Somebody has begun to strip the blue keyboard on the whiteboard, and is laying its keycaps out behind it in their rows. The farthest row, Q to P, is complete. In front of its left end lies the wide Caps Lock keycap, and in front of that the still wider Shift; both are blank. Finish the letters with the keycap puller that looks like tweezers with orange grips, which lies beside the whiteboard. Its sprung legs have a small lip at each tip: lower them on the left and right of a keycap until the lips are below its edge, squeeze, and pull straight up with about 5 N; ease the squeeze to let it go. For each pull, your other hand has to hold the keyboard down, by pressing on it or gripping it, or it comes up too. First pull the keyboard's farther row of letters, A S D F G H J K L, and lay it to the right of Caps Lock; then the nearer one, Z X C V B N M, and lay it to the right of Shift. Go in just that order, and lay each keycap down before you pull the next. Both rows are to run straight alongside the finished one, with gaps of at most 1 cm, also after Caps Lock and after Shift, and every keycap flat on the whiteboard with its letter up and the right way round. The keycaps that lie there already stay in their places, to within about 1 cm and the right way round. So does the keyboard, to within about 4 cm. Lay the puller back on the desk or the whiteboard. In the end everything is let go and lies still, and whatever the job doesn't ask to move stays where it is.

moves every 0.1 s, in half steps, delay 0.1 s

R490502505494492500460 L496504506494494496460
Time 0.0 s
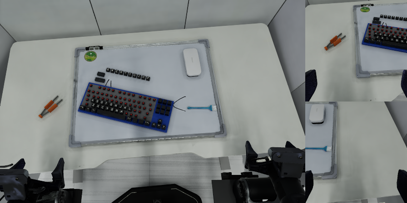C568 R581662283507558581600493497101 L424662271498558582600503501100

R479504509488484497460 L493510512487488491460
R465504516480472497460 L488516521477478484460
R454504521476462496460 L484518527472472478479
R448504522472458496460 L484516531472470474491
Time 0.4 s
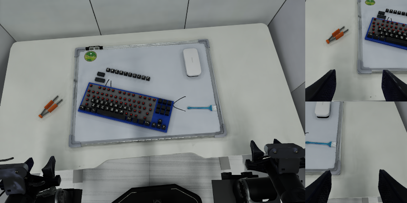C568 R578663284500563577599492507047 L422665273494565575600499509049

R446506524472460494461 L486512533474470472500
R446506526471464490477 L485510537476470472500
R444506528469466488495 L485510537476470472500
R436504531469464486500 L485510541476470470500
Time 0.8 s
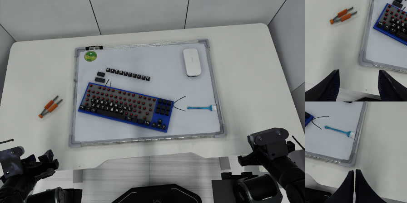C568 R569665288487576563595491530000 L419669277493579561596489526044

R429506533471466486500 L483512541476468470500
R429508537475470482500 L483512543478468470500
R431510541477472480500 L483512543480468470500
R448506532485480487500 L488506533487478479500
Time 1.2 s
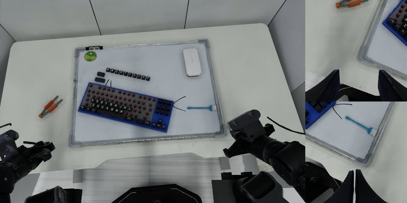C568 R557667294482588545586491550000 L416673282496589546587480545044

R445506534499480490500 L488504531491478481500
R437508538509476493500 L488506533491478481500
R425508543515472493500 L485508537491476479500
R420508548518474495500 L485508537491476479500
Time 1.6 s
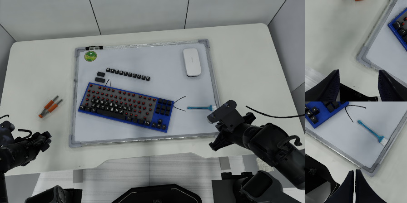C568 R549668298483590540579489560000 L414675285500592539580477555044

R418508548520476497500 L485508537491476479500
R418508550522478500500 L485508539491474479500
R441504538518484501500 L490504531495480486500
R439504538518484503500 L488504531497480486500
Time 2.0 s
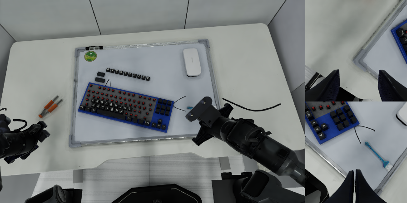C568 R535671305479587545568480570000 L411678290506595532568473568044

R433506539518484505500 L486508533495478486500
R421510544520482505500 L485510537495476482500
R439506536516486505500 L488506531497480486500
R437508536516486507500 L488506531497480486500
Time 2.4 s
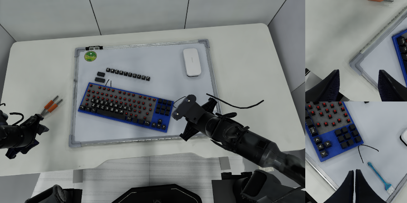C568 R525673311473582550562475574000 L409680294510595528558471576044

R431510537515484509500 L485506535497478486500
R419514542517480511500 L483510539495474484500
R435508533513484509500 L488506531497478488500
R435510533511484511500 L488508531499478488500
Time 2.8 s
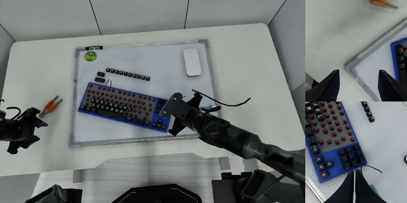C568 R514676316466578553557472577000 L407682298515596525547471583044

R431512535511482515500 L485508535499476486500
R421518540511480517500 L481510541497472484500
R439512534509484515500 L486506533499478488500
R440516532505484516500 L486508533499476486500
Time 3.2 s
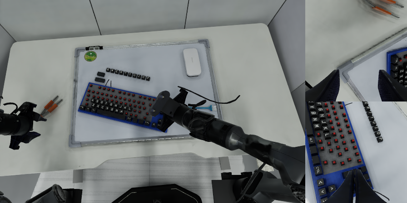C568 R503680321456572553551472581000 L405685302518595524534471589044

R435520535503480520500 L483510537497472484500
R431524537500478522500 L481512541497470484500
R431532535496472526500 L479516545497464482500
R431536533490468529500 L476518550497460480500
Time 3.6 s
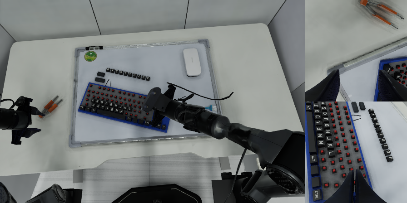C568 R493685326443567548545476586000 L402687307522594524519471594044

R442542524482466531500 L474520552496454478500
R455544515478464530500 L474522552496452478500
R472536506478470526500 L476522550496452478500
R484528503480476521500 L478522549496452478500
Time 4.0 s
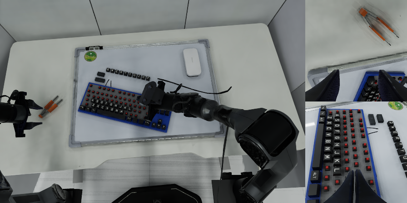C568 R485693331426560530532491595000 L399691313526593526493475597044

R490514499489486513500 L479520545496452478500
R496502500495494508500 L479520543496452478500
L481520539496452478500
R500496502 L483520535496452478500
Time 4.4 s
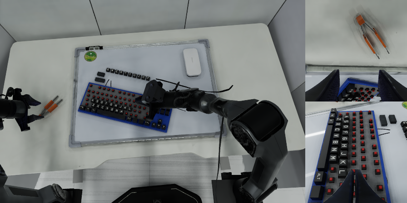C568 R483696330420557520525500597000 L396696319530591529467481592044

R500498504 L490514525497466484500
R500498504 L490512521497468484500
R500498504 L490512521497468484500
L491512519497470486500
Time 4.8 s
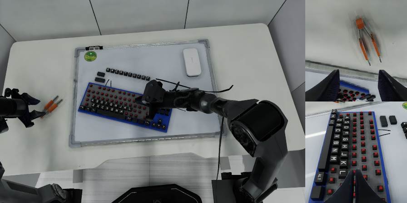C568 R483696330420556520525500597000 L394699322532589532448488584044

L493512518497470486500
L495512516497470486500
L495514514495468484500
L495514510495470484500
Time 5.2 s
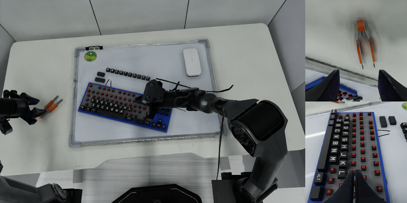C568 R483695331420556520524500597000 L393701324532588535435494575044

L498514506493472483500
L500510504495480488500
L502508502497488492500
L502504502498494496500
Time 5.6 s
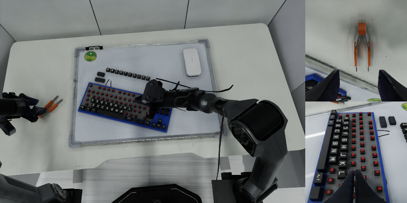C568 R483695331420556520525500597000 L392703325533587537425500567044

L502504502
hold
L502504500
hold
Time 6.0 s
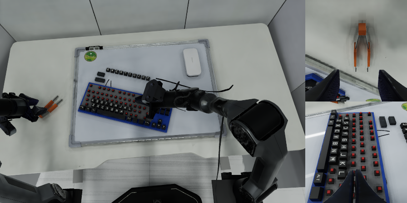C568 R483695331420556520525500597000 L392703325533587537425501566044

hold
hold
hold
hold
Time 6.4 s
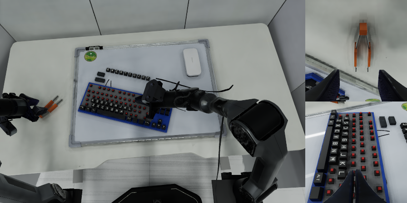C568 R483695331420556520525500597000 L392703325533587537424501565044

hold
R502516502 L501514510
R502532502 L505530520500498498500
R502544504 L508540527
R502548502 L510542529
R502548498 L512538527
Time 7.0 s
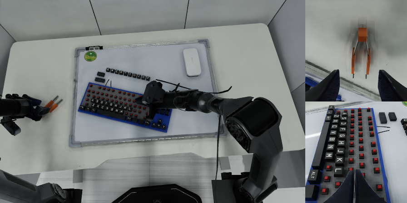C568 R483699331419556521525500597000 L393708327534587537422504563044

R502546496 L514534523
R513552491496498494500 L515530521
R523556486493498487500 L515528517
R529558482491500483500 L511518511
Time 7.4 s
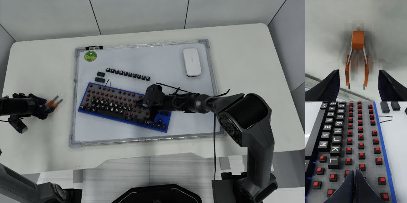C568 R483707332420556520525500597000 L394715330533587537422503562044

R533562480491500479500 L508508507
R538570479490500477500 L506502504
R538574479490500477500 L506500502
R540578475488500475500 L506498502
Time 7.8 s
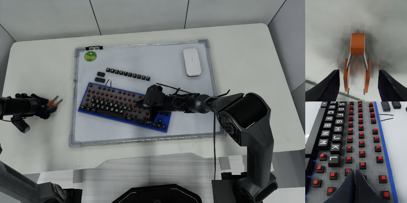C568 R483707332419556520524501597000 L395716331533587537422503562044

R542582475488500473500 L506498502
R546588473488502471500 L504498502
R548592471486500471500
R550596472486500469500
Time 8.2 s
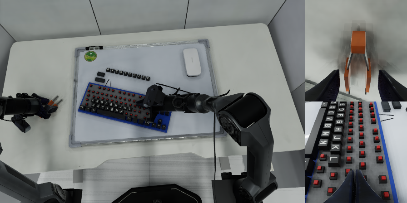C568 R483707332419556520524501597000 L396716332533587537423503563044

R550598472486502467500
R552602472486502467500
R552602472486502467500
R552600472486502467500
R552600472486502467500
R552600472486502467500
R552600472486502467500
R552600472486502467500
R552600472486502467500
R552600472486502467500
R552602472486502467500 L500500500502500500476
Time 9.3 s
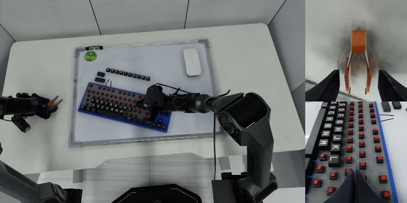C568 R483707332419556519524501597000 L396716332533587537423502563044

R552602472486502467500 L500500500502500500476
R552602472486502467500 L500500500500500498488
R552600472486502467500
R552600472486502467500
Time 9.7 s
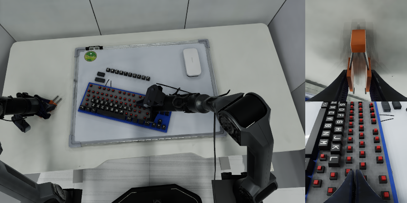C568 R483707332419556519524501597000 L396716332533586538423502564023

R552602472486502467500
R552602472486502467500
R552600472486502467500
R552600472486502467500
R552600472486502467500
R552600472486502467500
R552602472486502467500
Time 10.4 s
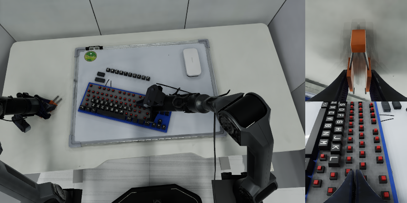C568 R483707332419555519524501597000 L396716332534586537424502564023

R552602472486502467500
R552600472486502467500
R552602472486502467500 L500474500502500502500
R552600472486502467500 L500446500
R552600472486502467500 L506424500509506513500
R552602472486502467500 L508414501516514523500
R552600472486502467500 L512430499520522531500
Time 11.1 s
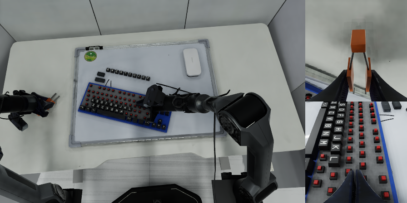C568 R483707332419555519524501597000 L396711332533586539423501564023

R552600472486502467500 L516452495518528535500
R552600472486502467500 L514470495515532539500
R552600472486502467500 L508476499515532543500
R552600472486502467500 L508478499517532543500
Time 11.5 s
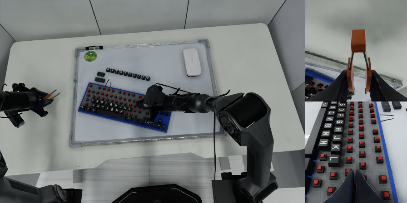C568 R483707332419555519524501597000 L399700332525587543435482574023

R552600472486502467500 L510478499517532543500
R552600472486502467500 L512478501517534543500
R552600472486502467500 L512476501517534543500
R552602472486502467500 L514476501517534541500
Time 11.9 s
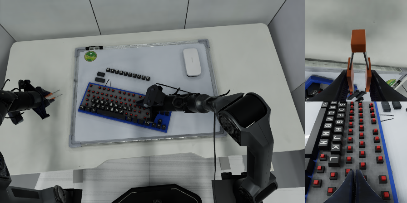C568 R483707332419555519524501597000 L402697333515587547454464581023

R552602472486502467500 L514476501517534541500
R552600472486502467500 L516478503517536541500
R552600472486502467500 L516478503517536543500
R552600472486502467500 L518476503519536543500
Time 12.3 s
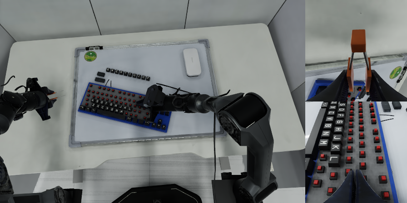C568 R483707332419555519524501597000 L405694333508585552478451584023

R552602472486502467500 L518476503519536541500
R552602472486502467500 L518476503519536541500
R552600472486502467500 L520476505519536541500
R552600472486502467500 L522476506519538541500
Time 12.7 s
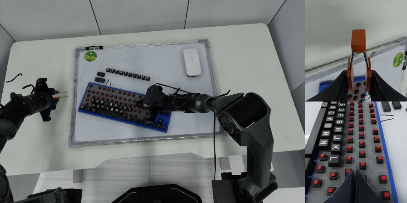C568 R483707332419555519524501597000 L410691333503582557504443582023

R552600472486502467500 L522476506521538542500
R552600472486502467500 L524476506521538540500
R552602472486502467500 L524476506521538540500
R552600472486502467500 L526476506521538540500
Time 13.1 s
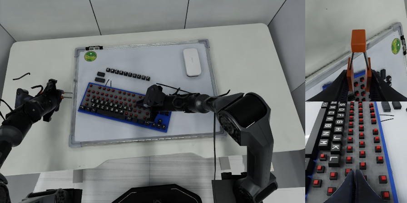C568 R483707332419555519524501597000 L414689333501578563531440574023

R552600472486502467500 L526476506521538542500
R552602472486502467500 L528478506521536540500
R552602472486502467500 L527478508523536540500
R552600472486502467500 L529478508523536540500
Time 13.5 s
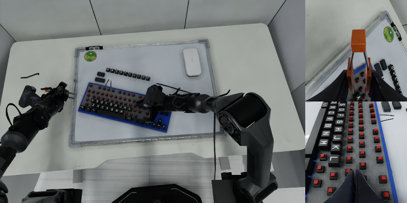C568 R483707332419555519524501597000 L419687333500572569555442560023

R552600472486502467500 L531476508523538540500
R552602472486502467500 L532478506523538540500
R552600472486502467500 L532478506523536540500
R552600472486502467500 L532480506523536540500
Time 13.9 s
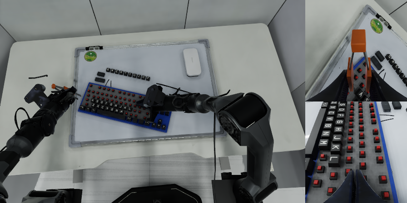C568 R483707332419555519524501597000 L424686334502567575576451542023

R552600472486502467500 L530480506523536538500
R552602472486502467500 L530482506525534538500
R552602472486502467500 L532484506525536538500
R552600472486502467500 L532486506525536538500
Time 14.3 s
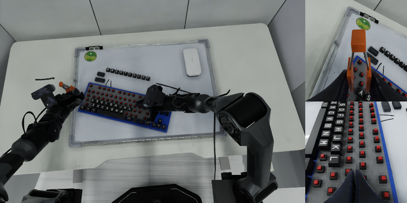C568 R483707332419555519524501597000 L429685334505560580590463522023

R552600472486502467500 L532492504523536538500
R552600472486502467500 L532496504521538540500
R552600472486502467500 L532500504521538540500
R552600472486502467500 L532504504521538540500
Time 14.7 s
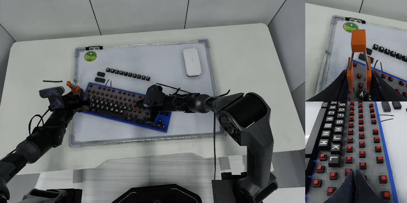C568 R483707332419555519524501597000 L433685335510554584598480502023

R552602472486502467500 L532506502522536536500
R552602472486502467500 L526502502516526525500
R552600472486502467500 L520502501511518517500
R552600472486502467500 L516504501507512511500
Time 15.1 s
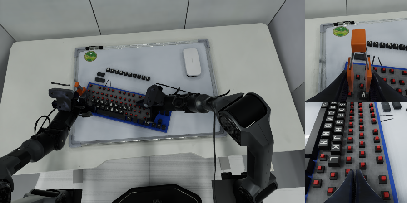C568 R483707332419555519524501597000 L437687335515551585599497485023

R552600472486502467500 L514508499505510508500
R552600472486502467500 L514510499504510506500
R552600472486502467500 L514510499504510506500
R552600472486502467500 L514506499504508504500
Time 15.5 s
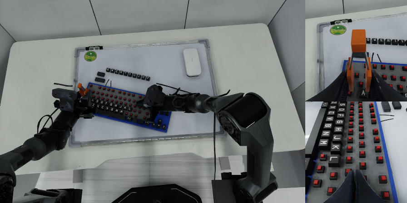C568 R483707332419555519524501597000 L438689335516552584598500482023

R552600472486502467500 L512500501504508504500
R552600472486502467500 L510496501506506502500
R552602472486502467500 L508494501506506502500
R552602472486502467500 L508492501506504502500
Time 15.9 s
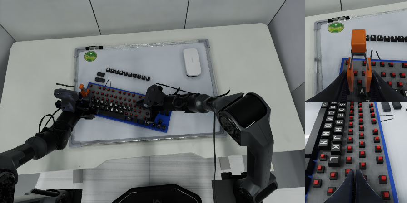C568 R483707332419555519524501597000 L439691335516553583598501480023

R552600472486502467500 L506492500506504502500
R552600472486502467500 L506492500506504502500
R552600472486502467500 L504492500506504500500
R552602472486502467500 L504494500
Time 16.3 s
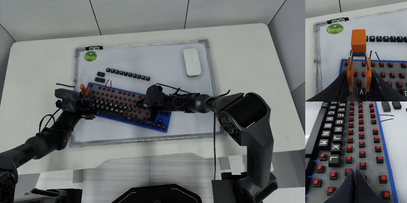C568 R483707332419555519524501597000 L439691335517552584598502479023

R552602472486502467500
R552600472486502467500
R552600472486502467500
R552600472486502467500
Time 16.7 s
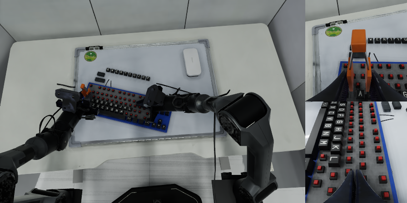C568 R483707332419555519524501597000 L440690335518551584597503477023

R552602472486502467500 L500508502
R552602472486502467500 L500514504
R552600472486502467500 L500518504
R552600472486502467500 L500514504
R552600472486502467500 L500514504500500498500
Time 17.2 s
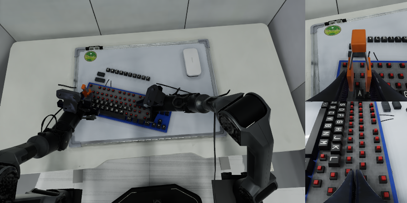C568 R483707332419555519524501597000 L440692335518550584597503477023

R552602472486502467500 L500516504
R552600472486502467500 L500518502
R552600472486502467500 L500512502
R552600472486502467500 L498506500
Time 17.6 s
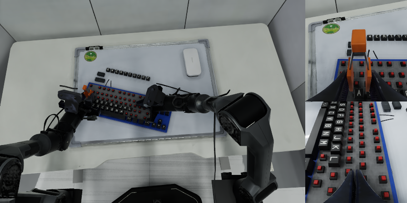C568 R483707332419555519524501597000 L441694336519550584597502477023

R552600472486502467500
R552602472486502467500
R552600472486502467500
R552600472486502467500
R552602472486502467500
R552600472486502467500
R552600472486502467500 L500508502
R552600472486502467500 L498514502
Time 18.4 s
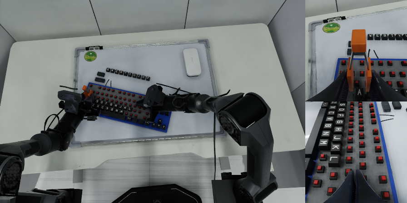C568 R483707332419555519524501597000 L440694336519550584597502477023

R552602472486502467500 L498518502
R552602472486502467500 L500518502
R552600472486502467500 L502516502
R552600472486502467500 L500516500
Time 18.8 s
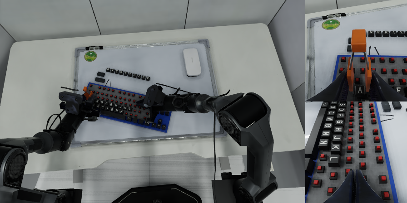C568 R483707332419555519524501597000 L440697336519551584597501477023

R552600472486502467500 L500516500
R552602472486502467500 L500512500
R552602472486502467500 L500506500
R552600472486502467500
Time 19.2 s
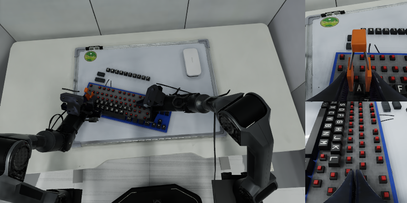C568 R483707332419555519524501597000 L440700336519550584597501477023

R552602472486502467500
R552602472486502467500
R552600472486502467500
R552600472486502467500
R552602472486502467500
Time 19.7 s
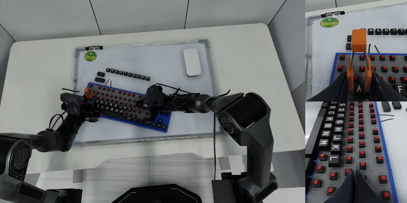C568 R483707332419555519524501597000 L440700336519550585597501477023

R552600472486502467500
R552600472486502467500 L498502500500500500486
R552602472486502467500 L498502500500500500486
R552602472486502467500 L500502500500500500488
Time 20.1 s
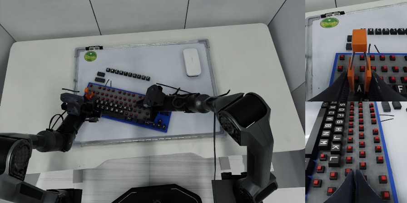C568 R483707332419555519524501597000 L440700336519550585597502477021

R552600472486502467500 L500502500498502500488
R552600472486502467500 L500502500498500500488
R552602472486502467500 L500498500
R552602472486502467500 L500496502
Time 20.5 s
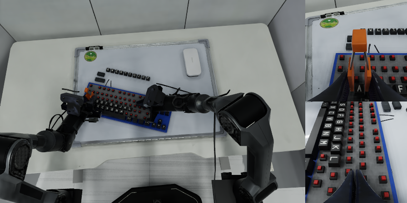C568 R483707332419555519524501597000 L440700336520549585597502476021

R552600472486502467500 L500490504
R552600472486502467500 L502484504
R552602472486502467500 L502478504
R552602472486502467500 L502472504
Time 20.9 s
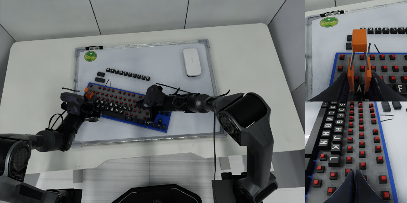C568 R483707332419555519524501597000 L440700336519551584597502476021

R552602472486502467500 L500466504
R552602472486502465500 L502462506
R554602474486502465500 L501464508506500498490
R554602474486504465500 L503476508
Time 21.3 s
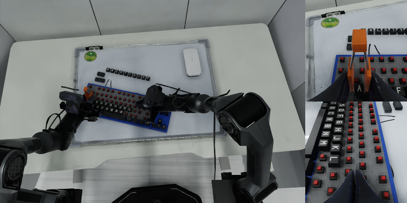C568 R483707331419555519523501597000 L440698335519552583597502476021

R554602474486504465500 L503478510506500498490
R554602474486502465500 L503478512506500496490
R554602474486502465500 L503478512508502497490
R554600474486504465500 L505478512508502499490
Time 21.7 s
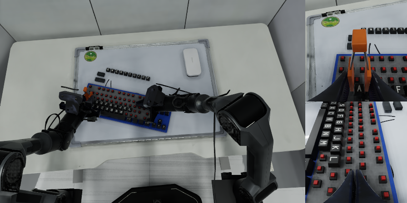C568 R483707331419555519523501597000 L440697335519553583597502477021

R554602474486504465500 L505480508506502498490
R554602474486504465500 L504484506
R554602474486502465500 L502492504
R554602474486502465500
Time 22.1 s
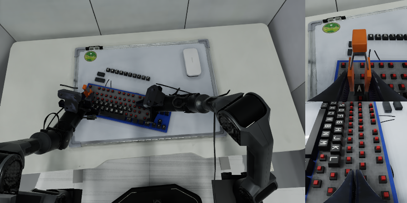C568 R483707331419555519523501597000 L440695337519550584597502477021

R554602474486504465500
R554602474486504465500
R554602474486502465500 L510500525
R554602474486502465500 L522500552
R554602474486504465500 L531502570
R554602474486504465500 L533508575
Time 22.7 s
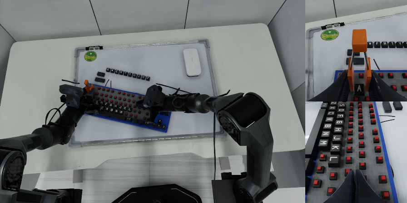C568 R483707331419555519523501597000 L442693342520548585597502476021

R554602474486504465500 L528512562494498502490
R554602474486502465500 L528514562494498502490
R554600474486502465500 L528514562494498502490
R554602474486504465500 L528514558
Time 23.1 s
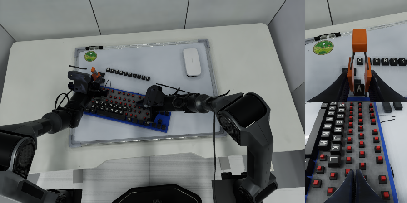C568 R483707331419555519523501597000 L447692355520548585597501477021

R554602474486504465500 L518514535
R554600474486502465500 L514524525
R554602474486502465500 L512530523
R554602474486504465500 L512532523
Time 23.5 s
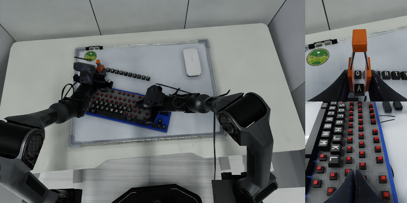C568 R483707331419555519523501597000 L450693362519549585597501477021

R554602474486504465500 L511530519
R554602474486504465500 L509526513
R554602474486502465500 L508524507
R554600474486502465500 L506524502
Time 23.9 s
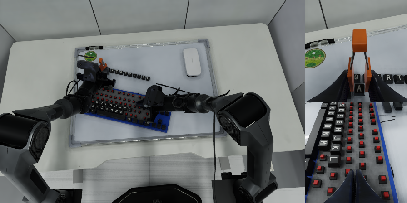C568 R483707331419555519523501597000 L452697365519550585597501477021

R554600474486504465500 L504526500
R554602474486504465500 L502524500
R554602474486504465500 L502520500
R554602474486502465500 L502514500
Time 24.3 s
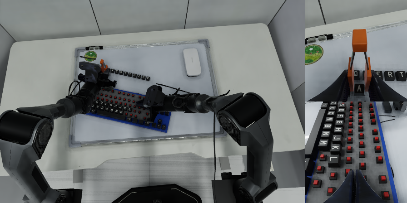C568 R483707331419555519523501597000 L452700365519551584597501477021

R554602474486502465500 L502510500
R554600474486504465500 L502508498
R554600474486504465500 L502508498
R554602474486504465500 L502506498
R554602474486504465500 L502506498
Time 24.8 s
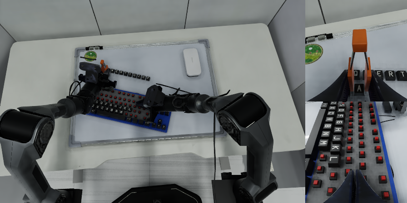C568 R483707331419555519523501597000 L452701366519551584597501477021

R554602474486502465500 L502506498
R554602474486502465500 L502506498
R554600474486504465500 L500504498
R554602474486504465500
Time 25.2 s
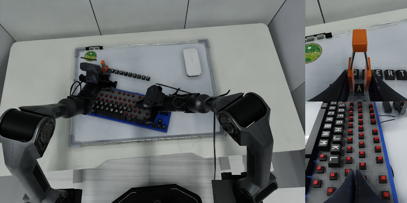C568 R483707331419555519523501597000 L452701365519551584597501477020

R554602474486504465500
R554602474486504465500
R554602474486502465500 L498504496500498498514
R554602474486502465500 L498506494
R554602474486504465500 L498506494500500500496
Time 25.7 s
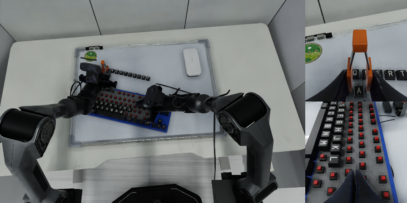C568 R483707331419555519523501597000 L452701365519550584597501477028

R554602474486504465500 L500508496498500500488
R554602474486504465500 L492504501498500500494
R554602474486502465500 L484502505
R554602474486502465500 L486502505
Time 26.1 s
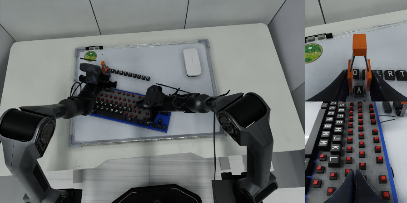C568 R483707331419555519523501597000 L452701365519550585597501477023

R554602474486504465500 L490500503
R554602474486504465500 L496500502
R554602474486504465500 L498498502
R554602474486502465500 L498490500
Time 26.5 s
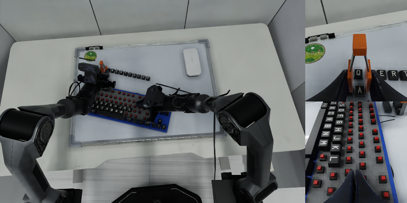C568 R483707331419555519523501597000 L451701366519550585597501478023

R554602474486502465500 L498482500
R554602474486504465500 L496462498
R554602474486504465500 L496442496
R554602474486502465500 L490448469
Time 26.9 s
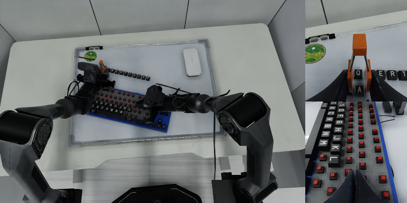C568 R483707331419555519523501597000 L451699365519551584597501478023

R554602474486502465500 L486464443
R554600474486504465500 L484484439
R554602474486504465500 L485496431
R554602474486504465500 L485496425
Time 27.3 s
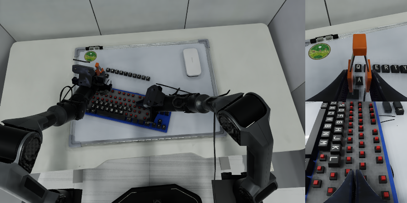C568 R483707331419555519523501597000 L449693357519551584597501478023

R554602474486502465500 L487494431
R554602474486502465500 L486494437
R554600474486504465500 L488494445
R554602474486504465500 L490494449
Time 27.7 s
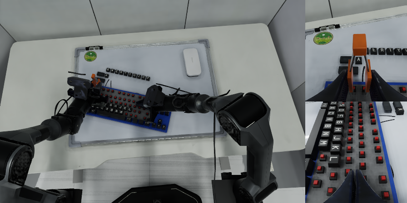C568 R483707331419555519523501597000 L446693346519551584597501478023

R554602474486504465500 L491496457
R554602474486502465500 L494496466
R554602474486502465500 L496496478
R554602474486504465500 L497496482
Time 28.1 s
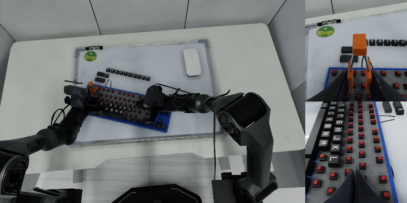C568 R483707331419555519523501597000 L445693339519551584597501478023

R554602474486504465500 L497498484
R554602474486504465500 L497500484
R554602474486502465500 L497500482
R554602474486502465500 L497500482
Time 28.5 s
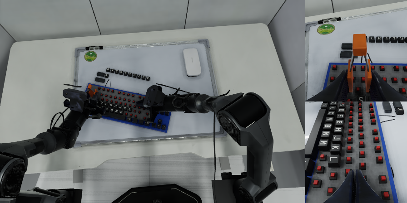C568 R483707331419555519523501597000 L445694336519551584597501478023

R554600474486504465500 L497500484
R554600474486504465500 L497500490
R554602474486504465500 L498498494
R554602474486504465500 L498496496
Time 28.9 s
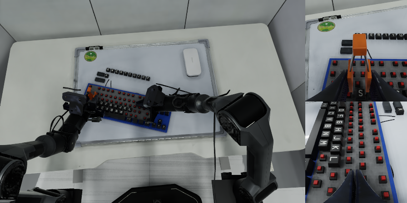C568 R483707331419555519523501597000 L444695334519551584597501478023

R554602474486502465500 L498496498
R554602474486502465500 L500496498
R554602474486504465500 L500496498
R554602474486504465500
R554602474486504465500
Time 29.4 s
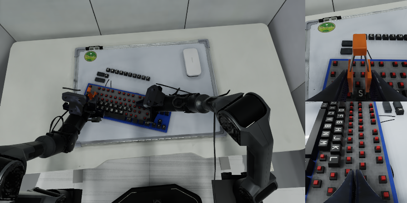C568 R483707331419555519523501597000 L444694334519550584597501478023

R554602474486502465500
R554602474486502465500
R554600474486504465500
R554600474486504465500 L500500498
R554602474486504465500 L502500496
R554602474486504465500 L502506498
R554602474486502465500 L500512498
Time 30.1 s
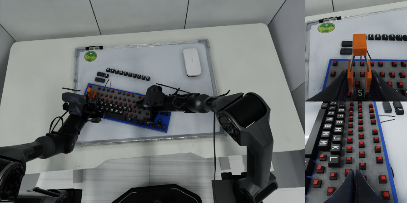C568 R483707331419555519523501597000 L444694334519550585597501478023

R554602474486502465500 L500518500
R554602474486504465500 L500522500
R554602474486504465500 L500520500
R554602474486504465500 L500520500
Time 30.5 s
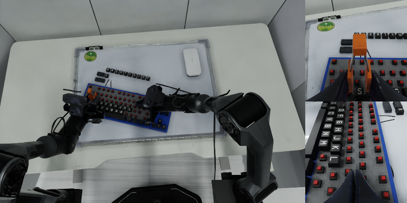C568 R483707331419555519523501597000 L444695334519549585597501477023

R554602474486504465500 L500520500
R554602474486502465500 L500518500
R554602474486502465500 L500512500
R554600474486504465500 L500508500
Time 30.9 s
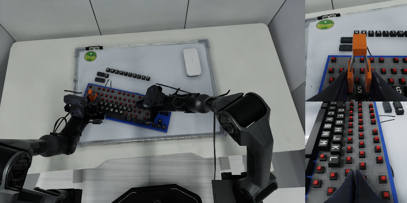C568 R483707331419555519523501597000 L445697334519549585597501477023

R554602474486504465500 L500508500
R554602474486504465500 L500508500
R554602474486504465500 L500508500
R554602474486502465500 L500506500
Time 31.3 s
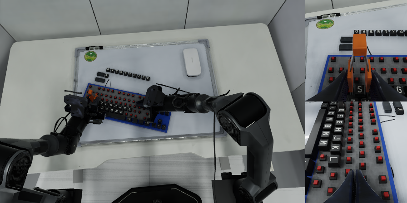C568 R483707331419555519523501597000 L445698334519550585597501477023

R554602474486502465500
R554600474486504465500
R554600474486504465500
R554602474486504465500 L500500500500500500485
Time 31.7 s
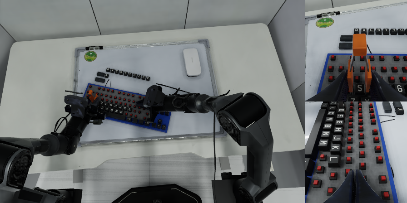C568 R483707331419555519523501597000 L444698334519550584597501477023

R554602474486504465500 L500500500500500500485
R554602474486502465500 L498500500500500500488
R554602474486502465500 L498500500500500500488
R554600474486504465500 L498500500500500500488
R554602474486504465500 L500496502
R554602474486504465500 L500494504
R554602474486502465500 L502488506
R554602474486502465500 L501482508
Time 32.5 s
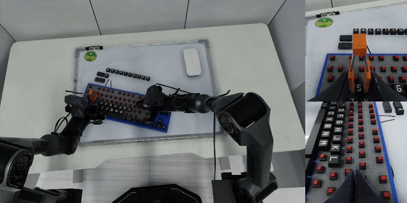C568 R483707331419555519523501597000 L445698333519550584597501477021

R554602474486504465500 L501476508
R554602474486504465500 L503470508
R554602474486502465500 L502466506
R554602474486502465500 L502466506
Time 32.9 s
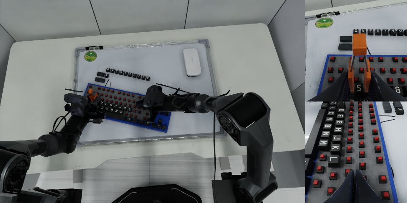C568 R483707331419555519523501597000 L445696334519551584597501477021

R554600474486504465500 L502476504
R554600474486504465500 L502484504
R554602474486504465500 L502490504
R554602474486504465500 L502490506
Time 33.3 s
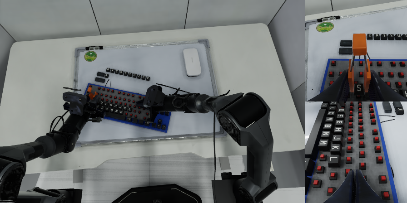C568 R483707331419555519523501597000 L445694334519551584597501477021

R554602474486502465500 L502490506
R554602474486502465500 L500490506
R554602474486504465500 L500492504
R554602474486504465500 L500496502
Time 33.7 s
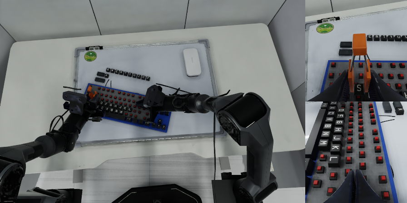C568 R483707331419555519523501597000 L445693334520550584597501477021

R554602474486502465500
R554602474486502465500
R554600474486504465500
R554602474486504465500 L512498527
R554602474486504465500 L522498556
R554602474486502465500 L519502547
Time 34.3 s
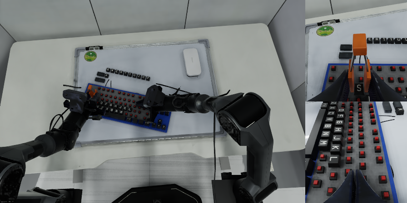C568 R483707331419555519523501597000 L446692337520549585597501477021

R554602474486502465500 L524508552
R554600474486504465500 L528512558
R554600474486504465500 L532512562
R554602474486504465500 L533510567
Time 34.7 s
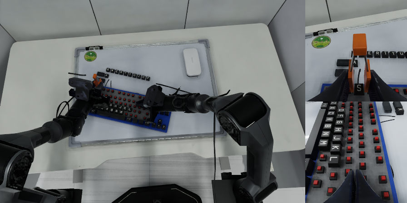C568 R483707331419555519523501597000 L449691347519549585597501477021

R554602474486504465500 L531512566
R554602474486502465500 L530512562496502500490
R554602474486502465500 L521514540
R554602474486504465500 L518524527
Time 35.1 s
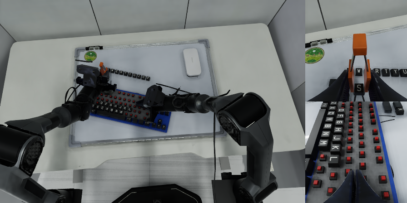C568 R483707331419555519523501597000 L454691358519549585597501477021

R554602474486504465500 L515534521
R554602474486504465500 L515536519
R554602474486502465500 L515532517
R554602474486502465500 L513520513
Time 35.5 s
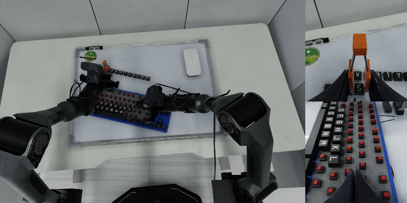C568 R483707331419555519523501597000 L455696362519551584597501477021

R554600474486504465500 L509516509
R554600474486504465500 L508516505
R554602474486504465500 L506520502
R554602474486504465500 L506520502
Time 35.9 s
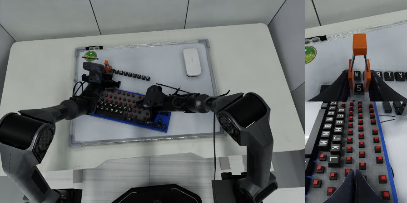C568 R483707331419555519523501597000 L456698364519551584597501477021

R554602474486502465500 L506520500
R554602474486502465500 L506514500
R554602474486504465500 L506510498
R554602474486504465500 L506508498
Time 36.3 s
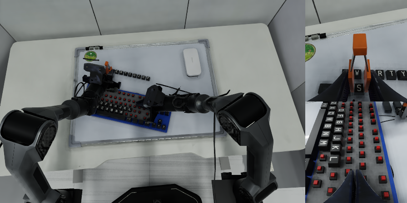C568 R483707331419555519523501597000 L456700364519551584597501477021

R554602474486502465500 L506506498
R554602474486502465500 L506506498
R554602474486504465500 L506506498
R554600474486504465500 L506506498
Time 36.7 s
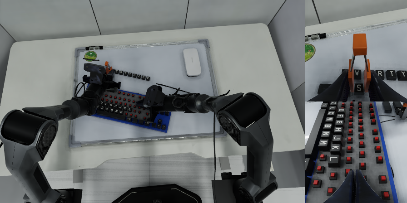C568 R483707331419555519523501597000 L456700364519551584597501477021

R554602474486504465500 L504504498
R554602474486504465500
R554602474486502465500
R554602474486502465500
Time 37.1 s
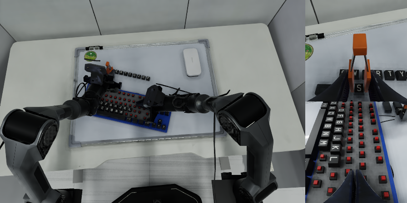C568 R483707331419555519523501597000 L457701364520550584597501477021

R554600474486504465500
R554600474486504465500
R554602474486504465500
R554602474486502465500
R554602474486502465500 L500508500500500500514
R554600474486504465500 L500512502
R554602474486504465500 L500510502500500500496
R554602474486504465500 L500506500500500500488
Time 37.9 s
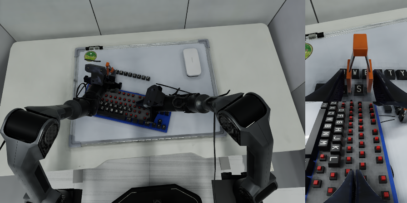C568 R483707331419555519523501597000 L457702364520550584597501477033

R554602474486504465500 L494498500498500500493
R554602474486502465500 L488494501
R554602474486502465500 L486496499
R554600474486504465500 L490496499
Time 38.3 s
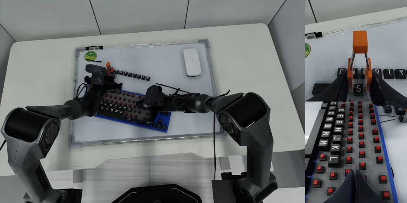C568 R483707331419555519523501597000 L457702364521550584597501476023

R554602474486504465500 L492494499
R554602474486504465500 L494492500
R554602474486504465500 L494484500
R554602474486502465500 L492476499
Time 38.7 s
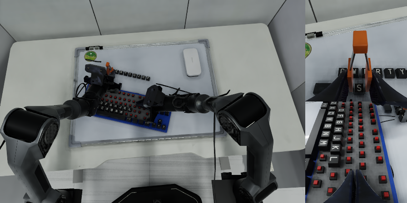C568 R483707331419555519523501597000 L457702364521551584597501475023

R554602474486502465500 L492456497
R554602474486504465500 L492440493
R554602474486504465500 L486450467
R554602474486504465500 L478466440
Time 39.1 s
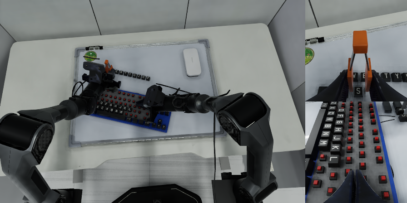C568 R483707331419555519523501597000 L457696363521550584597500475023

R554602474486502465500 L476486440
R554602474486502465500 L479494434
R554602474486504465500 L479492430
R554602474486504465500 L480490436
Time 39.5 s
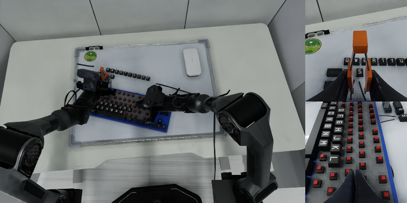C568 R483707331419555519523501597000 L453694352521552583597500476023

R554602474486502465500 L482490441
R554602474486502465500 L486490449
R554600474486504465500 L487492453
R554602474486504465500 L489492461
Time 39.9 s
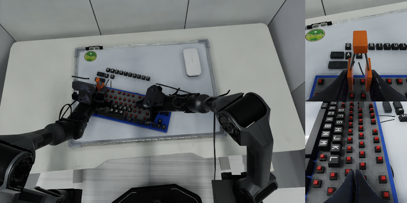C568 R483707331419555519523501597000 L451694343521552583597501475023

R554602474486504465500 L488492469
R554602474486504465500 L491490483
R554602474486504465500 L493492487
R554602474486502465500 L495496488
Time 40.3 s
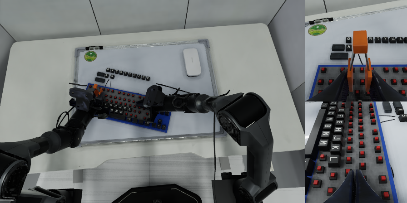C568 R483707331419555519523501597000 L450694337521552583597501475023

R554602474486502465500 L493498485
R554600474486504465500 L493498485
R554602474486504465500 L493498485
R554602474486504465500 L493496487
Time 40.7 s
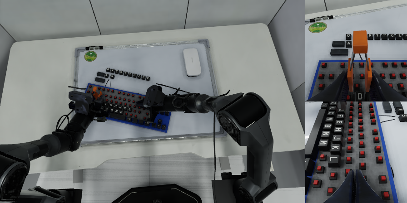C568 R483707331419555519523501597000 L449695334521552583597501475023

R554602474486502465500 L495494492
R554602474486502465500 L494494498
R554602474486504465500 L496492500
R554600474486504465500 L496492502
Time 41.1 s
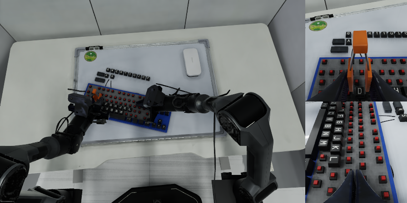C568 R483707331419555519523501597000 L449695333521551583597501475023

R554602474486504465500 L496494502
R554602474486504465500 L496494502
R554602474486502465500 L496496502
R554602474486502465500 L498496500
R554602474486504465500
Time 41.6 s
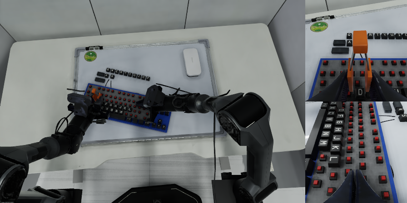C568 R483707331419555519523501597000 L449694333520551584597500476023

R554602474486504465500
R554602474486504465500
R554602474486502465500
R554602474486502465500 L502502500
R554602474486504465500 L504504500
R554602474486504465500 L502510500
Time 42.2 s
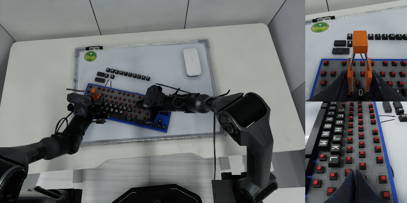C568 R483707331419555519523501597000 L449694333520550584597500476023

R554602474486504465500 L502514502
R554602474486502465500 L500520500
R554602474486502465500 L502524500
R554602474486504465500 L502524500
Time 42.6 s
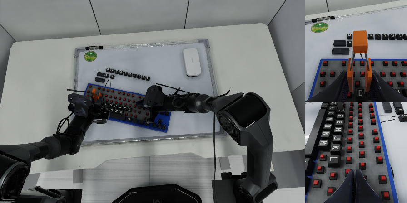C568 R483707331419555519523501597000 L449695333520550584597501476023

R554600474486504465500 L502524500
R554602474486504465500 L502524498
R554602474486502465500 L500526496
R554602474486502465500 L500524494494500500500
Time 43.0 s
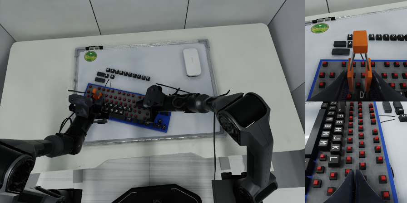C568 R483707331419555519523501597000 L449696334520547586597501477023

R554600474486504465500 L501524492492500501500
R554602474486504465500 L501524490492500501500
R554602474486504465500 L501526490490500501500
R554602474486504465500 L499524490490500501500
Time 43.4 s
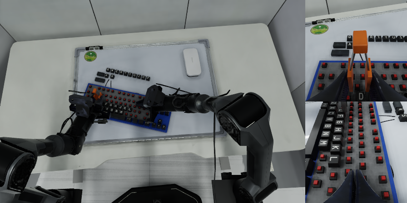C568 R483707331419555519523501597000 L449696334520546586597501477023

R554602474486502465500 L499524492492500501500
R554602474486502465500 L499522492492500501500
R554602474486504465500 L499522492492500501500
R554600474486504465500 L499522490490500503500
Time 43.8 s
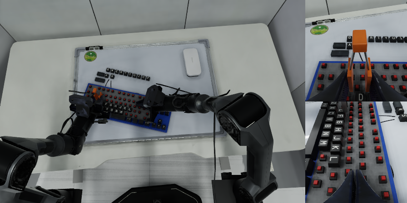C568 R483707331419555519523501597000 L449696334520546587597501477023

R554602474486504465500 L499522490490500503500
R554602474486504465500 L499508490490500503500
R554602474486502465500 L499490492492502501500
R554602474486502465500 L497482492492502501500
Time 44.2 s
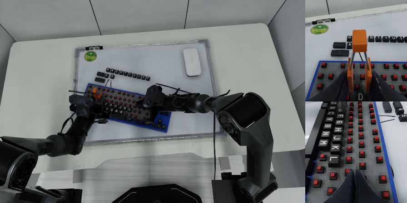C568 R483707331419555519523501597000 L449697333520549585597500477023

R554602474486504465500 L498458502
R554600474486504465500 L499454510510500499500
R554602474486504465500 L499460514510500499500
R554602474486504465500 L501460518514498497500
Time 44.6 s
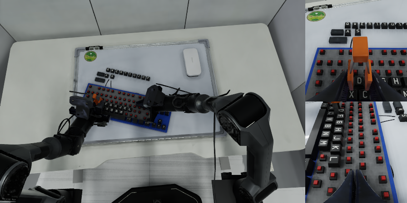C568 R483707331419555519523501597000 L449698330520556581597500476023

R554602474486502465500 L501460518514498497500
R554602474486502465500 L501460520514498497500
R554602474486504465500 L501460520514498497500
R554602474486504465500 L501468518512498497500
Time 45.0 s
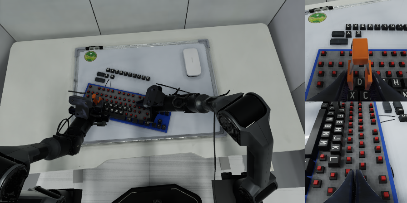C568 R483707331419555519523501597000 L449697331520554582597500476023

R554602474486502465500 L499478512508498499500
R554602474486502465500 L499488508
R554602474486504465500 L500494504
R554600474486504465500
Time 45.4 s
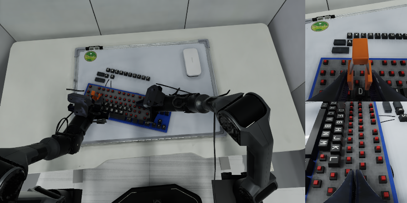C568 R483707331419555519523501597000 L449694333519551584597501477023

R554602474486504465500
R554602474486504465500
R554602474486502465500
R554602474486502465500 L498508494
R554602474486504465500 L497516490
R554602474486504465500 L497518488
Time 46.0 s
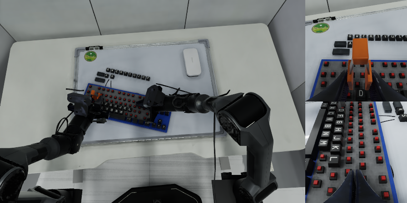C568 R483707331419555519523501597000 L449693333519550585597501477023

R554602474486504465500 L499528486
R554602474486504465500 L501532488
R554602474486502465500 L501534490
R554602474486502465500 L503530490
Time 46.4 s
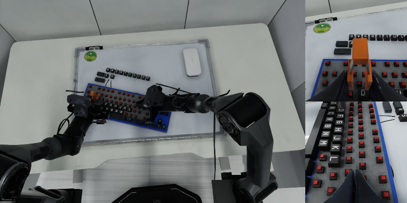C568 R483707331419555519523501597000 L448695333518549585598501478023

R554600474486504465500 L503530490
R554600474486504465500 L503532488
R554602474486504465500 L503532488494504500500
R554602474486504465500 L503532486492504501500
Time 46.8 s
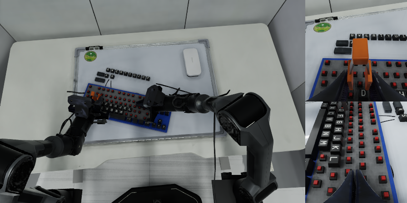C568 R483707331419555519523501597000 L448696334518547586598501479023

R554602474486502465500 L501530484492504501500
R554602474486502465500 L499524484492502501500
R554602474486504465500 L499522484492502501500
R554602474486504465500 L499522484492502501500
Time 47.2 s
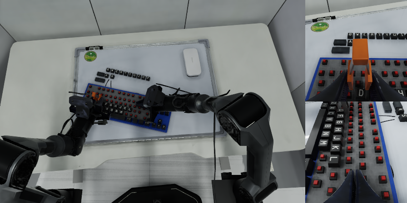C568 R483707331419555519523501597000 L449697333519547586597501478022

R554602474486504465500 L499522484492502501500
R554602474486504465500 L499522486492502501500
R554602474486502465500 L499518488492502501500
R554602474486502465500 L499514490494500502500
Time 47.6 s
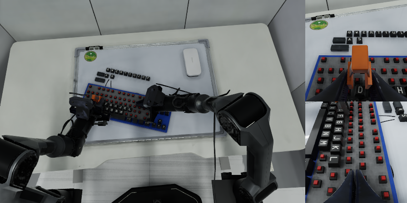C568 R483707331419555519523501597000 L449698333520548586597501477022

R554600474486504465500 L498510494
R554602474486504465500 L498508496
R554602474486504465500 L496508498
R554602474486504465500 L496506498
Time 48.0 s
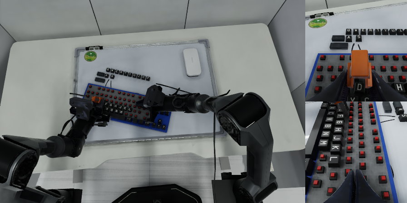C568 R483707331419555519523501597000 L449699332520549585597501476022

R554602474486502465500 L498506498
R554602474486502465500 L498504498
R554600474486504465500
R554602474486504465500 L500496504
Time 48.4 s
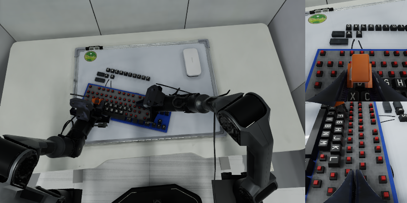C568 R483707331419555519523501597000 L449700331520551584597501477022

R554602474486504465500 L500496504
R554602474486504465500 L500496504
R554602474486502465500 L500496502
R554602474486502465500 L500496502
R554602474486504465500 L500496502
R554602474484504465500 L500496502
R554602474486504465500 L502496502
R554602474486504465500 L502496502
R554602474486502465500 L500496502502500500486
R554602474486504465500 L500496502502500500486
R554602474486504465500 L500496502502500500488
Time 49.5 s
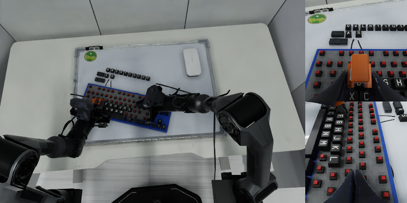C568 R483707331419555519523501597000 L449700331520551584597501477021

R554602474486502465500 L500498502502500500488
R554602474486502465500 L500498502502500500488
R554600474486504465500 L502494504
R554602474486504465500 L502490504
R554602474486504465500 L502486506
R554602474486504465500 L501480510
R554602474486502465500 L503474510
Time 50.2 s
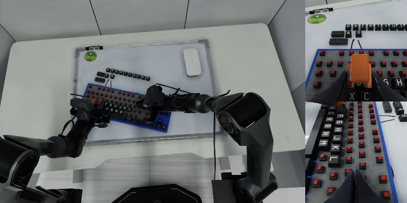C568 R483707331419555519523501597000 L449700331520551584597501476021

R554602474486502465500 L503468510
R554600474486504465500 L501462508
R554602474486504465500 L501458508506500496490
R554602474486504465500 L501464508506500496490
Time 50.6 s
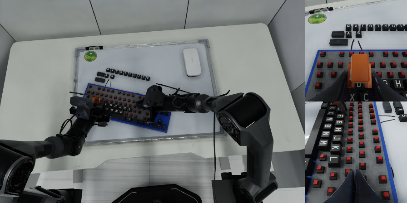C568 R483707331419555519523501597000 L449699331519553583597501476021

R554602474486504465500 L503476508
R554602474486504465500 L505482508
R554602474486502465500 L507484509
R554602474486502465500 L507484509
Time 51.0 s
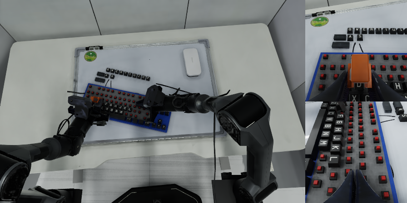C568 R483707331419555519523501597000 L448697331519552583597501477021

R554602474486504465500 L507482509
R554600474486504465500 L505486508
R554602474486504465500 L504492504
R554602474486504465500
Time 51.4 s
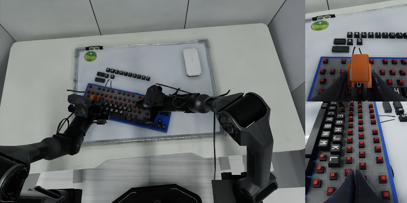C568 R483707331419555519523501597000 L449695332520551584597500477021

R554602474486504465500
R554602474486502465500
R554602474486502465500 L510498523498502498490
R554602474486504465500 L521496546494504494490
R554600474486504465500 L531496566491504491490
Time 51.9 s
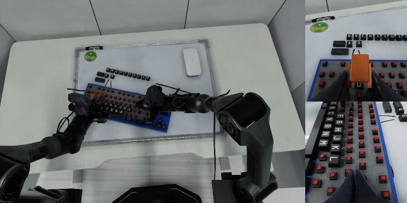C568 R483707331419555519523501597000 L450693335520550584597500477021

R554602474486504465500 L537504573487506491490
R554602474486504465500 L526510550488504493490
R554602474486502465500 L526512550486506495490
R554602474486502465500 L530514558484506497490
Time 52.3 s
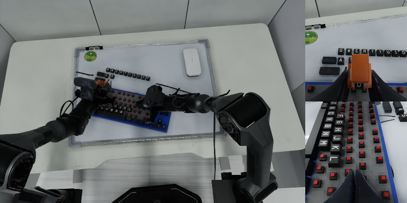C568 R483707331419555519523501597000 L455692345524552582597494475021

R554600474486504465500 L525512548486504497490
R554602474486504465500 L525516548484504501490
R554602474486504465500 L523520548480504503490
R554602474486504465500 L521520548480504505490
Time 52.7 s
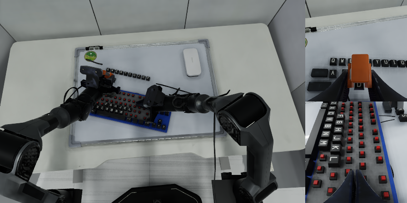C568 R483707331419555519523501597000 L459692353527556578596491473021

R554602474486502465500 L517524539479502509490
R554602474486502465500 L514528531479500511490
R554602474486504465500 L510530523479498513490
R554602474486504465500 L509532515479498515490
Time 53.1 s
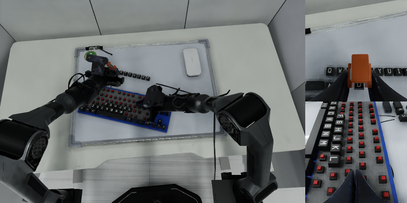C568 R483707331419555519523501597000 L462694362526564572596492473021

R554602474486502465500 L510530507479498515490
R554602474486502465500 L508528503483498513490
R554600474486504465500 L506524500487498513490
R554602474484504465500 L504524500489498513490
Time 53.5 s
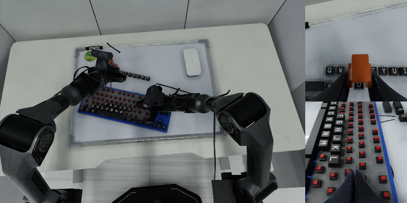C568 R483707331419555519523501597000 L462697364521573565597496475021

R554602474486504465500 L504526498489498511490
R554602474486504465500 L502528496491498509490
R554602474486502465500 L502524496494498506490
R554602474486504465500 L502520496496500504490
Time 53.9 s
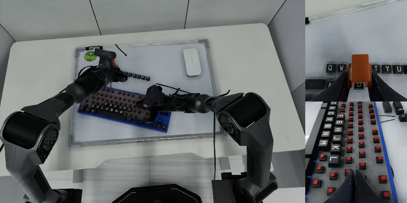C568 R483707331419555519523501597000 L462700364515577562597500476021

R554602474486504465500 L504512498
R554602474486504465500 L504510498
R554602474486504465500 L504510498
R554602474486502465500 L504510496
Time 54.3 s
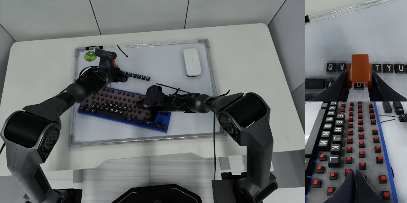C568 R483707331419555519523501597000 L462701365514578561597501477021

R554602474486502465500 L504510496
R554602474486504465500 L502506498
R554602474486504465500
R554602474486504465500
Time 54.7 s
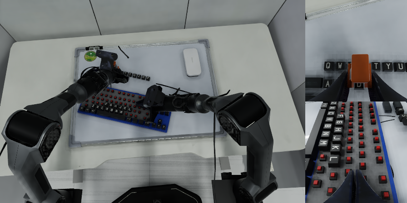C568 R483707331419555519523501597000 L463702364514578561597501476021

R554602474486504465500
R554602474486502465500
R554602474486502465500 L502502500
R554600474486504465500 L502504500
R554602474484504465500 L504504500
R554602474486504465500 L504504500
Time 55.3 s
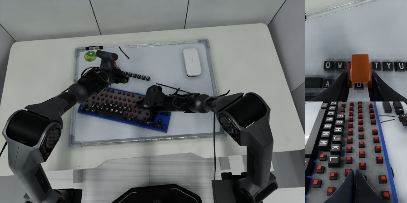C568 R483707331419555519523501597000 L463703364514578560597502476021

R554602474486504465500 L504502502
R554602474486502465500 L502500502
R554602474486504465500
R554602474486504465500
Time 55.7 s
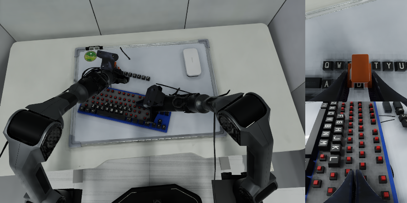C568 R483707331419555519523501597000 L463703364514579560597502476021

R554602474486504465500
R554602474486502465500
R554602474486502465500
R554600474486504465500
R554600474486504465500 L502500500500500500514
R554602474486504465500
R554602474486504465500 L502502500500500500496
R554602474486502465500 L500502500500500500488
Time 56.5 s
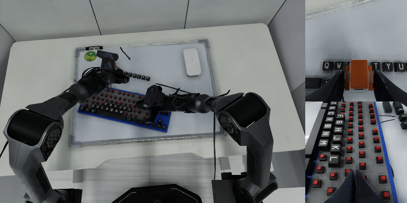C568 R483707331419555519523501597000 L463703364514578561597501476030

R554602474486504465500 L500502500500500500493
R554602474486504465500
R554602474486502465500
R554602474486504465500
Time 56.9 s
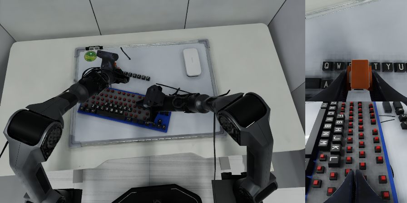C568 R483707331419555519523501597000 L463703364514578561597501476023

R554602474486504465500
R554602474486502465500
R554602474486504465500
R554600474486504465500
R554602474486502465500 L498500494
R554602474486504465500 L497496488
R554602474486504465500 L495498486
R554602474486502465500 L493498481
R554602474486502465500 L487496489
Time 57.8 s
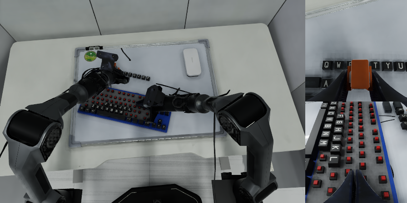C568 R483707331419555519523501597000 L463703364514578561597501476023

R554600474486504465500 L478496494
R554600474486504465500 L480496497
R554602474486504465500 L486496497
R554602474486504465500 L490494495
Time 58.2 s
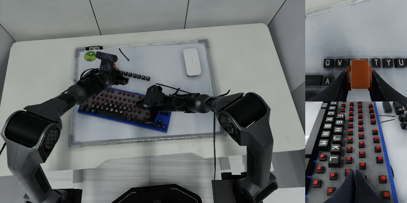C568 R483707331419555519523501597000 L462703363514578561597502475023

R554602474486504465500 L492492495
R554602474486502465500 L492484495
R554602474486502465500 L494476496
R554602474486504465500 L489462483502498496500
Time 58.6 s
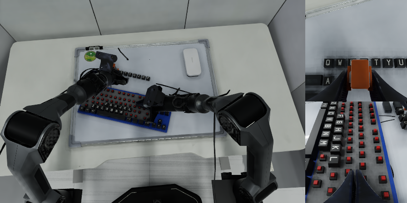C568 R483707331419555519523501597000 L462703363515578560597501475023

R554600474486504465500 L486448473507498492500
R554602474486504465500 L479452452513500483500
R554602474486504465500 L478462438520500475500
R554602474486502465500 L475476428524500476500
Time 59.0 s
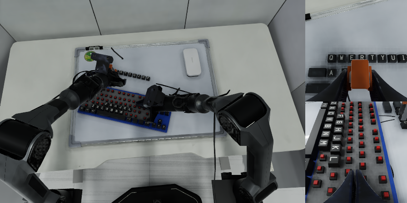C568 R483707331419555519523501597000 L461697357519575563597497474023

R554602474486502465500 L473482424526498480500
R554600474486504465500 L476482440521494487500
R554602474486504465500 L477486450521492491500
R554602474486504465500 L479488456520494495500
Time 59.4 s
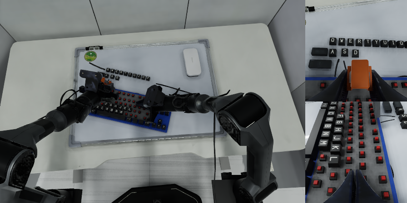C568 R483707331419555519523501597000 L458695346526567570596490474023

R554602474486504465500 L483492457520496497500
R554602474486502465500 L487492463518496499500
R554602474486502465500 L488492471514496499500
R554600474486504465500 L490492477514496501500
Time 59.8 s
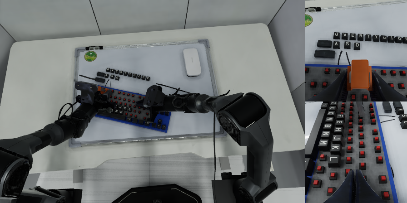C568 R483707331419555519523501597000 L455695339525559576596491475023

R554602474486504465500 L489494481514496503500
R554602474484504465500 L491496483514496505500
R554602474486502465500 L491496483514496507500
R554602474486504465500 L491498487510496505500
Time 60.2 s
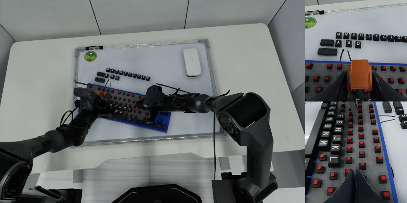C568 R483707331419555519523501597000 L455695336524555580597494476023

R554602474486504465500 L491502489510496507500
R554602474486504465500 L491506491509496509500
R554602474486504465500 L492506493507496509500
R554602474486502465500 L490504495504498506500
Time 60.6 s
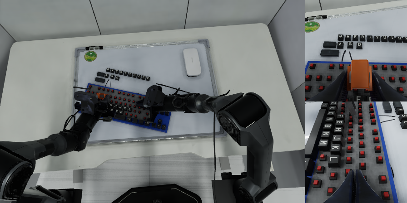C568 R483707331419555519523501597000 L454695334521551583597498476023

R554602474486502465500 L492502497
R554602474486504465500 L492502497
R554602474486504465500 L492504497
R554600474486504465500 L492504495
R554602474486504465500 L494502498
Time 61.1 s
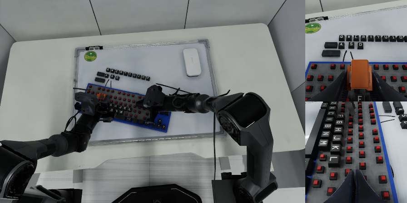C568 R483707331419555519523501597000 L454695334520550584597500476023

R554602474486504465500 L494502498
R554602474486502465500 L496500500
R554602474486502465500
R554602474486504465500
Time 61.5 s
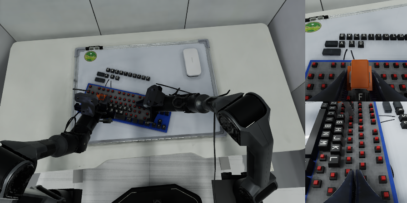C568 R483707331419555519523501597000 L454695334520550584597500476023

R554602474484504465500
R554602474486504465500 L498504502
R554602474486504465500 L496510502
R554602474486502465500 L498518502
R554602474486504465500 L500524500
R554600474486504465500 L504522502
R554602474486502465500 L504518502
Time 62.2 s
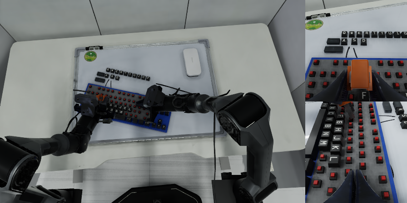C568 R483707331419555519523501597000 L453698334519550584597501477023

R554602474486504465500 L506510506
R554602474486504465500 L507502511
R554602474486504465500 L509498517
R554602474486502465500 L509494521
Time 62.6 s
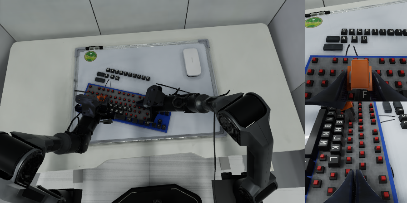C568 R483707331419555519523501597000 L453700334519551584597501477023

R554602474486502465500 L509496517
R554600474486504465500 L509498515
R554602474484504465500 L511498517
R554602474486504465500 L509500513
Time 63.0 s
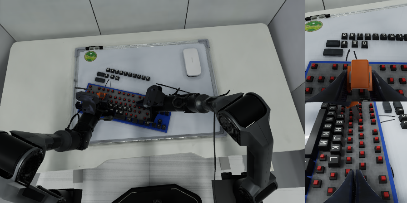C568 R483707331419555519523501597000 L453699337519550585598501478023

R554600474486504465500 L509500513
R554602474486502465500 L509500513
R554602474486504465500 L509500511
R554602474486504465500 L508502507
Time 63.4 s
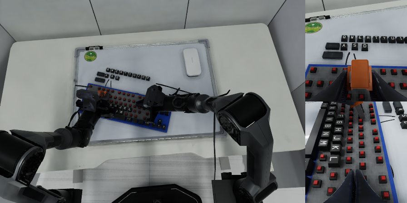C568 R483707331419555519523501597000 L453698339519550585598500478023

R554602474486504465500 L508502505
R554602474486504465500 L508502503
R554602474486502465500 L508502503
R554602474486502465500 L508502505
R554600474486504465500 L506502502
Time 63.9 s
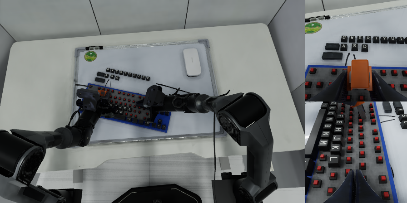C568 R483707331419555519523501597000 L454698339519550584598500478023

R554602474486504465500
R554602474486504465500
R554602474486504465500
R554602474486502465500
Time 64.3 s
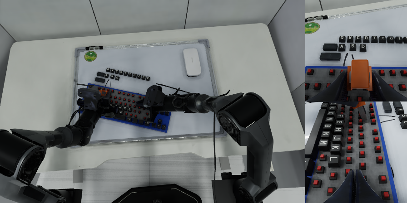C568 R483707331419555519523501597000 L454699340520550584597500477023

R554602474486502465500 L498480494
R554602474486504465500 L497460488
R554602474486504465500 L491464459494500502500
R554602474486504465500 L487478433490498501500
R554602474486502465500 L485496429488498501500
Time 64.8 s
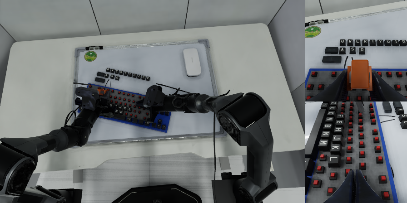C568 R483707331419555519523501597000 L454694338520551584597501476023

R554602474486502465500 L486504421488498503500
R554600474486504465500 L484502417488498503500
R554602474486504465500 L485502425490498503500
R554602474486504465500 L483514425490498501500
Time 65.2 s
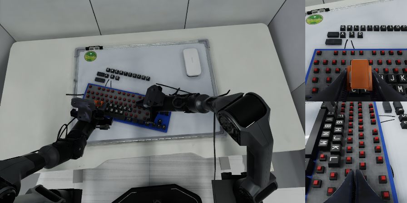C568 R483707331419555519523501597000 L453693326519556581597501476023

R554602474486502465500 L485522427490498501500
R554602474486502465500 L488520445492498501500
R554600474486504465500 L490528471
R554600474486504465500 L493534489
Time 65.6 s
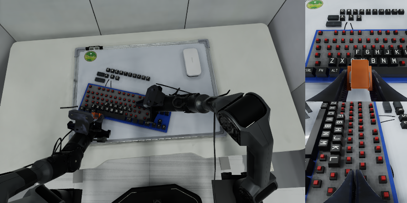C568 R483707331419555519523501597000 L450696315518561577597501476023

R554602474486504465500 L496532496
R554602474486504465500 L500522504
R554602474486502465500 L501516512
R554602474486502465500 L499510510
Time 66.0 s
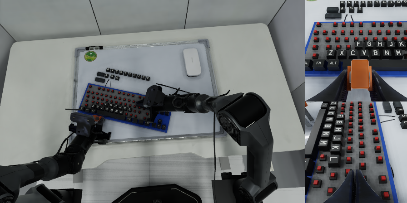C568 R483707331419555519523501597000 L450701314518562576597502476023

R554600474486504465500 L501502514
R554602474486504465500 L503494518
R554602474486504465500 L503490520
R554602474486504465500 L502490522
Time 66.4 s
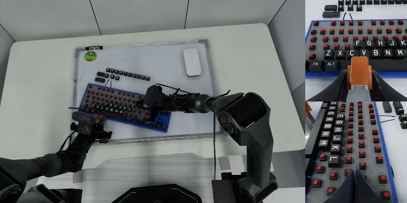C568 R483707331419555519523501597000 L451703316518563576597502476023

R554602474486504465500 L504490524
R554602474486502465500 L504490522
R554602474486502465500 L503492516
R554600474486504465500 L501492512
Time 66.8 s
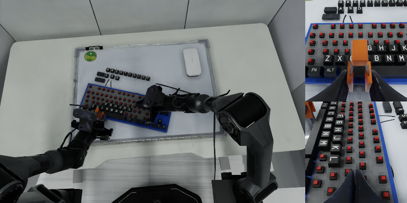C568 R483707331419555519523501597000 L451702318518563576597501476023

R554602474486504465500 L501492510
R554602474486504465500 L501492508
R554602474486504465500 L501492508
R554602474486502465500 L501492508
R554602474486502465500 L499492508
R554600474486504465500 L500492506
R554600474486504465500 L500494506
R554602474486504465500 L500494504
R554602474486504465500 L500494504
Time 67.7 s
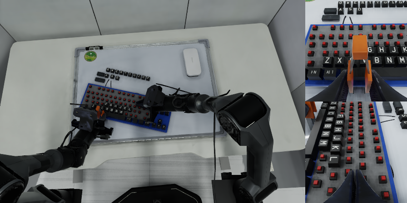C568 R483707331419555519523501597000 L451702319518563576597501476023

R554602474486504465500 L500494504
R554602474486502465500 L500496504
R554602474486502465500 L500496502
R554602474486504465500
R554600474486504465500
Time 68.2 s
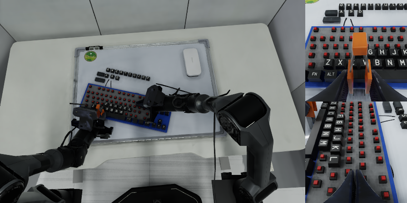C568 R483707331419555519523501597000 L451702319517562577597501477023

R554602474486504465500
R554602474486504465500 L500480496
R554602474486504465500 L500458494
R554602474486502465500 L499454510504500500500
R554602474486502465500 L499468520506500498500
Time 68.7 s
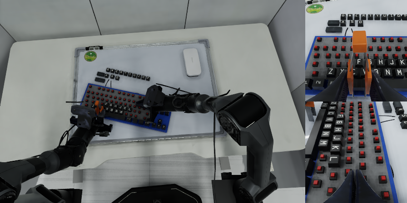C568 R483707331419555519523501597000 L451695321518558580597501478023

R554602474486504465500 L500492526506500498500
R554600474486504465500 L504504528506502498500
R554600474486504465500 L504512526506502498500
R554602474486504465500 L505516520504502500500
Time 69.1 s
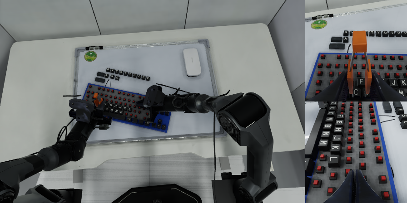C568 R483707331419555519523501597000 L452691327518551584598501478023

R554602474486504465500 L503516512502502500500
R554600474486502465500 L505518508
R554602474486502465500 L508522505
R554602474484504465500 L510524503
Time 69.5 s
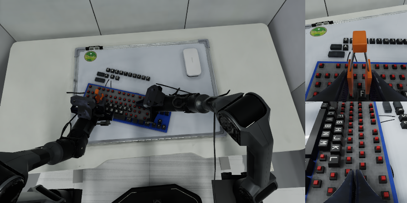C568 R483707331419555519523501597000 L452691331519547586598501478023

R554600474486504465500 L510524503494500502500
R554600474486504465500 L508524501494500502500
R554602474486502465500 L506522496494500502500
R554602474486504465500 L503520492492500501500
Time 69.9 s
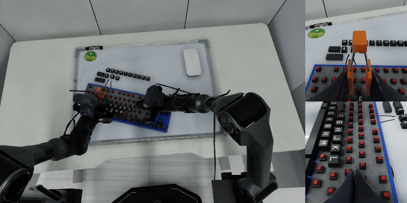C568 R483707331419555519523501597000 L454692333518547587598502478023

R554602474486504465500 L501518490492500501500
R554602474486504465500 L501520488492500501500
R554602474486502465500 L501520488492500501500
R554602474486502465500 L499520488492500501500
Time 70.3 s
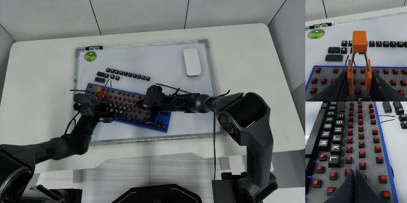C568 R483707331419555519523501597000 L454692334518546587598501479023

R554602474486504465500 L499518490492502501500
R554602474486504465500 L499516490494502502500
R554602474486504465500 L499514490494500502500
R554602474486502465500 L498510494
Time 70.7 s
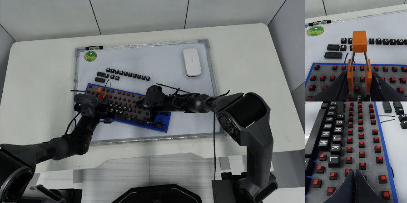C568 R483707331419555519523501597000 L454693333518548586598501479023

R554602474486502465500 L500506496
R554602474486504465500 L498504498
R554602474486504465500
R554602474486502465500
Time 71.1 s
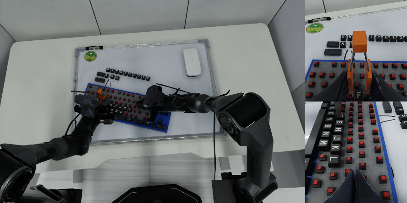C568 R483707331419555519523501597000 L454694332518549585598501479023

R554602474486504465500
R554602474486504465500
R554602474486502465500 L502504502
R554602474486502465500 L502510504
R554602474486504465500 L502514504
R554602474484504465500 L504512504
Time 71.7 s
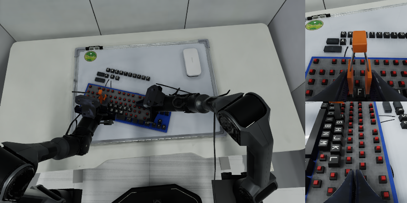C568 R483707331419555519523501597000 L454696332518551584598501479023

R554602474486504465500 L502508504
R554602474486504465500 L502510504
R554602474486502465500 L500512502
R554602474486502465500 L500506502
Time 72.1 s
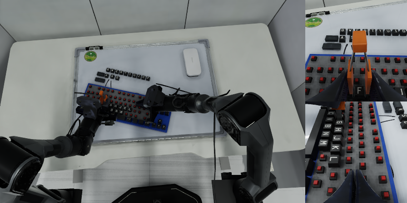C568 R483707331419555519523501597000 L454699332517551584598502479023

R554600474486504465500
R554602474486504465500
R554602474486504465500
R554602474486504465500
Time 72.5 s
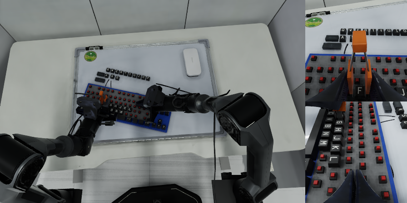C568 R483707331419555519523501597000 L454699333517550585598502479023

R554602474486502465500
R554602474486502465500
R554602474486504465500
R554600474486504465500
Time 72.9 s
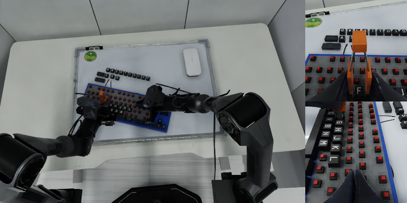C568 R483707331419555519523501597000 L454699333518550585598501479023

R554602474486504465500 L500500502500500500486
R554602474486504465500 L500500502500500500486
R554602474486502465500 L500500500500500500490
R554602474486502465500 L500500500500500500489
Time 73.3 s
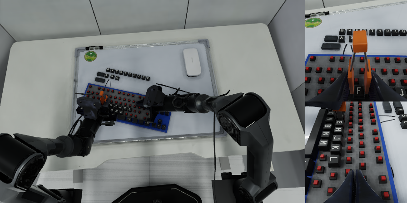C568 R483707331419555519523501597000 L454699333518550585598501479020

R554602474486504465500 L500500500500500500489
R554602474484504465500
R554602474486504465500 L500496502
R554602474486504465500 L502494504
R554602474486502465500 L502488506
R554602474486502465500 L503482508
R554600474486504465500 L503476508
R554602474486504465500 L503470508
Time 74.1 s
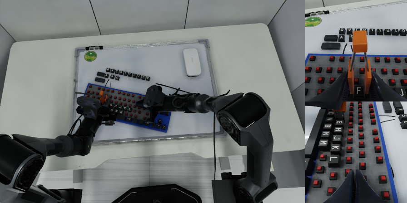C568 R483707331419555519523501597000 L454699333518551584598501479020

R554602474486504465500 L501464508
R554602474486504465500 L502460506
R554602474486502465500 L502470506
R554602474486502465500 L502480506
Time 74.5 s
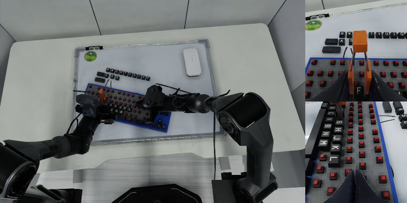C568 R483707331419555519523501597000 L454696333518551584598501478020

R554602474486504465500 L502484506
R554602474486504465500 L504486506
R554602474486504465500 L504486506
R554602474486502465500 L504486506
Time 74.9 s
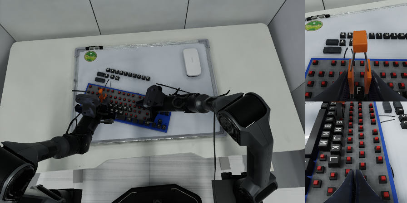C568 R483707331419555519523501597000 L454695333518551584598501478020

R554602474486502465500 L502488506
R554602474486504465500 L502492504
R554600474486504465500 L502496502
R554602474486502465500
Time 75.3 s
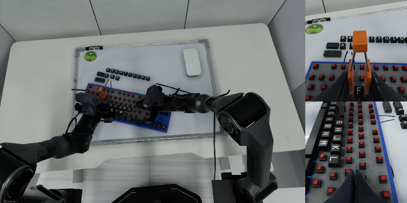C568 R483707331419555519523501597000 L454694334518550585598501479020

R554600474486504465500
R554602474486504465500
R554602474486504465500 L514500525502502500490
R554602474486502465500 L528498552
R554602474486502465500 L537500573
R554602474486504465500 L539506577500504502490
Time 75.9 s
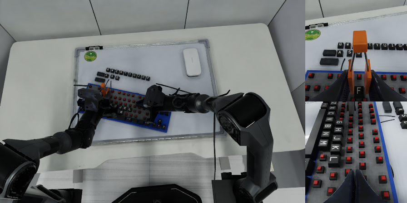C568 R483707331419555519523501597000 L458692339519548586598501478020

R554602474486504465500 L531510566
R554602474486504465500 L531512566
R554602474486502465500 L531512566498502502490
R554602474486502465500 L530512562500502502490
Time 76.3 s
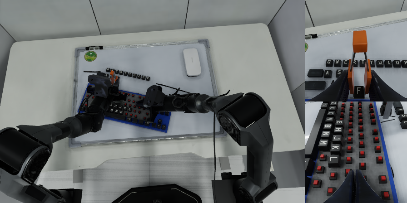C568 R483707331419555519523501597000 L464692349521547586597501476020

R554602474486504465500 L515512541
R554602474486504465500 L510522531
R554602474486504465500 L506530527498500500490
R554602474486504465500 L506534527
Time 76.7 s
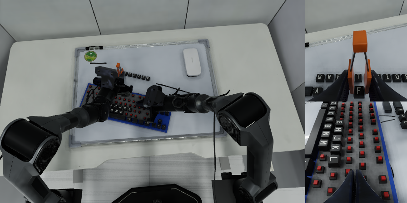C568 R483707331419555519523501597000 L469693358522547586597501475020

R554602474486502465500 L504530522
R554602474486502465500 L503520516
R554602474486504465500 L501518512
R554600474486504465500 L499518508
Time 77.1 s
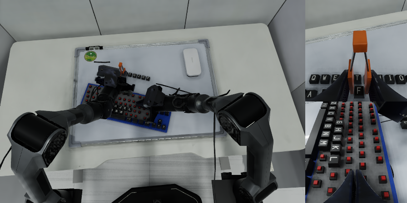C568 R483707331419555519523501597000 L470698361522548585597501475020

R554602474486504465500 L498520506
R554602474486504465500 L496520506
R554602474486502465500 L496518506
R554602474486502465500 L496514504
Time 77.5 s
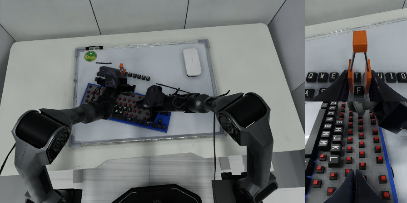C568 R483707331419555519523501597000 L470700361522548585597501475020

R554602474486504465500 L496508504
R554600474486504465500 L498506504
R554602474486502465500 L496504502
R554602474486504465500 L496504502
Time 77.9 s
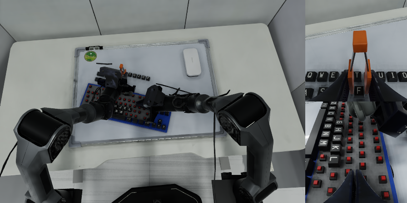C568 R483707331419555519523501597000 L470701362522548585597501475020

R554600474486504465500 L496504502
R554602474486504465500 L498504502
R554602474486504465500 L498504500
R554600474486502465500
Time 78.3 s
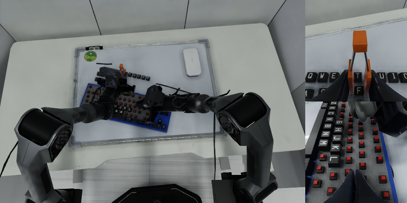C568 R483707331419555519523501597000 L470701362522547585597501475020

R554602474486502465500
R554602474486504465500
R554600474486504465500 L496502500
R554602474486504465500 L494502500
R554602474486504465500 L492502499
R554602474486504465500 L494502498
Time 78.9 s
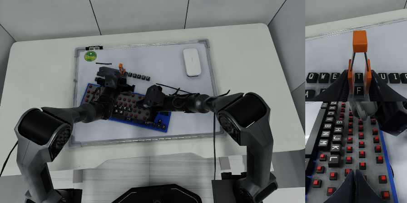C568 R483707331419555519523501597000 L469701362522547586597501475020

R554602474486502465500 L496502498
R554602474486502465500
R554600474486504465500
R554602474484504465500
R554602474486504465500
R554602474486504465500
R554602474486502465500
R554602474486504465500
R554602474486504465500
R554602474486504465500 L498498496500500500514
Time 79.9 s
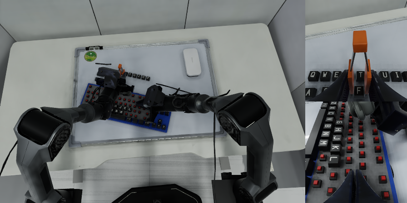C568 R483707331419555519523501597000 L469702362522548585597501475020

R554602474486502465500 L497498492
R554602474486502465500 L499498492500500500496
R554602474486504465500 L500496496500502500488
R554602474486504465500 L494492506500502500494
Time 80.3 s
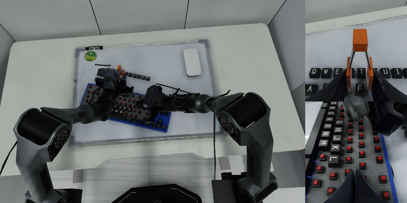C568 R483707331419555519523501597000 L468702361521548585597501475025

R554602474486504465500 L485490513
R554602474486502465500 L487490511
R554602474486502465500 L496492506
R554602474486504465500 L504490504
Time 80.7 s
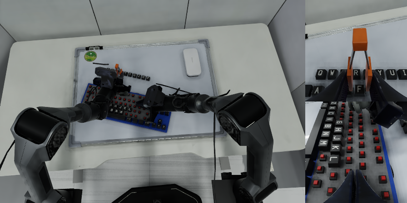C568 R483707331419555519523501597000 L465702362521548585597501475023

R554600474486504465500 L508488503
R554602474486504465500 L506480502
R554602474486504465500 L506474502
R554602474486502465500 L506454498
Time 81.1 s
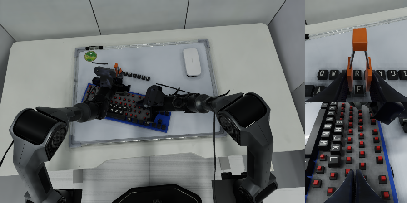C568 R483707331419555519523501597000 L465701362521548585597501475023

R554602474486502465500 L504438496
R554600474486504465500 L498448468
R554602474486504465500 L492466441500498498500
R554602474486504465500 L492488437
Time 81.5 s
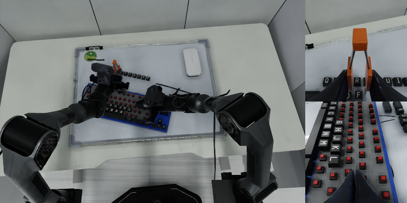C568 R483707331419555519523501597000 L465693360522547585597501475023

R554602474486502465500 L491500431
R554602474486502465500 L487498427
R554602474486504465500 L489496431
R554600474486504465500 L488496437
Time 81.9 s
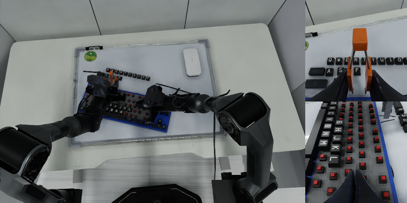C568 R483707331419555519523501597000 L462693348521548585597501475023

R554602474486504465500 L490494445
R554602474486504465500 L491496451
R554602474486502465500 L493496457
R554602474486502465500 L496496466
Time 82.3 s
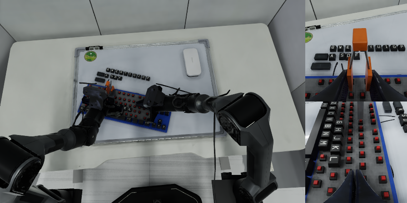C568 R483707331419555519523501597000 L460693338521548585597502475023

R554602474486504465500 L497494480
R554602474486504465500 L499498484
R554602474486504465500 L499500486502496498500
R554602474486502465500 L499502484
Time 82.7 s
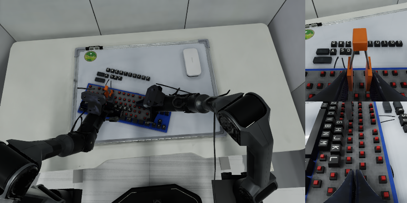C568 R483707331419555519523501597000 L460693335521548585597502475023

R554602474486502465500 L497502484
R554602474486504465500 L497504482
R554600474486504465500 L497502484
R554602474486502465500 L499500490
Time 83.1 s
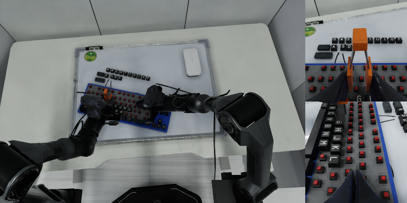C568 R483707331419555519523501597000 L459694332520547586597502476023

R554602474486504465500 L500498494
R554602474486504465500 L502496498
R554602474486502465500 L502496498
R554602474486502465500
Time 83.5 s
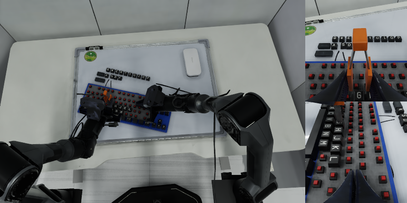C568 R483707331419555519523501597000 L459694331520547586597502476023

R554602474486504465500
R554600474486504465500
R554600474486504465500
R554602474486504465500
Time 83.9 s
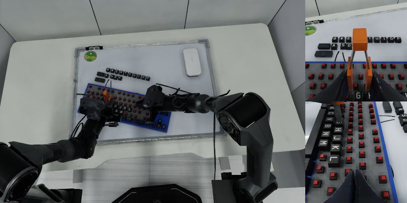C568 R483707331419555519523501597000 L459694331520547586597501477023

R554602474486502465500
R554602474486502465500 L498508498
R554600474486504465500 L496514494
R554600474486504465500 L496520494
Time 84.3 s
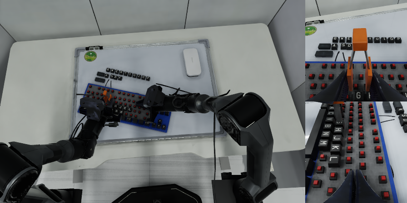C568 R483707331419555519523501597000 L459694331520546586597501477023

R554602474486504465500 L498526496
R554602474486504465500 L502526498
R554602474486502465500 L504520500
R554602474486502465500 L504520500
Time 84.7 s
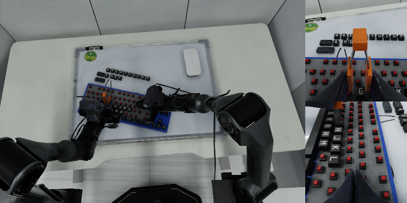C568 R483707331419555519523501597000 L458696330519546587598501478023

R554602474486504465500 L502524498
R554602474486504465500 L502522498
R554602474486504465500 L502518498
R554602474486502465500 L500514496
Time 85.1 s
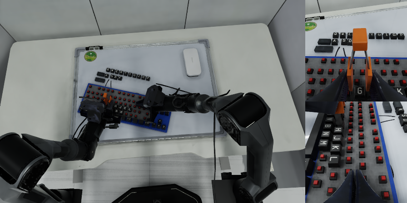C568 R483707331419555519523501597000 L458698331520545587597500478023

R554602474486504465500 L500512496
R554602474486504465500 L500512496
R554602474486504465500 L500512498
R554602474486502465500 L500508498
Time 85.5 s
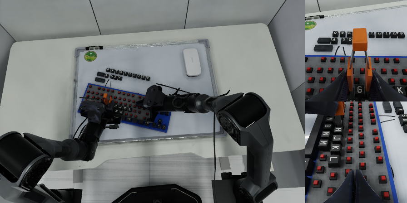C568 R483707331419555519523501597000 L458699330520546587597501478023

R554602474486504465500 L500504500
R554600474486504465500
R554602474486504465500
R554602474486504465500 L500500500500500500485
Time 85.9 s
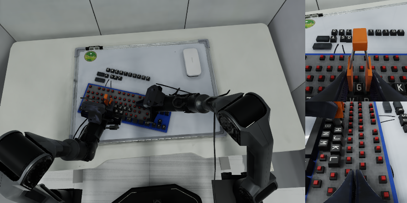C568 R483707331419555519523501597000 L459699330520546586597501477023

R554602474486502465500 L500500500500500498485
R554602474486502465500 L500500500500500498488
R554602474486504465500 L500500500500500500489
R554600474486504465500 L500500500500500500489
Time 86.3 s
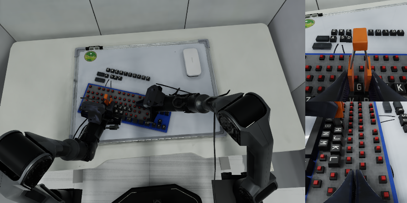C568 R483707331419555519523501597000 L459700330520546586597500477020

R554602474486504465500 L500498502
R554602474486504465500 L500494504
R554602474486504465500 L502488506
R554602474486502465500 L504482506
R554602474486502465500 L503476508
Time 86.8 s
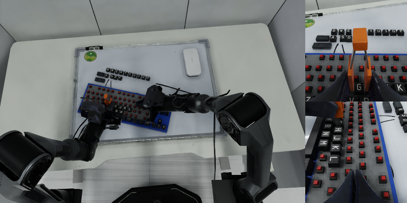C568 R483707331419555519523501597000 L459700330520547586597500477020

R554602474486504465500 L503470508
R554600474486504465500 L501466508
R554602474486504465500 L502464506
R554602474486504465500 L502474506
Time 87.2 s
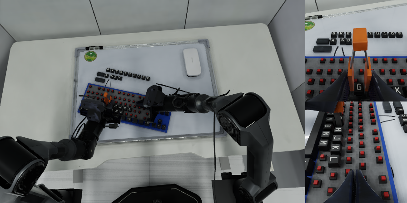C568 R483707331419555519523501597000 L459697330521547586597501476020

R554602474486502465500 L500482506
R554602474486502465500 L502488504
R554602474486504465500 L502490506
R554600474486504465500 L502490506
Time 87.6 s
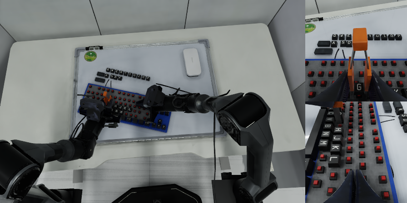C568 R483707331419555519523501597000 L459695331521547586597501476020

R554602474486504465500 L502490506
R554602474486504465500 L502490504
R554602474486502465500 L500494502
R554602474486502465500
R554602474486504465500
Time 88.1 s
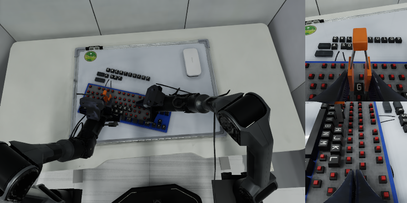C568 R483707331419555519523501597000 L459694331520547586597500477020

R554602474486504465500
R554602474486504465500 L512500527
R554600474486504465500 L522498554498500502490
R554602474486502465500 L531500574
R554602474486502465500 L530508578494502504490
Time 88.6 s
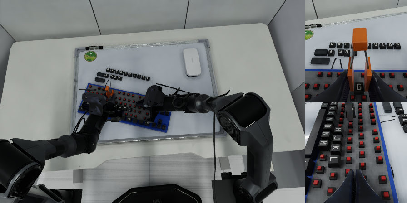C568 R483707331419555519523501597000 L462693337521546586597500476020

R554602474484504465500 L525512568494502504490
R554602474486504465500 L525512568494502504490
R554600474486504465500 L527512566494502504490
R554602474486502465500 L527512564494502504490
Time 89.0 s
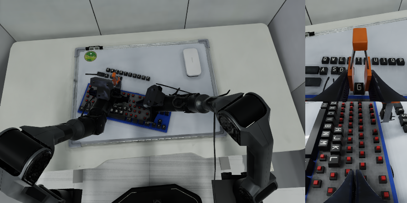C568 R483707331419555519523501597000 L467693349521547585597500476020

R554602474486504465500 L517512539496502504490
R554602474486504465500 L510522531
R554602474486504465500 L508528527
R554602474486504465500 L510530527
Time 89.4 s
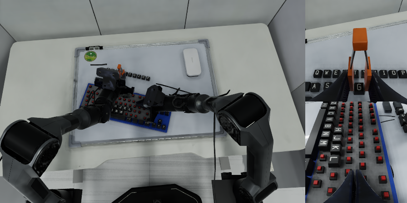C568 R483707331419555519523501597000 L470694357521549585597501475020

R554602474486502465500 L508528523
R554602474486502465500 L507522517496500502490
R554600474486504465500 L505522510
R554602474486504465500 L504524506
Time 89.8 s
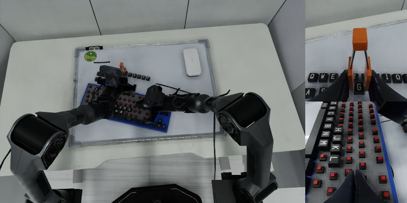C568 R483707331419555519523501597000 L471697360521550584597501476020

R554602474486504465500 L500528502
R554602474486504465500 L500528500
R554602474486502465500 L500522502
R554602474486502465500 L500514502
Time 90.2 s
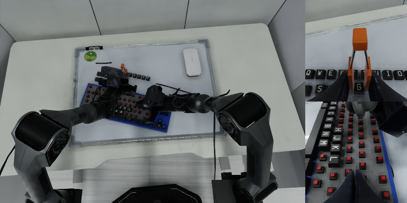C568 R483707331419555519523501597000 L471700360520552583597501476020

R554602474486504465500 L500508502
R554600474486504465500 L500504502
R554602474486504465500 L500504502
R554602474486504465500 L500504502
R554602474486502465500 L500504502
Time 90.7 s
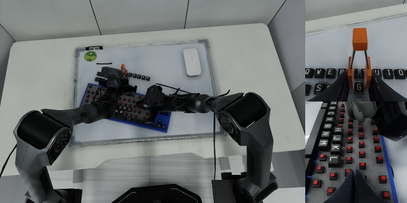C568 R483707331419555519523501597000 L471701361520551583597501476020

R554602474486502465500
R554602474486504465500
R554600474486504465500
R554602474486504465500
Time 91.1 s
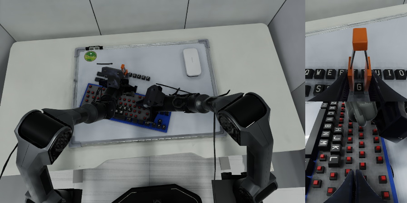C568 R483707331419555519523501597000 L471702361520551584597501476020

R554602474486502465500
R539576481490502475500 L498502496500500500514
R523550488493500485500 L498502494
R517526493497500492500 L498502494500500500496
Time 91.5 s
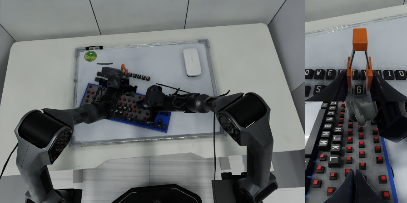C568 R483707331419555519523501597000 L471702361520551584597501476024

R511506493498500498500 L498504494498502500488
R521490491 L494502498498502500494
R531474488498500494500 L492500501
R552464480498500494500 L492500499
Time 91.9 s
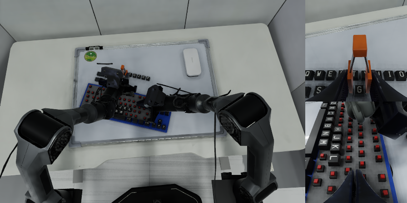C568 R484706331419555519524501597000 L471701361521550584597501475023

R566458473 L496500498
R554474476 L500500496
R556482472500500500500 L500500494
R565486465 L502498494
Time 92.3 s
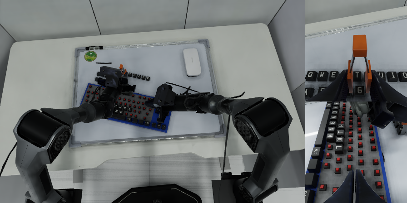C568 R493701329420557520525501597000 L470701362521550584597501475023

R559488466 L502496494
R540506475 L500490496
R521524481 L500482498
R515538483500496496500 L498462494
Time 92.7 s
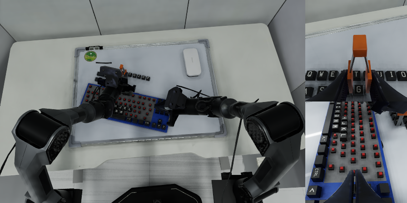C568 R501700326420556520525501597000 L470700361521550584597500475023

R515546485496498494500 L499446492
R519552481493500489500 L490454465
R526556478491500485500 L484470439
R524548478491500485500 L489490435
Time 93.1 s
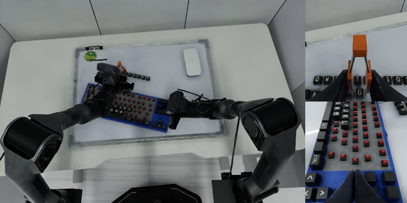C568 R503705324420557519524501597000 L470693360521550584597501475023

R532562474487500479500 L489500429500498500500
R538576471486500475500 L487498425
R540580467484500473500 L487498431
R540576469486502473500 L486498437
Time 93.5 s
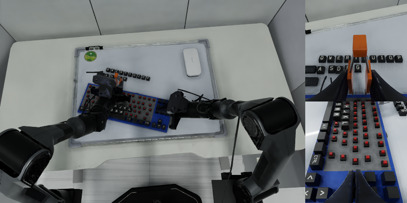C568 R503705324420556519524501597000 L467693346521552583597501475023

R538574471486502473500 L488496445
R538574473486502473500 L488496449
R538574471486500473500 L489496457
R538574471486500473500 L492496465
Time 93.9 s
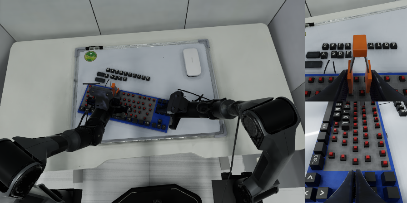C568 R503705324419556519524501597000 L465693337521551583597502475023

R538574473486502473500 L495496480
R538574473486502473500 L495498484
R538574473486502473500 L495500484
R538574473486502473500 L495502482
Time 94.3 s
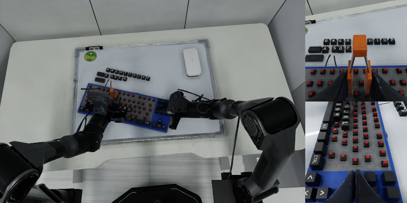C568 R503705324419556519524501597000 L464693333521551584597502475023

R538574473486502473500 L495502482
R538574473486502473500 L495502484
R538574473486502473500 L495502484
R538574473486502473500 L495500490
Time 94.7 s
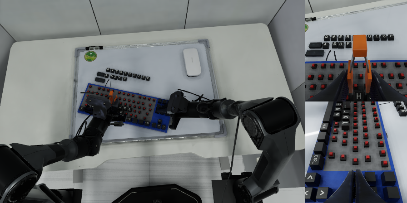C568 R503705324419556519524501597000 L464694330521551584597502475023

R538574473486502473500 L496498494
R538574473486502473500 L498496498
R538574473486502473500 L498496498
R538574473486502473500 L498496498
R538574473486502473500
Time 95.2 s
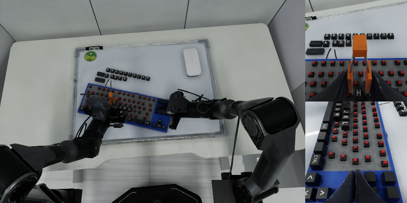C568 R503705324419556519524501597000 L464694329521551584597502475023

R538574473486502473500
R538574473486502473500
R538574473486502473500
R538574473486502473500
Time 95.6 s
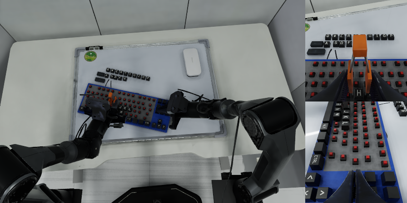C568 R503705324419556519524501597000 L463694329520550584597501476023

R540580469484502471500 L498506500
R544586467484502469500 L498514500
R546588467484502467500 L498518500
R549592465482502467500 L500524500
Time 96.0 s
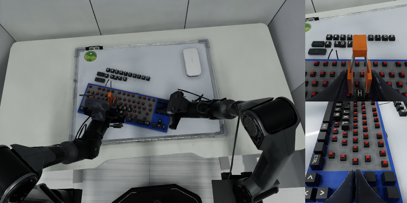C568 R503705324419556519524501597000 L463694329520549585597501477023

R549594463482502465500 L502524500
R549594465482502465500 L502524500
R549592465482502467500 L502524500
R549592465482502467500 L502520498
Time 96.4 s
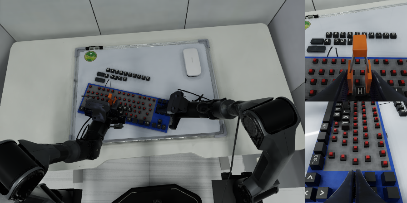C568 R503705324419556519523501597000 L463696330520549585597500477023

R549594465482502465500 L500516498
R549594465482502465500 L500512498
R549592465482502465500 L500512498
R549592465482502465500 L500512498
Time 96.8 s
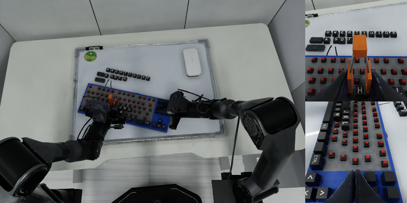C568 R503705324419556519523501597000 L463697330520549585597500477023

R549594465482502465500 L500512498
R549594465482502465500 L500508498
R549592465482502465500
R549592465482502465500
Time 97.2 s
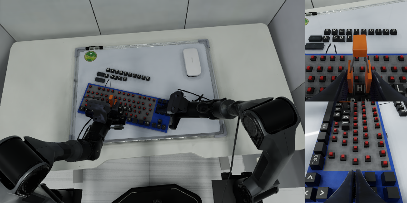C568 R503705324419556519523501597000 L463699329520549585597501476023

R549594465482502465500 L498502500500498500485
R549594465482502465500 L498502500500498500485
R549594465482502465500 L498502500498498500489
R549594465482502465500 L500502500498498500489
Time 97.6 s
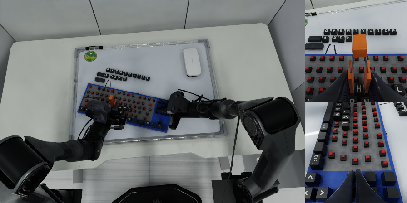C568 R503705324419556519523501597000 L463699329520549585597501476021

R549592465482502465500 L500502500498498500489
R549592465482502465500 L500498502
R549594465482502465500 L500496504
R549594465482502465500 L500490506
R549594465482502465500 L501484508
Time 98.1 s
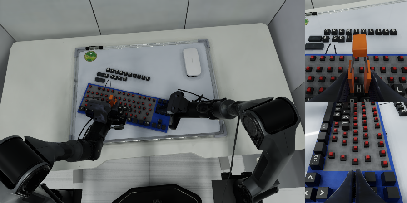C568 R503705324419556519523501597000 L463699329520549585597501477021

R549592465482502465500 L504478506
R549592465482502465500 L504472506
R549592465482502467500 L502466506
R549594465482502465500 L502462506
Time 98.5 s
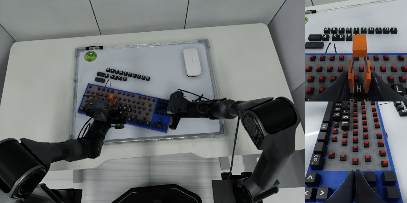C568 R503705324419556519523501597000 L463698329519552583597501477021

R549592465482502465500 L502468506
R549592465482502465500 L504478506
R549592465482502465500 L504484506
R549592465482502465500 L506484506
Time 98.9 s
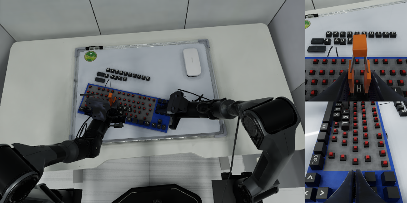C568 R503705324419556519523501597000 L463695329519552584597501477021

R549592465482502465500 L506484506
R549594465482502465500 L504488506
R549594465482502465500 L502492504
R549592465482502465500
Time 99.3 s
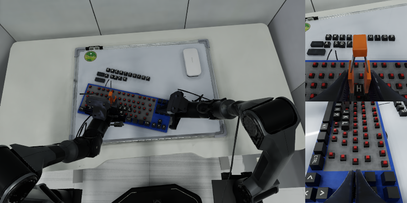C568 R503705324419556519523501597000 L464694330520550584597501477021

R549594465482502465500
R549594465482502465500
R549592465482502465500
R549592465482502465500 L510500527
R549594465482502465500 L522500556
R549594465482502465500 L521502550
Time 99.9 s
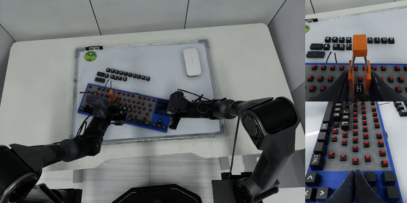C568 R503705324419556519523501597000 L464692333520550585597500477021

R549592465482502465500 L524508552500504504490
R549592465482502465500 L528510560498504506490
R549592465482502465500 L529510564498504506490
R549594465482502465500 L531510570
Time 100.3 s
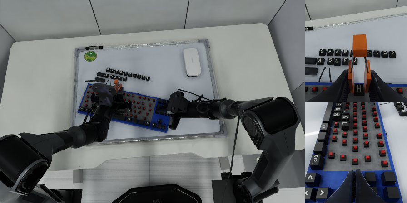C568 R503705324419556519523501597000 L469692343520549585597500477021

R549592465482502465500 L529512568
R549592465482502465500 L527512564
R549594465482502465500 L517512543
R549594465482502465500 L512524531
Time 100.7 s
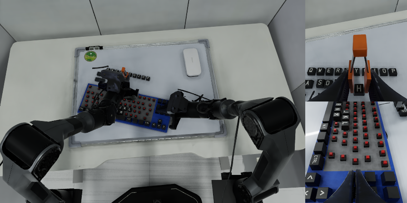C568 R503705324419556519523501597000 L474692354521549585597501476021

R549594465482502465500 L508532523
R549592465482502465500 L509536521
R549594465482502465500 L507532519
R549594465482502465500 L505522514
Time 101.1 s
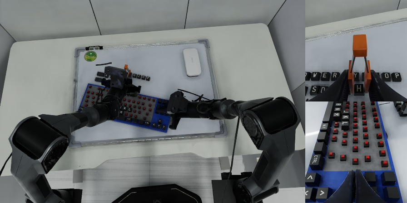C568 R503705324419556519523501597000 L475696358520551584597502476021

R549592465482502465500 L503520508
R549592465482502465500 L502520504
R549592465482502465500 L502522504
R549594465482502465500 L502520504
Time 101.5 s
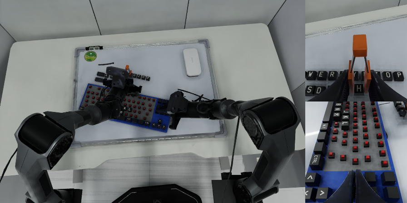C568 R503705324419556519523501597000 L476699359520552583597501476021

R549592465482502465500 L500518504
R549592465482502465500 L500512502
R549594465482502465500 L500508502
R549594465482502465500 L500506502
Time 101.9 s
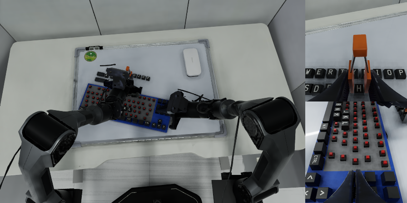C568 R503705324419556519523501597000 L476701359520552583597501476021

R549592465482502465500 L500504502
R549594465482502465500 L500504502
R549592465482502465500 L500506502
R549592465482502465500 L500504500
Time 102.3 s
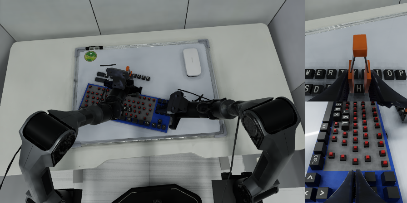C568 R503705324419556519523501597000 L476701360520551584597501476021

R549594465482502465500 L500504500
R549594465482502465500 L500504498
R549592465482502465500 L498504498
R549592465482502465500 L498504498
R549594465482502465500 L500504498
R549594465482502465500
R549592465482502465500
R549592465482502465500
R549594465482502465500
R549594465482502465500
R549592465482502465500
R549592465482502465500
R549592465482502465500
R549594465482502465500 L498502500500500500514
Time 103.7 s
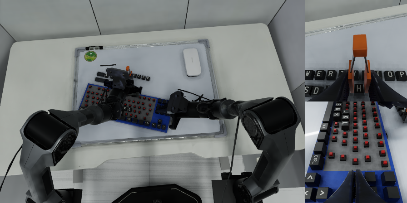C568 R503705324419556519523501597000 L476701360520550584597502476021

R549594465482502465500 L498500500
R549592465482502465500 L498500498500500500496
R549594465482502465500 L500496498500502500488
R549594465482502465500 L498492502500502500494
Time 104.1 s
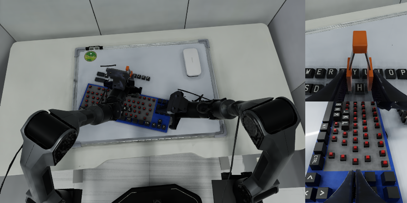C568 R503705324419556519523501597000 L476702360520551584597502476025

R549592465482502465500 L496490502
R549592465482502465500 L496490502
R549594465482502465500 L498490500
R549594465482502465500 L500488500
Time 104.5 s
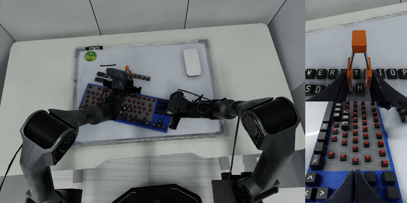C568 R503705324419556519523501597000 L475702360520551584597502476023

R549592465482502465500 L500486498
R549592465482502465500 L502478498
R549594465482502465500 L502472498
R549594465482502465500 L500450498
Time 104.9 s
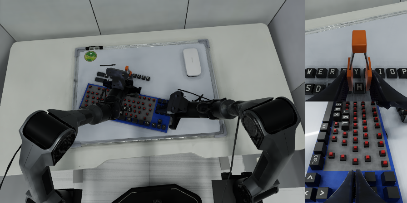C568 R503705324419556519523501597000 L475702360520551583597502475023

R549592465482502465500 L498432496
R549592465482502465500 L492438467
R549594465482502465500 L486456441504498496500
R549592465482502465500 L486474441
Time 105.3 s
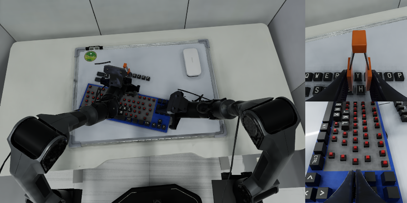C568 R503705324419556519523501597000 L474695357520552583597503475023

R549592465482502465500 L489482435
R549594465482502465500 L487480431504496494500
R549594465482502465500 L486480437506496494500
R549592465482502465500 L488482441506496494500
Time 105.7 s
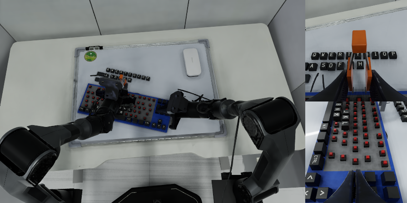C568 R503705324419556519523501597000 L471695345519553583597503475023

R549592465482502465500 L490482449506496494500
R549594465482502465500 L491482453506498494500
R549592465482502465500 L491482461506498494500
R549592465482502465500 L494482470506498494500
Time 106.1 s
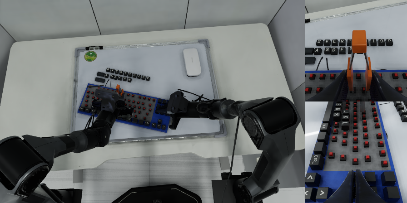C568 R503705324419556519523501597000 L469695336519553583597503476023

R549594465482502465500 L497480484506498494500
R549594465482502465500 L499482488506498496500
R549592465482502465500 L499486490506498496500
R549592465482502465500 L499488486504498496500
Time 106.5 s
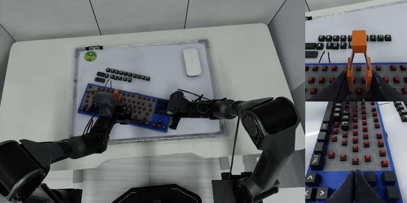C568 R503705324419556519523501597000 L468695332519552583597503476023

R549594465482502465500 L497488486504498494500
R549592465482502465500 L497488486504498494500
R549592465482502465500 L499488488506498494500
R549594465482502465500 L501486492506498496500
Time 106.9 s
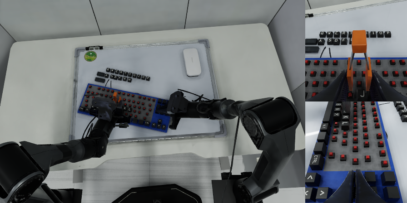C568 R503705324419556519523501597000 L467696329519552583597502477023

R549594465482502465500 L500486498504498496500
R549592465482502465500 L500486500
R549592465482502465500 L502486502
R549594465482502465500 L502486502
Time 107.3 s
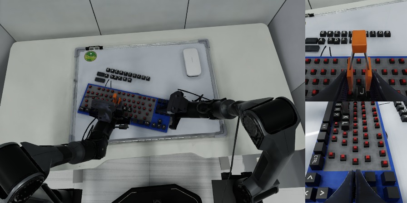C568 R503705324419556519523501597000 L467696328519551584597502477023

R549594465482502465500 L502486502
R549592465482502465500 L502488500
R549592465482502465500 L502492500
R549592465482502465500 L502496500
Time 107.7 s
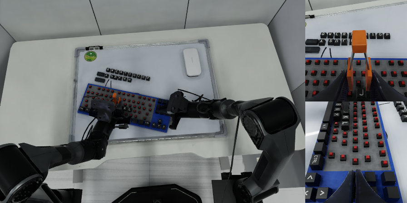C568 R503705324419556519523501597000 L467695328519550584597501478023

R549594465482502465500 L500498502
R549594465482502465500
R549594465482502465500
R549592465482502465500 L502502498
R549592465482502465500 L504504496
R549594465482502465500 L504508496
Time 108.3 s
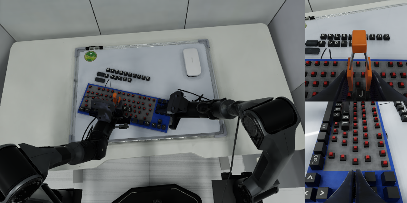C568 R503705324419556519523501597000 L467694329519550585597501478023

R549594465482502465500 L502514496
R549592465482502465500 L500522498
R549592465482502465500 L498528498
R549594465482502465500 L500528498
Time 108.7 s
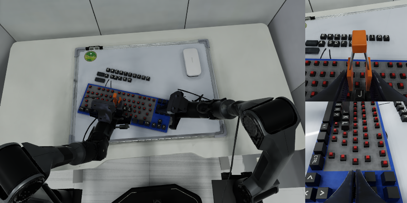C568 R503705324419556519523501597000 L467695328518549585598500479023

R549594465482502465500 L502526498
R549592465482502465500 L502526498
R549592465482502465500 L502522498
R549594465482502465500 L500518498
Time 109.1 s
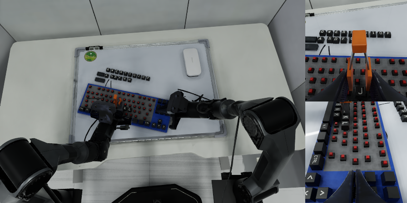C568 R503705324419556519523501597000 L467698329518549585598500479023

R549594465482502465500 L500514496
R549594465482502465500 L500512496
R549592465482502465500 L500510498
R549592465482502465500 L500510498
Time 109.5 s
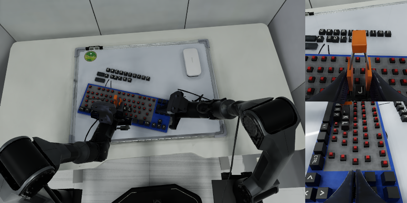C568 R503705324419556519523501597000 L468698329518549585598500479023

R549594465482502465500 L500508498
R549594465482502465500 L500506498
R549594465482502465500
R549592465482502465500
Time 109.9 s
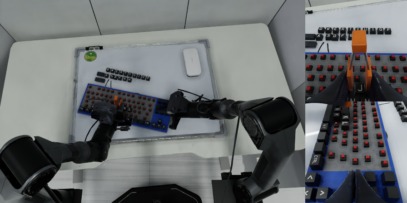C568 R503705324419556519523501597000 L468699328518550585598501478023

R549592465482502465500
R549594465482502465500 L500502500500500500485
R549594465482502465500 L500500500500500500485
R549592465482502465500 L498500500500500500488
R549592465482502465500 L498500500500500500488
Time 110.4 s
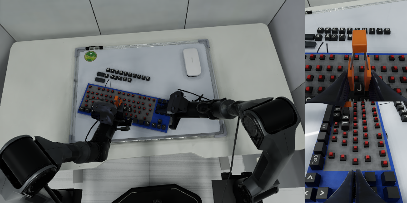C568 R503705324419556519523501597000 L468699328519549585597501478021

R549594465482502465500 L498502500500500500488
R549594465482502465500 L500498502
R549592465482502465500 L500494502
R549594465482502465500 L502488504
R549594465482502465500 L502484506
R549592465482502465500 L502478506
R549592465482502465500 L504470506
R549594465482502465500 L504466506
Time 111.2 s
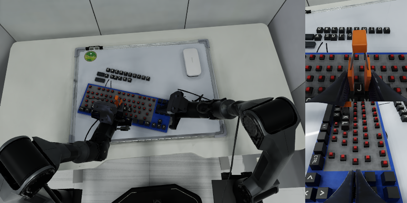C568 R503705324419556519523501597000 L468699328519551584597501477021

R551594466482502465500 L502460506
R549592465482502465500 L502470506
R549592465482502465500 L504480506
R551594466482502465500 L506486506
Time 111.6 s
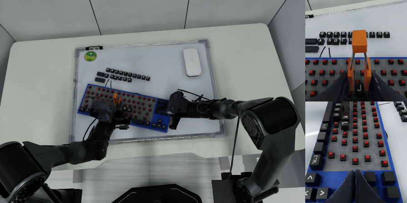C568 R503705324419556519523501597000 L467696328519550584597502477021

R551594466482502465500 L506486506
R551592466482502465500 L506486506
R549592465482502465500 L506486506
R549594465482502465500 L504488504
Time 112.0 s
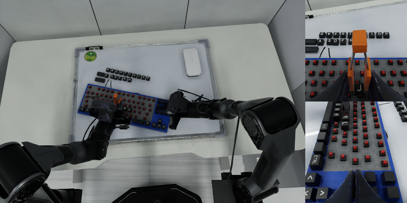C568 R503705324419556519523501597000 L468695329519550584597501477021

R549594465482502465500 L502492502
R549592465482502465500
R551594466482502465500
R549594465482502465500
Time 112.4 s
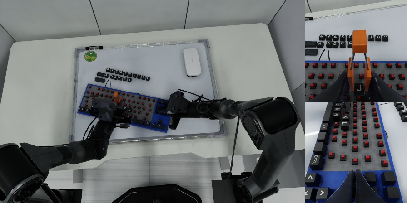C568 R503705324419556519523501597000 L468694329519550585597501477021

R549594465482502465500
R551594466482502465500 L512500527
R549592465482502465500 L522500554
R549592465482502465500 L531502574
R551594466482502465500 L534508579498504504490
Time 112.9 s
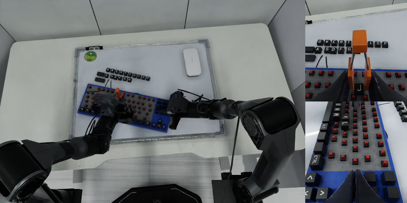C568 R503705324419556519523501597000 L470693335519549585598499479021

R551594466482502465500 L533510567498506506490
R549592465482502465500 L533510567498506506490
R549592465482502465500 L531510564498504506490
R551594466482502465500 L530510562498504504490
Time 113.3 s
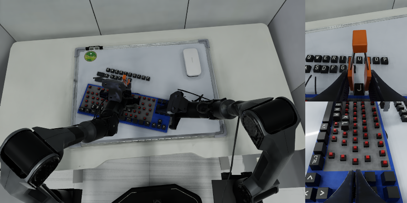C568 R503705324419556519523501597000 L476693347520549585597500477021

R549594465482502465500 L517512539
R549592465482502465500 L512522531
R551592466482502465500 L512528527
R551592466482502465500 L512530527
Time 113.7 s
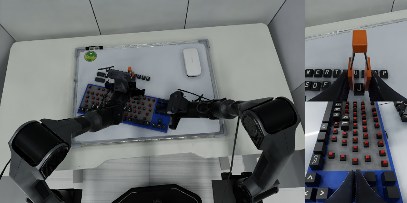C568 R503705324419556519523501597000 L479694354520549585597501476021

R549594465482502465500 L510528523
R549592465482502465500 L509522517
R551594466482502465500 L505522508
R551594466482502465500 L504524504
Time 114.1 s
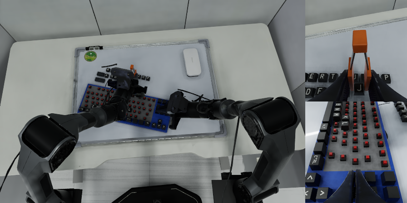C568 R503705324419556519523501597000 L481697358520550584597501477021

R549592465482502465500 L502526502
R549592465482502465500 L502524502
R549592465482502465500 L500520504
R551594466482502465500 L500512504
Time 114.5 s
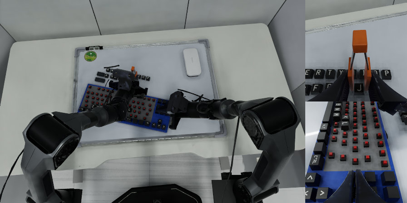C568 R503705324419556519523501597000 L481701358520551583597501476021

R549594465482502465500 L500506504
R549592465482502465500 L500504504
R551592466482502465500 L500504502
R551594466482502465500 L500504504
R549594465482502465500 L500502502
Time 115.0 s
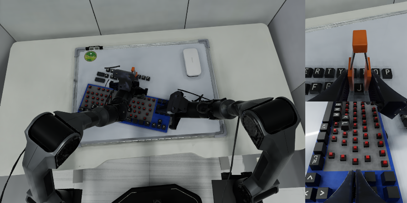C568 R503705324419556519523501597000 L481701358520551583597501476021

R549592465482502465500
R551592466482502465500
R551592466482502465500
R549594465482502465500
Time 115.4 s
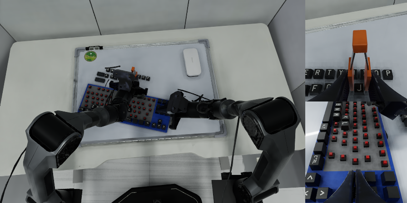C568 R503705324419556519523501597000 L481702358520550584597501476021

R549594465482502465500
R549592465482502465500 L498502500500502502514
R549592465482502465500 L498504498
R551594466482502465500 L498504498500500502496
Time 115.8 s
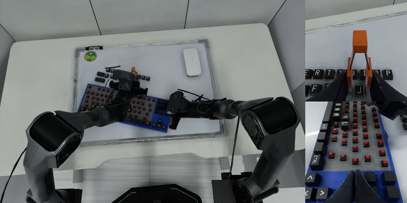C568 R503705324419556519523501597000 L481701358520550584597501476028

R551594466482502465500 L498504498498500500489
R549594465482502465500 L494502500498500500495
R549592465482502465500 L488500501
R549592465482502465500 L490502499
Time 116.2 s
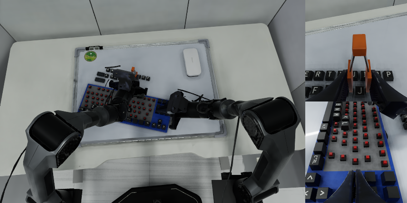C568 R503705324419556519523501597000 L481701359520550584597502476023

R551594466482502465500 L494502498
R551592466482502465500 L498500494
R549592465482502465500 L501498492
R549594465482502465500 L501492492
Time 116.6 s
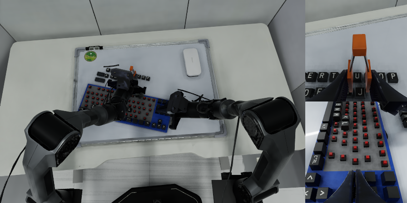C568 R503705324419556519523501597000 L480701360520549585597502476023

R551592466482502465500 L500484494
R549594465482502465500 L499464490
R549594465482502465500 L497446488
R551592466482502465500 L493454459
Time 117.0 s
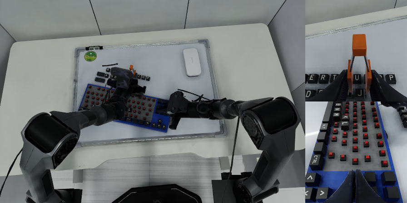C568 R503705324419556519523501597000 L479698359520550584597502476023

R551592466482502465500 L489472431
R549592465482502465500 L489492429
R549594465482502465500 L487500423498498500500
R551594466482502465500 L484500421
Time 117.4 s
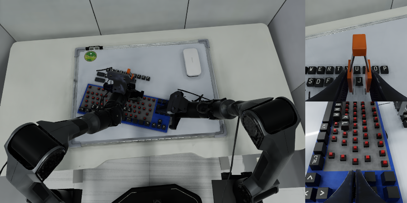C568 R503705324419556519523501597000 L478693351520551584597503475023

R551594466482502465500 L483498427
R549592465482502465500 L485500431
R549592465482502465500 L486498439
R551594466482502465500 L486498445
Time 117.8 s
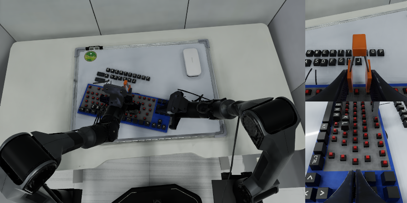C568 R503705324419556519523501597000 L475693339520550584597503476023

R551592466482502465500 L487498453500496496500
R549594465482502465500 L489500461
R549594465482502465500 L492500473
R549594465482502465500 L494500477
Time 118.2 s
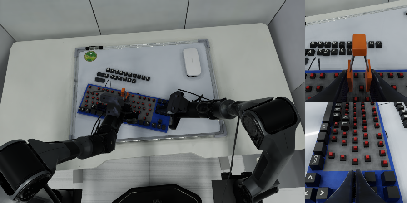C568 R503705324419556519523501597000 L474693332519549585597502477023

R551594466482502465500 L493502479
R549592465482502465500 L494504477
R549592465482502465500 L494504477
R551594466482502465500 L494504477
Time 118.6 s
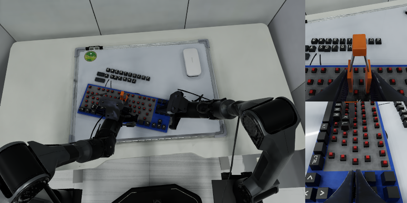C568 R503705324419556519523501597000 L473694330519549585597502477023

R551594466482502465500 L494504477
R549592465482502465500 L493504483
R549592465482502465500 L495502490
R549594465482502465500 L496500494
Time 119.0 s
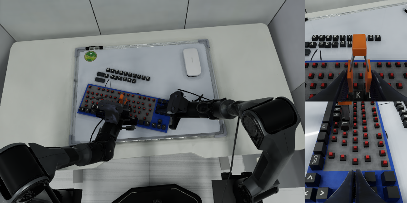C568 R503705324419556519523501597000 L473694328519549585597502477023

R551594466482502465500 L496498494
R551592466482502465500 L496500494
R549592465482502465500 L496500494
R551594466482502465500 L496500496
R551594466482502465500
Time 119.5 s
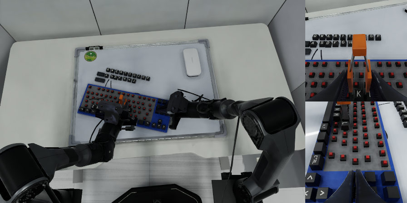C568 R503705324419556519523501597000 L473694327519549585597502477023

R549592465482502465500
R549592465482502465500
R551594466482502465500
R551594466482502465500 L502506498
R551592466482502465500 L502512498
R549592465482502465500 L500516498
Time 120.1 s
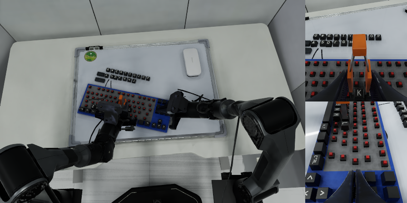C568 R503705324419556519523501597000 L472694327519549585597501478023

R549594465482502465500 L500522500
R551594466482502465500 L502522500
R551592466482502465500 L504520500
R549592465482502465500 L502522500
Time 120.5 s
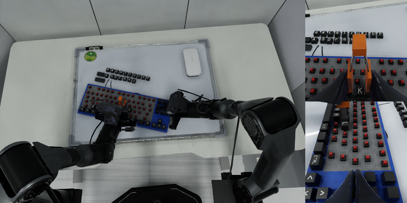C568 R503705324419556519523501597000 L472696327518549585598500479023

R551592466482502465500 L502516500
R551592466482502465500 L502512500
R549594465482502465500 L502508500
R549594465482502465500 L502508500
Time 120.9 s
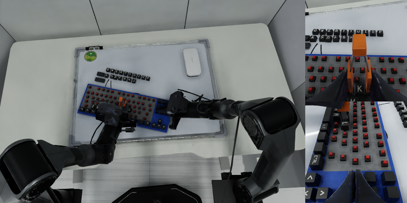C568 R503705324419556519523501597000 L472698327518549585598500479023

R551594466482502465500 L502508500
R549592465482502465500 L502508500
R549592465482502465500 L502506500
R551594466482502465500
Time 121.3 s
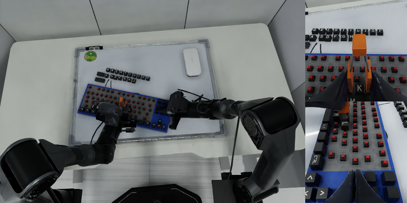C568 R503705324419556519523501597000 L472698327518549585598501478023

R551594466482502465500
R549592465482502465500
R549592465482502465500 L500500500498500500485
R551594466482502465500 L500500500498500500485
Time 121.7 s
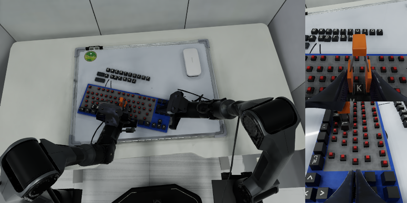C568 R503705324419556519523501597000 L472698327519549585598501478022

R551594466482502465500 L500500500498500500488
R549592465482502465500 L498500500498500500488
R549592465482502465500 L500502500498500500488
R551594466482502465500 L500498500
R551594466482502465500 L502494502
R549592465482502465500 L502488504
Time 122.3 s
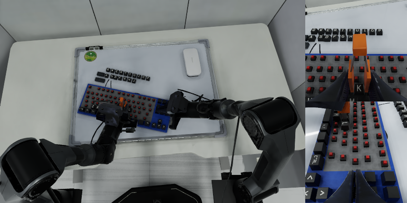C568 R503705324419556519523501597000 L472699327519549585597501478021

R549592465482502465500 L502484506
R551594466482502465500 L502476506
R551594466482502465500 L502470506
R549592465482502465500 L502466506
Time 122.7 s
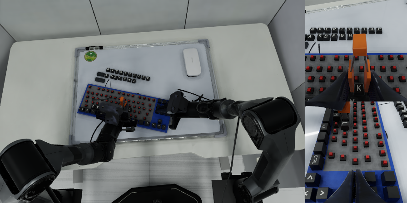C568 R503705324419556519523501597000 L472698327519552584597502477021

R549592465482502465500 L502466506
R551594466482502465500 L502474504
R551592466482502465500 L502482504
R549592465482502465500 L502488504
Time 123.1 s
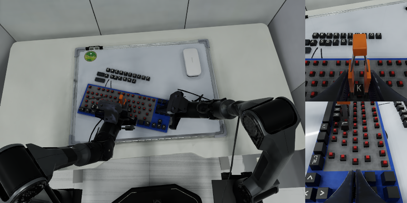C568 R503705324419556519523501597000 L472694327519551584597502477021

R549592465482502465500 L502490504
R549592465482502465500 L502490504
R551594466482502465500 L502490504
R551594466482502465500 L502490504
R549592465482502465500 L502492504
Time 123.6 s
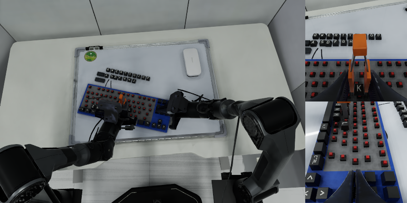C568 R503705324419556519523501597000 L472694327519551584597501477021

R549592465482502465500 L502496502
R551594466482502465500
R551594466482502465500
R549592465482502465500
R549592465482502465500 L512500527
R551594466482502465500 L524498556
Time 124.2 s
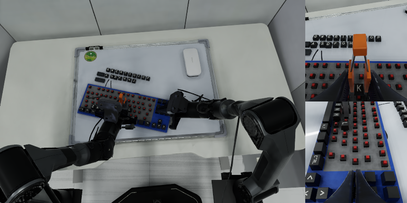C568 R503705324419556519523501597000 L473693328519550585597500478021

R551594466482502465500 L521502548
R549594465482502465500 L522508552
R549592465482502465500 L526512560498504506490
R551592466482502465500 L529512564498506506490
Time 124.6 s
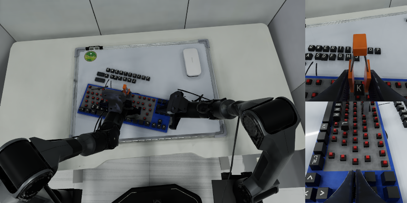C568 R503705324419556519523501597000 L477691337519549585598499479021

R551594466482502465500 L531512568498506506490
R549594465482502465500 L531512568498504504490
R549594465482502465500 L529512564498504504490
R551592466482502465500 L519512541496504504490
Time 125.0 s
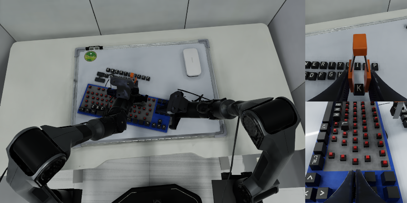C568 R503705324419556519523501597000 L482692349520548585597500477021

R551592466482502465500 L514524531496502504490
R549594465482502465500 L510534525
R549594465482502465500 L508536525
R551592466482502465500 L507534521
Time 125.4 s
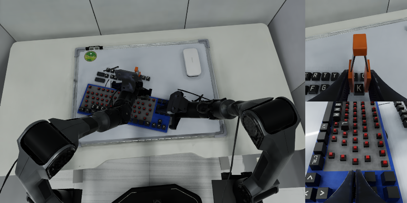C568 R503705324419556519523501597000 L485694354520549585597502476021

R551592466482502465500 L505524514
R549594465482502465500 L503522508
R549592465482502465500 L502524504
R551592466482502465500 L500526502
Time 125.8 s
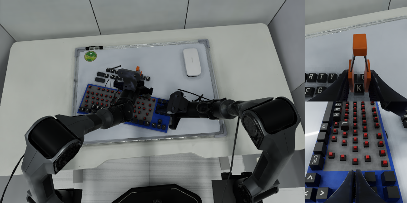C568 R503705324419556519523501597000 L486697357520550584597502476021

R551594466482502465500 L500526502
R549594465482502465500 L498524502
R549592465482502465500 L496516504
R551592466482502465500 L496510504
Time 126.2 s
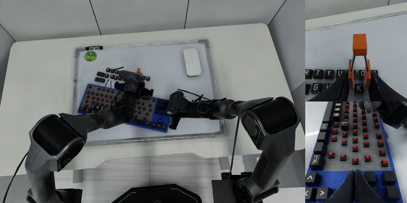C568 R503705324419556519523501597000 L486700356520551584597501476021

R551594466482502465500 L496508502
R549594465482502465500 L496508502
R549594465482502465500 L496508502
R551594466482502465500 L496508502
R551592466482502465500 L496506502
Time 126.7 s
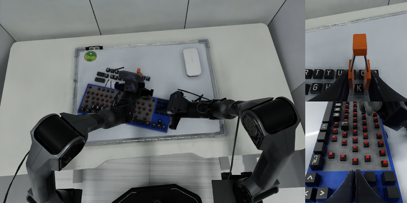C568 R503705324419556519523501597000 L486701357520551584597501476021

R549592465482502465500 L496504500
R549594465482502465500
R551592466482502465500
R551594466482502465500
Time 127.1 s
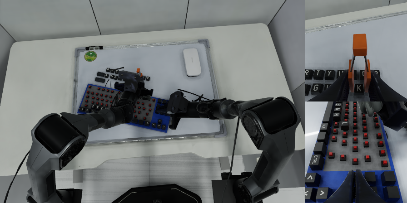C568 R503705324419556519523501597000 L486701357520550584597501476020

R551592466482502465500
R549592465482502465500
R549594465482502465500
R551594466482502465500
R551592466482502465500
R549592465482502465500 L500506502500502500514
R549594465482502465500 L502512502
R549594465482502465500 L502510502500500500496
R551592466482502465500 L502508500500500500489
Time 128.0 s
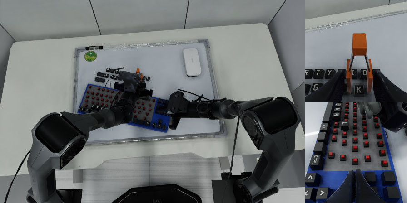C568 R503705324419556519523501597000 L486702357520550584597502476030

R551592466482502465500 L494498502500500500495
R549594465482502465500 L488494501
R551594466482502465500 L492494499
R549592465482502465500 L494494500
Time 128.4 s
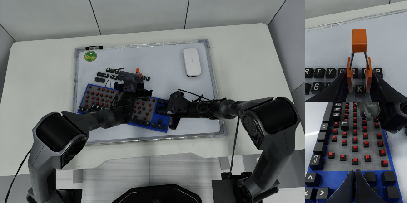C568 R503705324419556519523501597000 L485703357520550584597502476024

R549592465482502465500 L498492498
R551594466482502465500 L502490498
R549594465482502465500 L502482498
R549592465482502465500 L502476498
R551592466482502465500 L500456496
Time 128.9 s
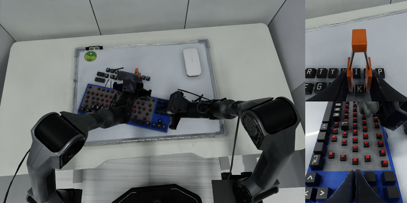C568 R503705324419556519523501597000 L484702357520550584597502476024

R551594466482502465500 L501440492
R549594465482502465500 L495448464
R549592465482502465500 L488466437
R551592466482502465500 L491484435
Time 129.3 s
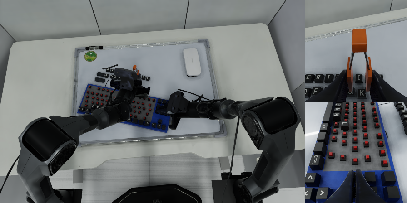C568 R503705324419556519523501597000 L483694355519550585597503476024

R551594466482502465500 L493492429498498498500
R549594465482502465500 L489490427
R549592465482502465500 L489490431502496494500
R551592466482502465500 L489492435502498494500
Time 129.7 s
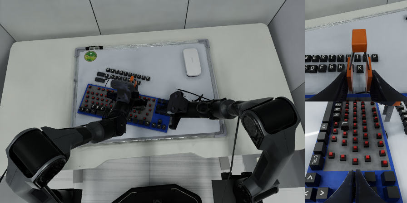C568 R503705324419556519523501597000 L481694343519551584597503476024

R549594465482502465500 L490492443502498494500
R549594465482502465500 L492492449
R549592465482502465500 L493492457
R551592466482502465500 L494492466
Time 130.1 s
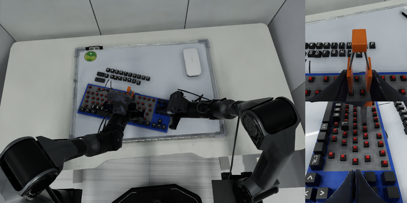C568 R503705324419556519523501597000 L479694333520550584597503476024

R549594465482502465500 L497492480
R549592465482502465500 L499492484
R551592466482502465500 L499494484
R551594466482502465500 L497498482
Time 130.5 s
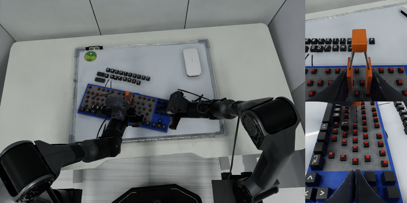C568 R503705324419556519523501597000 L478694330519550584597502476024

R549594465482502465500 L497498482
R549594465482502465500 L497498482
R551592466482502465500 L497498482
R551592466482502465500 L499496488
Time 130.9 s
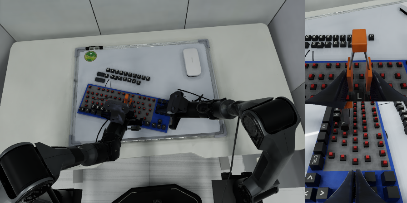C568 R503705324419556519523501597000 L477695327519550584597503476024

R551594466482502465500 L500494494
R549594465482502465500 L502492498
R549592465482502465500 L502492498
R549592465482502465500 L502492498
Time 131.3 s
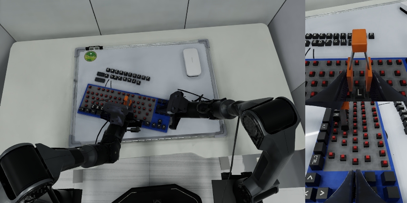C568 R503705324419556519523501597000 L477695326519550584597502476024

R551594466482502465500 L502494498
R551594466482502465500
R549592465482502465500
R549592465482502465500
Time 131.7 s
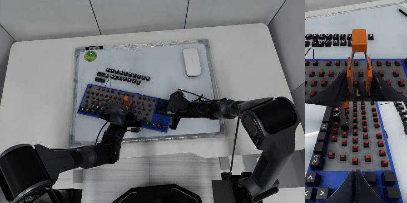C568 R503705324419556519523501597000 L477694326519550585597501477024

R551592466482502465500
R551594466482502465500 L498506500
R551594466482502465500 L498514500
R549594465482502465500 L496520500
R549592465482502465500 L498526500
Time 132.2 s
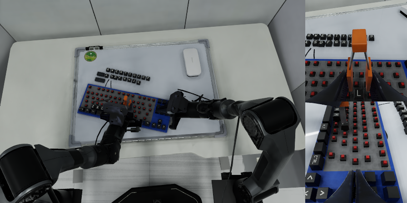C568 R503705324419556519523501597000 L477694326519549585598500478024

R551592466482502465500 L500528500
R551592466482502465500 L500522500
R549594465482502465500 L500522500
R549594465482502465500 L500522500
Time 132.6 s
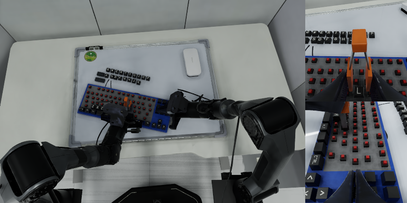C568 R503705324419556519523501597000 L477697326519549585598500478024

R551594466482502465500 L498522500
R551592466482502465500 L498518500
R549592465482502465500 L498514498
R549594465482502465500 L498510500
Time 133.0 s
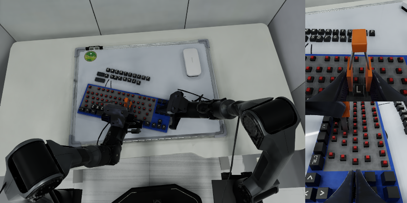C568 R503705324419556519523501597000 L477698326519549585598500478024

R549594465482502465500 L498510500
R551594466482502465500 L498510500
R551592466482502465500 L498510500
R549592465482502465500 L498508500
R549594465482502465500 L498506500
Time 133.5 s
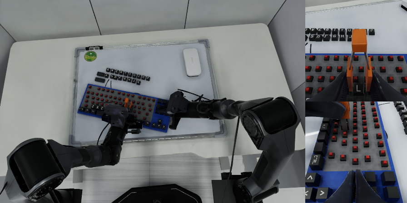C568 R503705324419556519523501597000 L477699326519549585597501477024

R551594466482502465500
R551592466482502465500
R549592465482502465500 L500500500500498500485
R549594465482502465500 L500500500500498500485
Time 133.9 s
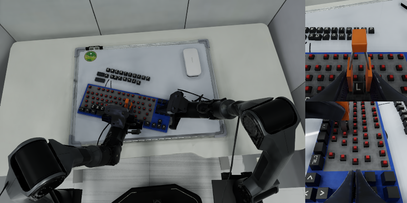C568 R503705324419556519523501597000 L477700326519549585597501477022

R551594466482502465500 L500500500500498500488
R551592466482502465500 L500500500500498500488
R549592465482502465500 L500500500500498500488
R549594465482502465500 L500496502
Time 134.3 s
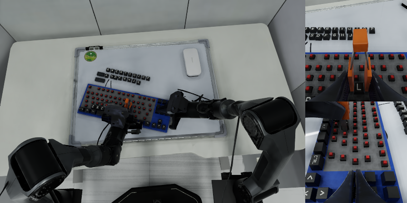C568 R503705324419556519523501597000 L477700326519549585597501477021

R551594466482502465500 L500494504
R551592466482502465500 L502488506
R549592465482502465500 L501482508
R549594465482502465500 L503476508
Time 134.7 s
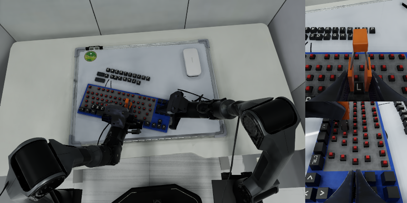C568 R503705324419556519523501597000 L477700326519550585597502477021

R551594466482502465500 L504470506
R551594466482502465500 L504464506
R549592465482502465500 L502460506
R549592465482502465500 L504470504
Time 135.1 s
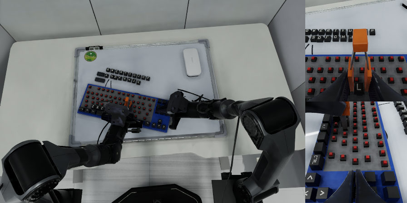C568 R503705324419556519523501597000 L477697326518550585597502478021

R549594465482502465500 L504484502
R551594466482502465500 L506490500
R551592466482502465500 L506490500
R549592465482502465500 L506490500
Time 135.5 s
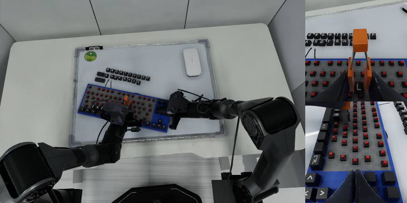C568 R503705324419556519523501597000 L477695326518550585598503478021

R551594466482502465500 L506490500
R549594465482502465500 L506492500
R549592465482502465500 L504496500
R551592466482502465500
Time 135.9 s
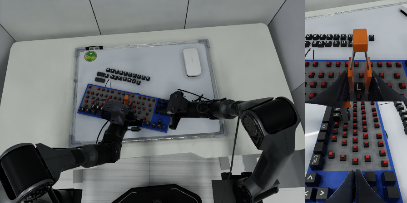C568 R503705324419556519523501597000 L477694326519549585597501478021

R549594465482502465500
R549594465482502465500
R551592466482502465500 L512500529
R551592466482502465500 L524498556
R549592465482502465500 L531500574500502502490
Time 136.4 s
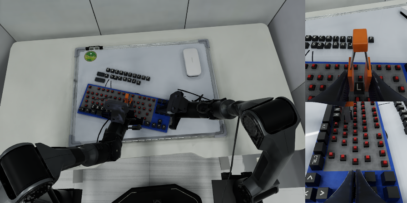C568 R503705324419556519523501597000 L478694327519549585598500478021

R549592465482502465500 L537506577498506504490
R551594466482502465500 L533510567498506506490
R551592466482502465500 L533512569498506506490
R549592465482502465500 L531512566500506506490
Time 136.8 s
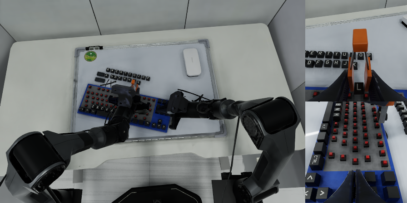C568 R503705324419556519523501597000 L484693342519549585598499479021

R549592465482502465500 L531510564500506504490
R551594466482502465500 L521510542500504504490
R549592465482502465500 L516520531
R549592465482502465500 L512528525
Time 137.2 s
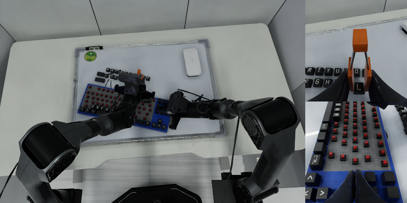C568 R503705324419556519523501597000 L488693351520549585597500477021

R551594466482502465500 L512532525
R551594466482502465500 L513530521
R551594466482502465500 L509524515
R551592466482502465500 L505522508
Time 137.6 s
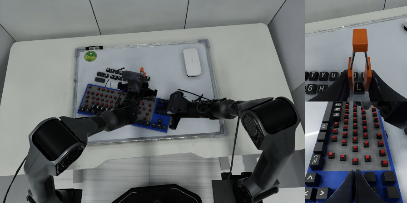C568 R503705324419556519523501597000 L490697355520550584597501476021

R549592465482502465500 L504524504
R549592465482502465500 L504524502
R551592466482502465500 L502524502
R551594466482502465500 L500522502
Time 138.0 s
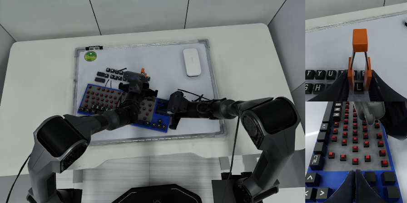C568 R503705324419556519523501597000 L490700355520551584597501476021

R549592465482502465500 L500514504
R549592465482502465500 L498508504
R551594466482502465500 L498504504
R551594466482502465500 L498504504
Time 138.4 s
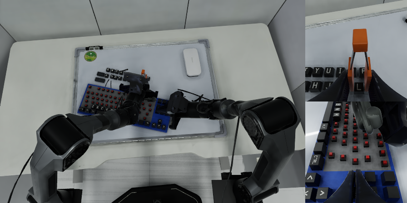C568 R503705324419556519523501597000 L491702355521551583597501476021

R549592465482502465500 L498504502
R549594465482502465500 L498504502
R551594466482502465500
R551594466482502465500
R551594466482502465500
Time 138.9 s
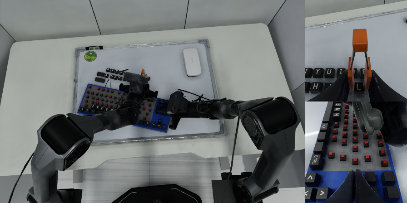C568 R503705324419556519523501597000 L490702356520550584597501476021

R551594466482502465500
R549592465482502465500
R549592465482502465500 L498502496498500502514
R551594466482502465500 L498502494
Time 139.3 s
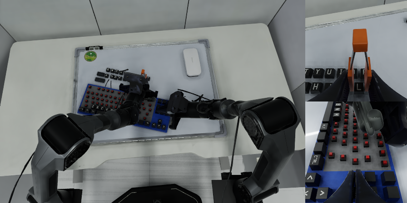C568 R503705324419556519523501597000 L490702356520550584597501476022

R551592466482502465500 L498502494500502502496
R549592465482502465500 L496502496498500500489
R549594465482502465500 L494498500498500500494
R551594466482502465500 L492496503
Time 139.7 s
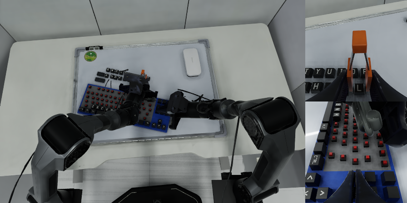C568 R503705324419556519523501597000 L490702356520550584597502476024

R551592466482502465500 L494496502
R551592466482502465500 L496496500
R551594466482502465500 L502494496
R549594465482502465500 L504492496
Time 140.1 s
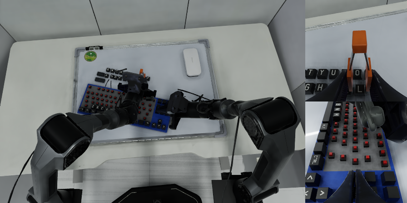C568 R503705324419556519523501597000 L489702357519550584597502477024

R534568476488500475500 L504486496
R521544485493500485500 L502478496
R513520493497500492500 L496456494
R504498494498500498500 L490436493
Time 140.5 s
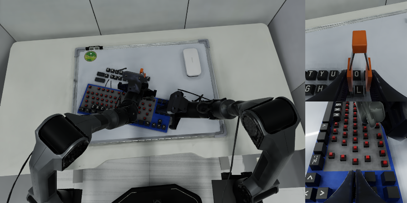C568 R503705324419556519523501597000 L489700356520550584597502476024

R496490498 L465448485
R490480501 L439470478
R480470505 L422492472
R459472511500498498500 L418500470
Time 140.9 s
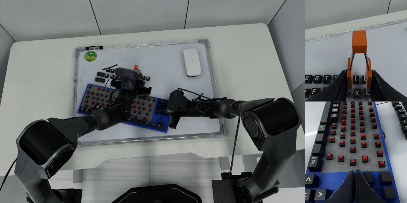C568 R503703325420557519525502597000 L483692355520550585597502476024

R443482516502498500500 L420498470
R432490519 L420498470498500498500
R453500511 L447496478
R463510509498502500500 L447496478
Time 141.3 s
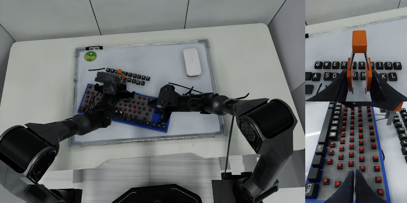C568 R493699328419556519523500597000 L469693351519551584597502477024

R467518510 L437494477
R463522515 L424494474
R471516508 L445492484
R486520503 L445492482
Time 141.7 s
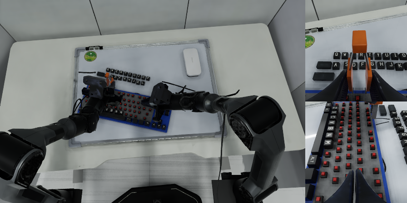C568 R488702331419555519524501597000 L458693347519552584597501477024

R496524498 L439492478
R498530498 L424494472504500500500
R498522496 L447494480
R503526492498500496500 L463496461
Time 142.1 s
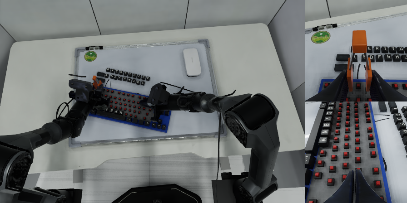C568 R487705331419556520524501597000 L449693344519551584597501477024

R507532486496500494500 L472498442
R511536485497500492500 L471502432
R520550479493500485500 L480506440
R526562476489500481500 L491506451
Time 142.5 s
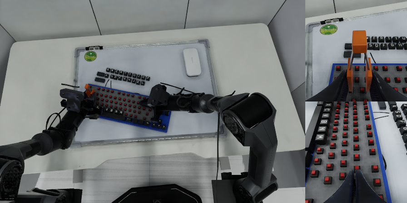C568 R487706332420556521525500597000 L442693335519551584597501477024

R530572472488500477500 L497506462
R532574472488500477500 L498502474
R534578470488500475500 L499498486
R536584469486500475500 L500496494
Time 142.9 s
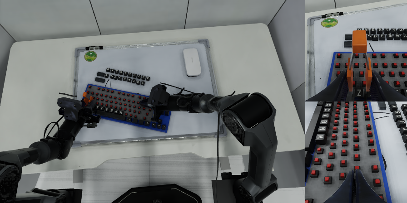C568 R487706332419556521525500597000 L441695329520550584597501477024

R538588467486500473500 L500496498
R540592467484500471500 L500496498
R542596467484500469500 L498496498
R545600465484500469500 L498496498
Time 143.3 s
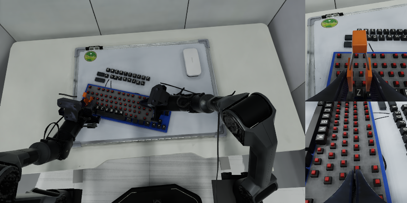C568 R487706332419555521525500597000 L441694329520550584597501477024

R549604463484500467500
R547604463484500467500
R547602465484500467500
R547602465482502467500
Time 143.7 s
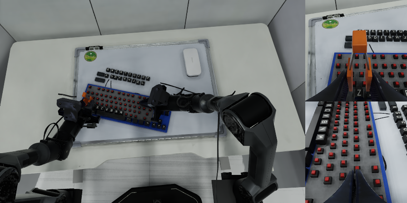C568 R487706332419555521524500597000 L441694329519549585597501478024

R547602465482502467500
R547602465484502467500
R547602465484502467500
R547602465482502467500
R547602465482502467500
R547602465482502467500 L500508498
R547602465482502467500 L500516498
R547602465482502467500 L500520500
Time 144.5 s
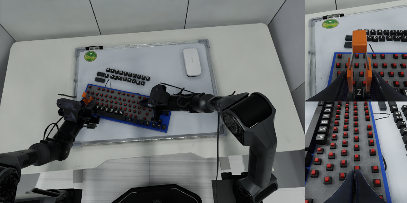C568 R487706332419555521524500597000 L441694329519549585597501477024

R547602465482502467500 L500522502
R547602465482502467500 L500522502
R547602465484502467500 L500520502
R547602465482502467500 L500520502
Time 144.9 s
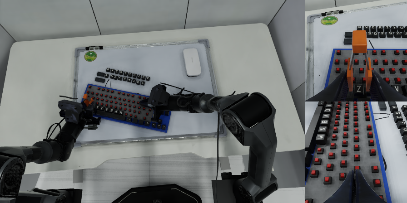C568 R487706332419555521524500597000 L441697329519550585597501477024

R547602465482502467500 L500516502
R547602465482502467500 L500512502
R547602465484502467500 L500508500
R547602465482502467500 L500506500
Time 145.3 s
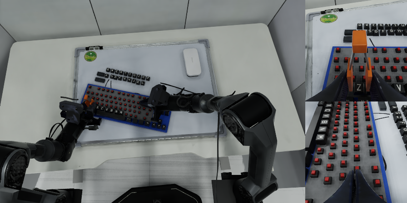C568 R487706332419555521524500597000 L441699329519549585597501477024

R547602465482502467500 L500504500
R547602465482502467500 L500504500
R547602465484502467500 L500504500
R547602465484502467500
R547602465482502467500
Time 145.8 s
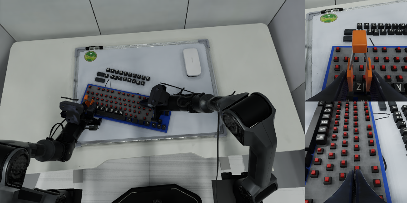C568 R487706332419555521524500597000 L441699329519549585597501477024

R547602465482502467500 L500502500500500500485
R547602465482502467500 L500502500498500500485
R549602465482502467500 L500502500498500500488
R549602465482502467500 L500502500498500500488
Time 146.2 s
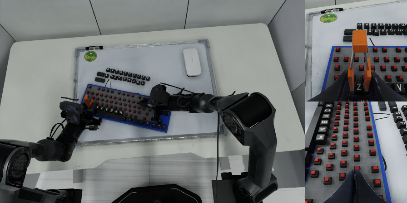C568 R487706332419555521524500597000 L441699329519549585597501477021

R547602465482502467500 L500502500498500500488
R547602463482502467500 L500498502
R547602465482502467500 L500494502
R549602465482502467500 L500490504
R549602465482502467500 L501484508
R547602465482502467500 L501478508
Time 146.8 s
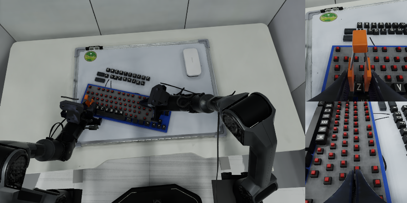C568 R487706332419555521524500597000 L441699329519550584597501477021

R547602463482500467500 L501472508
R547602465482502467500 L502466506
R547602465484502467500 L502464506
R547602463484500467500 L502474506
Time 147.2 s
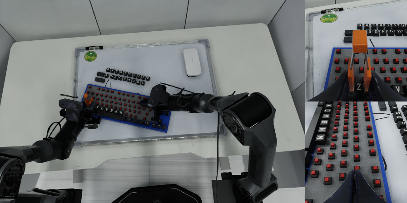C568 R487706332419555521524500597000 L441697329519552583597501477021

R549602465482502467500 L502482506
R549602465482502467500 L502486506
R547602465482502467500 L502486506
R547602465484500467500 L502486506
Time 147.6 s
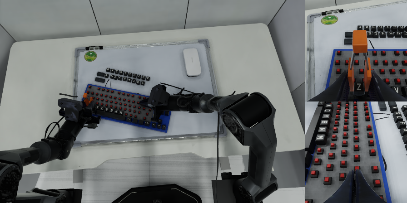C568 R487706332419555521524500597000 L441696329519552584597501477021

R547602463482500467500 L502488506
R547602465482502467500 L502494504
R547602463484502467500 L500496502
R547602463484500465500
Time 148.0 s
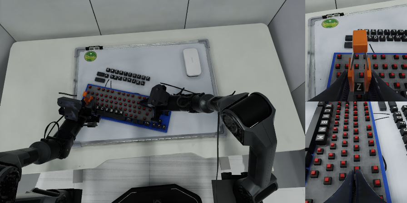C568 R487706332419555520524500597000 L441694330519550584597501478020

R549602465482502465500
R549602465482502467500
R549602465482502467500
R549602465484502465500 L514500527
R547602465484500465500 L526500552
R549602465484500465500 L537502571
R549602465484502467500 L539508575498502502490
R549602465484502467500 L534510563
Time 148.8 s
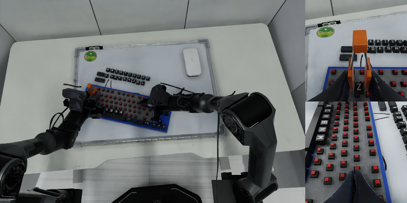C568 R487706332419555520524500597000 L445693337520549585597500477020

R549602465482502465500 L534510563
R549602465482502467500 L532512560
R549602465482502467500 L530512558
R549602465484502465500 L521512538
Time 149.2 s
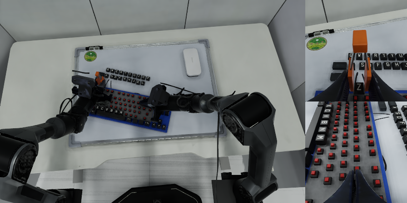C568 R487706332419555521524500597000 L451693350521549585597500476020

R547602463484502465500 L512522527
R549602465484502465500 L508530523
R549602465482502467500 L506532523
R549602465482502467500 L505526520
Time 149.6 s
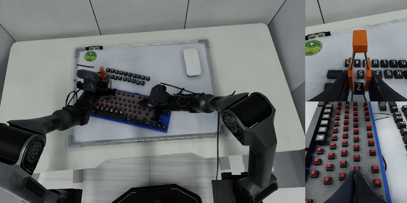C568 R487706332419555521524500597000 L454695355520550584597501476020

R549602465482502465500 L503518514
R547602465484502465500 L499516510
R549602465484502467500 L495516508
R549602465484500465500 L496518506
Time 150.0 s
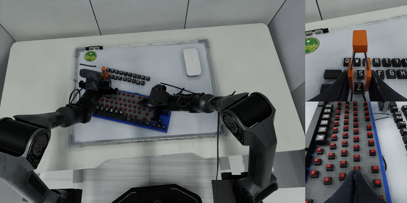C568 R487706332419555520524500597000 L454699357520551583597501476020

R549602465482502465500 L496520506
R549602465482502467500 L494518506
R549602465484502465500 L496512504
R549602465484502465500 L498506502
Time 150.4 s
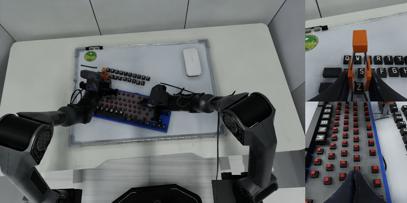C568 R487706332419555520524500597000 L454701357520551583597501476020

R549602465484502465500
R549602465482502465500 L498504502
R549602465482502465500 L498504502
R549602465484502465500
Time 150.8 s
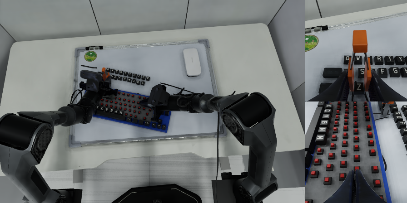C568 R487706332419555520525500597000 L454701358520551584597501476020

R549602465484500465500
R549602465484500465500
R549602465484502465500
R549602465484500465500
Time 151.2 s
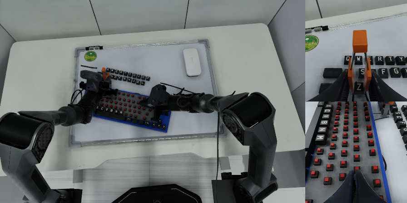C568 R487706332419555520525500597000 L453702358520550584597501476020

R549602465484500465500 L500500496500502500514
R549602465484502465500 L498498496
R549602465484502465500 L498498496498500500496
R549602465484500465500 L498500494498500500489
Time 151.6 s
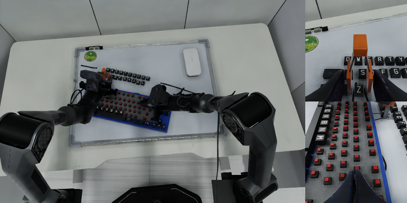C568 R487706332419555520525500597000 L453701358521550584597501475030

R549602465484502465500 L494500498498500500495
R549602465484502467500 L488498501
R549602465484500465500 L488496501
R549602465484502465500 L494496498
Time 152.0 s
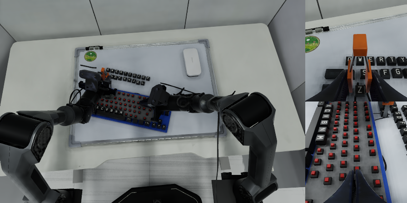C568 R487706332419555520524500597000 L452701358521550584597501476023

R549602465482502467500 L500494496
R549602465484502465500 L502494496
R549602465482502467500 L500486496
R549602465484502465500 L500480496
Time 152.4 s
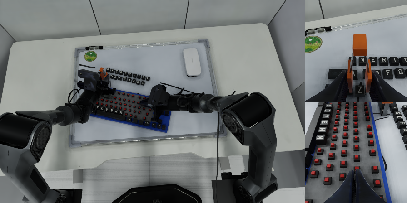C568 R487706332419555520524500597000 L452701358521550584597501476023

R549602465484502465500 L500460494
R549602465484502465500 L501444492
R549602465482502467500 L495452464
R549602465482502467500 L490468439
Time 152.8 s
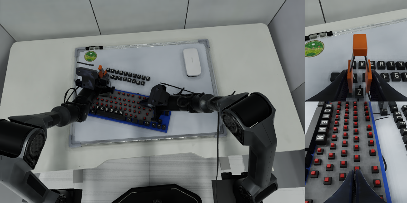C568 R487706332419555520524500597000 L451695357521550584597500476024

R549602465482502465500 L490488439
R547602463484502465500 L489500431
R549602465484502467500 L489500425
R549602465484500465500 L491498431
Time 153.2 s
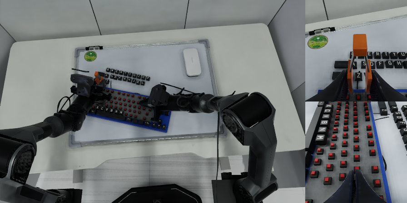C568 R487706332419555520524500597000 L449693347521551583597500476024

R549602465482502465500 L493498435502498500500
R549602465482502467500 L492498443
R549602465484502465500 L492498449
R549602465484502465500 L493498457
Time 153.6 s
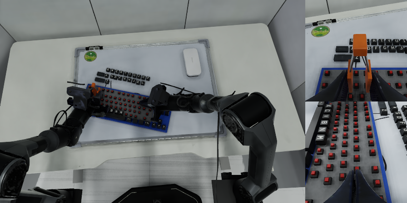C568 R487706332419555520524500597000 L448693337520551584597500476024

R549602465484502465500 L494496466
R549602465482502465500 L498496478
R549602465482502465500 L497500480
R549602465484502465500 L499502482
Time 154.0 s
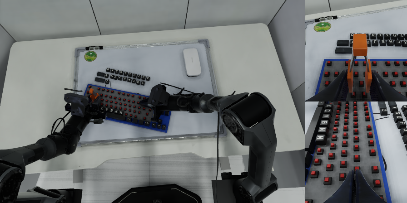C568 R487706332419555520525500597000 L447693332520551584597500477024

R549602465484500465500 L497502480
R549602465484500465500 L497502480
R549602465484502465500 L497502480
R549602465484502465500 L497502482
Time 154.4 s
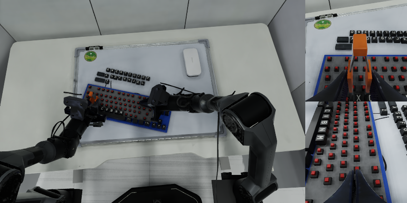C568 R487706332419555520525500597000 L446694330520551584597500477024

R549602465484500465500 L499500488
R549602465484502465500 L499498492
R549602465484502465500 L500498494
R549602465484500465500 L500498494
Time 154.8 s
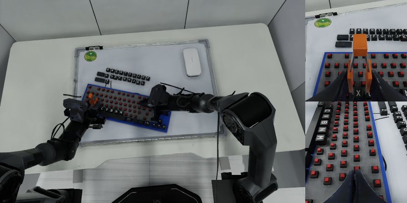C568 R487706332419555520525500597000 L446694328520551584597500477024

R549602465484502465500 L500498496
R549602465484502465500 L500498496
R549602465484500465500 L500498496
R549602465484502465500
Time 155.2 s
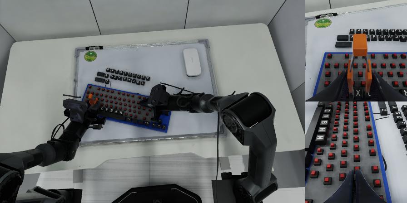C568 R487706332419555520525500597000 L446694328520550584597500477024

R549602465484502465500
R549602465484500465500
R549602465484502465500
R549602465484502467500 L496502500
R549602465484500465500 L494502502
R549602465484502465500 L496508502
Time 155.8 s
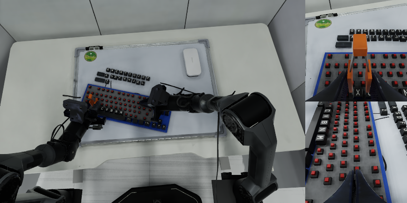C568 R487706332419555520524500597000 L446694328520550584597501477024

R549602465482502467500 L498514502
R549602465484502465500 L500518500
R549602465484502465500 L500522500
R549602465484502465500 L500520500
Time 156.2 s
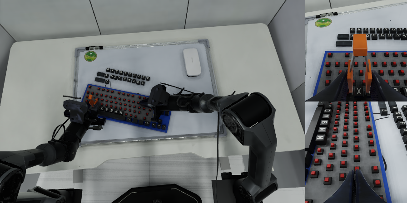C568 R487706332419555520524500597000 L446695328520550584597501477024

R549602465482502467500 L500520502
R549602465482502467500 L500520502
R549602465484502465500 L500516502
R547602463484500465500 L502510500
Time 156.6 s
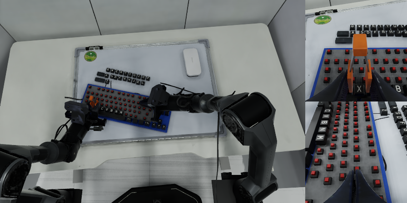C568 R487706332419555520524500597000 L446698328520550584597501477024

R549602465484502465500 L500506500
R549602465482502467500 L500506500
R549602465484502465500 L498506500
R549602465484502465500 L500506500
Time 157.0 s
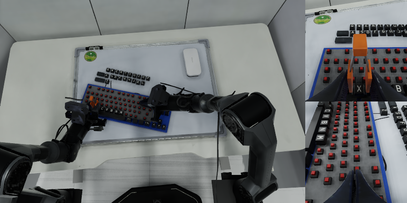C568 R487706332419555520524500597000 L446698328520550584597501476024

R549602465484502465500 L500506500
R549602465482502467500
R549602465482502467500 L500502500500500498485
R549602465484502467500 L500502500498500500485
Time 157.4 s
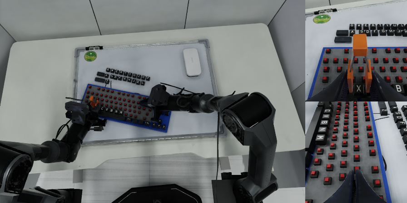C568 R487706332419555520524500597000 L446699328520550584597501476022

R549602463484502465500 L500502498498500500488
R547602463482502465500 L500502498498500500488
R549602465482502467500 L500502498498500500488
R549602465482502467500 L500500500
R549602465484502465500 L500496502
R549602465484502465500 L502490504
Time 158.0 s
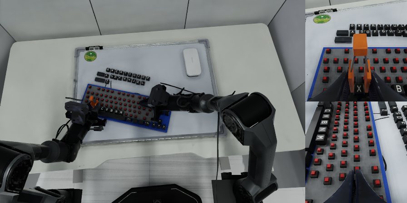C568 R487706332419555520524500597000 L446699328520550584597500477021

R549602465484502465500 L502484506
R549602465482502467500 L502478506
R549602465482502467500 L501472508
R549602465482502465500 L502468506
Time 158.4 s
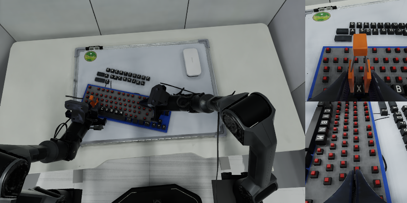C568 R487706332419555520524500597000 L446698328520552583597500477021

R549602465484502465500 L502464506506500500490
R549602465484502465500 L501472508506500500490
R549602465484502465500 L501478510506500500490
R549602465484502465500 L501482510506498500490
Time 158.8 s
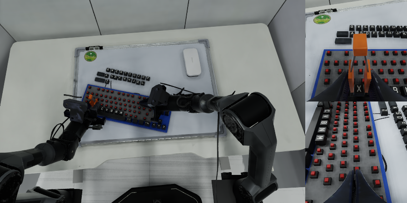C568 R487706332419555520524500597000 L446696328520553583597500476021

R549602465484502465500 L501484510506498500490
R549602465484502465500 L501484510506500498490
R549602465484502465500 L501484510506500498490
R549602465484502465500 L501486508
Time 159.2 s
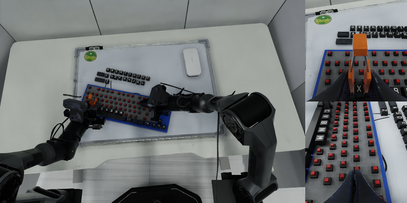C568 R487706332419555520524500597000 L446695328520552583597500477021

R549602465484502465500 L502490506
R549602465484502465500 L500494504
R549602465482502465500 L500496502
R549602465482502465500 L500496502
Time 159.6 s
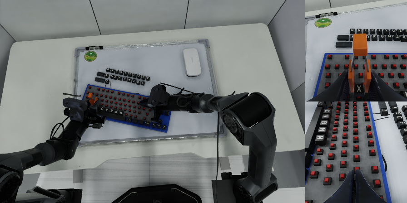C568 R487706332419555520524500597000 L446694329520551584597500477021

R549602465484502465500 L500496502
R549602465484502465500
R549602465484502465500
R549602465484502465500
R549602465484502465500
R549602465484502465500 L512500527
R549602465484502465500 L526500552
R549602465484502465500 L535502571
R549602465484502465500 L539512573
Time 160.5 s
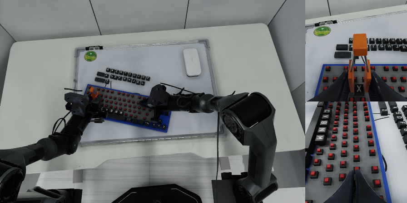C568 R487706332419555520524500597000 L448692333520548585597500477021

R549602465484502465500 L534518561492502501490
R549602465484502465500 L534520561492502503490
R549602465484502465500 L534520557492502503490
R549602465484502465500 L532520552492502503490
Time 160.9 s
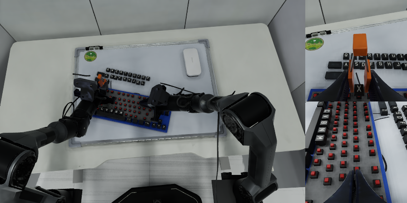C568 R487706332419555520524500597000 L454691347521547586597500476021

R549602465484502465500 L522520534492500501490
R549602465484502465500 L514532523492500501490
R549602465484502465500 L509540519492500501490
R549602465484502465500 L507542517494500502490
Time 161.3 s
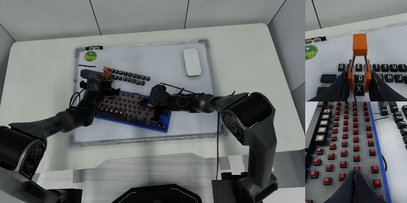C568 R487706332419555520524500597000 L457692354521548585597501476021

R549602465484502465500 L505536514
R549602465484502465500 L503526510
R549602465484502465500 L502522506
R549602465484502465500 L500522504
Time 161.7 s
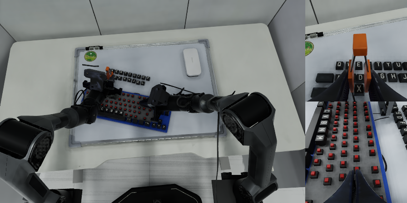C568 R487706332419555520524500597000 L458697357520550584597501476021

R549602465484502465500 L496526502
R549602465484502465500 L496526502
R549602465484502465500 L496524500
R549602465484502465500 L498520498
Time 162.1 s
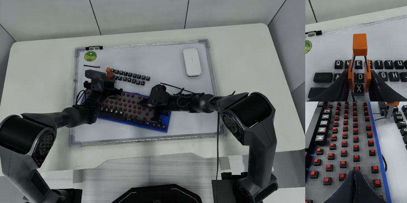C568 R487706332419555520524500597000 L458699357521549584597501475021

R549602465484502465500 L498516498
R549602465484502465500 L498514496
R549602465484502465500 L498514496
R549602465484502465500 L498514496
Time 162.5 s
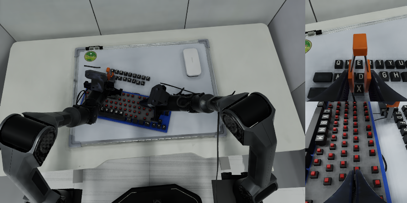C568 R487706332419555520524500597000 L458700357521549585597501475021

R549602465484502465500 L498514496
R549602465484502465500 L498512496
R549602465484502465500 L498508496
R549602465484502465500 L498504498
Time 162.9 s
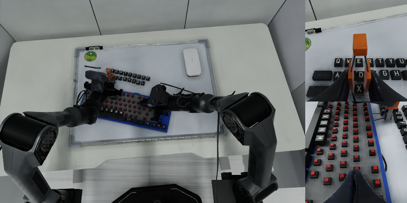C568 R487706332419555520524500597000 L458701357521550584597501476021

R549602465484502465500 L500504498
R549602465484502465500 L500504498
R549602465484502465500
R549602465484502465500
R549602465484502465500
R549602465484502465500
R549602465484502465500 L500504500498500500514
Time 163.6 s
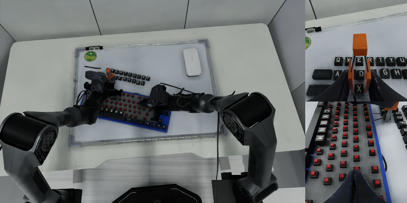C568 R487706332419555520524500597000 L458701357521550584597501476021

R549602465484502465500 L500506502
R549602465484502465500 L500506502498500500496
R549602465484502465500 L500504502500500500489
R549602465484502465500 L498498502500502500494
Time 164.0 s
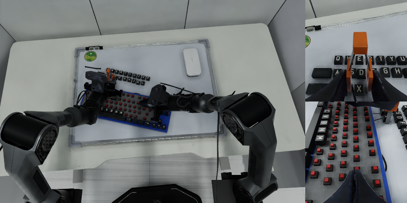C568 R487706332419555520524500597000 L458702357521551584597501476025

R549602465484502465500 L494494502
R549602465484502465500 L494496502
R549602465484502465500 L498496500
R549602465484502465500 L500494498
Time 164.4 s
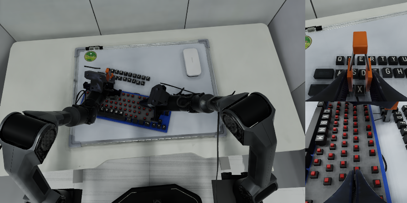C568 R487706332419555520524500597000 L457702357521550584597501475024

R549602465484502465500 L500492498
R549602465484502465500 L502484498
R549602465484502465500 L502476498
R549602465484502465500 L500458496
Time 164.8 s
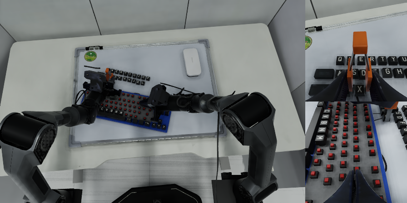C568 R487706332419555520524500597000 L457701357521551584597501475024

R549602465484502465500 L498442494
R549602465484502465500 L492450465500498500500
R549602465484502465500 L486464439
R549602465484502465500 L486484441
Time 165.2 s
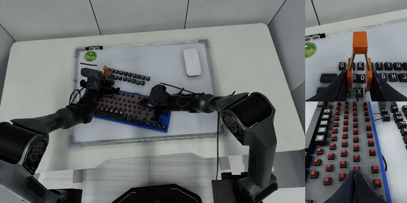C568 R487706332419555520524500597000 L457694356521550584597501475024

R549602465484502465500 L489492435
R549602465484502465500 L489492431502498498500
R549602465484502465500 L491490435
R549602465484502465500 L490490441
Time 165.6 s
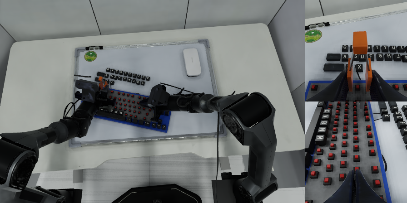C568 R487706332419555520524500597000 L453694342520552583597500477024

R549602465484502465500 L492490449
R549602465484502465500 L493490453
R549602465484502465500 L495492462504498500500
R549602465484502465500 L496490470
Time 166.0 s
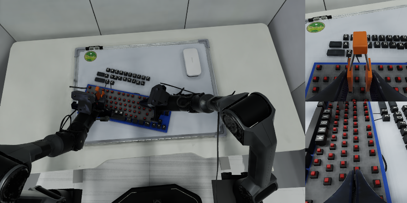C568 R487706332419555520524500597000 L452694333520552583597500477024

R549602465484502465500 L497490482
R549602465484502465500 L497492486
R549602465484502465500 L499496486
R549602465484502465500 L499496484
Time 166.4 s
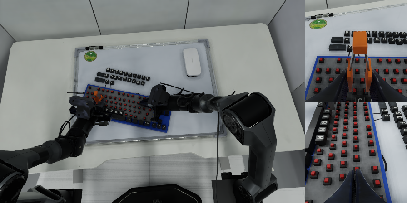C568 R487706332419555520524500597000 L451694330519552584598500478024

R549602465484502465500 L499498484
R549602465484502465500 L499496486
R549602465484502465500 L499496488
R549602465484502465500 L501494492
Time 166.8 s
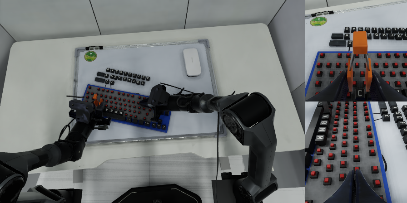C568 R487706332419555520524500597000 L450695327519552584597501478024

R549602465484502465500 L500492496
R549602465484502465500 L502492500
R549602465484502465500 L502492500
R549602465484502465500 L502492500
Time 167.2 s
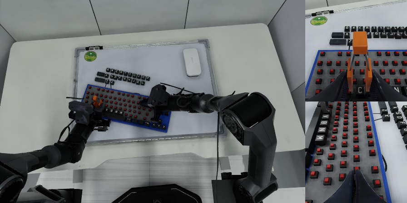C568 R487706332419555520524500597000 L450695326519552584597501478024

R549602465484502465500 L502492500
R549602465484502465500 L500494502
R549602465484502465500
R549602465484502465500
R549602465484502465500
R549602465484502465500 L502506502
R549602465484502465500 L502512502
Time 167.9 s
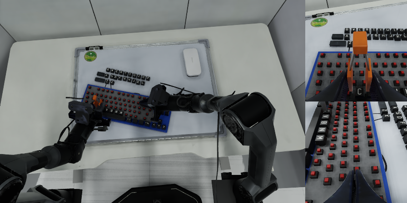C568 R487706332419555520524500597000 L450694326519550584598501478024

R549602465484502465500 L502518502
R549602465484502465500 L502524498
R549602465484502465500 L502526498
R549602465484502465500 L504526496
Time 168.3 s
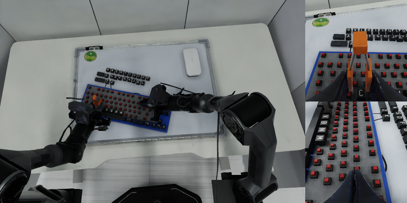C568 R487706332419555520524500597000 L450695327518549585598500479024

R549602465484502465500 L504526496
R549602465484502465500 L502526494
R549602465484502465500 L503526492494502502500
R549602465484502465500 L503524490492502503500
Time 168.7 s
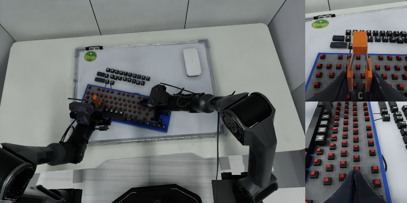C568 R487706332419555520524500597000 L450696328518547586598500479024

R549602465484502465500 L500518494
R549602465484502465500 L500514496
R549602465484502465500 L500514496
R549602465484502465500 L500512496
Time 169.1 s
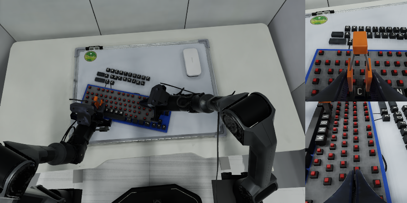C568 R487706332419555520524500597000 L450698327518549585598500479024

R549602465484502465500 L500508496
R549602465484502465500 L500506498
R549602465484502465500
R549602465484502465500
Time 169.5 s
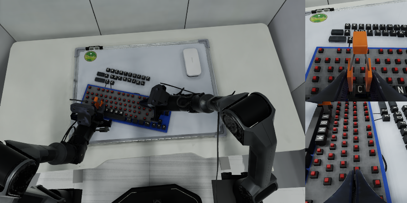C568 R487706332419555520524500597000 L450699327518550585598500479024

R549602465484502465500 L500500500500500500485
R549602465484502465500 L500500500500500500485
R549602465484502465500 L500498500500500500489
R549602465484502465500 L500498500502500500490
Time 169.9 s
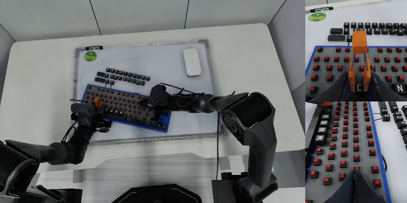C568 R487706332419555520524500597000 L450699327519550584598501478020

R549602465484502465500 L500498500500498500489
R549602465484502465500 L500498500500498498488
R549602465484502465500 L500498500500500498488
R549602465484502465500 L500496502
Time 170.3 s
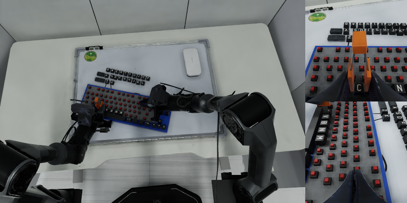C568 R487706332419555520524500597000 L450699327518550584598501478021

R549602465484502465500 L500492504
R549602465484502465500 L502488506
R549602465484502465500 L503482508
R549602465484502465500 L503476508
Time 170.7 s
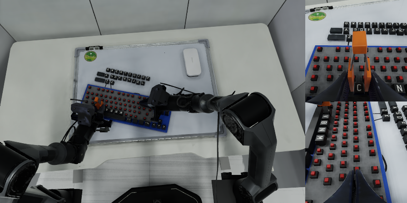C568 R487706332419555520524500597000 L450699327518551584598500479021

R549602465484502465500 L501470508
R549602465484502465500 L501464508506500500490
R549602465484502465500 L501466508
R549602465484502465500 L501474508
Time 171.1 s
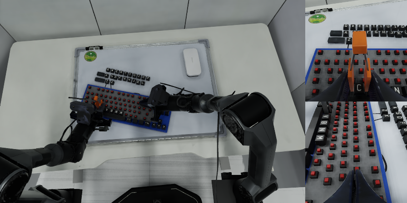C568 R487706332419555520524500597000 L450696327519552584598500478021

R549602465484502465500 L504482506
R549602465484502465500 L504486506
R549602465484502465500 L504488506
R549602465482502465500 L504488506
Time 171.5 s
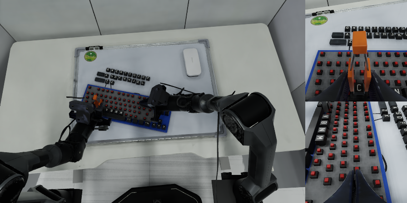C568 R487706332419555520524500597000 L450695327518552584598501478021

R549602465484502465500 L503488508
R549602465484502465500 L504488506
R549602465484502465500 L502492504
R549602465484502465500 L502496502
R549602465484502465500
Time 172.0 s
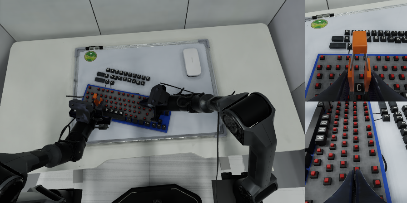C568 R487706332419555520524500597000 L451694328518550584598501478021

R549602465484502465500
R549602465484502465500
R549602465484502465500
R549602465484502465500 L512500527
R549602465484502465500 L526500554
R549602465484502465500 L535502573500502500490
R549602465484502465500 L537506577
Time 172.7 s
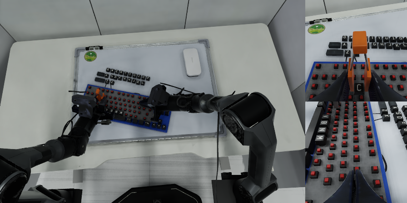C568 R487706332419555520524500597000 L453692332519549585598500478021

R549602465484502465500 L529510566
R549602465484502465500 L531510566496502504490
R549602465484502465500 L527512564
R549602465484502465500 L524510562498502504490
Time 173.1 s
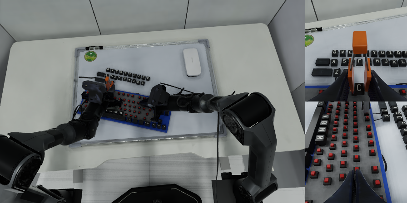C568 R487706332419555520524500597000 L460692344521549585597500476021

R549602465484502465500 L513512543
R549602465484502465500 L506522530
R549602465484502465500 L502532524
R549602465484502465500 L498534522
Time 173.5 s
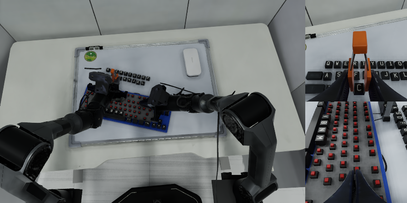C568 R487706332419555520524500597000 L464694352521550584597501475021

R549602465484502465500 L499528520
R549602465484502465500 L499516516
R549602465484502465500 L497512512
R549602465484502465500 L493514510
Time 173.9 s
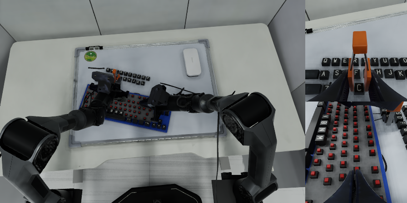C568 R487706332419555520524500597000 L464698354520552583597502475021

R549602465484502465500 L491518507
R549602465484502465500 L491518507
R549602465484502465500 L494516506
R549602465482502465500 L494512504
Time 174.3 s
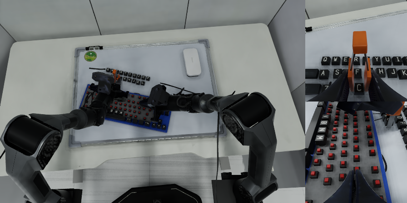C568 R487706332419555520524500597000 L464701355520551583597502475021

R549602465484502465500 L494508504
R549602465484502465500 L494506502
R549602465484502465500 L494504502
R549602465484502465500 L496504502
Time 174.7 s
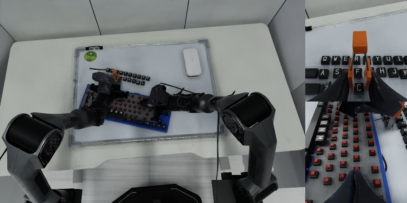C568 R487706332419555520524500597000 L464701355521551584597502475021

R549602465484502465500 L496506502
R549602465484502465500 L496504500
R549602465484502465500 L496504500
R549602465484502465500
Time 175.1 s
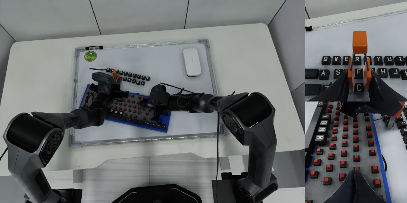C568 R487706332419555520524500597000 L464702356520550584597502476021

R549602465484502465500 L498504498
R549602465484502465500
R549602465484502465500
R549602465484502465500
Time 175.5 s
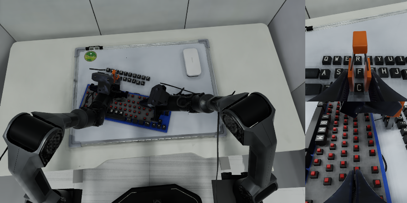C568 R487706332419555520524500597000 L463702356520550584597502476020

R549602465484502465500
R549602465484502465500
R549602465484502465500 L500500500500500500514
R549602465484502465500
R549602465484502465500 L500500500500500500496
R549602465484502465500 L500500500498500500489
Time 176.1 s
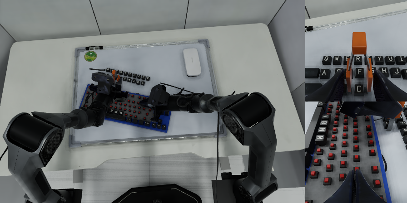C568 R487706332419555520524500597000 L463702356520550584597502476030

R549602465484502465500 L496498500498500500494
R549602465482502465500 L492496501
R549602465484502465500 L494496502
R549602465484502465500 L498496500
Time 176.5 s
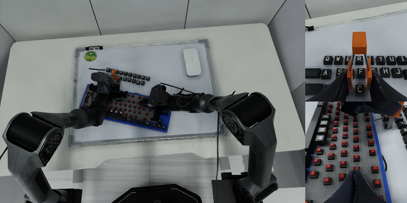C568 R487706332419555520524500597000 L463702356520550584597502476023

R549602465484502465500 L500494498
R549602465484502465500 L502492498
R549602465484502465500 L502484498
R549602465484502465500 L500476498
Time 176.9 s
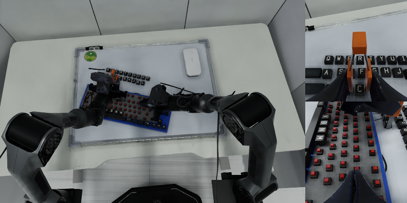C568 R487706332419555520524500597000 L462702356520551584597502476023

R549602465484502465500 L500458498
R549602465484502465500 L500442496
R549602465484502465500 L492450467
R549602465484502465500 L486462441
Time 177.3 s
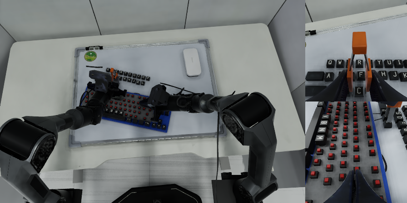C568 R487706332419555520524500597000 L462696355520551584597501475023

R549602465484502465500 L486482441500498498500
R549602465484502465500 L489492435
R549602465484502465500 L487492431502496498500
R549602465482502465500 L488492437
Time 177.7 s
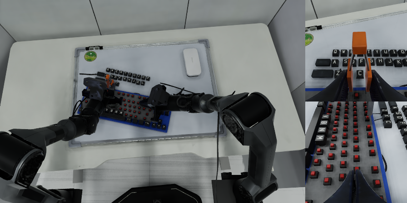C568 R487706332419555520524500597000 L459694344520552583597501476023

R549602465484502465500 L488492441
R549602465484502465500 L490492449
R549602465484502465500 L489492453504496500500
R549602465484502465500 L493492461
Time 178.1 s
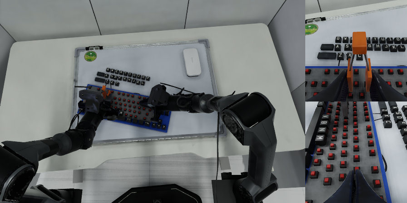C568 R487706332419555520524500597000 L457694335519552583597501477023

R549602465484502465500 L492490469
R549602465484502465500 L495490482
R549602465484502465500 L497494484
R549602465484502465500 L499496486
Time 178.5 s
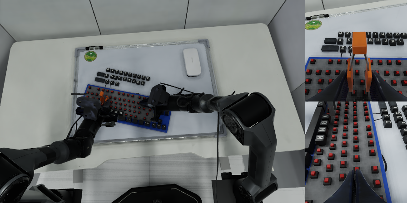C568 R487706332419555520524500597000 L456694330517551584598501479023

R549602465484502465500 L497498484
R549602465484502465500 L497498484
R549602465484502465500 L497498484
R549602465484502465500 L499498486
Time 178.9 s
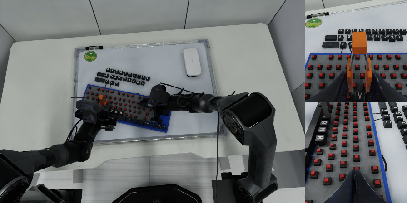C568 R487706332419555520524500597000 L455695327517551584598502478023

R549602465484502465500 L501494492
R549602465484502465500 L500492498
R549602465484502465500 L500492500
R549602465484502465500 L500494500
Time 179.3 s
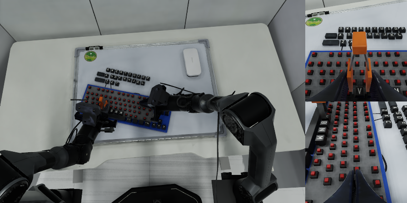C568 R487706332419555520524500597000 L455695325517551584598502478023

R549602465484502465500 L500494500
R549602465484502465500 L500494500
R549602465484502465500 L500496500
R549602465484502465500
R549602465484502465500
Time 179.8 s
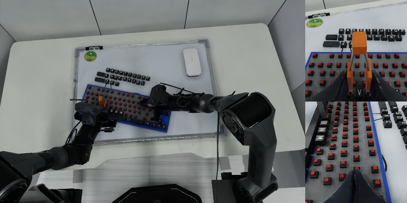C568 R487706332419555520524500597000 L455694326517550585598502479023

R549602465484502465500
R549602465484502465500 L502508498
R549602465484502465500 L502514498
R549602465484502465500 L500518500
R549602465484502465500 L500524500
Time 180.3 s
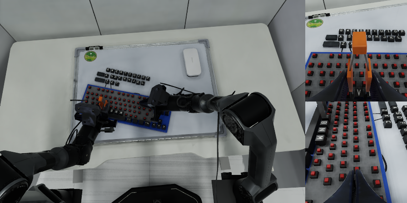C568 R487706332419555520524500597000 L455694325517549585598501480023

R549602465484502465500 L502524500
R549602465484502465500 L502524500
R549602465484502465500 L502524500
R549602465484502465500 L502518500
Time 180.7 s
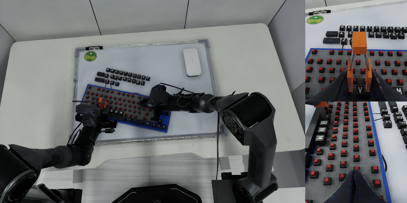C568 R487706332419555520524500597000 L455697326517549585598501480023

R549602465484502465500 L502514500
R549602465484502465500 L502510500
R549602465482502465500 L500508498
R549602465484502465500 L500508498
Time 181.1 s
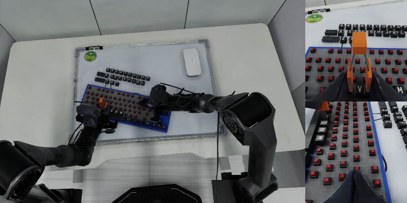C568 R487706332419555520524500597000 L455698326517549585598501480023

R549602465484502465500 L502508498
R549602465484502465500 L502506500
R549602465484502465500
R549602465484502465500
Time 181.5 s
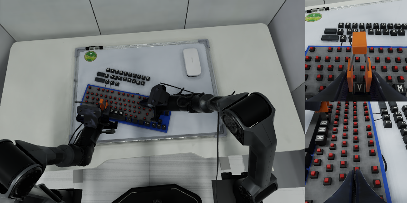C568 R487706332419555520524500597000 L455699325517550585598501480023

R549602465484502465500
R549602465484502465500 L500502500500498500485
R549602465484502465500 L500502500500498500485
R549602465484502465500 L500502500500500500490
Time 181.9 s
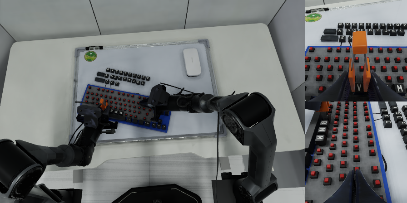C568 R487706332419555520524500597000 L455699325517550585598502479020

R549602465484502465500 L500502500498500500489
R549602465484502465500 L500500500498500498489
R549602465484502465500
R549602465484502465500 L500498500
R549602465484502465500 L502496502
R549602465484502465500 L502490504
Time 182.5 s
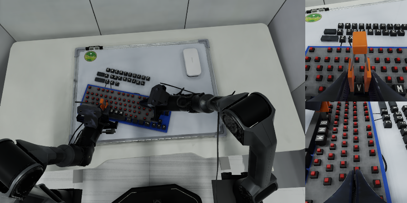C568 R487706332419555520524500597000 L455699326517550585598501480021

R549602465484502465500 L504484506
R549602465484502465500 L504478506
R549602465484502465500 L502472506
R549602465484502465500 L502466506
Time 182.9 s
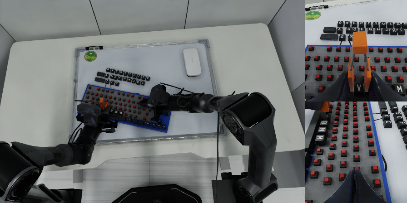C568 R487706332419555520524500597000 L455699326517552584598501480021

R549602465484502465500 L502462504
R549602465484502465500 L500472504
R549602465484502465500 L500480504
R549602465484502465500 L502486504
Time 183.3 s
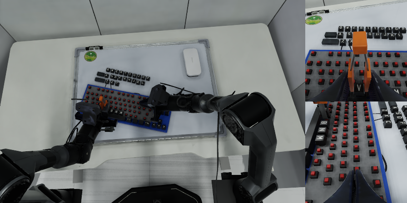C568 R487706332419555520524500597000 L455695326517552584598501479021

R549602465484502465500 L502488506
R549602465484502465500 L502486506
R549602465484502465500 L502486506
R549602465484502465500 L502490504
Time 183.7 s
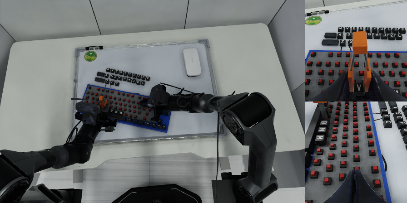C568 R487706332419555520524500597000 L455695326518551584598501479021

R549602465484502465500 L500494502
R549602465484502465500
R549602465482502465500
R549602465484502465500
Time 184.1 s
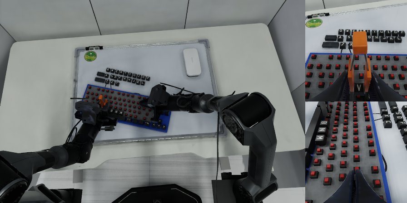C568 R487706332419555520524500597000 L455694326518550585598500479021

R549602465484502465500
R549602465484502465500
R549602465484502465500 L512500527
R549602465484502465500 L526500552500502502490
R549602465484502465500 L537502573
R549602465484502465500 L539506577498504504490
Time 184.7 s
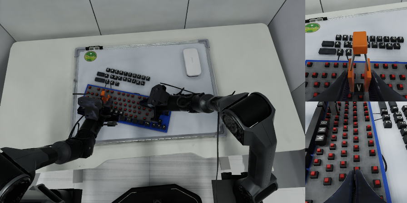C568 R487706332419555520524500597000 L458693332518549585598500479020

R549602465484502465500 L533510565
R549602465484502465500 L533510565498506504490
R549602465484502465500 L534510563498506504490
R549602465484502465500 L532510558498506502490
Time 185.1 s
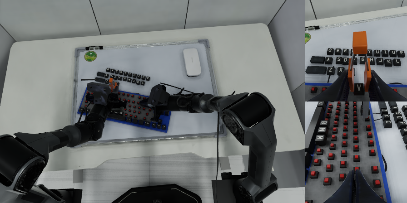C568 R487706332419555520524500597000 L464693344519549585598500478020

R549602465484502465500 L523512538
R549602465484502465500 L516522529
R549602465484502465500 L510530525
R549602465484502465500 L508532523
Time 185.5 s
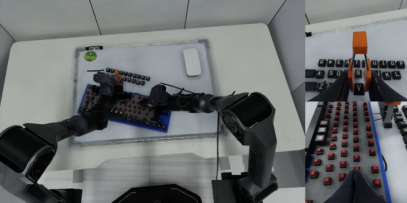C568 R487706332419555520524500597000 L468694351520550584597500477020

R549602465484502465500 L509528519
R549602465484502465500 L507520515
R549602465484502465500 L503518510
R549602465484502465500 L499518508
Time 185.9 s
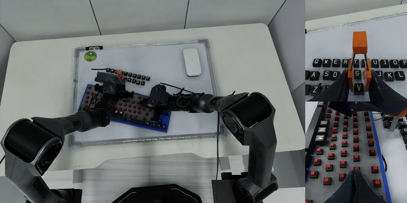C568 R487706332419555520524500597000 L469698353520551583597501476020

R549602465484502465500 L498520506
R549602465484502465500 L498520506
R549602465484502465500 L500516504
R549602465484502465500 L500512502
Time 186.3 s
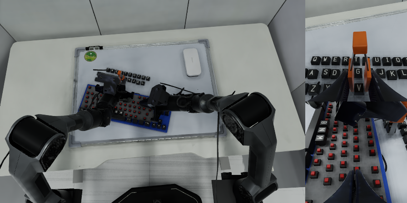C568 R487706332419555520524500597000 L469701354520551583597501476020

R549602465484502465500 L500508502
R549602465484502465500 L500506502
R549602465484502465500 L500504502
R549602465482502465500 L500504502
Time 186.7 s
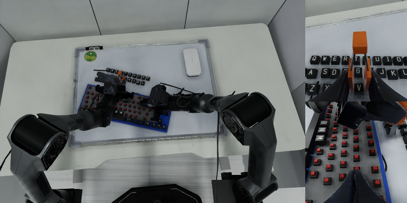C568 R487706332419555520524500597000 L469701354520551584597501476020

R549602465484502465500 L498504500
R549602465484502465500
R549602465484502465500
R549602465484502465500
R549602465484502465500 L498504498
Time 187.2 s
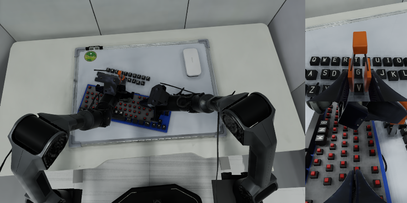C568 R487706332419555520524500597000 L469701354521550584597501476020

R549602465484502465500 L498504498
R549602465484502465500 L498504498
R549602465484502465500
R549602465484502465500
R549602465484502465500
R549602465484502465500
R549602465484502465500 L500500500500502502514
R549602465482502465500
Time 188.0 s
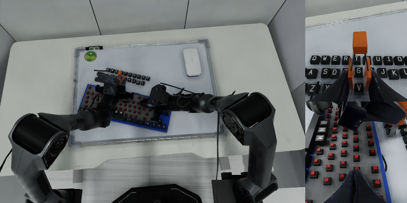C568 R487706332419555520524500597000 L469702354520551584597501476022

R549602465484502465500 L500500500500500500496
R549602465484502465500 L502500500500500500489
R549602465484502465500 L496498500500500500494
R549602465484502465500 L490496503
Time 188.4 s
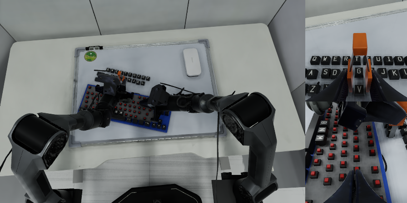C568 R487706332419555520524500597000 L468702354521550584597501476024

R549602465484502465500 L492496501
R549602465484502465500 L494496500
R549602465484502465500 L498494498
R549602465484502465500 L500492498
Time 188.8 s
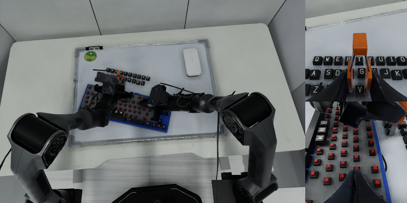C568 R487706332419555520524500597000 L467702355520550584597501476024

R549602465484502465500 L500484498
R549602465482502465500 L500478498
R549602465484502465500 L500460496
R549602465484502465500 L498444494
R549602465484502465500 L492452465
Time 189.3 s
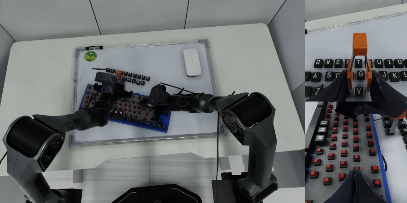C568 R487706332419555520524500597000 L467698354521550584597501475024

R549602465484502465500 L486466439
R549602465484502465500 L486484441498498500500
R549602465484502465500 L489494433500496498500
R549602465484502465500 L485494429
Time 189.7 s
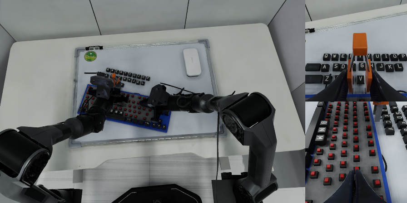C568 R487706332419555520524500597000 L465694346520552583597501476024

R549602465484502465500 L487494435
R549602465484502465500 L486492441
R549602465484502465500 L490492449502496496500
R549602465484502465500 L491492453
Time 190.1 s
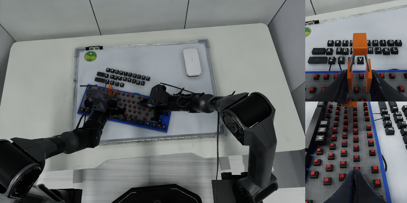C568 R487706332419555520524500597000 L462694335519551584597502476024

R549602465484502465500 L493492461
R549602465484502465500 L492492467
R549602465484502465500 L495492480
R549602465484502465500 L497496484
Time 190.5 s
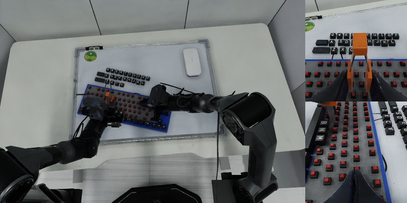C568 R487706332419555520524500597000 L461694329518551584597502478024

R549602465484502465500 L499498486
R549602465484502465500 L497498484
R549602465484502465500 L497498484
R549602465484502465500 L497498484
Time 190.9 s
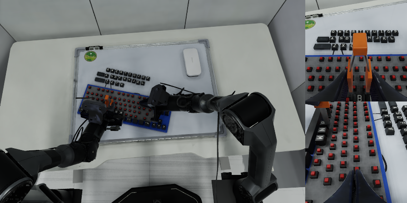C568 R487706332419555520524500597000 L460694327518551584597502477024

R549602465484502465500 L499498486
R549602465484502465500 L499496492
R549602465484502465500 L500494496
R549602465484502465500 L500494498
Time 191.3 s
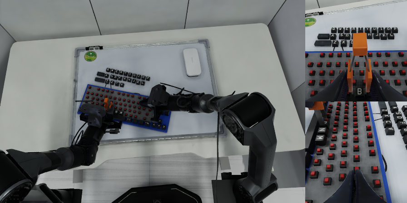C568 R487706332419555520524500597000 L460695324518551584597502478024

R549602465484502465500 L502492500
R549602465484502465500 L500494500
R549602465484502465500 L500494500
R549602465484502465500 L502494500
R549602465484502465500
R549602465484502465500
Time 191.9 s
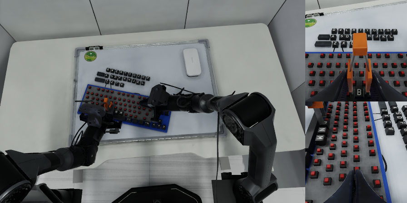C568 R487706332419555520524500597000 L460694324518550585598501478024

R549602465484502465500
R549602465484502465500
R549602465484502465500 L500506500
R549602465484502465500 L500512500
R549602465484502465500 L500518500
R549602465484502465500 L500524500
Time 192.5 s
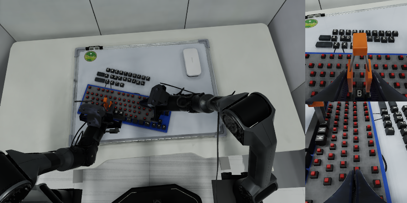C568 R487706332419555520524500597000 L459694325518549585598500479024

R549602465484502465500 L502526498
R549602465484502465500 L502524498
R549602465484502465500 L500524498
R549602465484502465500 L500520498
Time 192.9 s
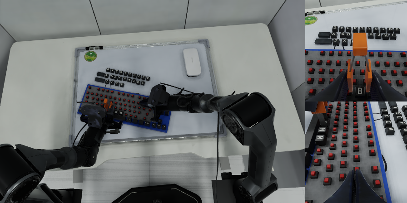C568 R487706332419555520524500597000 L459697325518549585598500480024

R549602465484502465500 L500516498
R549602465484502465500 L500512498
R549602465482502465500 L500510498
R549602465484502465500 L500508498
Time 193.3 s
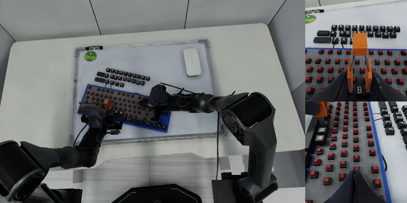C568 R487706332419555520524500597000 L459698325518549585598500479024

R549602465484502465500 L500508498
R549602465484502465500 L500508498
R549602465484502465500 L500506500
R549602465484502465500
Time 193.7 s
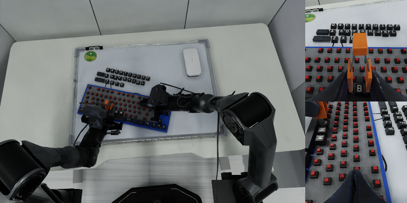C568 R487706332419555520524500597000 L460699325518549585598501479024

R549602465484502465500
R549602465484502465500
R549602465484502465500 L500500500500498500485
R549602465484502465500 L500500500500498500485
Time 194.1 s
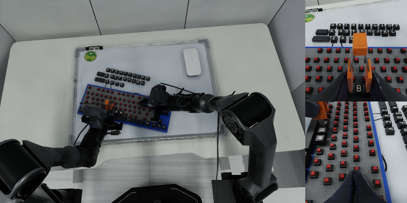C568 R487706332419555520524500597000 L460699325518549585598501478022

R549602465484502465500 L498500500500498500489
R549602465484502465500 L500500500500498500489
R549602465484502465500 L498500500500498500488
R549602465484502465500 L500498502
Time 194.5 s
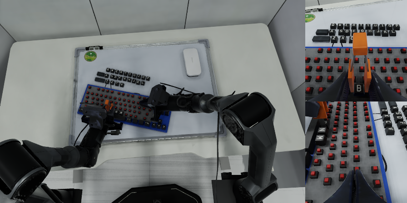C568 R487706332419555520524500597000 L460699325518549585598501479021

R549602465484502465500 L500494502
R549602465484502465500 L500488506
R549602465484502465500 L501484508
R549602465484502465500 L501478508
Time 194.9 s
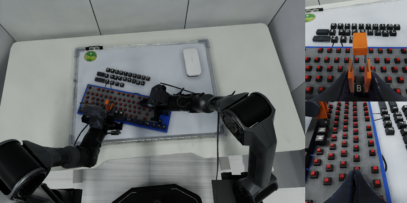C568 R487706332419555520524500597000 L460699325518550585598501479021

R549602465484502465500 L502470506
R549602465484502465500 L502466506
R549602465484502465500 L502462506
R549602465484502465500 L502474504
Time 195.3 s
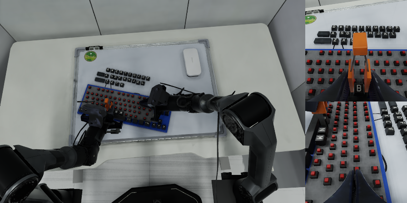C568 R487706332419555520524500597000 L460696325517551585598501479021

R549602465484502465500 L502482504
R549602465484502465500 L504488504
R549602465484502465500 L504488504
R549602465484502465500 L504488504
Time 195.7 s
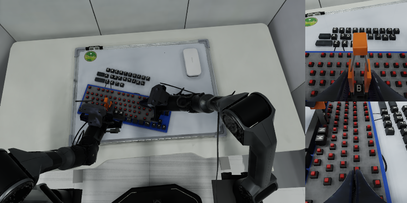C568 R487706332419555520524500597000 L459695325517550585598502479021

R549602465484502465500 L504488506
R549602465484502465500 L504490504
R549602465484502465500 L502494502
R549602465484502465500
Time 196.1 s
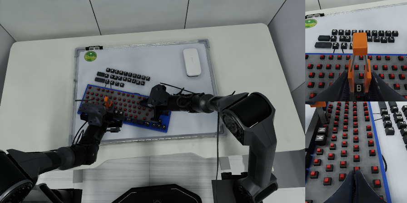C568 R487706332419555520524500597000 L460694325518550585598501479021

R549602465484502465500
R549602465484502465500
R549602465484502465500
R549602465484502465500 L512498527
R549602465482502465500 L526498552500502500490
R549602465484502465500 L535500573
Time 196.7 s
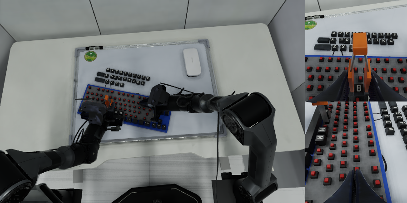C568 R487706332419555520524500597000 L461693328518549585598500480021

R549602465484502465500 L541506577498506504490
R549602465484502465500 L535510565498506504490
R549602465484502465500 L535510565498506506490
R549602465484502465500 L534512563498506504490
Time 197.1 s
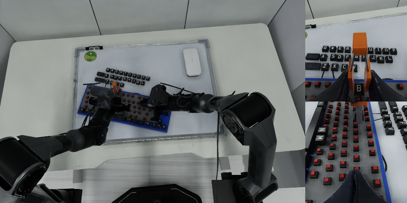C568 R487706332419555520524500597000 L467692340519549585598499479021

R549602465484502465500 L532510560498506504490
R549602465484502465500 L521510540
R549602465484502465500 L516520529
R549602465484502465500 L512530523
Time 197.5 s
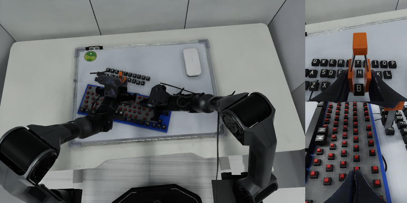C568 R487706332419555520524500597000 L472693349520549585597500477021

R549602465484502465500 L513534521
R549602465484502465500 L511530519
R549602465484502465500 L509520515
R549602465484502465500 L505516510
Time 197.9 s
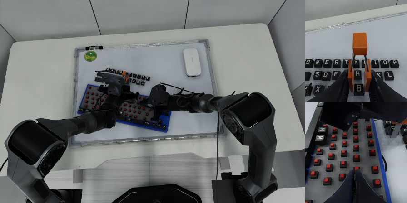C568 R487706332419555520524500597000 L473697352520551584597501476021

R549602465484502465500 L502516506
R549602465484502465500 L500520504
R549602465484502465500 L500520504
R549602465484502465500 L500518504
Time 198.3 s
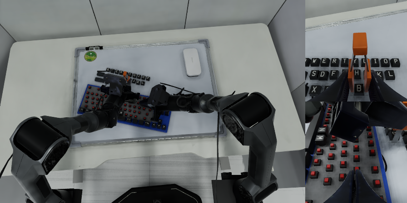C568 R487706332419555520524500597000 L474700353520551583597501476021

R549602465484502465500 L500512504
R549602465484502465500 L498508502
R549602465484502465500 L498504502
R549602465484502465500 L500504502
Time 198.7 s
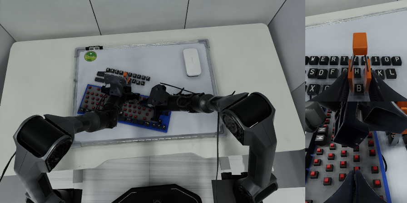C568 R487706332419555520524500597000 L474701353520551584597501476021

R549602465484502465500 L500504502
R549602465484502465500 L498504502
R549602465484502465500
R549602465484502465500
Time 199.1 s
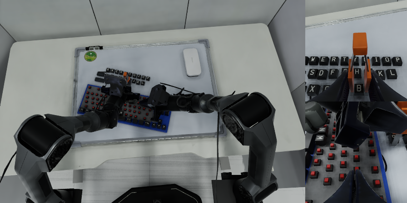C568 R487706332419555520524500597000 L474701353520551584597501476021

R549602465482502465500
R549602465484502465500
R549602465484502465500
R536576475488500475500 L500504498498500502514
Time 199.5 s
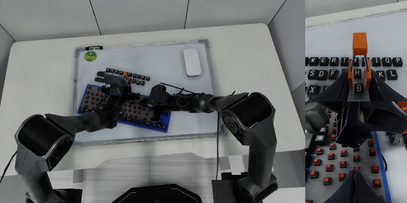C568 R487706332419555520524500597000 L474701353520550584597501476021

R521552485493500485500 L500504496
R515528491497500492500 L500504496500500502496
R509506491498498498500 L498504498500500500489
R517490487 L492502501500500500494
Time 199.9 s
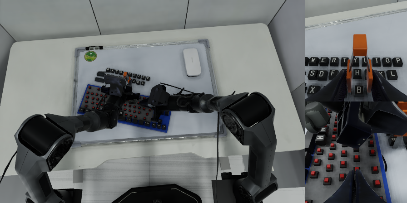C568 R487706332419554520524500597000 L474701353520550584597501476027

R527474486496500494500 L486500503
R548462475496500494500 L490500501
R563458466 L494500498
R550474470 L498500496
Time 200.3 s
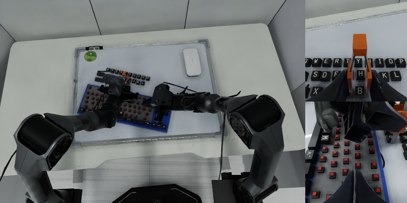C568 R491702330419556520524500597000 L473701354520550584597501476024

R548494467498500500500 L500498496
R551504464 L500496496
R540518471 L500488496
R521526483 L500480494
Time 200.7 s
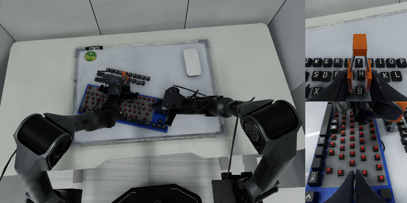C568 R500701326420556520525502597000 L473701354520550585597501476024

R513536485500498496500 L499462492
R519550481495498488500 L497446490
R528558476491500483500 L491456463
R534564474487500479500 L485472435496498500500
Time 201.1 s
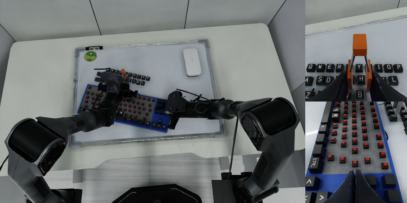C568 R502705324420557519524501597000 L472695354520549585597502476024

R534564474488500477500 L487490435
R540576471486500473500 L485496431
R547590465482502469500 L483496429500498500500
R551594464482502467500 L485496433
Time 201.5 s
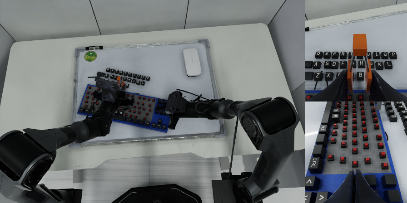C568 R502705324420556519524501597000 L469693343520551584597502476024

R548590467484500467500 L486496437
R548590467484500467500 L486496445502496498500
R548590467484502467500 L487496451
R548590467484502467500 L489496459
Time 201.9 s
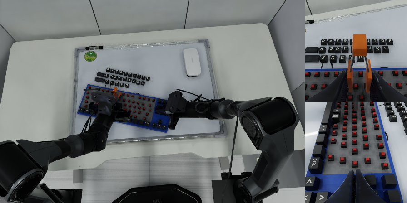C568 R502705324419556519524501597000 L467694333519551584597503477024

R548590467484502467500 L490496465
R548590467482502467500 L494496477
R548590467482502467500 L495498482
R548590467482502467500 L497500484
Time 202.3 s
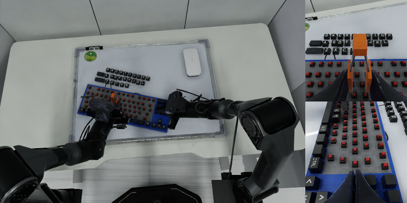C568 R502705324419556519523501597000 L465694328518550585597503478024

R548590467484502467500 L495500480
R548590467484502467500 L495502480
R548590467482502467500 L495502480
R548590467482502467500 L495500484
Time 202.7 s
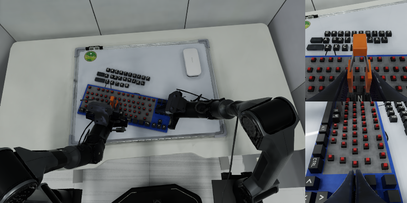C568 R502705324419556519523500597000 L465694325518550585597503478024

R548590467482502467500 L497498490
R548590467482502467500 L498496494
R548590467482502467500 L500496496
R548590467482502467500 L498496496
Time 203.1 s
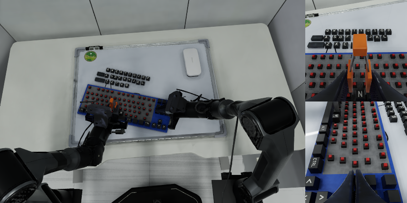C568 R502705324419556519523500597000 L464695324518550585597503478024

R548590467482502467500 L498496496
R548590467482502467500
R548590467482502467500
R548590469484502467500
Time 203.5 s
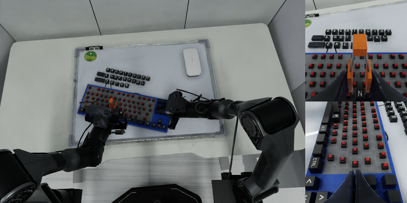C568 R502705324419556519523500597000 L464694324518550585598502478024

R548590467482502467500
R548590467482502467500 L502506498
R548590467482502467500 L502514498
R548590467482502467500 L502518498
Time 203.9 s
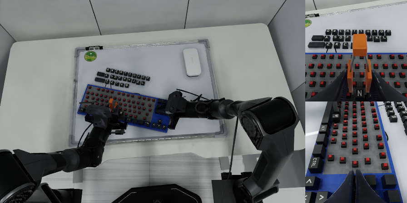C568 R502705324419556519523500597000 L464694324518549585598501479024

R548590467482502467500 L500524498
R548590467482502467500 L504524498
R548590467482502467500 L504524498
R548590467482502467500 L502524498
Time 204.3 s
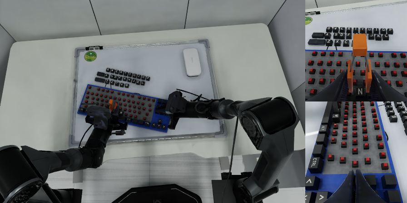C568 R502705324419556519523500597000 L464696324517549585598501480024

R548590467484502467500 L502520498
R548590467482502467500 L502514500
R548590467482502467500 L502510500
R548590467482502467500 L502508500
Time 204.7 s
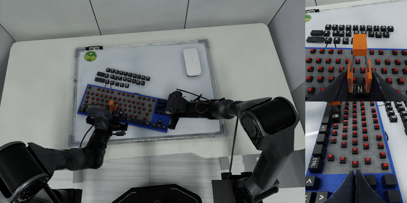C568 R502705324419556519523500597000 L464698324517549585598501480024

R548590467482502467500 L502508500
R548590467482502467500 L502508500
R548590467482502467500 L502506500
R548590467482502467500
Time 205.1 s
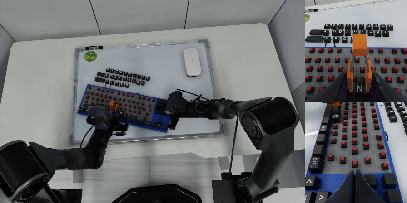C568 R502705324419556519523500597000 L464699324518549585598501479024

R548590467482502467500
R548590467482502467500
R548590467484502467500
R548590467482502467500
R548590467482502467500
R548590467482502467500
R548590467482502467500 L500502500498498500485
R548590467482502467500 L500502498498498500485
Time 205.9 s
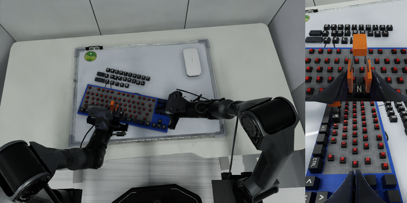C568 R502705324419556519523500597000 L464699324518549585598502479022

R548590467484502467500 L498502498498498500488
R548590467482502467500 L500502500498500500488
R548590467482502467500 L500502500498500500488
R548590467482502467500 L500500500
R548590467482502467500 L500496502
R548590467482502467500 L502490504
R548590467482502467500 L502484506
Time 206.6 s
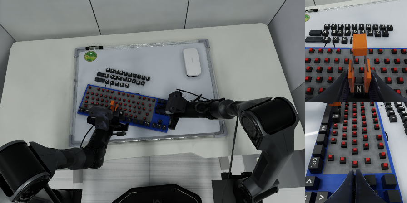C568 R502705324419556519523500597000 L464699324518550585598501479021

R548590467482502467500 L502478506
R548590467482502467500 L502472506
R548590467482502467500 L500466504
R548590467482502467500 L500460504506500496490
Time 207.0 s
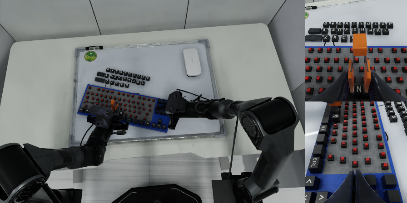C568 R502705324419556519523501597000 L465698324517553583598502479021

R548590469484502467500 L500464506508498497490
R548590469482502467500 L500476504506500496490
R548590467482502467500 L502480506506500496490
R548590467482502467500 L504480506506500496490
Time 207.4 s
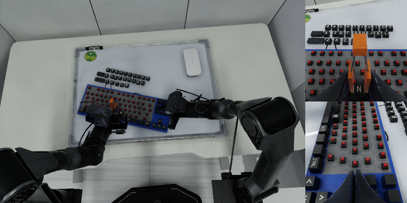C568 R502705324419556519523501597000 L464696324517553583598502479021

R548590467484502467500 L502480506506500496490
R548590469484502467500 L502480506508500497490
R548590467482502467500 L502484506506500498490
R548590467482502467500 L502488504
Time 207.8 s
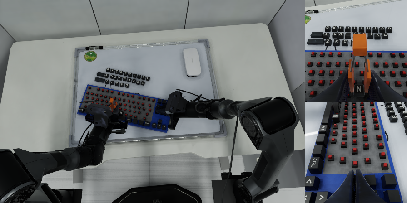C568 R502705324419556519523501597000 L464695324517552584598501479021

R548590469482502467500 L502490504
R548590469482502467500 L500492504
R548590469482502467500 L500496502
R548590467484502467500
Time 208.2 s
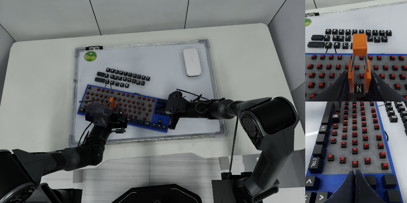C568 R502705324419556519523501597000 L464694324518550584598501479021

R548590469484502467500
R548590467484502467500
R548590467482502467500
R548590467482502467500 L514500525
R548590467482502467500 L526500552
R548590469484502467500 L537502571
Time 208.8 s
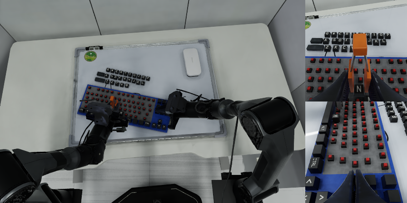C568 R502705324419556519523501597000 L466692327518549585598500479020

R548590467484502467500 L539512575496504504490
R548590467482502467500 L534516563494506504490
R548590467482502467500 L534518561494506504490
R548590469482502467500 L534518561494504504490
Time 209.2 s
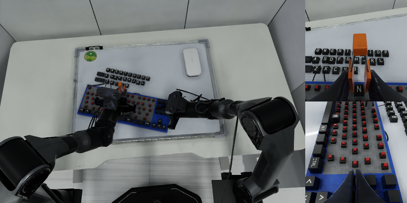C568 R502705324419556519523501597000 L472691340519547586598500478020

R548590469484502467500 L532518556494504504490
R548590469482502467500 L522518536494504504490
R548590467482502467500 L514530525494502504490
R548590469482502467500 L511538521494502504490
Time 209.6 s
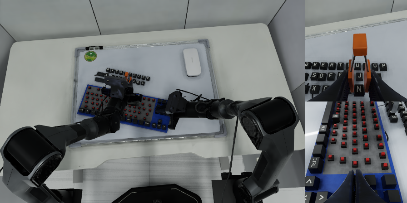C568 R502705324419556519523501597000 L477692349520548586597501477020

R548590469484502467500 L511540519494502504490
R548590469484502467500 L509536517494502502490
R548590467482502467500 L507528511
R548590467482502467500 L504528504
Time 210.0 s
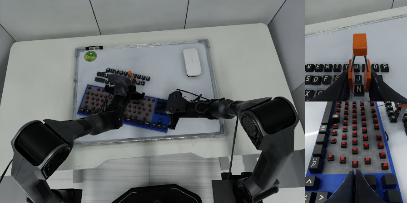C568 R502705324419556519523501597000 L479696352520549585597503476020

R548590469482502467500 L502530500
R548590469484502467500 L500532500
R548590467484502467500 L498530500
R548590467484502467500 L498524502
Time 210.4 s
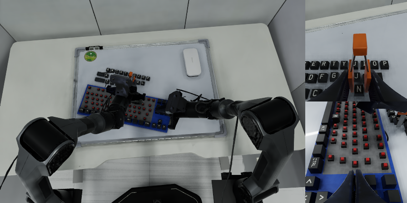C568 R502705324419556519523501597000 L479699352520550584597502475020

R548590467482502467500 L498518500
R548590467482502467500 L496514500
R548590467482502467500 L496512500
R548590469482502467500 L496512500
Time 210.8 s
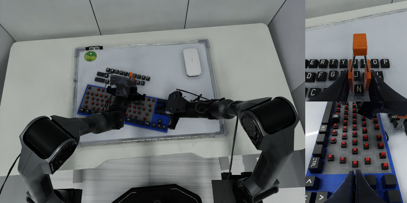C568 R502705324419556519523501597000 L479700352520550584597502475020

R548590469482502467500 L496512498
R548590469484502467500 L496512498
R548590469484502467500 L496510498
R548590467484502467500 L498508498
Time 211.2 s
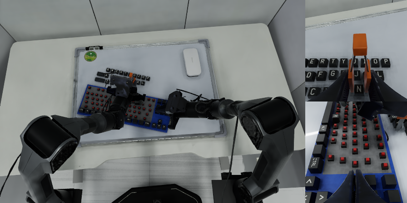C568 R502705324419556519523501597000 L479701352520550584597502476020

R548590467482502467500 L498504498
R548590467482502467500
R548590469482502467500
R548590469484502467500
R548590467484502467500 L500506500500500500514
R548590467484502467500 L500510500
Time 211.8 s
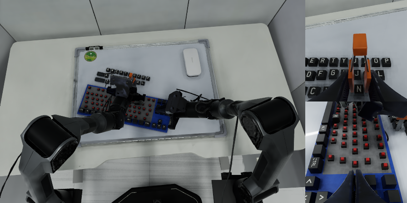C568 R502705324419556519523501597000 L479701352520550584597502476020

R548590467482502467500 L500508500500500500496
R548590467482502467500 L500506500498500502489
R548590467482504467500 L492500499498500502495
R548590469484502467500 L486496501
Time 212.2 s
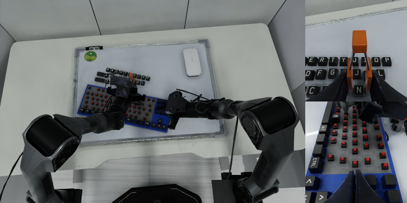C568 R502705324419556519523501597000 L479702353520550584597502476023

R548590469484502467500 L488496499
R548590467482504467500 L494496498
R548590467482502467500 L500494496
R548590467482502467500 L504494496
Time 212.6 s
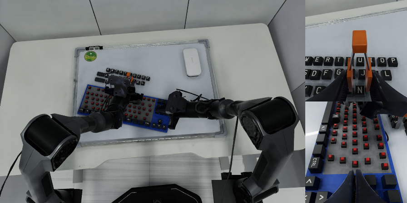C568 R502705324419556519523501597000 L477702353519550584597502477023

R548590469482504467500 L504486496
R548590469484502467500 L502478496
R548590467484502467500 L500458494
R548590467482502467500 L501442492
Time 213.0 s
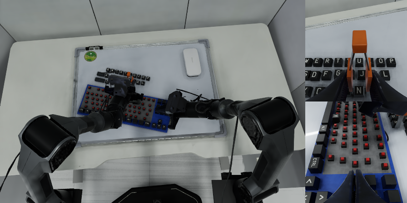C568 R502705324419556519523501597000 L477701353519550584597502476023

R548590467482502467500 L492450465
R548590467482504467500 L488466437500500498500
R548590469484502467500 L490484437
R548590467482502467500 L489494431498498498500
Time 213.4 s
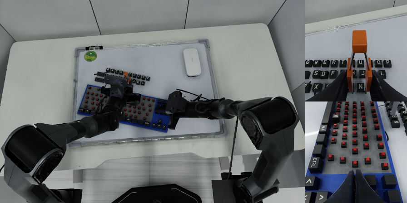C568 R502705324419556519523501597000 L475694347519551584597503476023

R548590467482502467500 L485492429
R548590467482504467500 L485492433502496496500
R548590467482502467500 L484492437502496496500
R548590467482502467500 L488492445502496494500
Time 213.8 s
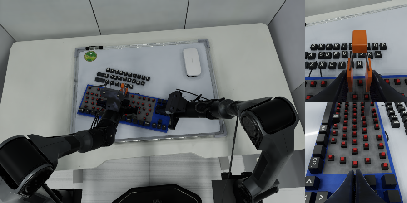C568 R502705324419556519523501597000 L473694337519551584597503476023

R548590467482502467500 L487492451502498494500
R548590469484502467500 L489492459
R548590467482502467500 L492492467
R548590467482502467500 L497492480
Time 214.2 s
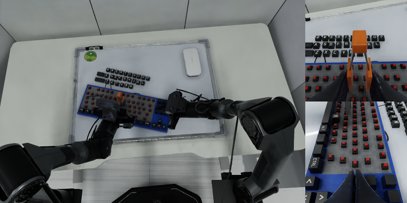C568 R502705324419556519523501597000 L471694328519550584597502477023

R548590469482504467500 L497496484
R548590469484502467500 L497498484
R548590467484502467500 L495500482
R548590467482502467500 L495500482
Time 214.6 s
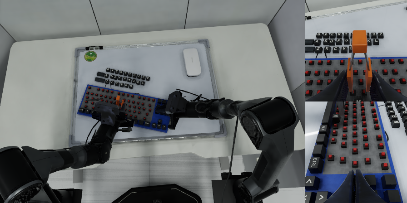C568 R502705324419556519523501597000 L470694325519550585597502477023

R548590467482502467500 L495498482
R548590469482504467500 L497498484
R548590469482502467500 L499496488
R548590467484502467500 L500494494
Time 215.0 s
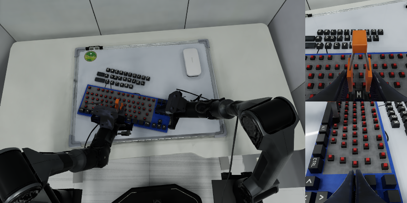C568 R502705324419556519523501597000 L469695323519550585597502477023

R548590469484502467500 L500494496
R548590467482502467500 L500494498
R548590467482504467500 L500494498
R548590469482504467500 L500494498
R548590469482502467500 L500496498
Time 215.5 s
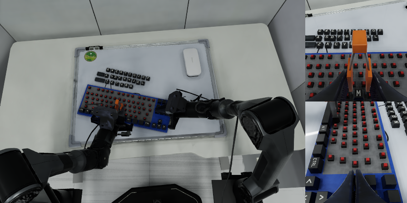C568 R502705324419556519523501597000 L469694322519550585597502477023

R548590467482502467500
R548590469484502467500
R548590467484502467500
R548590467482502467500
R548590467482502467500 L496502500
R548590469482504467500 L494506502
R548590469484502467500 L496510502
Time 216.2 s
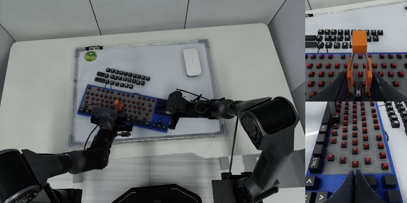C568 R502705324419556519523501597000 L469694322519549585597501478023

R548590467484502467500 L498512502
R548590467482502467500 L500518502
R548590467482502467500 L500522502
R548590469482504467500 L502524502
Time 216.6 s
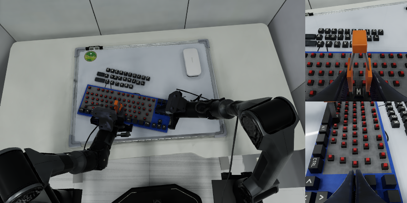C568 R502705324419556519523501597000 L469695322519549585598500478023

R548590467484502467500 L500518500
R548590467484502467500 L500520500
R548590467482502467500 L500522502
R548590467482502467500 L500520502
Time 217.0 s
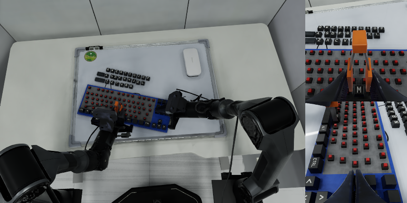C568 R502705324419556519523500597000 L469697322519549585598500478023

R548590469482504467500 L500514502
R548590469482502467500 L500510500
R548590467482502467500 L500508500
R548590467482502467500 L498508500
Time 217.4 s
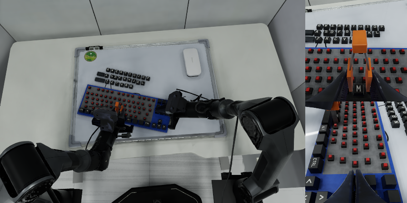C568 R502705324419556519523500597000 L469699322519549585598500478023

R548590467484502467500 L498506500
R548590469484502467500 L500504500
R548590469482502467500
R548590467482504467500
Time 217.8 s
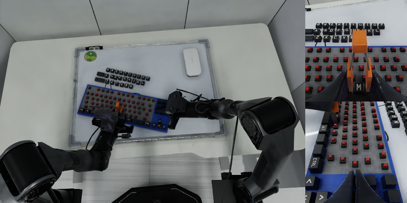C568 R502705324419556519523501597000 L469699322519549585597501477023

R548590467482504467500 L500500500500498500485
R548590467484502467500 L500500500500498500485
R548590467482502467500 L500500502500498500488
R548590467482502467500 L498500502500498500488
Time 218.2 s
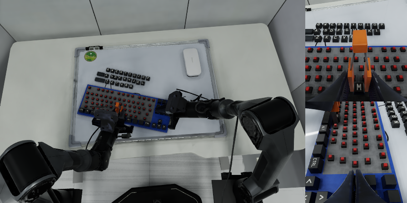C568 R502705324419556519523501597000 L469700322519549585597501478021

R548590469482504467500 L498500502500498500488
R548590469484502467500 L500496504
R548590467484502467500 L500494504
R548590467482504467500 L502488506
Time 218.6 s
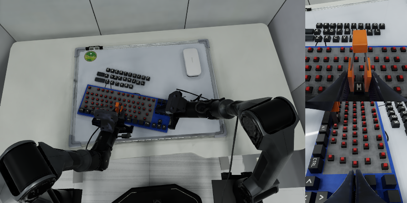C568 R502705324419556519523501597000 L469700322519549585597501478021

R548590467482502467500 L503482508
R548590467482502467500 L503476508
R548590467482504467500 L503470508
R548590469484502467500 L502466506
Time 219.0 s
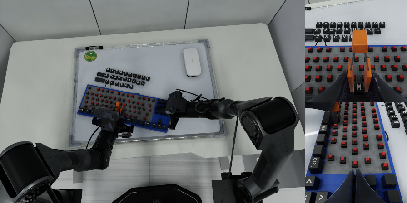C568 R502705324419556519523501597000 L469699322518551584597502478021

R548590467482502467500 L502460506
R548590467482502467500 L502470504
R548590467482504467500 L504482502
R548590467484502467500 L506490500
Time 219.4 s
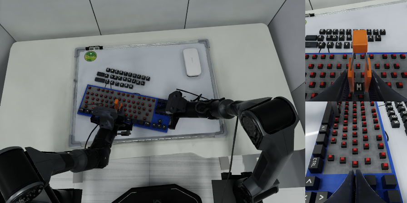C568 R502705324419556519523501597000 L469695323518549585598503478021

R548590467482502467500 L506492500
R548590467482502467500 L506492500
R548590467482504467500 L506492500
R548590469484502467500 L506494500
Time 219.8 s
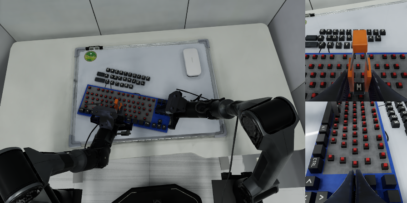C568 R502705324419556519523501597000 L469695323518549585598502479020

R548590467482502467500 L504496500
R548590467482504467500
R548590469482504467500
R548590467484502467500
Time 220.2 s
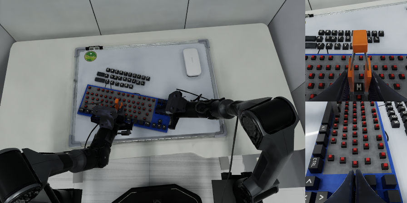C568 R502705324419556519523501597000 L469694323518549585598501478020

R548590467482502467500
R548590467482504467500 L514500525
R548590469482504467500 L526500552
R548590467482502467500 L535502571500502502490
R548590467482504467500 L539506575498504506490
R548590469482502467500 L536508563498506506490
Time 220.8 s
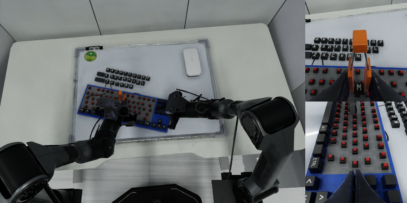C568 R502705324419556519523501597000 L473693332518548586598499480020

R548590467484502467500 L536510563498504506490
R548590467482504467500 L534510563498504506490
R548590467482502467500 L532510558498504506490
R548590467482502467500 L519510537
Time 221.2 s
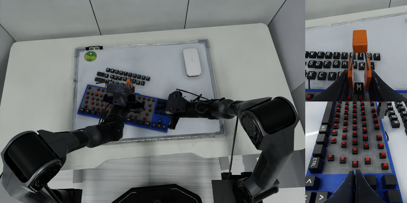C568 R502705324419556519523501597000 L479693343519549585598500478020

R548590469482504467500 L514522527
R548590469482502467500 L512530523
R548590467484502467500 L510532523
R548590469484502467500 L511528519
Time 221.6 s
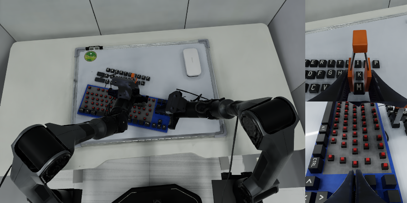C568 R502705324419556519523501597000 L482695348519550585597502477020

R548590467482502467500 L509522515
R548590467482504467500 L507522509
R548590467482504467500 L504524504
R548590467482502467500 L502524502
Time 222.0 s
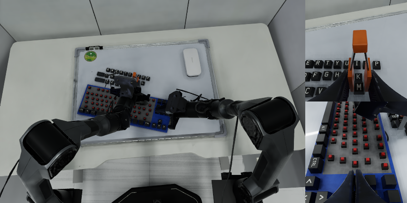C568 R502705324419556519523501597000 L483698350519551584597502477020

R548590467482502467500 L500522502
R548590467482504467500 L500518502
R548590469484502467500 L500512502
R548590467484502467500 L498508502
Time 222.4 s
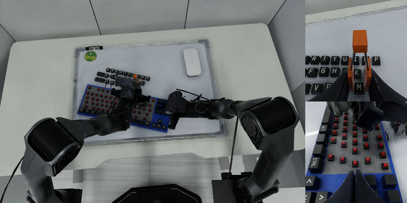C568 R502705324419556519523501597000 L483701350519551584597502477020

R548590467482504467500 L498506502
R548590467482502467500 L498504502
R548590467482502467500 L498506502
R548590469482504467500 L498504502
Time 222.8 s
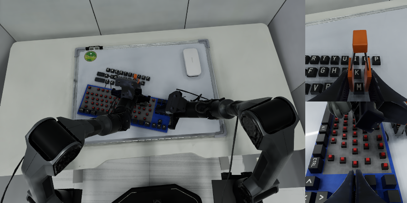C568 R502705324419556519523501597000 L483701350519551584597502477020

R548590467484502467500 L498504500
R548590467484502467500
R548590467482504467500
R548590467482504467500
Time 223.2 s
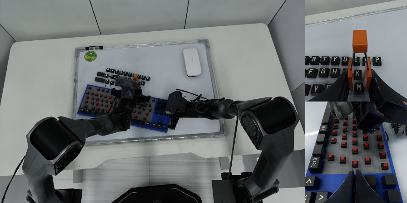C568 R502705324419556519523500597000 L483701351519550584597502477020

R548590467482504467500
R548590467482504467500 L498502500500500500514
R548590467482502467500
R548590467482502467500 L500502500500500500496
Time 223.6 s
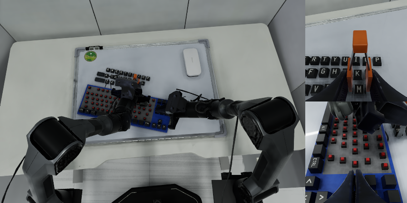C568 R502705324419556519523500597000 L483701351519550584597502477028

R548590469482504467500 L500502500500500500489
R548590467482502467500 L494500500500500500495
R548590467482502467500 L488498501
R548590467482504467500 L490498499
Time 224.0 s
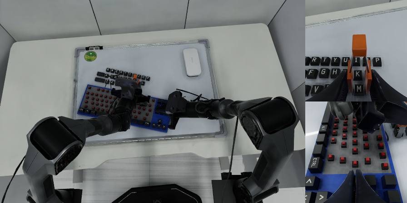C568 R502705324419556519523500597000 L483701351519550585597502477023

R548590469482504467500 L492498499
R548590467482502467500 L496496498
R548590467482502467500 L498494498
R536568476488502477500 L500486498
R521546485493500485500 L500480498
R515524491497500492500 L500454496
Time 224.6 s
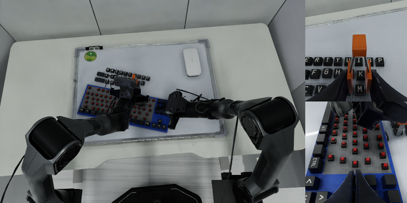C568 R502705324419556519523501597000 L482701351519550585597502477023

R508502495498498496500 L498432496
R517486491 L484416495499496488500
R525470490496500494500 L472410494498492478500
R543456485 L466432494492486467500
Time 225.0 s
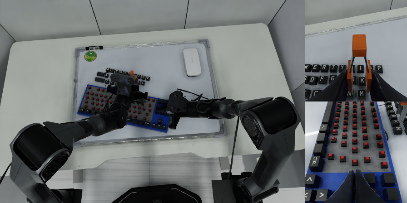C568 R503704324420556518523501597000 L480691351519549585598501478023

R560452478 L465460489485484463500
R554470478 L477484490484488469500
R556472472496498498540 L477492488482488471500
R562470470496498498540 L473492490482488469500
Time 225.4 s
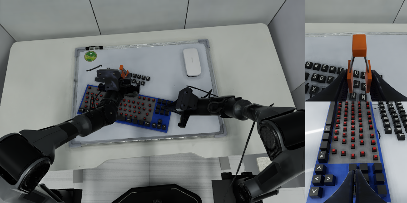C568 R510697324420557519523500597000 L475684350520550584598485486023

R558472472498498498534 L477490490484488473500
R562472470498498498515 L471490490484486471500
R566470469 L469490488482486471500
R556476470500500502500 L473492488484486473500
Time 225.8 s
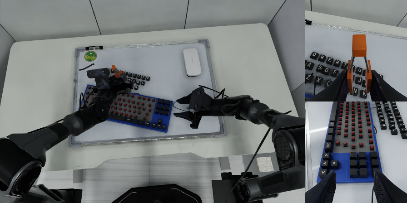C568 R521691321420557520524500597044 L469684349520554581595469497023

R534488476 L485494491489492481500
R513498481 L496496494495496490500
R503502486 L502496494496500494500
R501502486 L506494494
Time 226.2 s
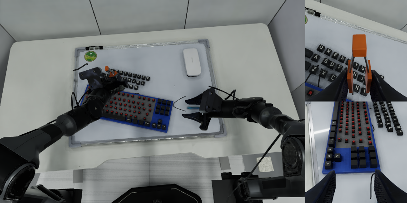C568 R527688319420556521525500597045 L466684349520557580592460505023

R501502488 L506494494
R501502488 L506492496
R501502490 L504494498
R500502494 L502496498
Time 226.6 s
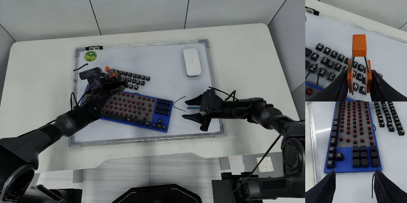C568 R527688318420556520524500597045 L466683348521557579591460505023

hold
hold
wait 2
L480496497497492492500
L460494493491484483500
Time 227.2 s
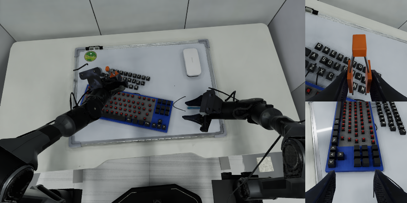C568 R527688318420557520524500597045 L466683348522557579591459504023

L443494488486478475500
L433498485484474469500
L431502483482472469500
L433504481482472469500
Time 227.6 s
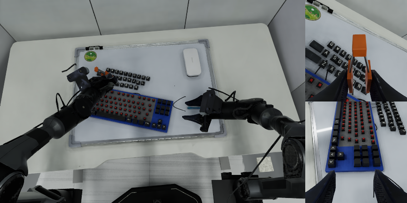C568 R527688318420557520524500597045 L457681347520559578583448518023

L435504483484472471500
L435506483482470469500
L437510483482470469500
L439512482482470471500
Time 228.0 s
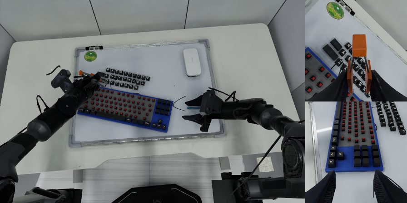C568 R527688318420557520524500597045 L447681345517562576571439534023

L441514482482470471500
L441514482482468471500
L443516484482468471500
L445516484482468471500
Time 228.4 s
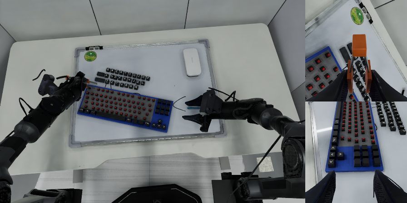C568 R527688318420557520524500597045 L435682342514567573550431553023

L447518484482470473500
L447518484484470473500
L449518486484470473500
L451516488484470473500
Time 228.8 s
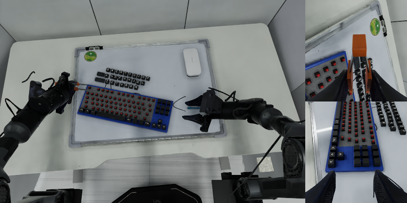C568 R527688318420557520524500597045 L427684340512571569531431566023

L453518489484468471500
L455518491484470471500
L454524493482472473500
L456526493482472473500
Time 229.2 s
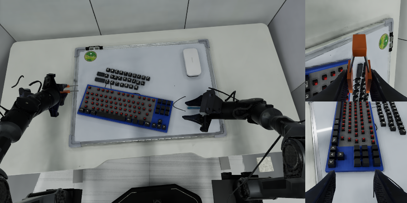C568 R527688318420557520524500597045 L417687337511575565504434575023

L458526493480470470500
L461528491480470470500
L463528491480470470500
L465530491480472470500
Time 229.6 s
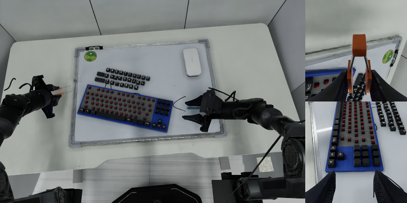C568 R527688318420557520524500597045 L410690336512579560481443580023

L465530491480472470500
L467532492480472470500
L469532492480474469500
L471532492480474469500
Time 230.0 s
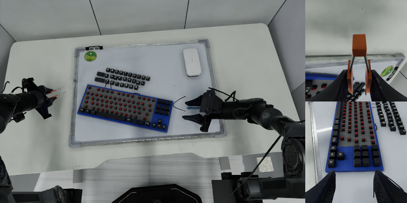C568 R527688318420557520524500597045 L404694334515583554459455580023

L474532492480474469500
L478534494478474466500
L480534495478474466500
L482534493478474466500
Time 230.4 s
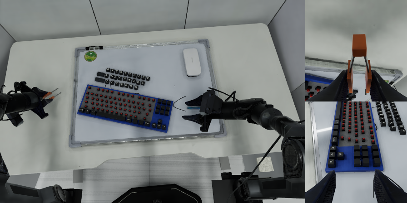C568 R527688318420557520524500597045 L399699333521585549441472575023

L484538493476476466500
L486538493476478468500
L490530493482484477500
L496526494487492485500
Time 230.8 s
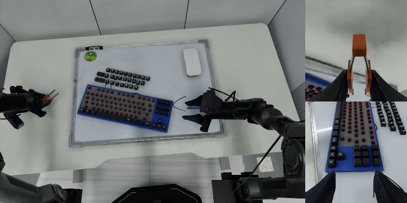C568 R527688318420557520524500597045 L396704332529585543427491568023

L498524496491496491500
L498526496491498491500
L498526496490498493500
L498526496492498493500
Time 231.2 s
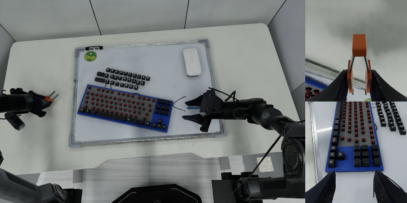C568 R527688318420557520524500597045 L395707332532586540425497566023

L498524496492498493500
L500520496494498494500
L500512498494500496500
L502508498
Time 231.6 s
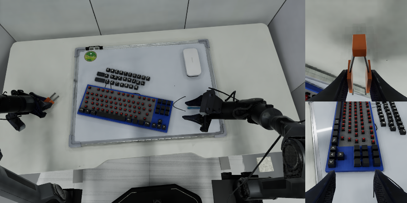C568 R527688318420557520524500597045 L395710331533586538424500565023

L502506498
L504508496
L504508496
L504508498
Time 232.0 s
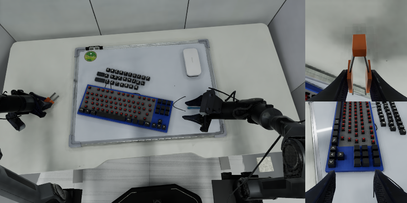C568 R527688318420557520524500597045 L395710331533586538424501565023

L502504498
hold
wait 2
L500512500
L500526500
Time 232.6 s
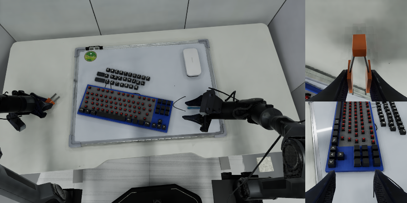C568 R527688318420557520524500597045 L395711331534586537424502565023

L498534500
L498538502
L498528500
L498516500
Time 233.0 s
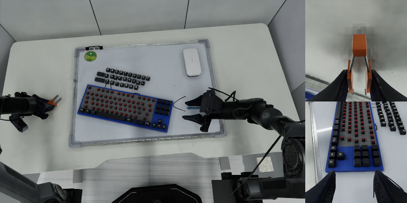C568 R527688318420557520524500597045 L395715331535586536425503566023

L498506500502496502518
L498504500502496502518
L494490494500498502509
L489476487
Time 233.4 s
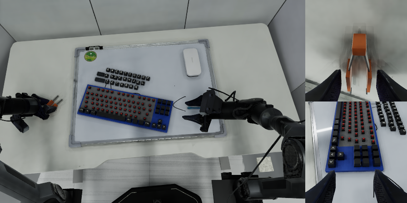C568 R527688318420557520524500597045 L395716331535586536425503566040

L485454483
L485436479
L487414481
L489398485
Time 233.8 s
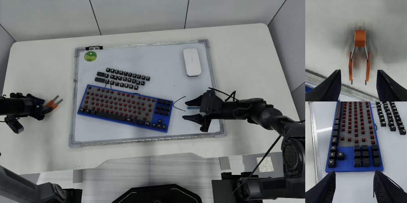C568 R527688318420557520524500597045 L393710329534587536424503565041

L491404489
L493414489
L497446492
L498472494
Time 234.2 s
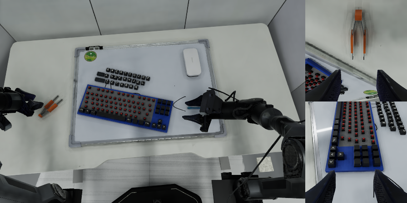C568 R527688318420557520524500597045 L391696328534586537424502566041

L498488496
L498492498
L498492500
L498492500
L498494500
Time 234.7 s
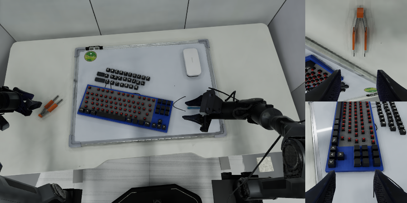C568 R527688318420557520524500597045 L391694327535587536424503566041

L498496500
hold
hold
hold
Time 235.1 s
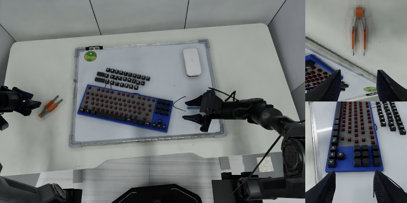C568 R527688318420557520524500597045 L391693327534587536424502565041

hold
hold
hold
hold
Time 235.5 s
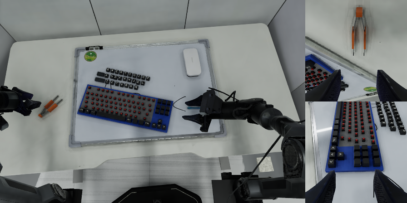C568 R527688318420557520524500597045 L391693327534587536424502566041

hold
hold
hold
hold
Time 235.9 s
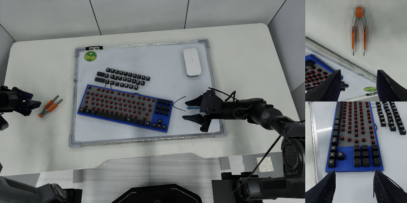C568 R527688318420557520524500597045 L391693327534587536424502566041

hold
hold
hold
hold
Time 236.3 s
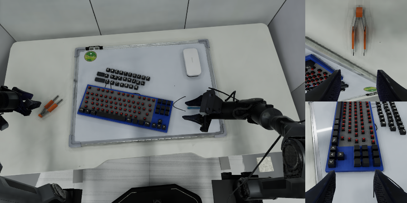C568 R527688318420557520524500597045 L391693327534587536424502566041

done
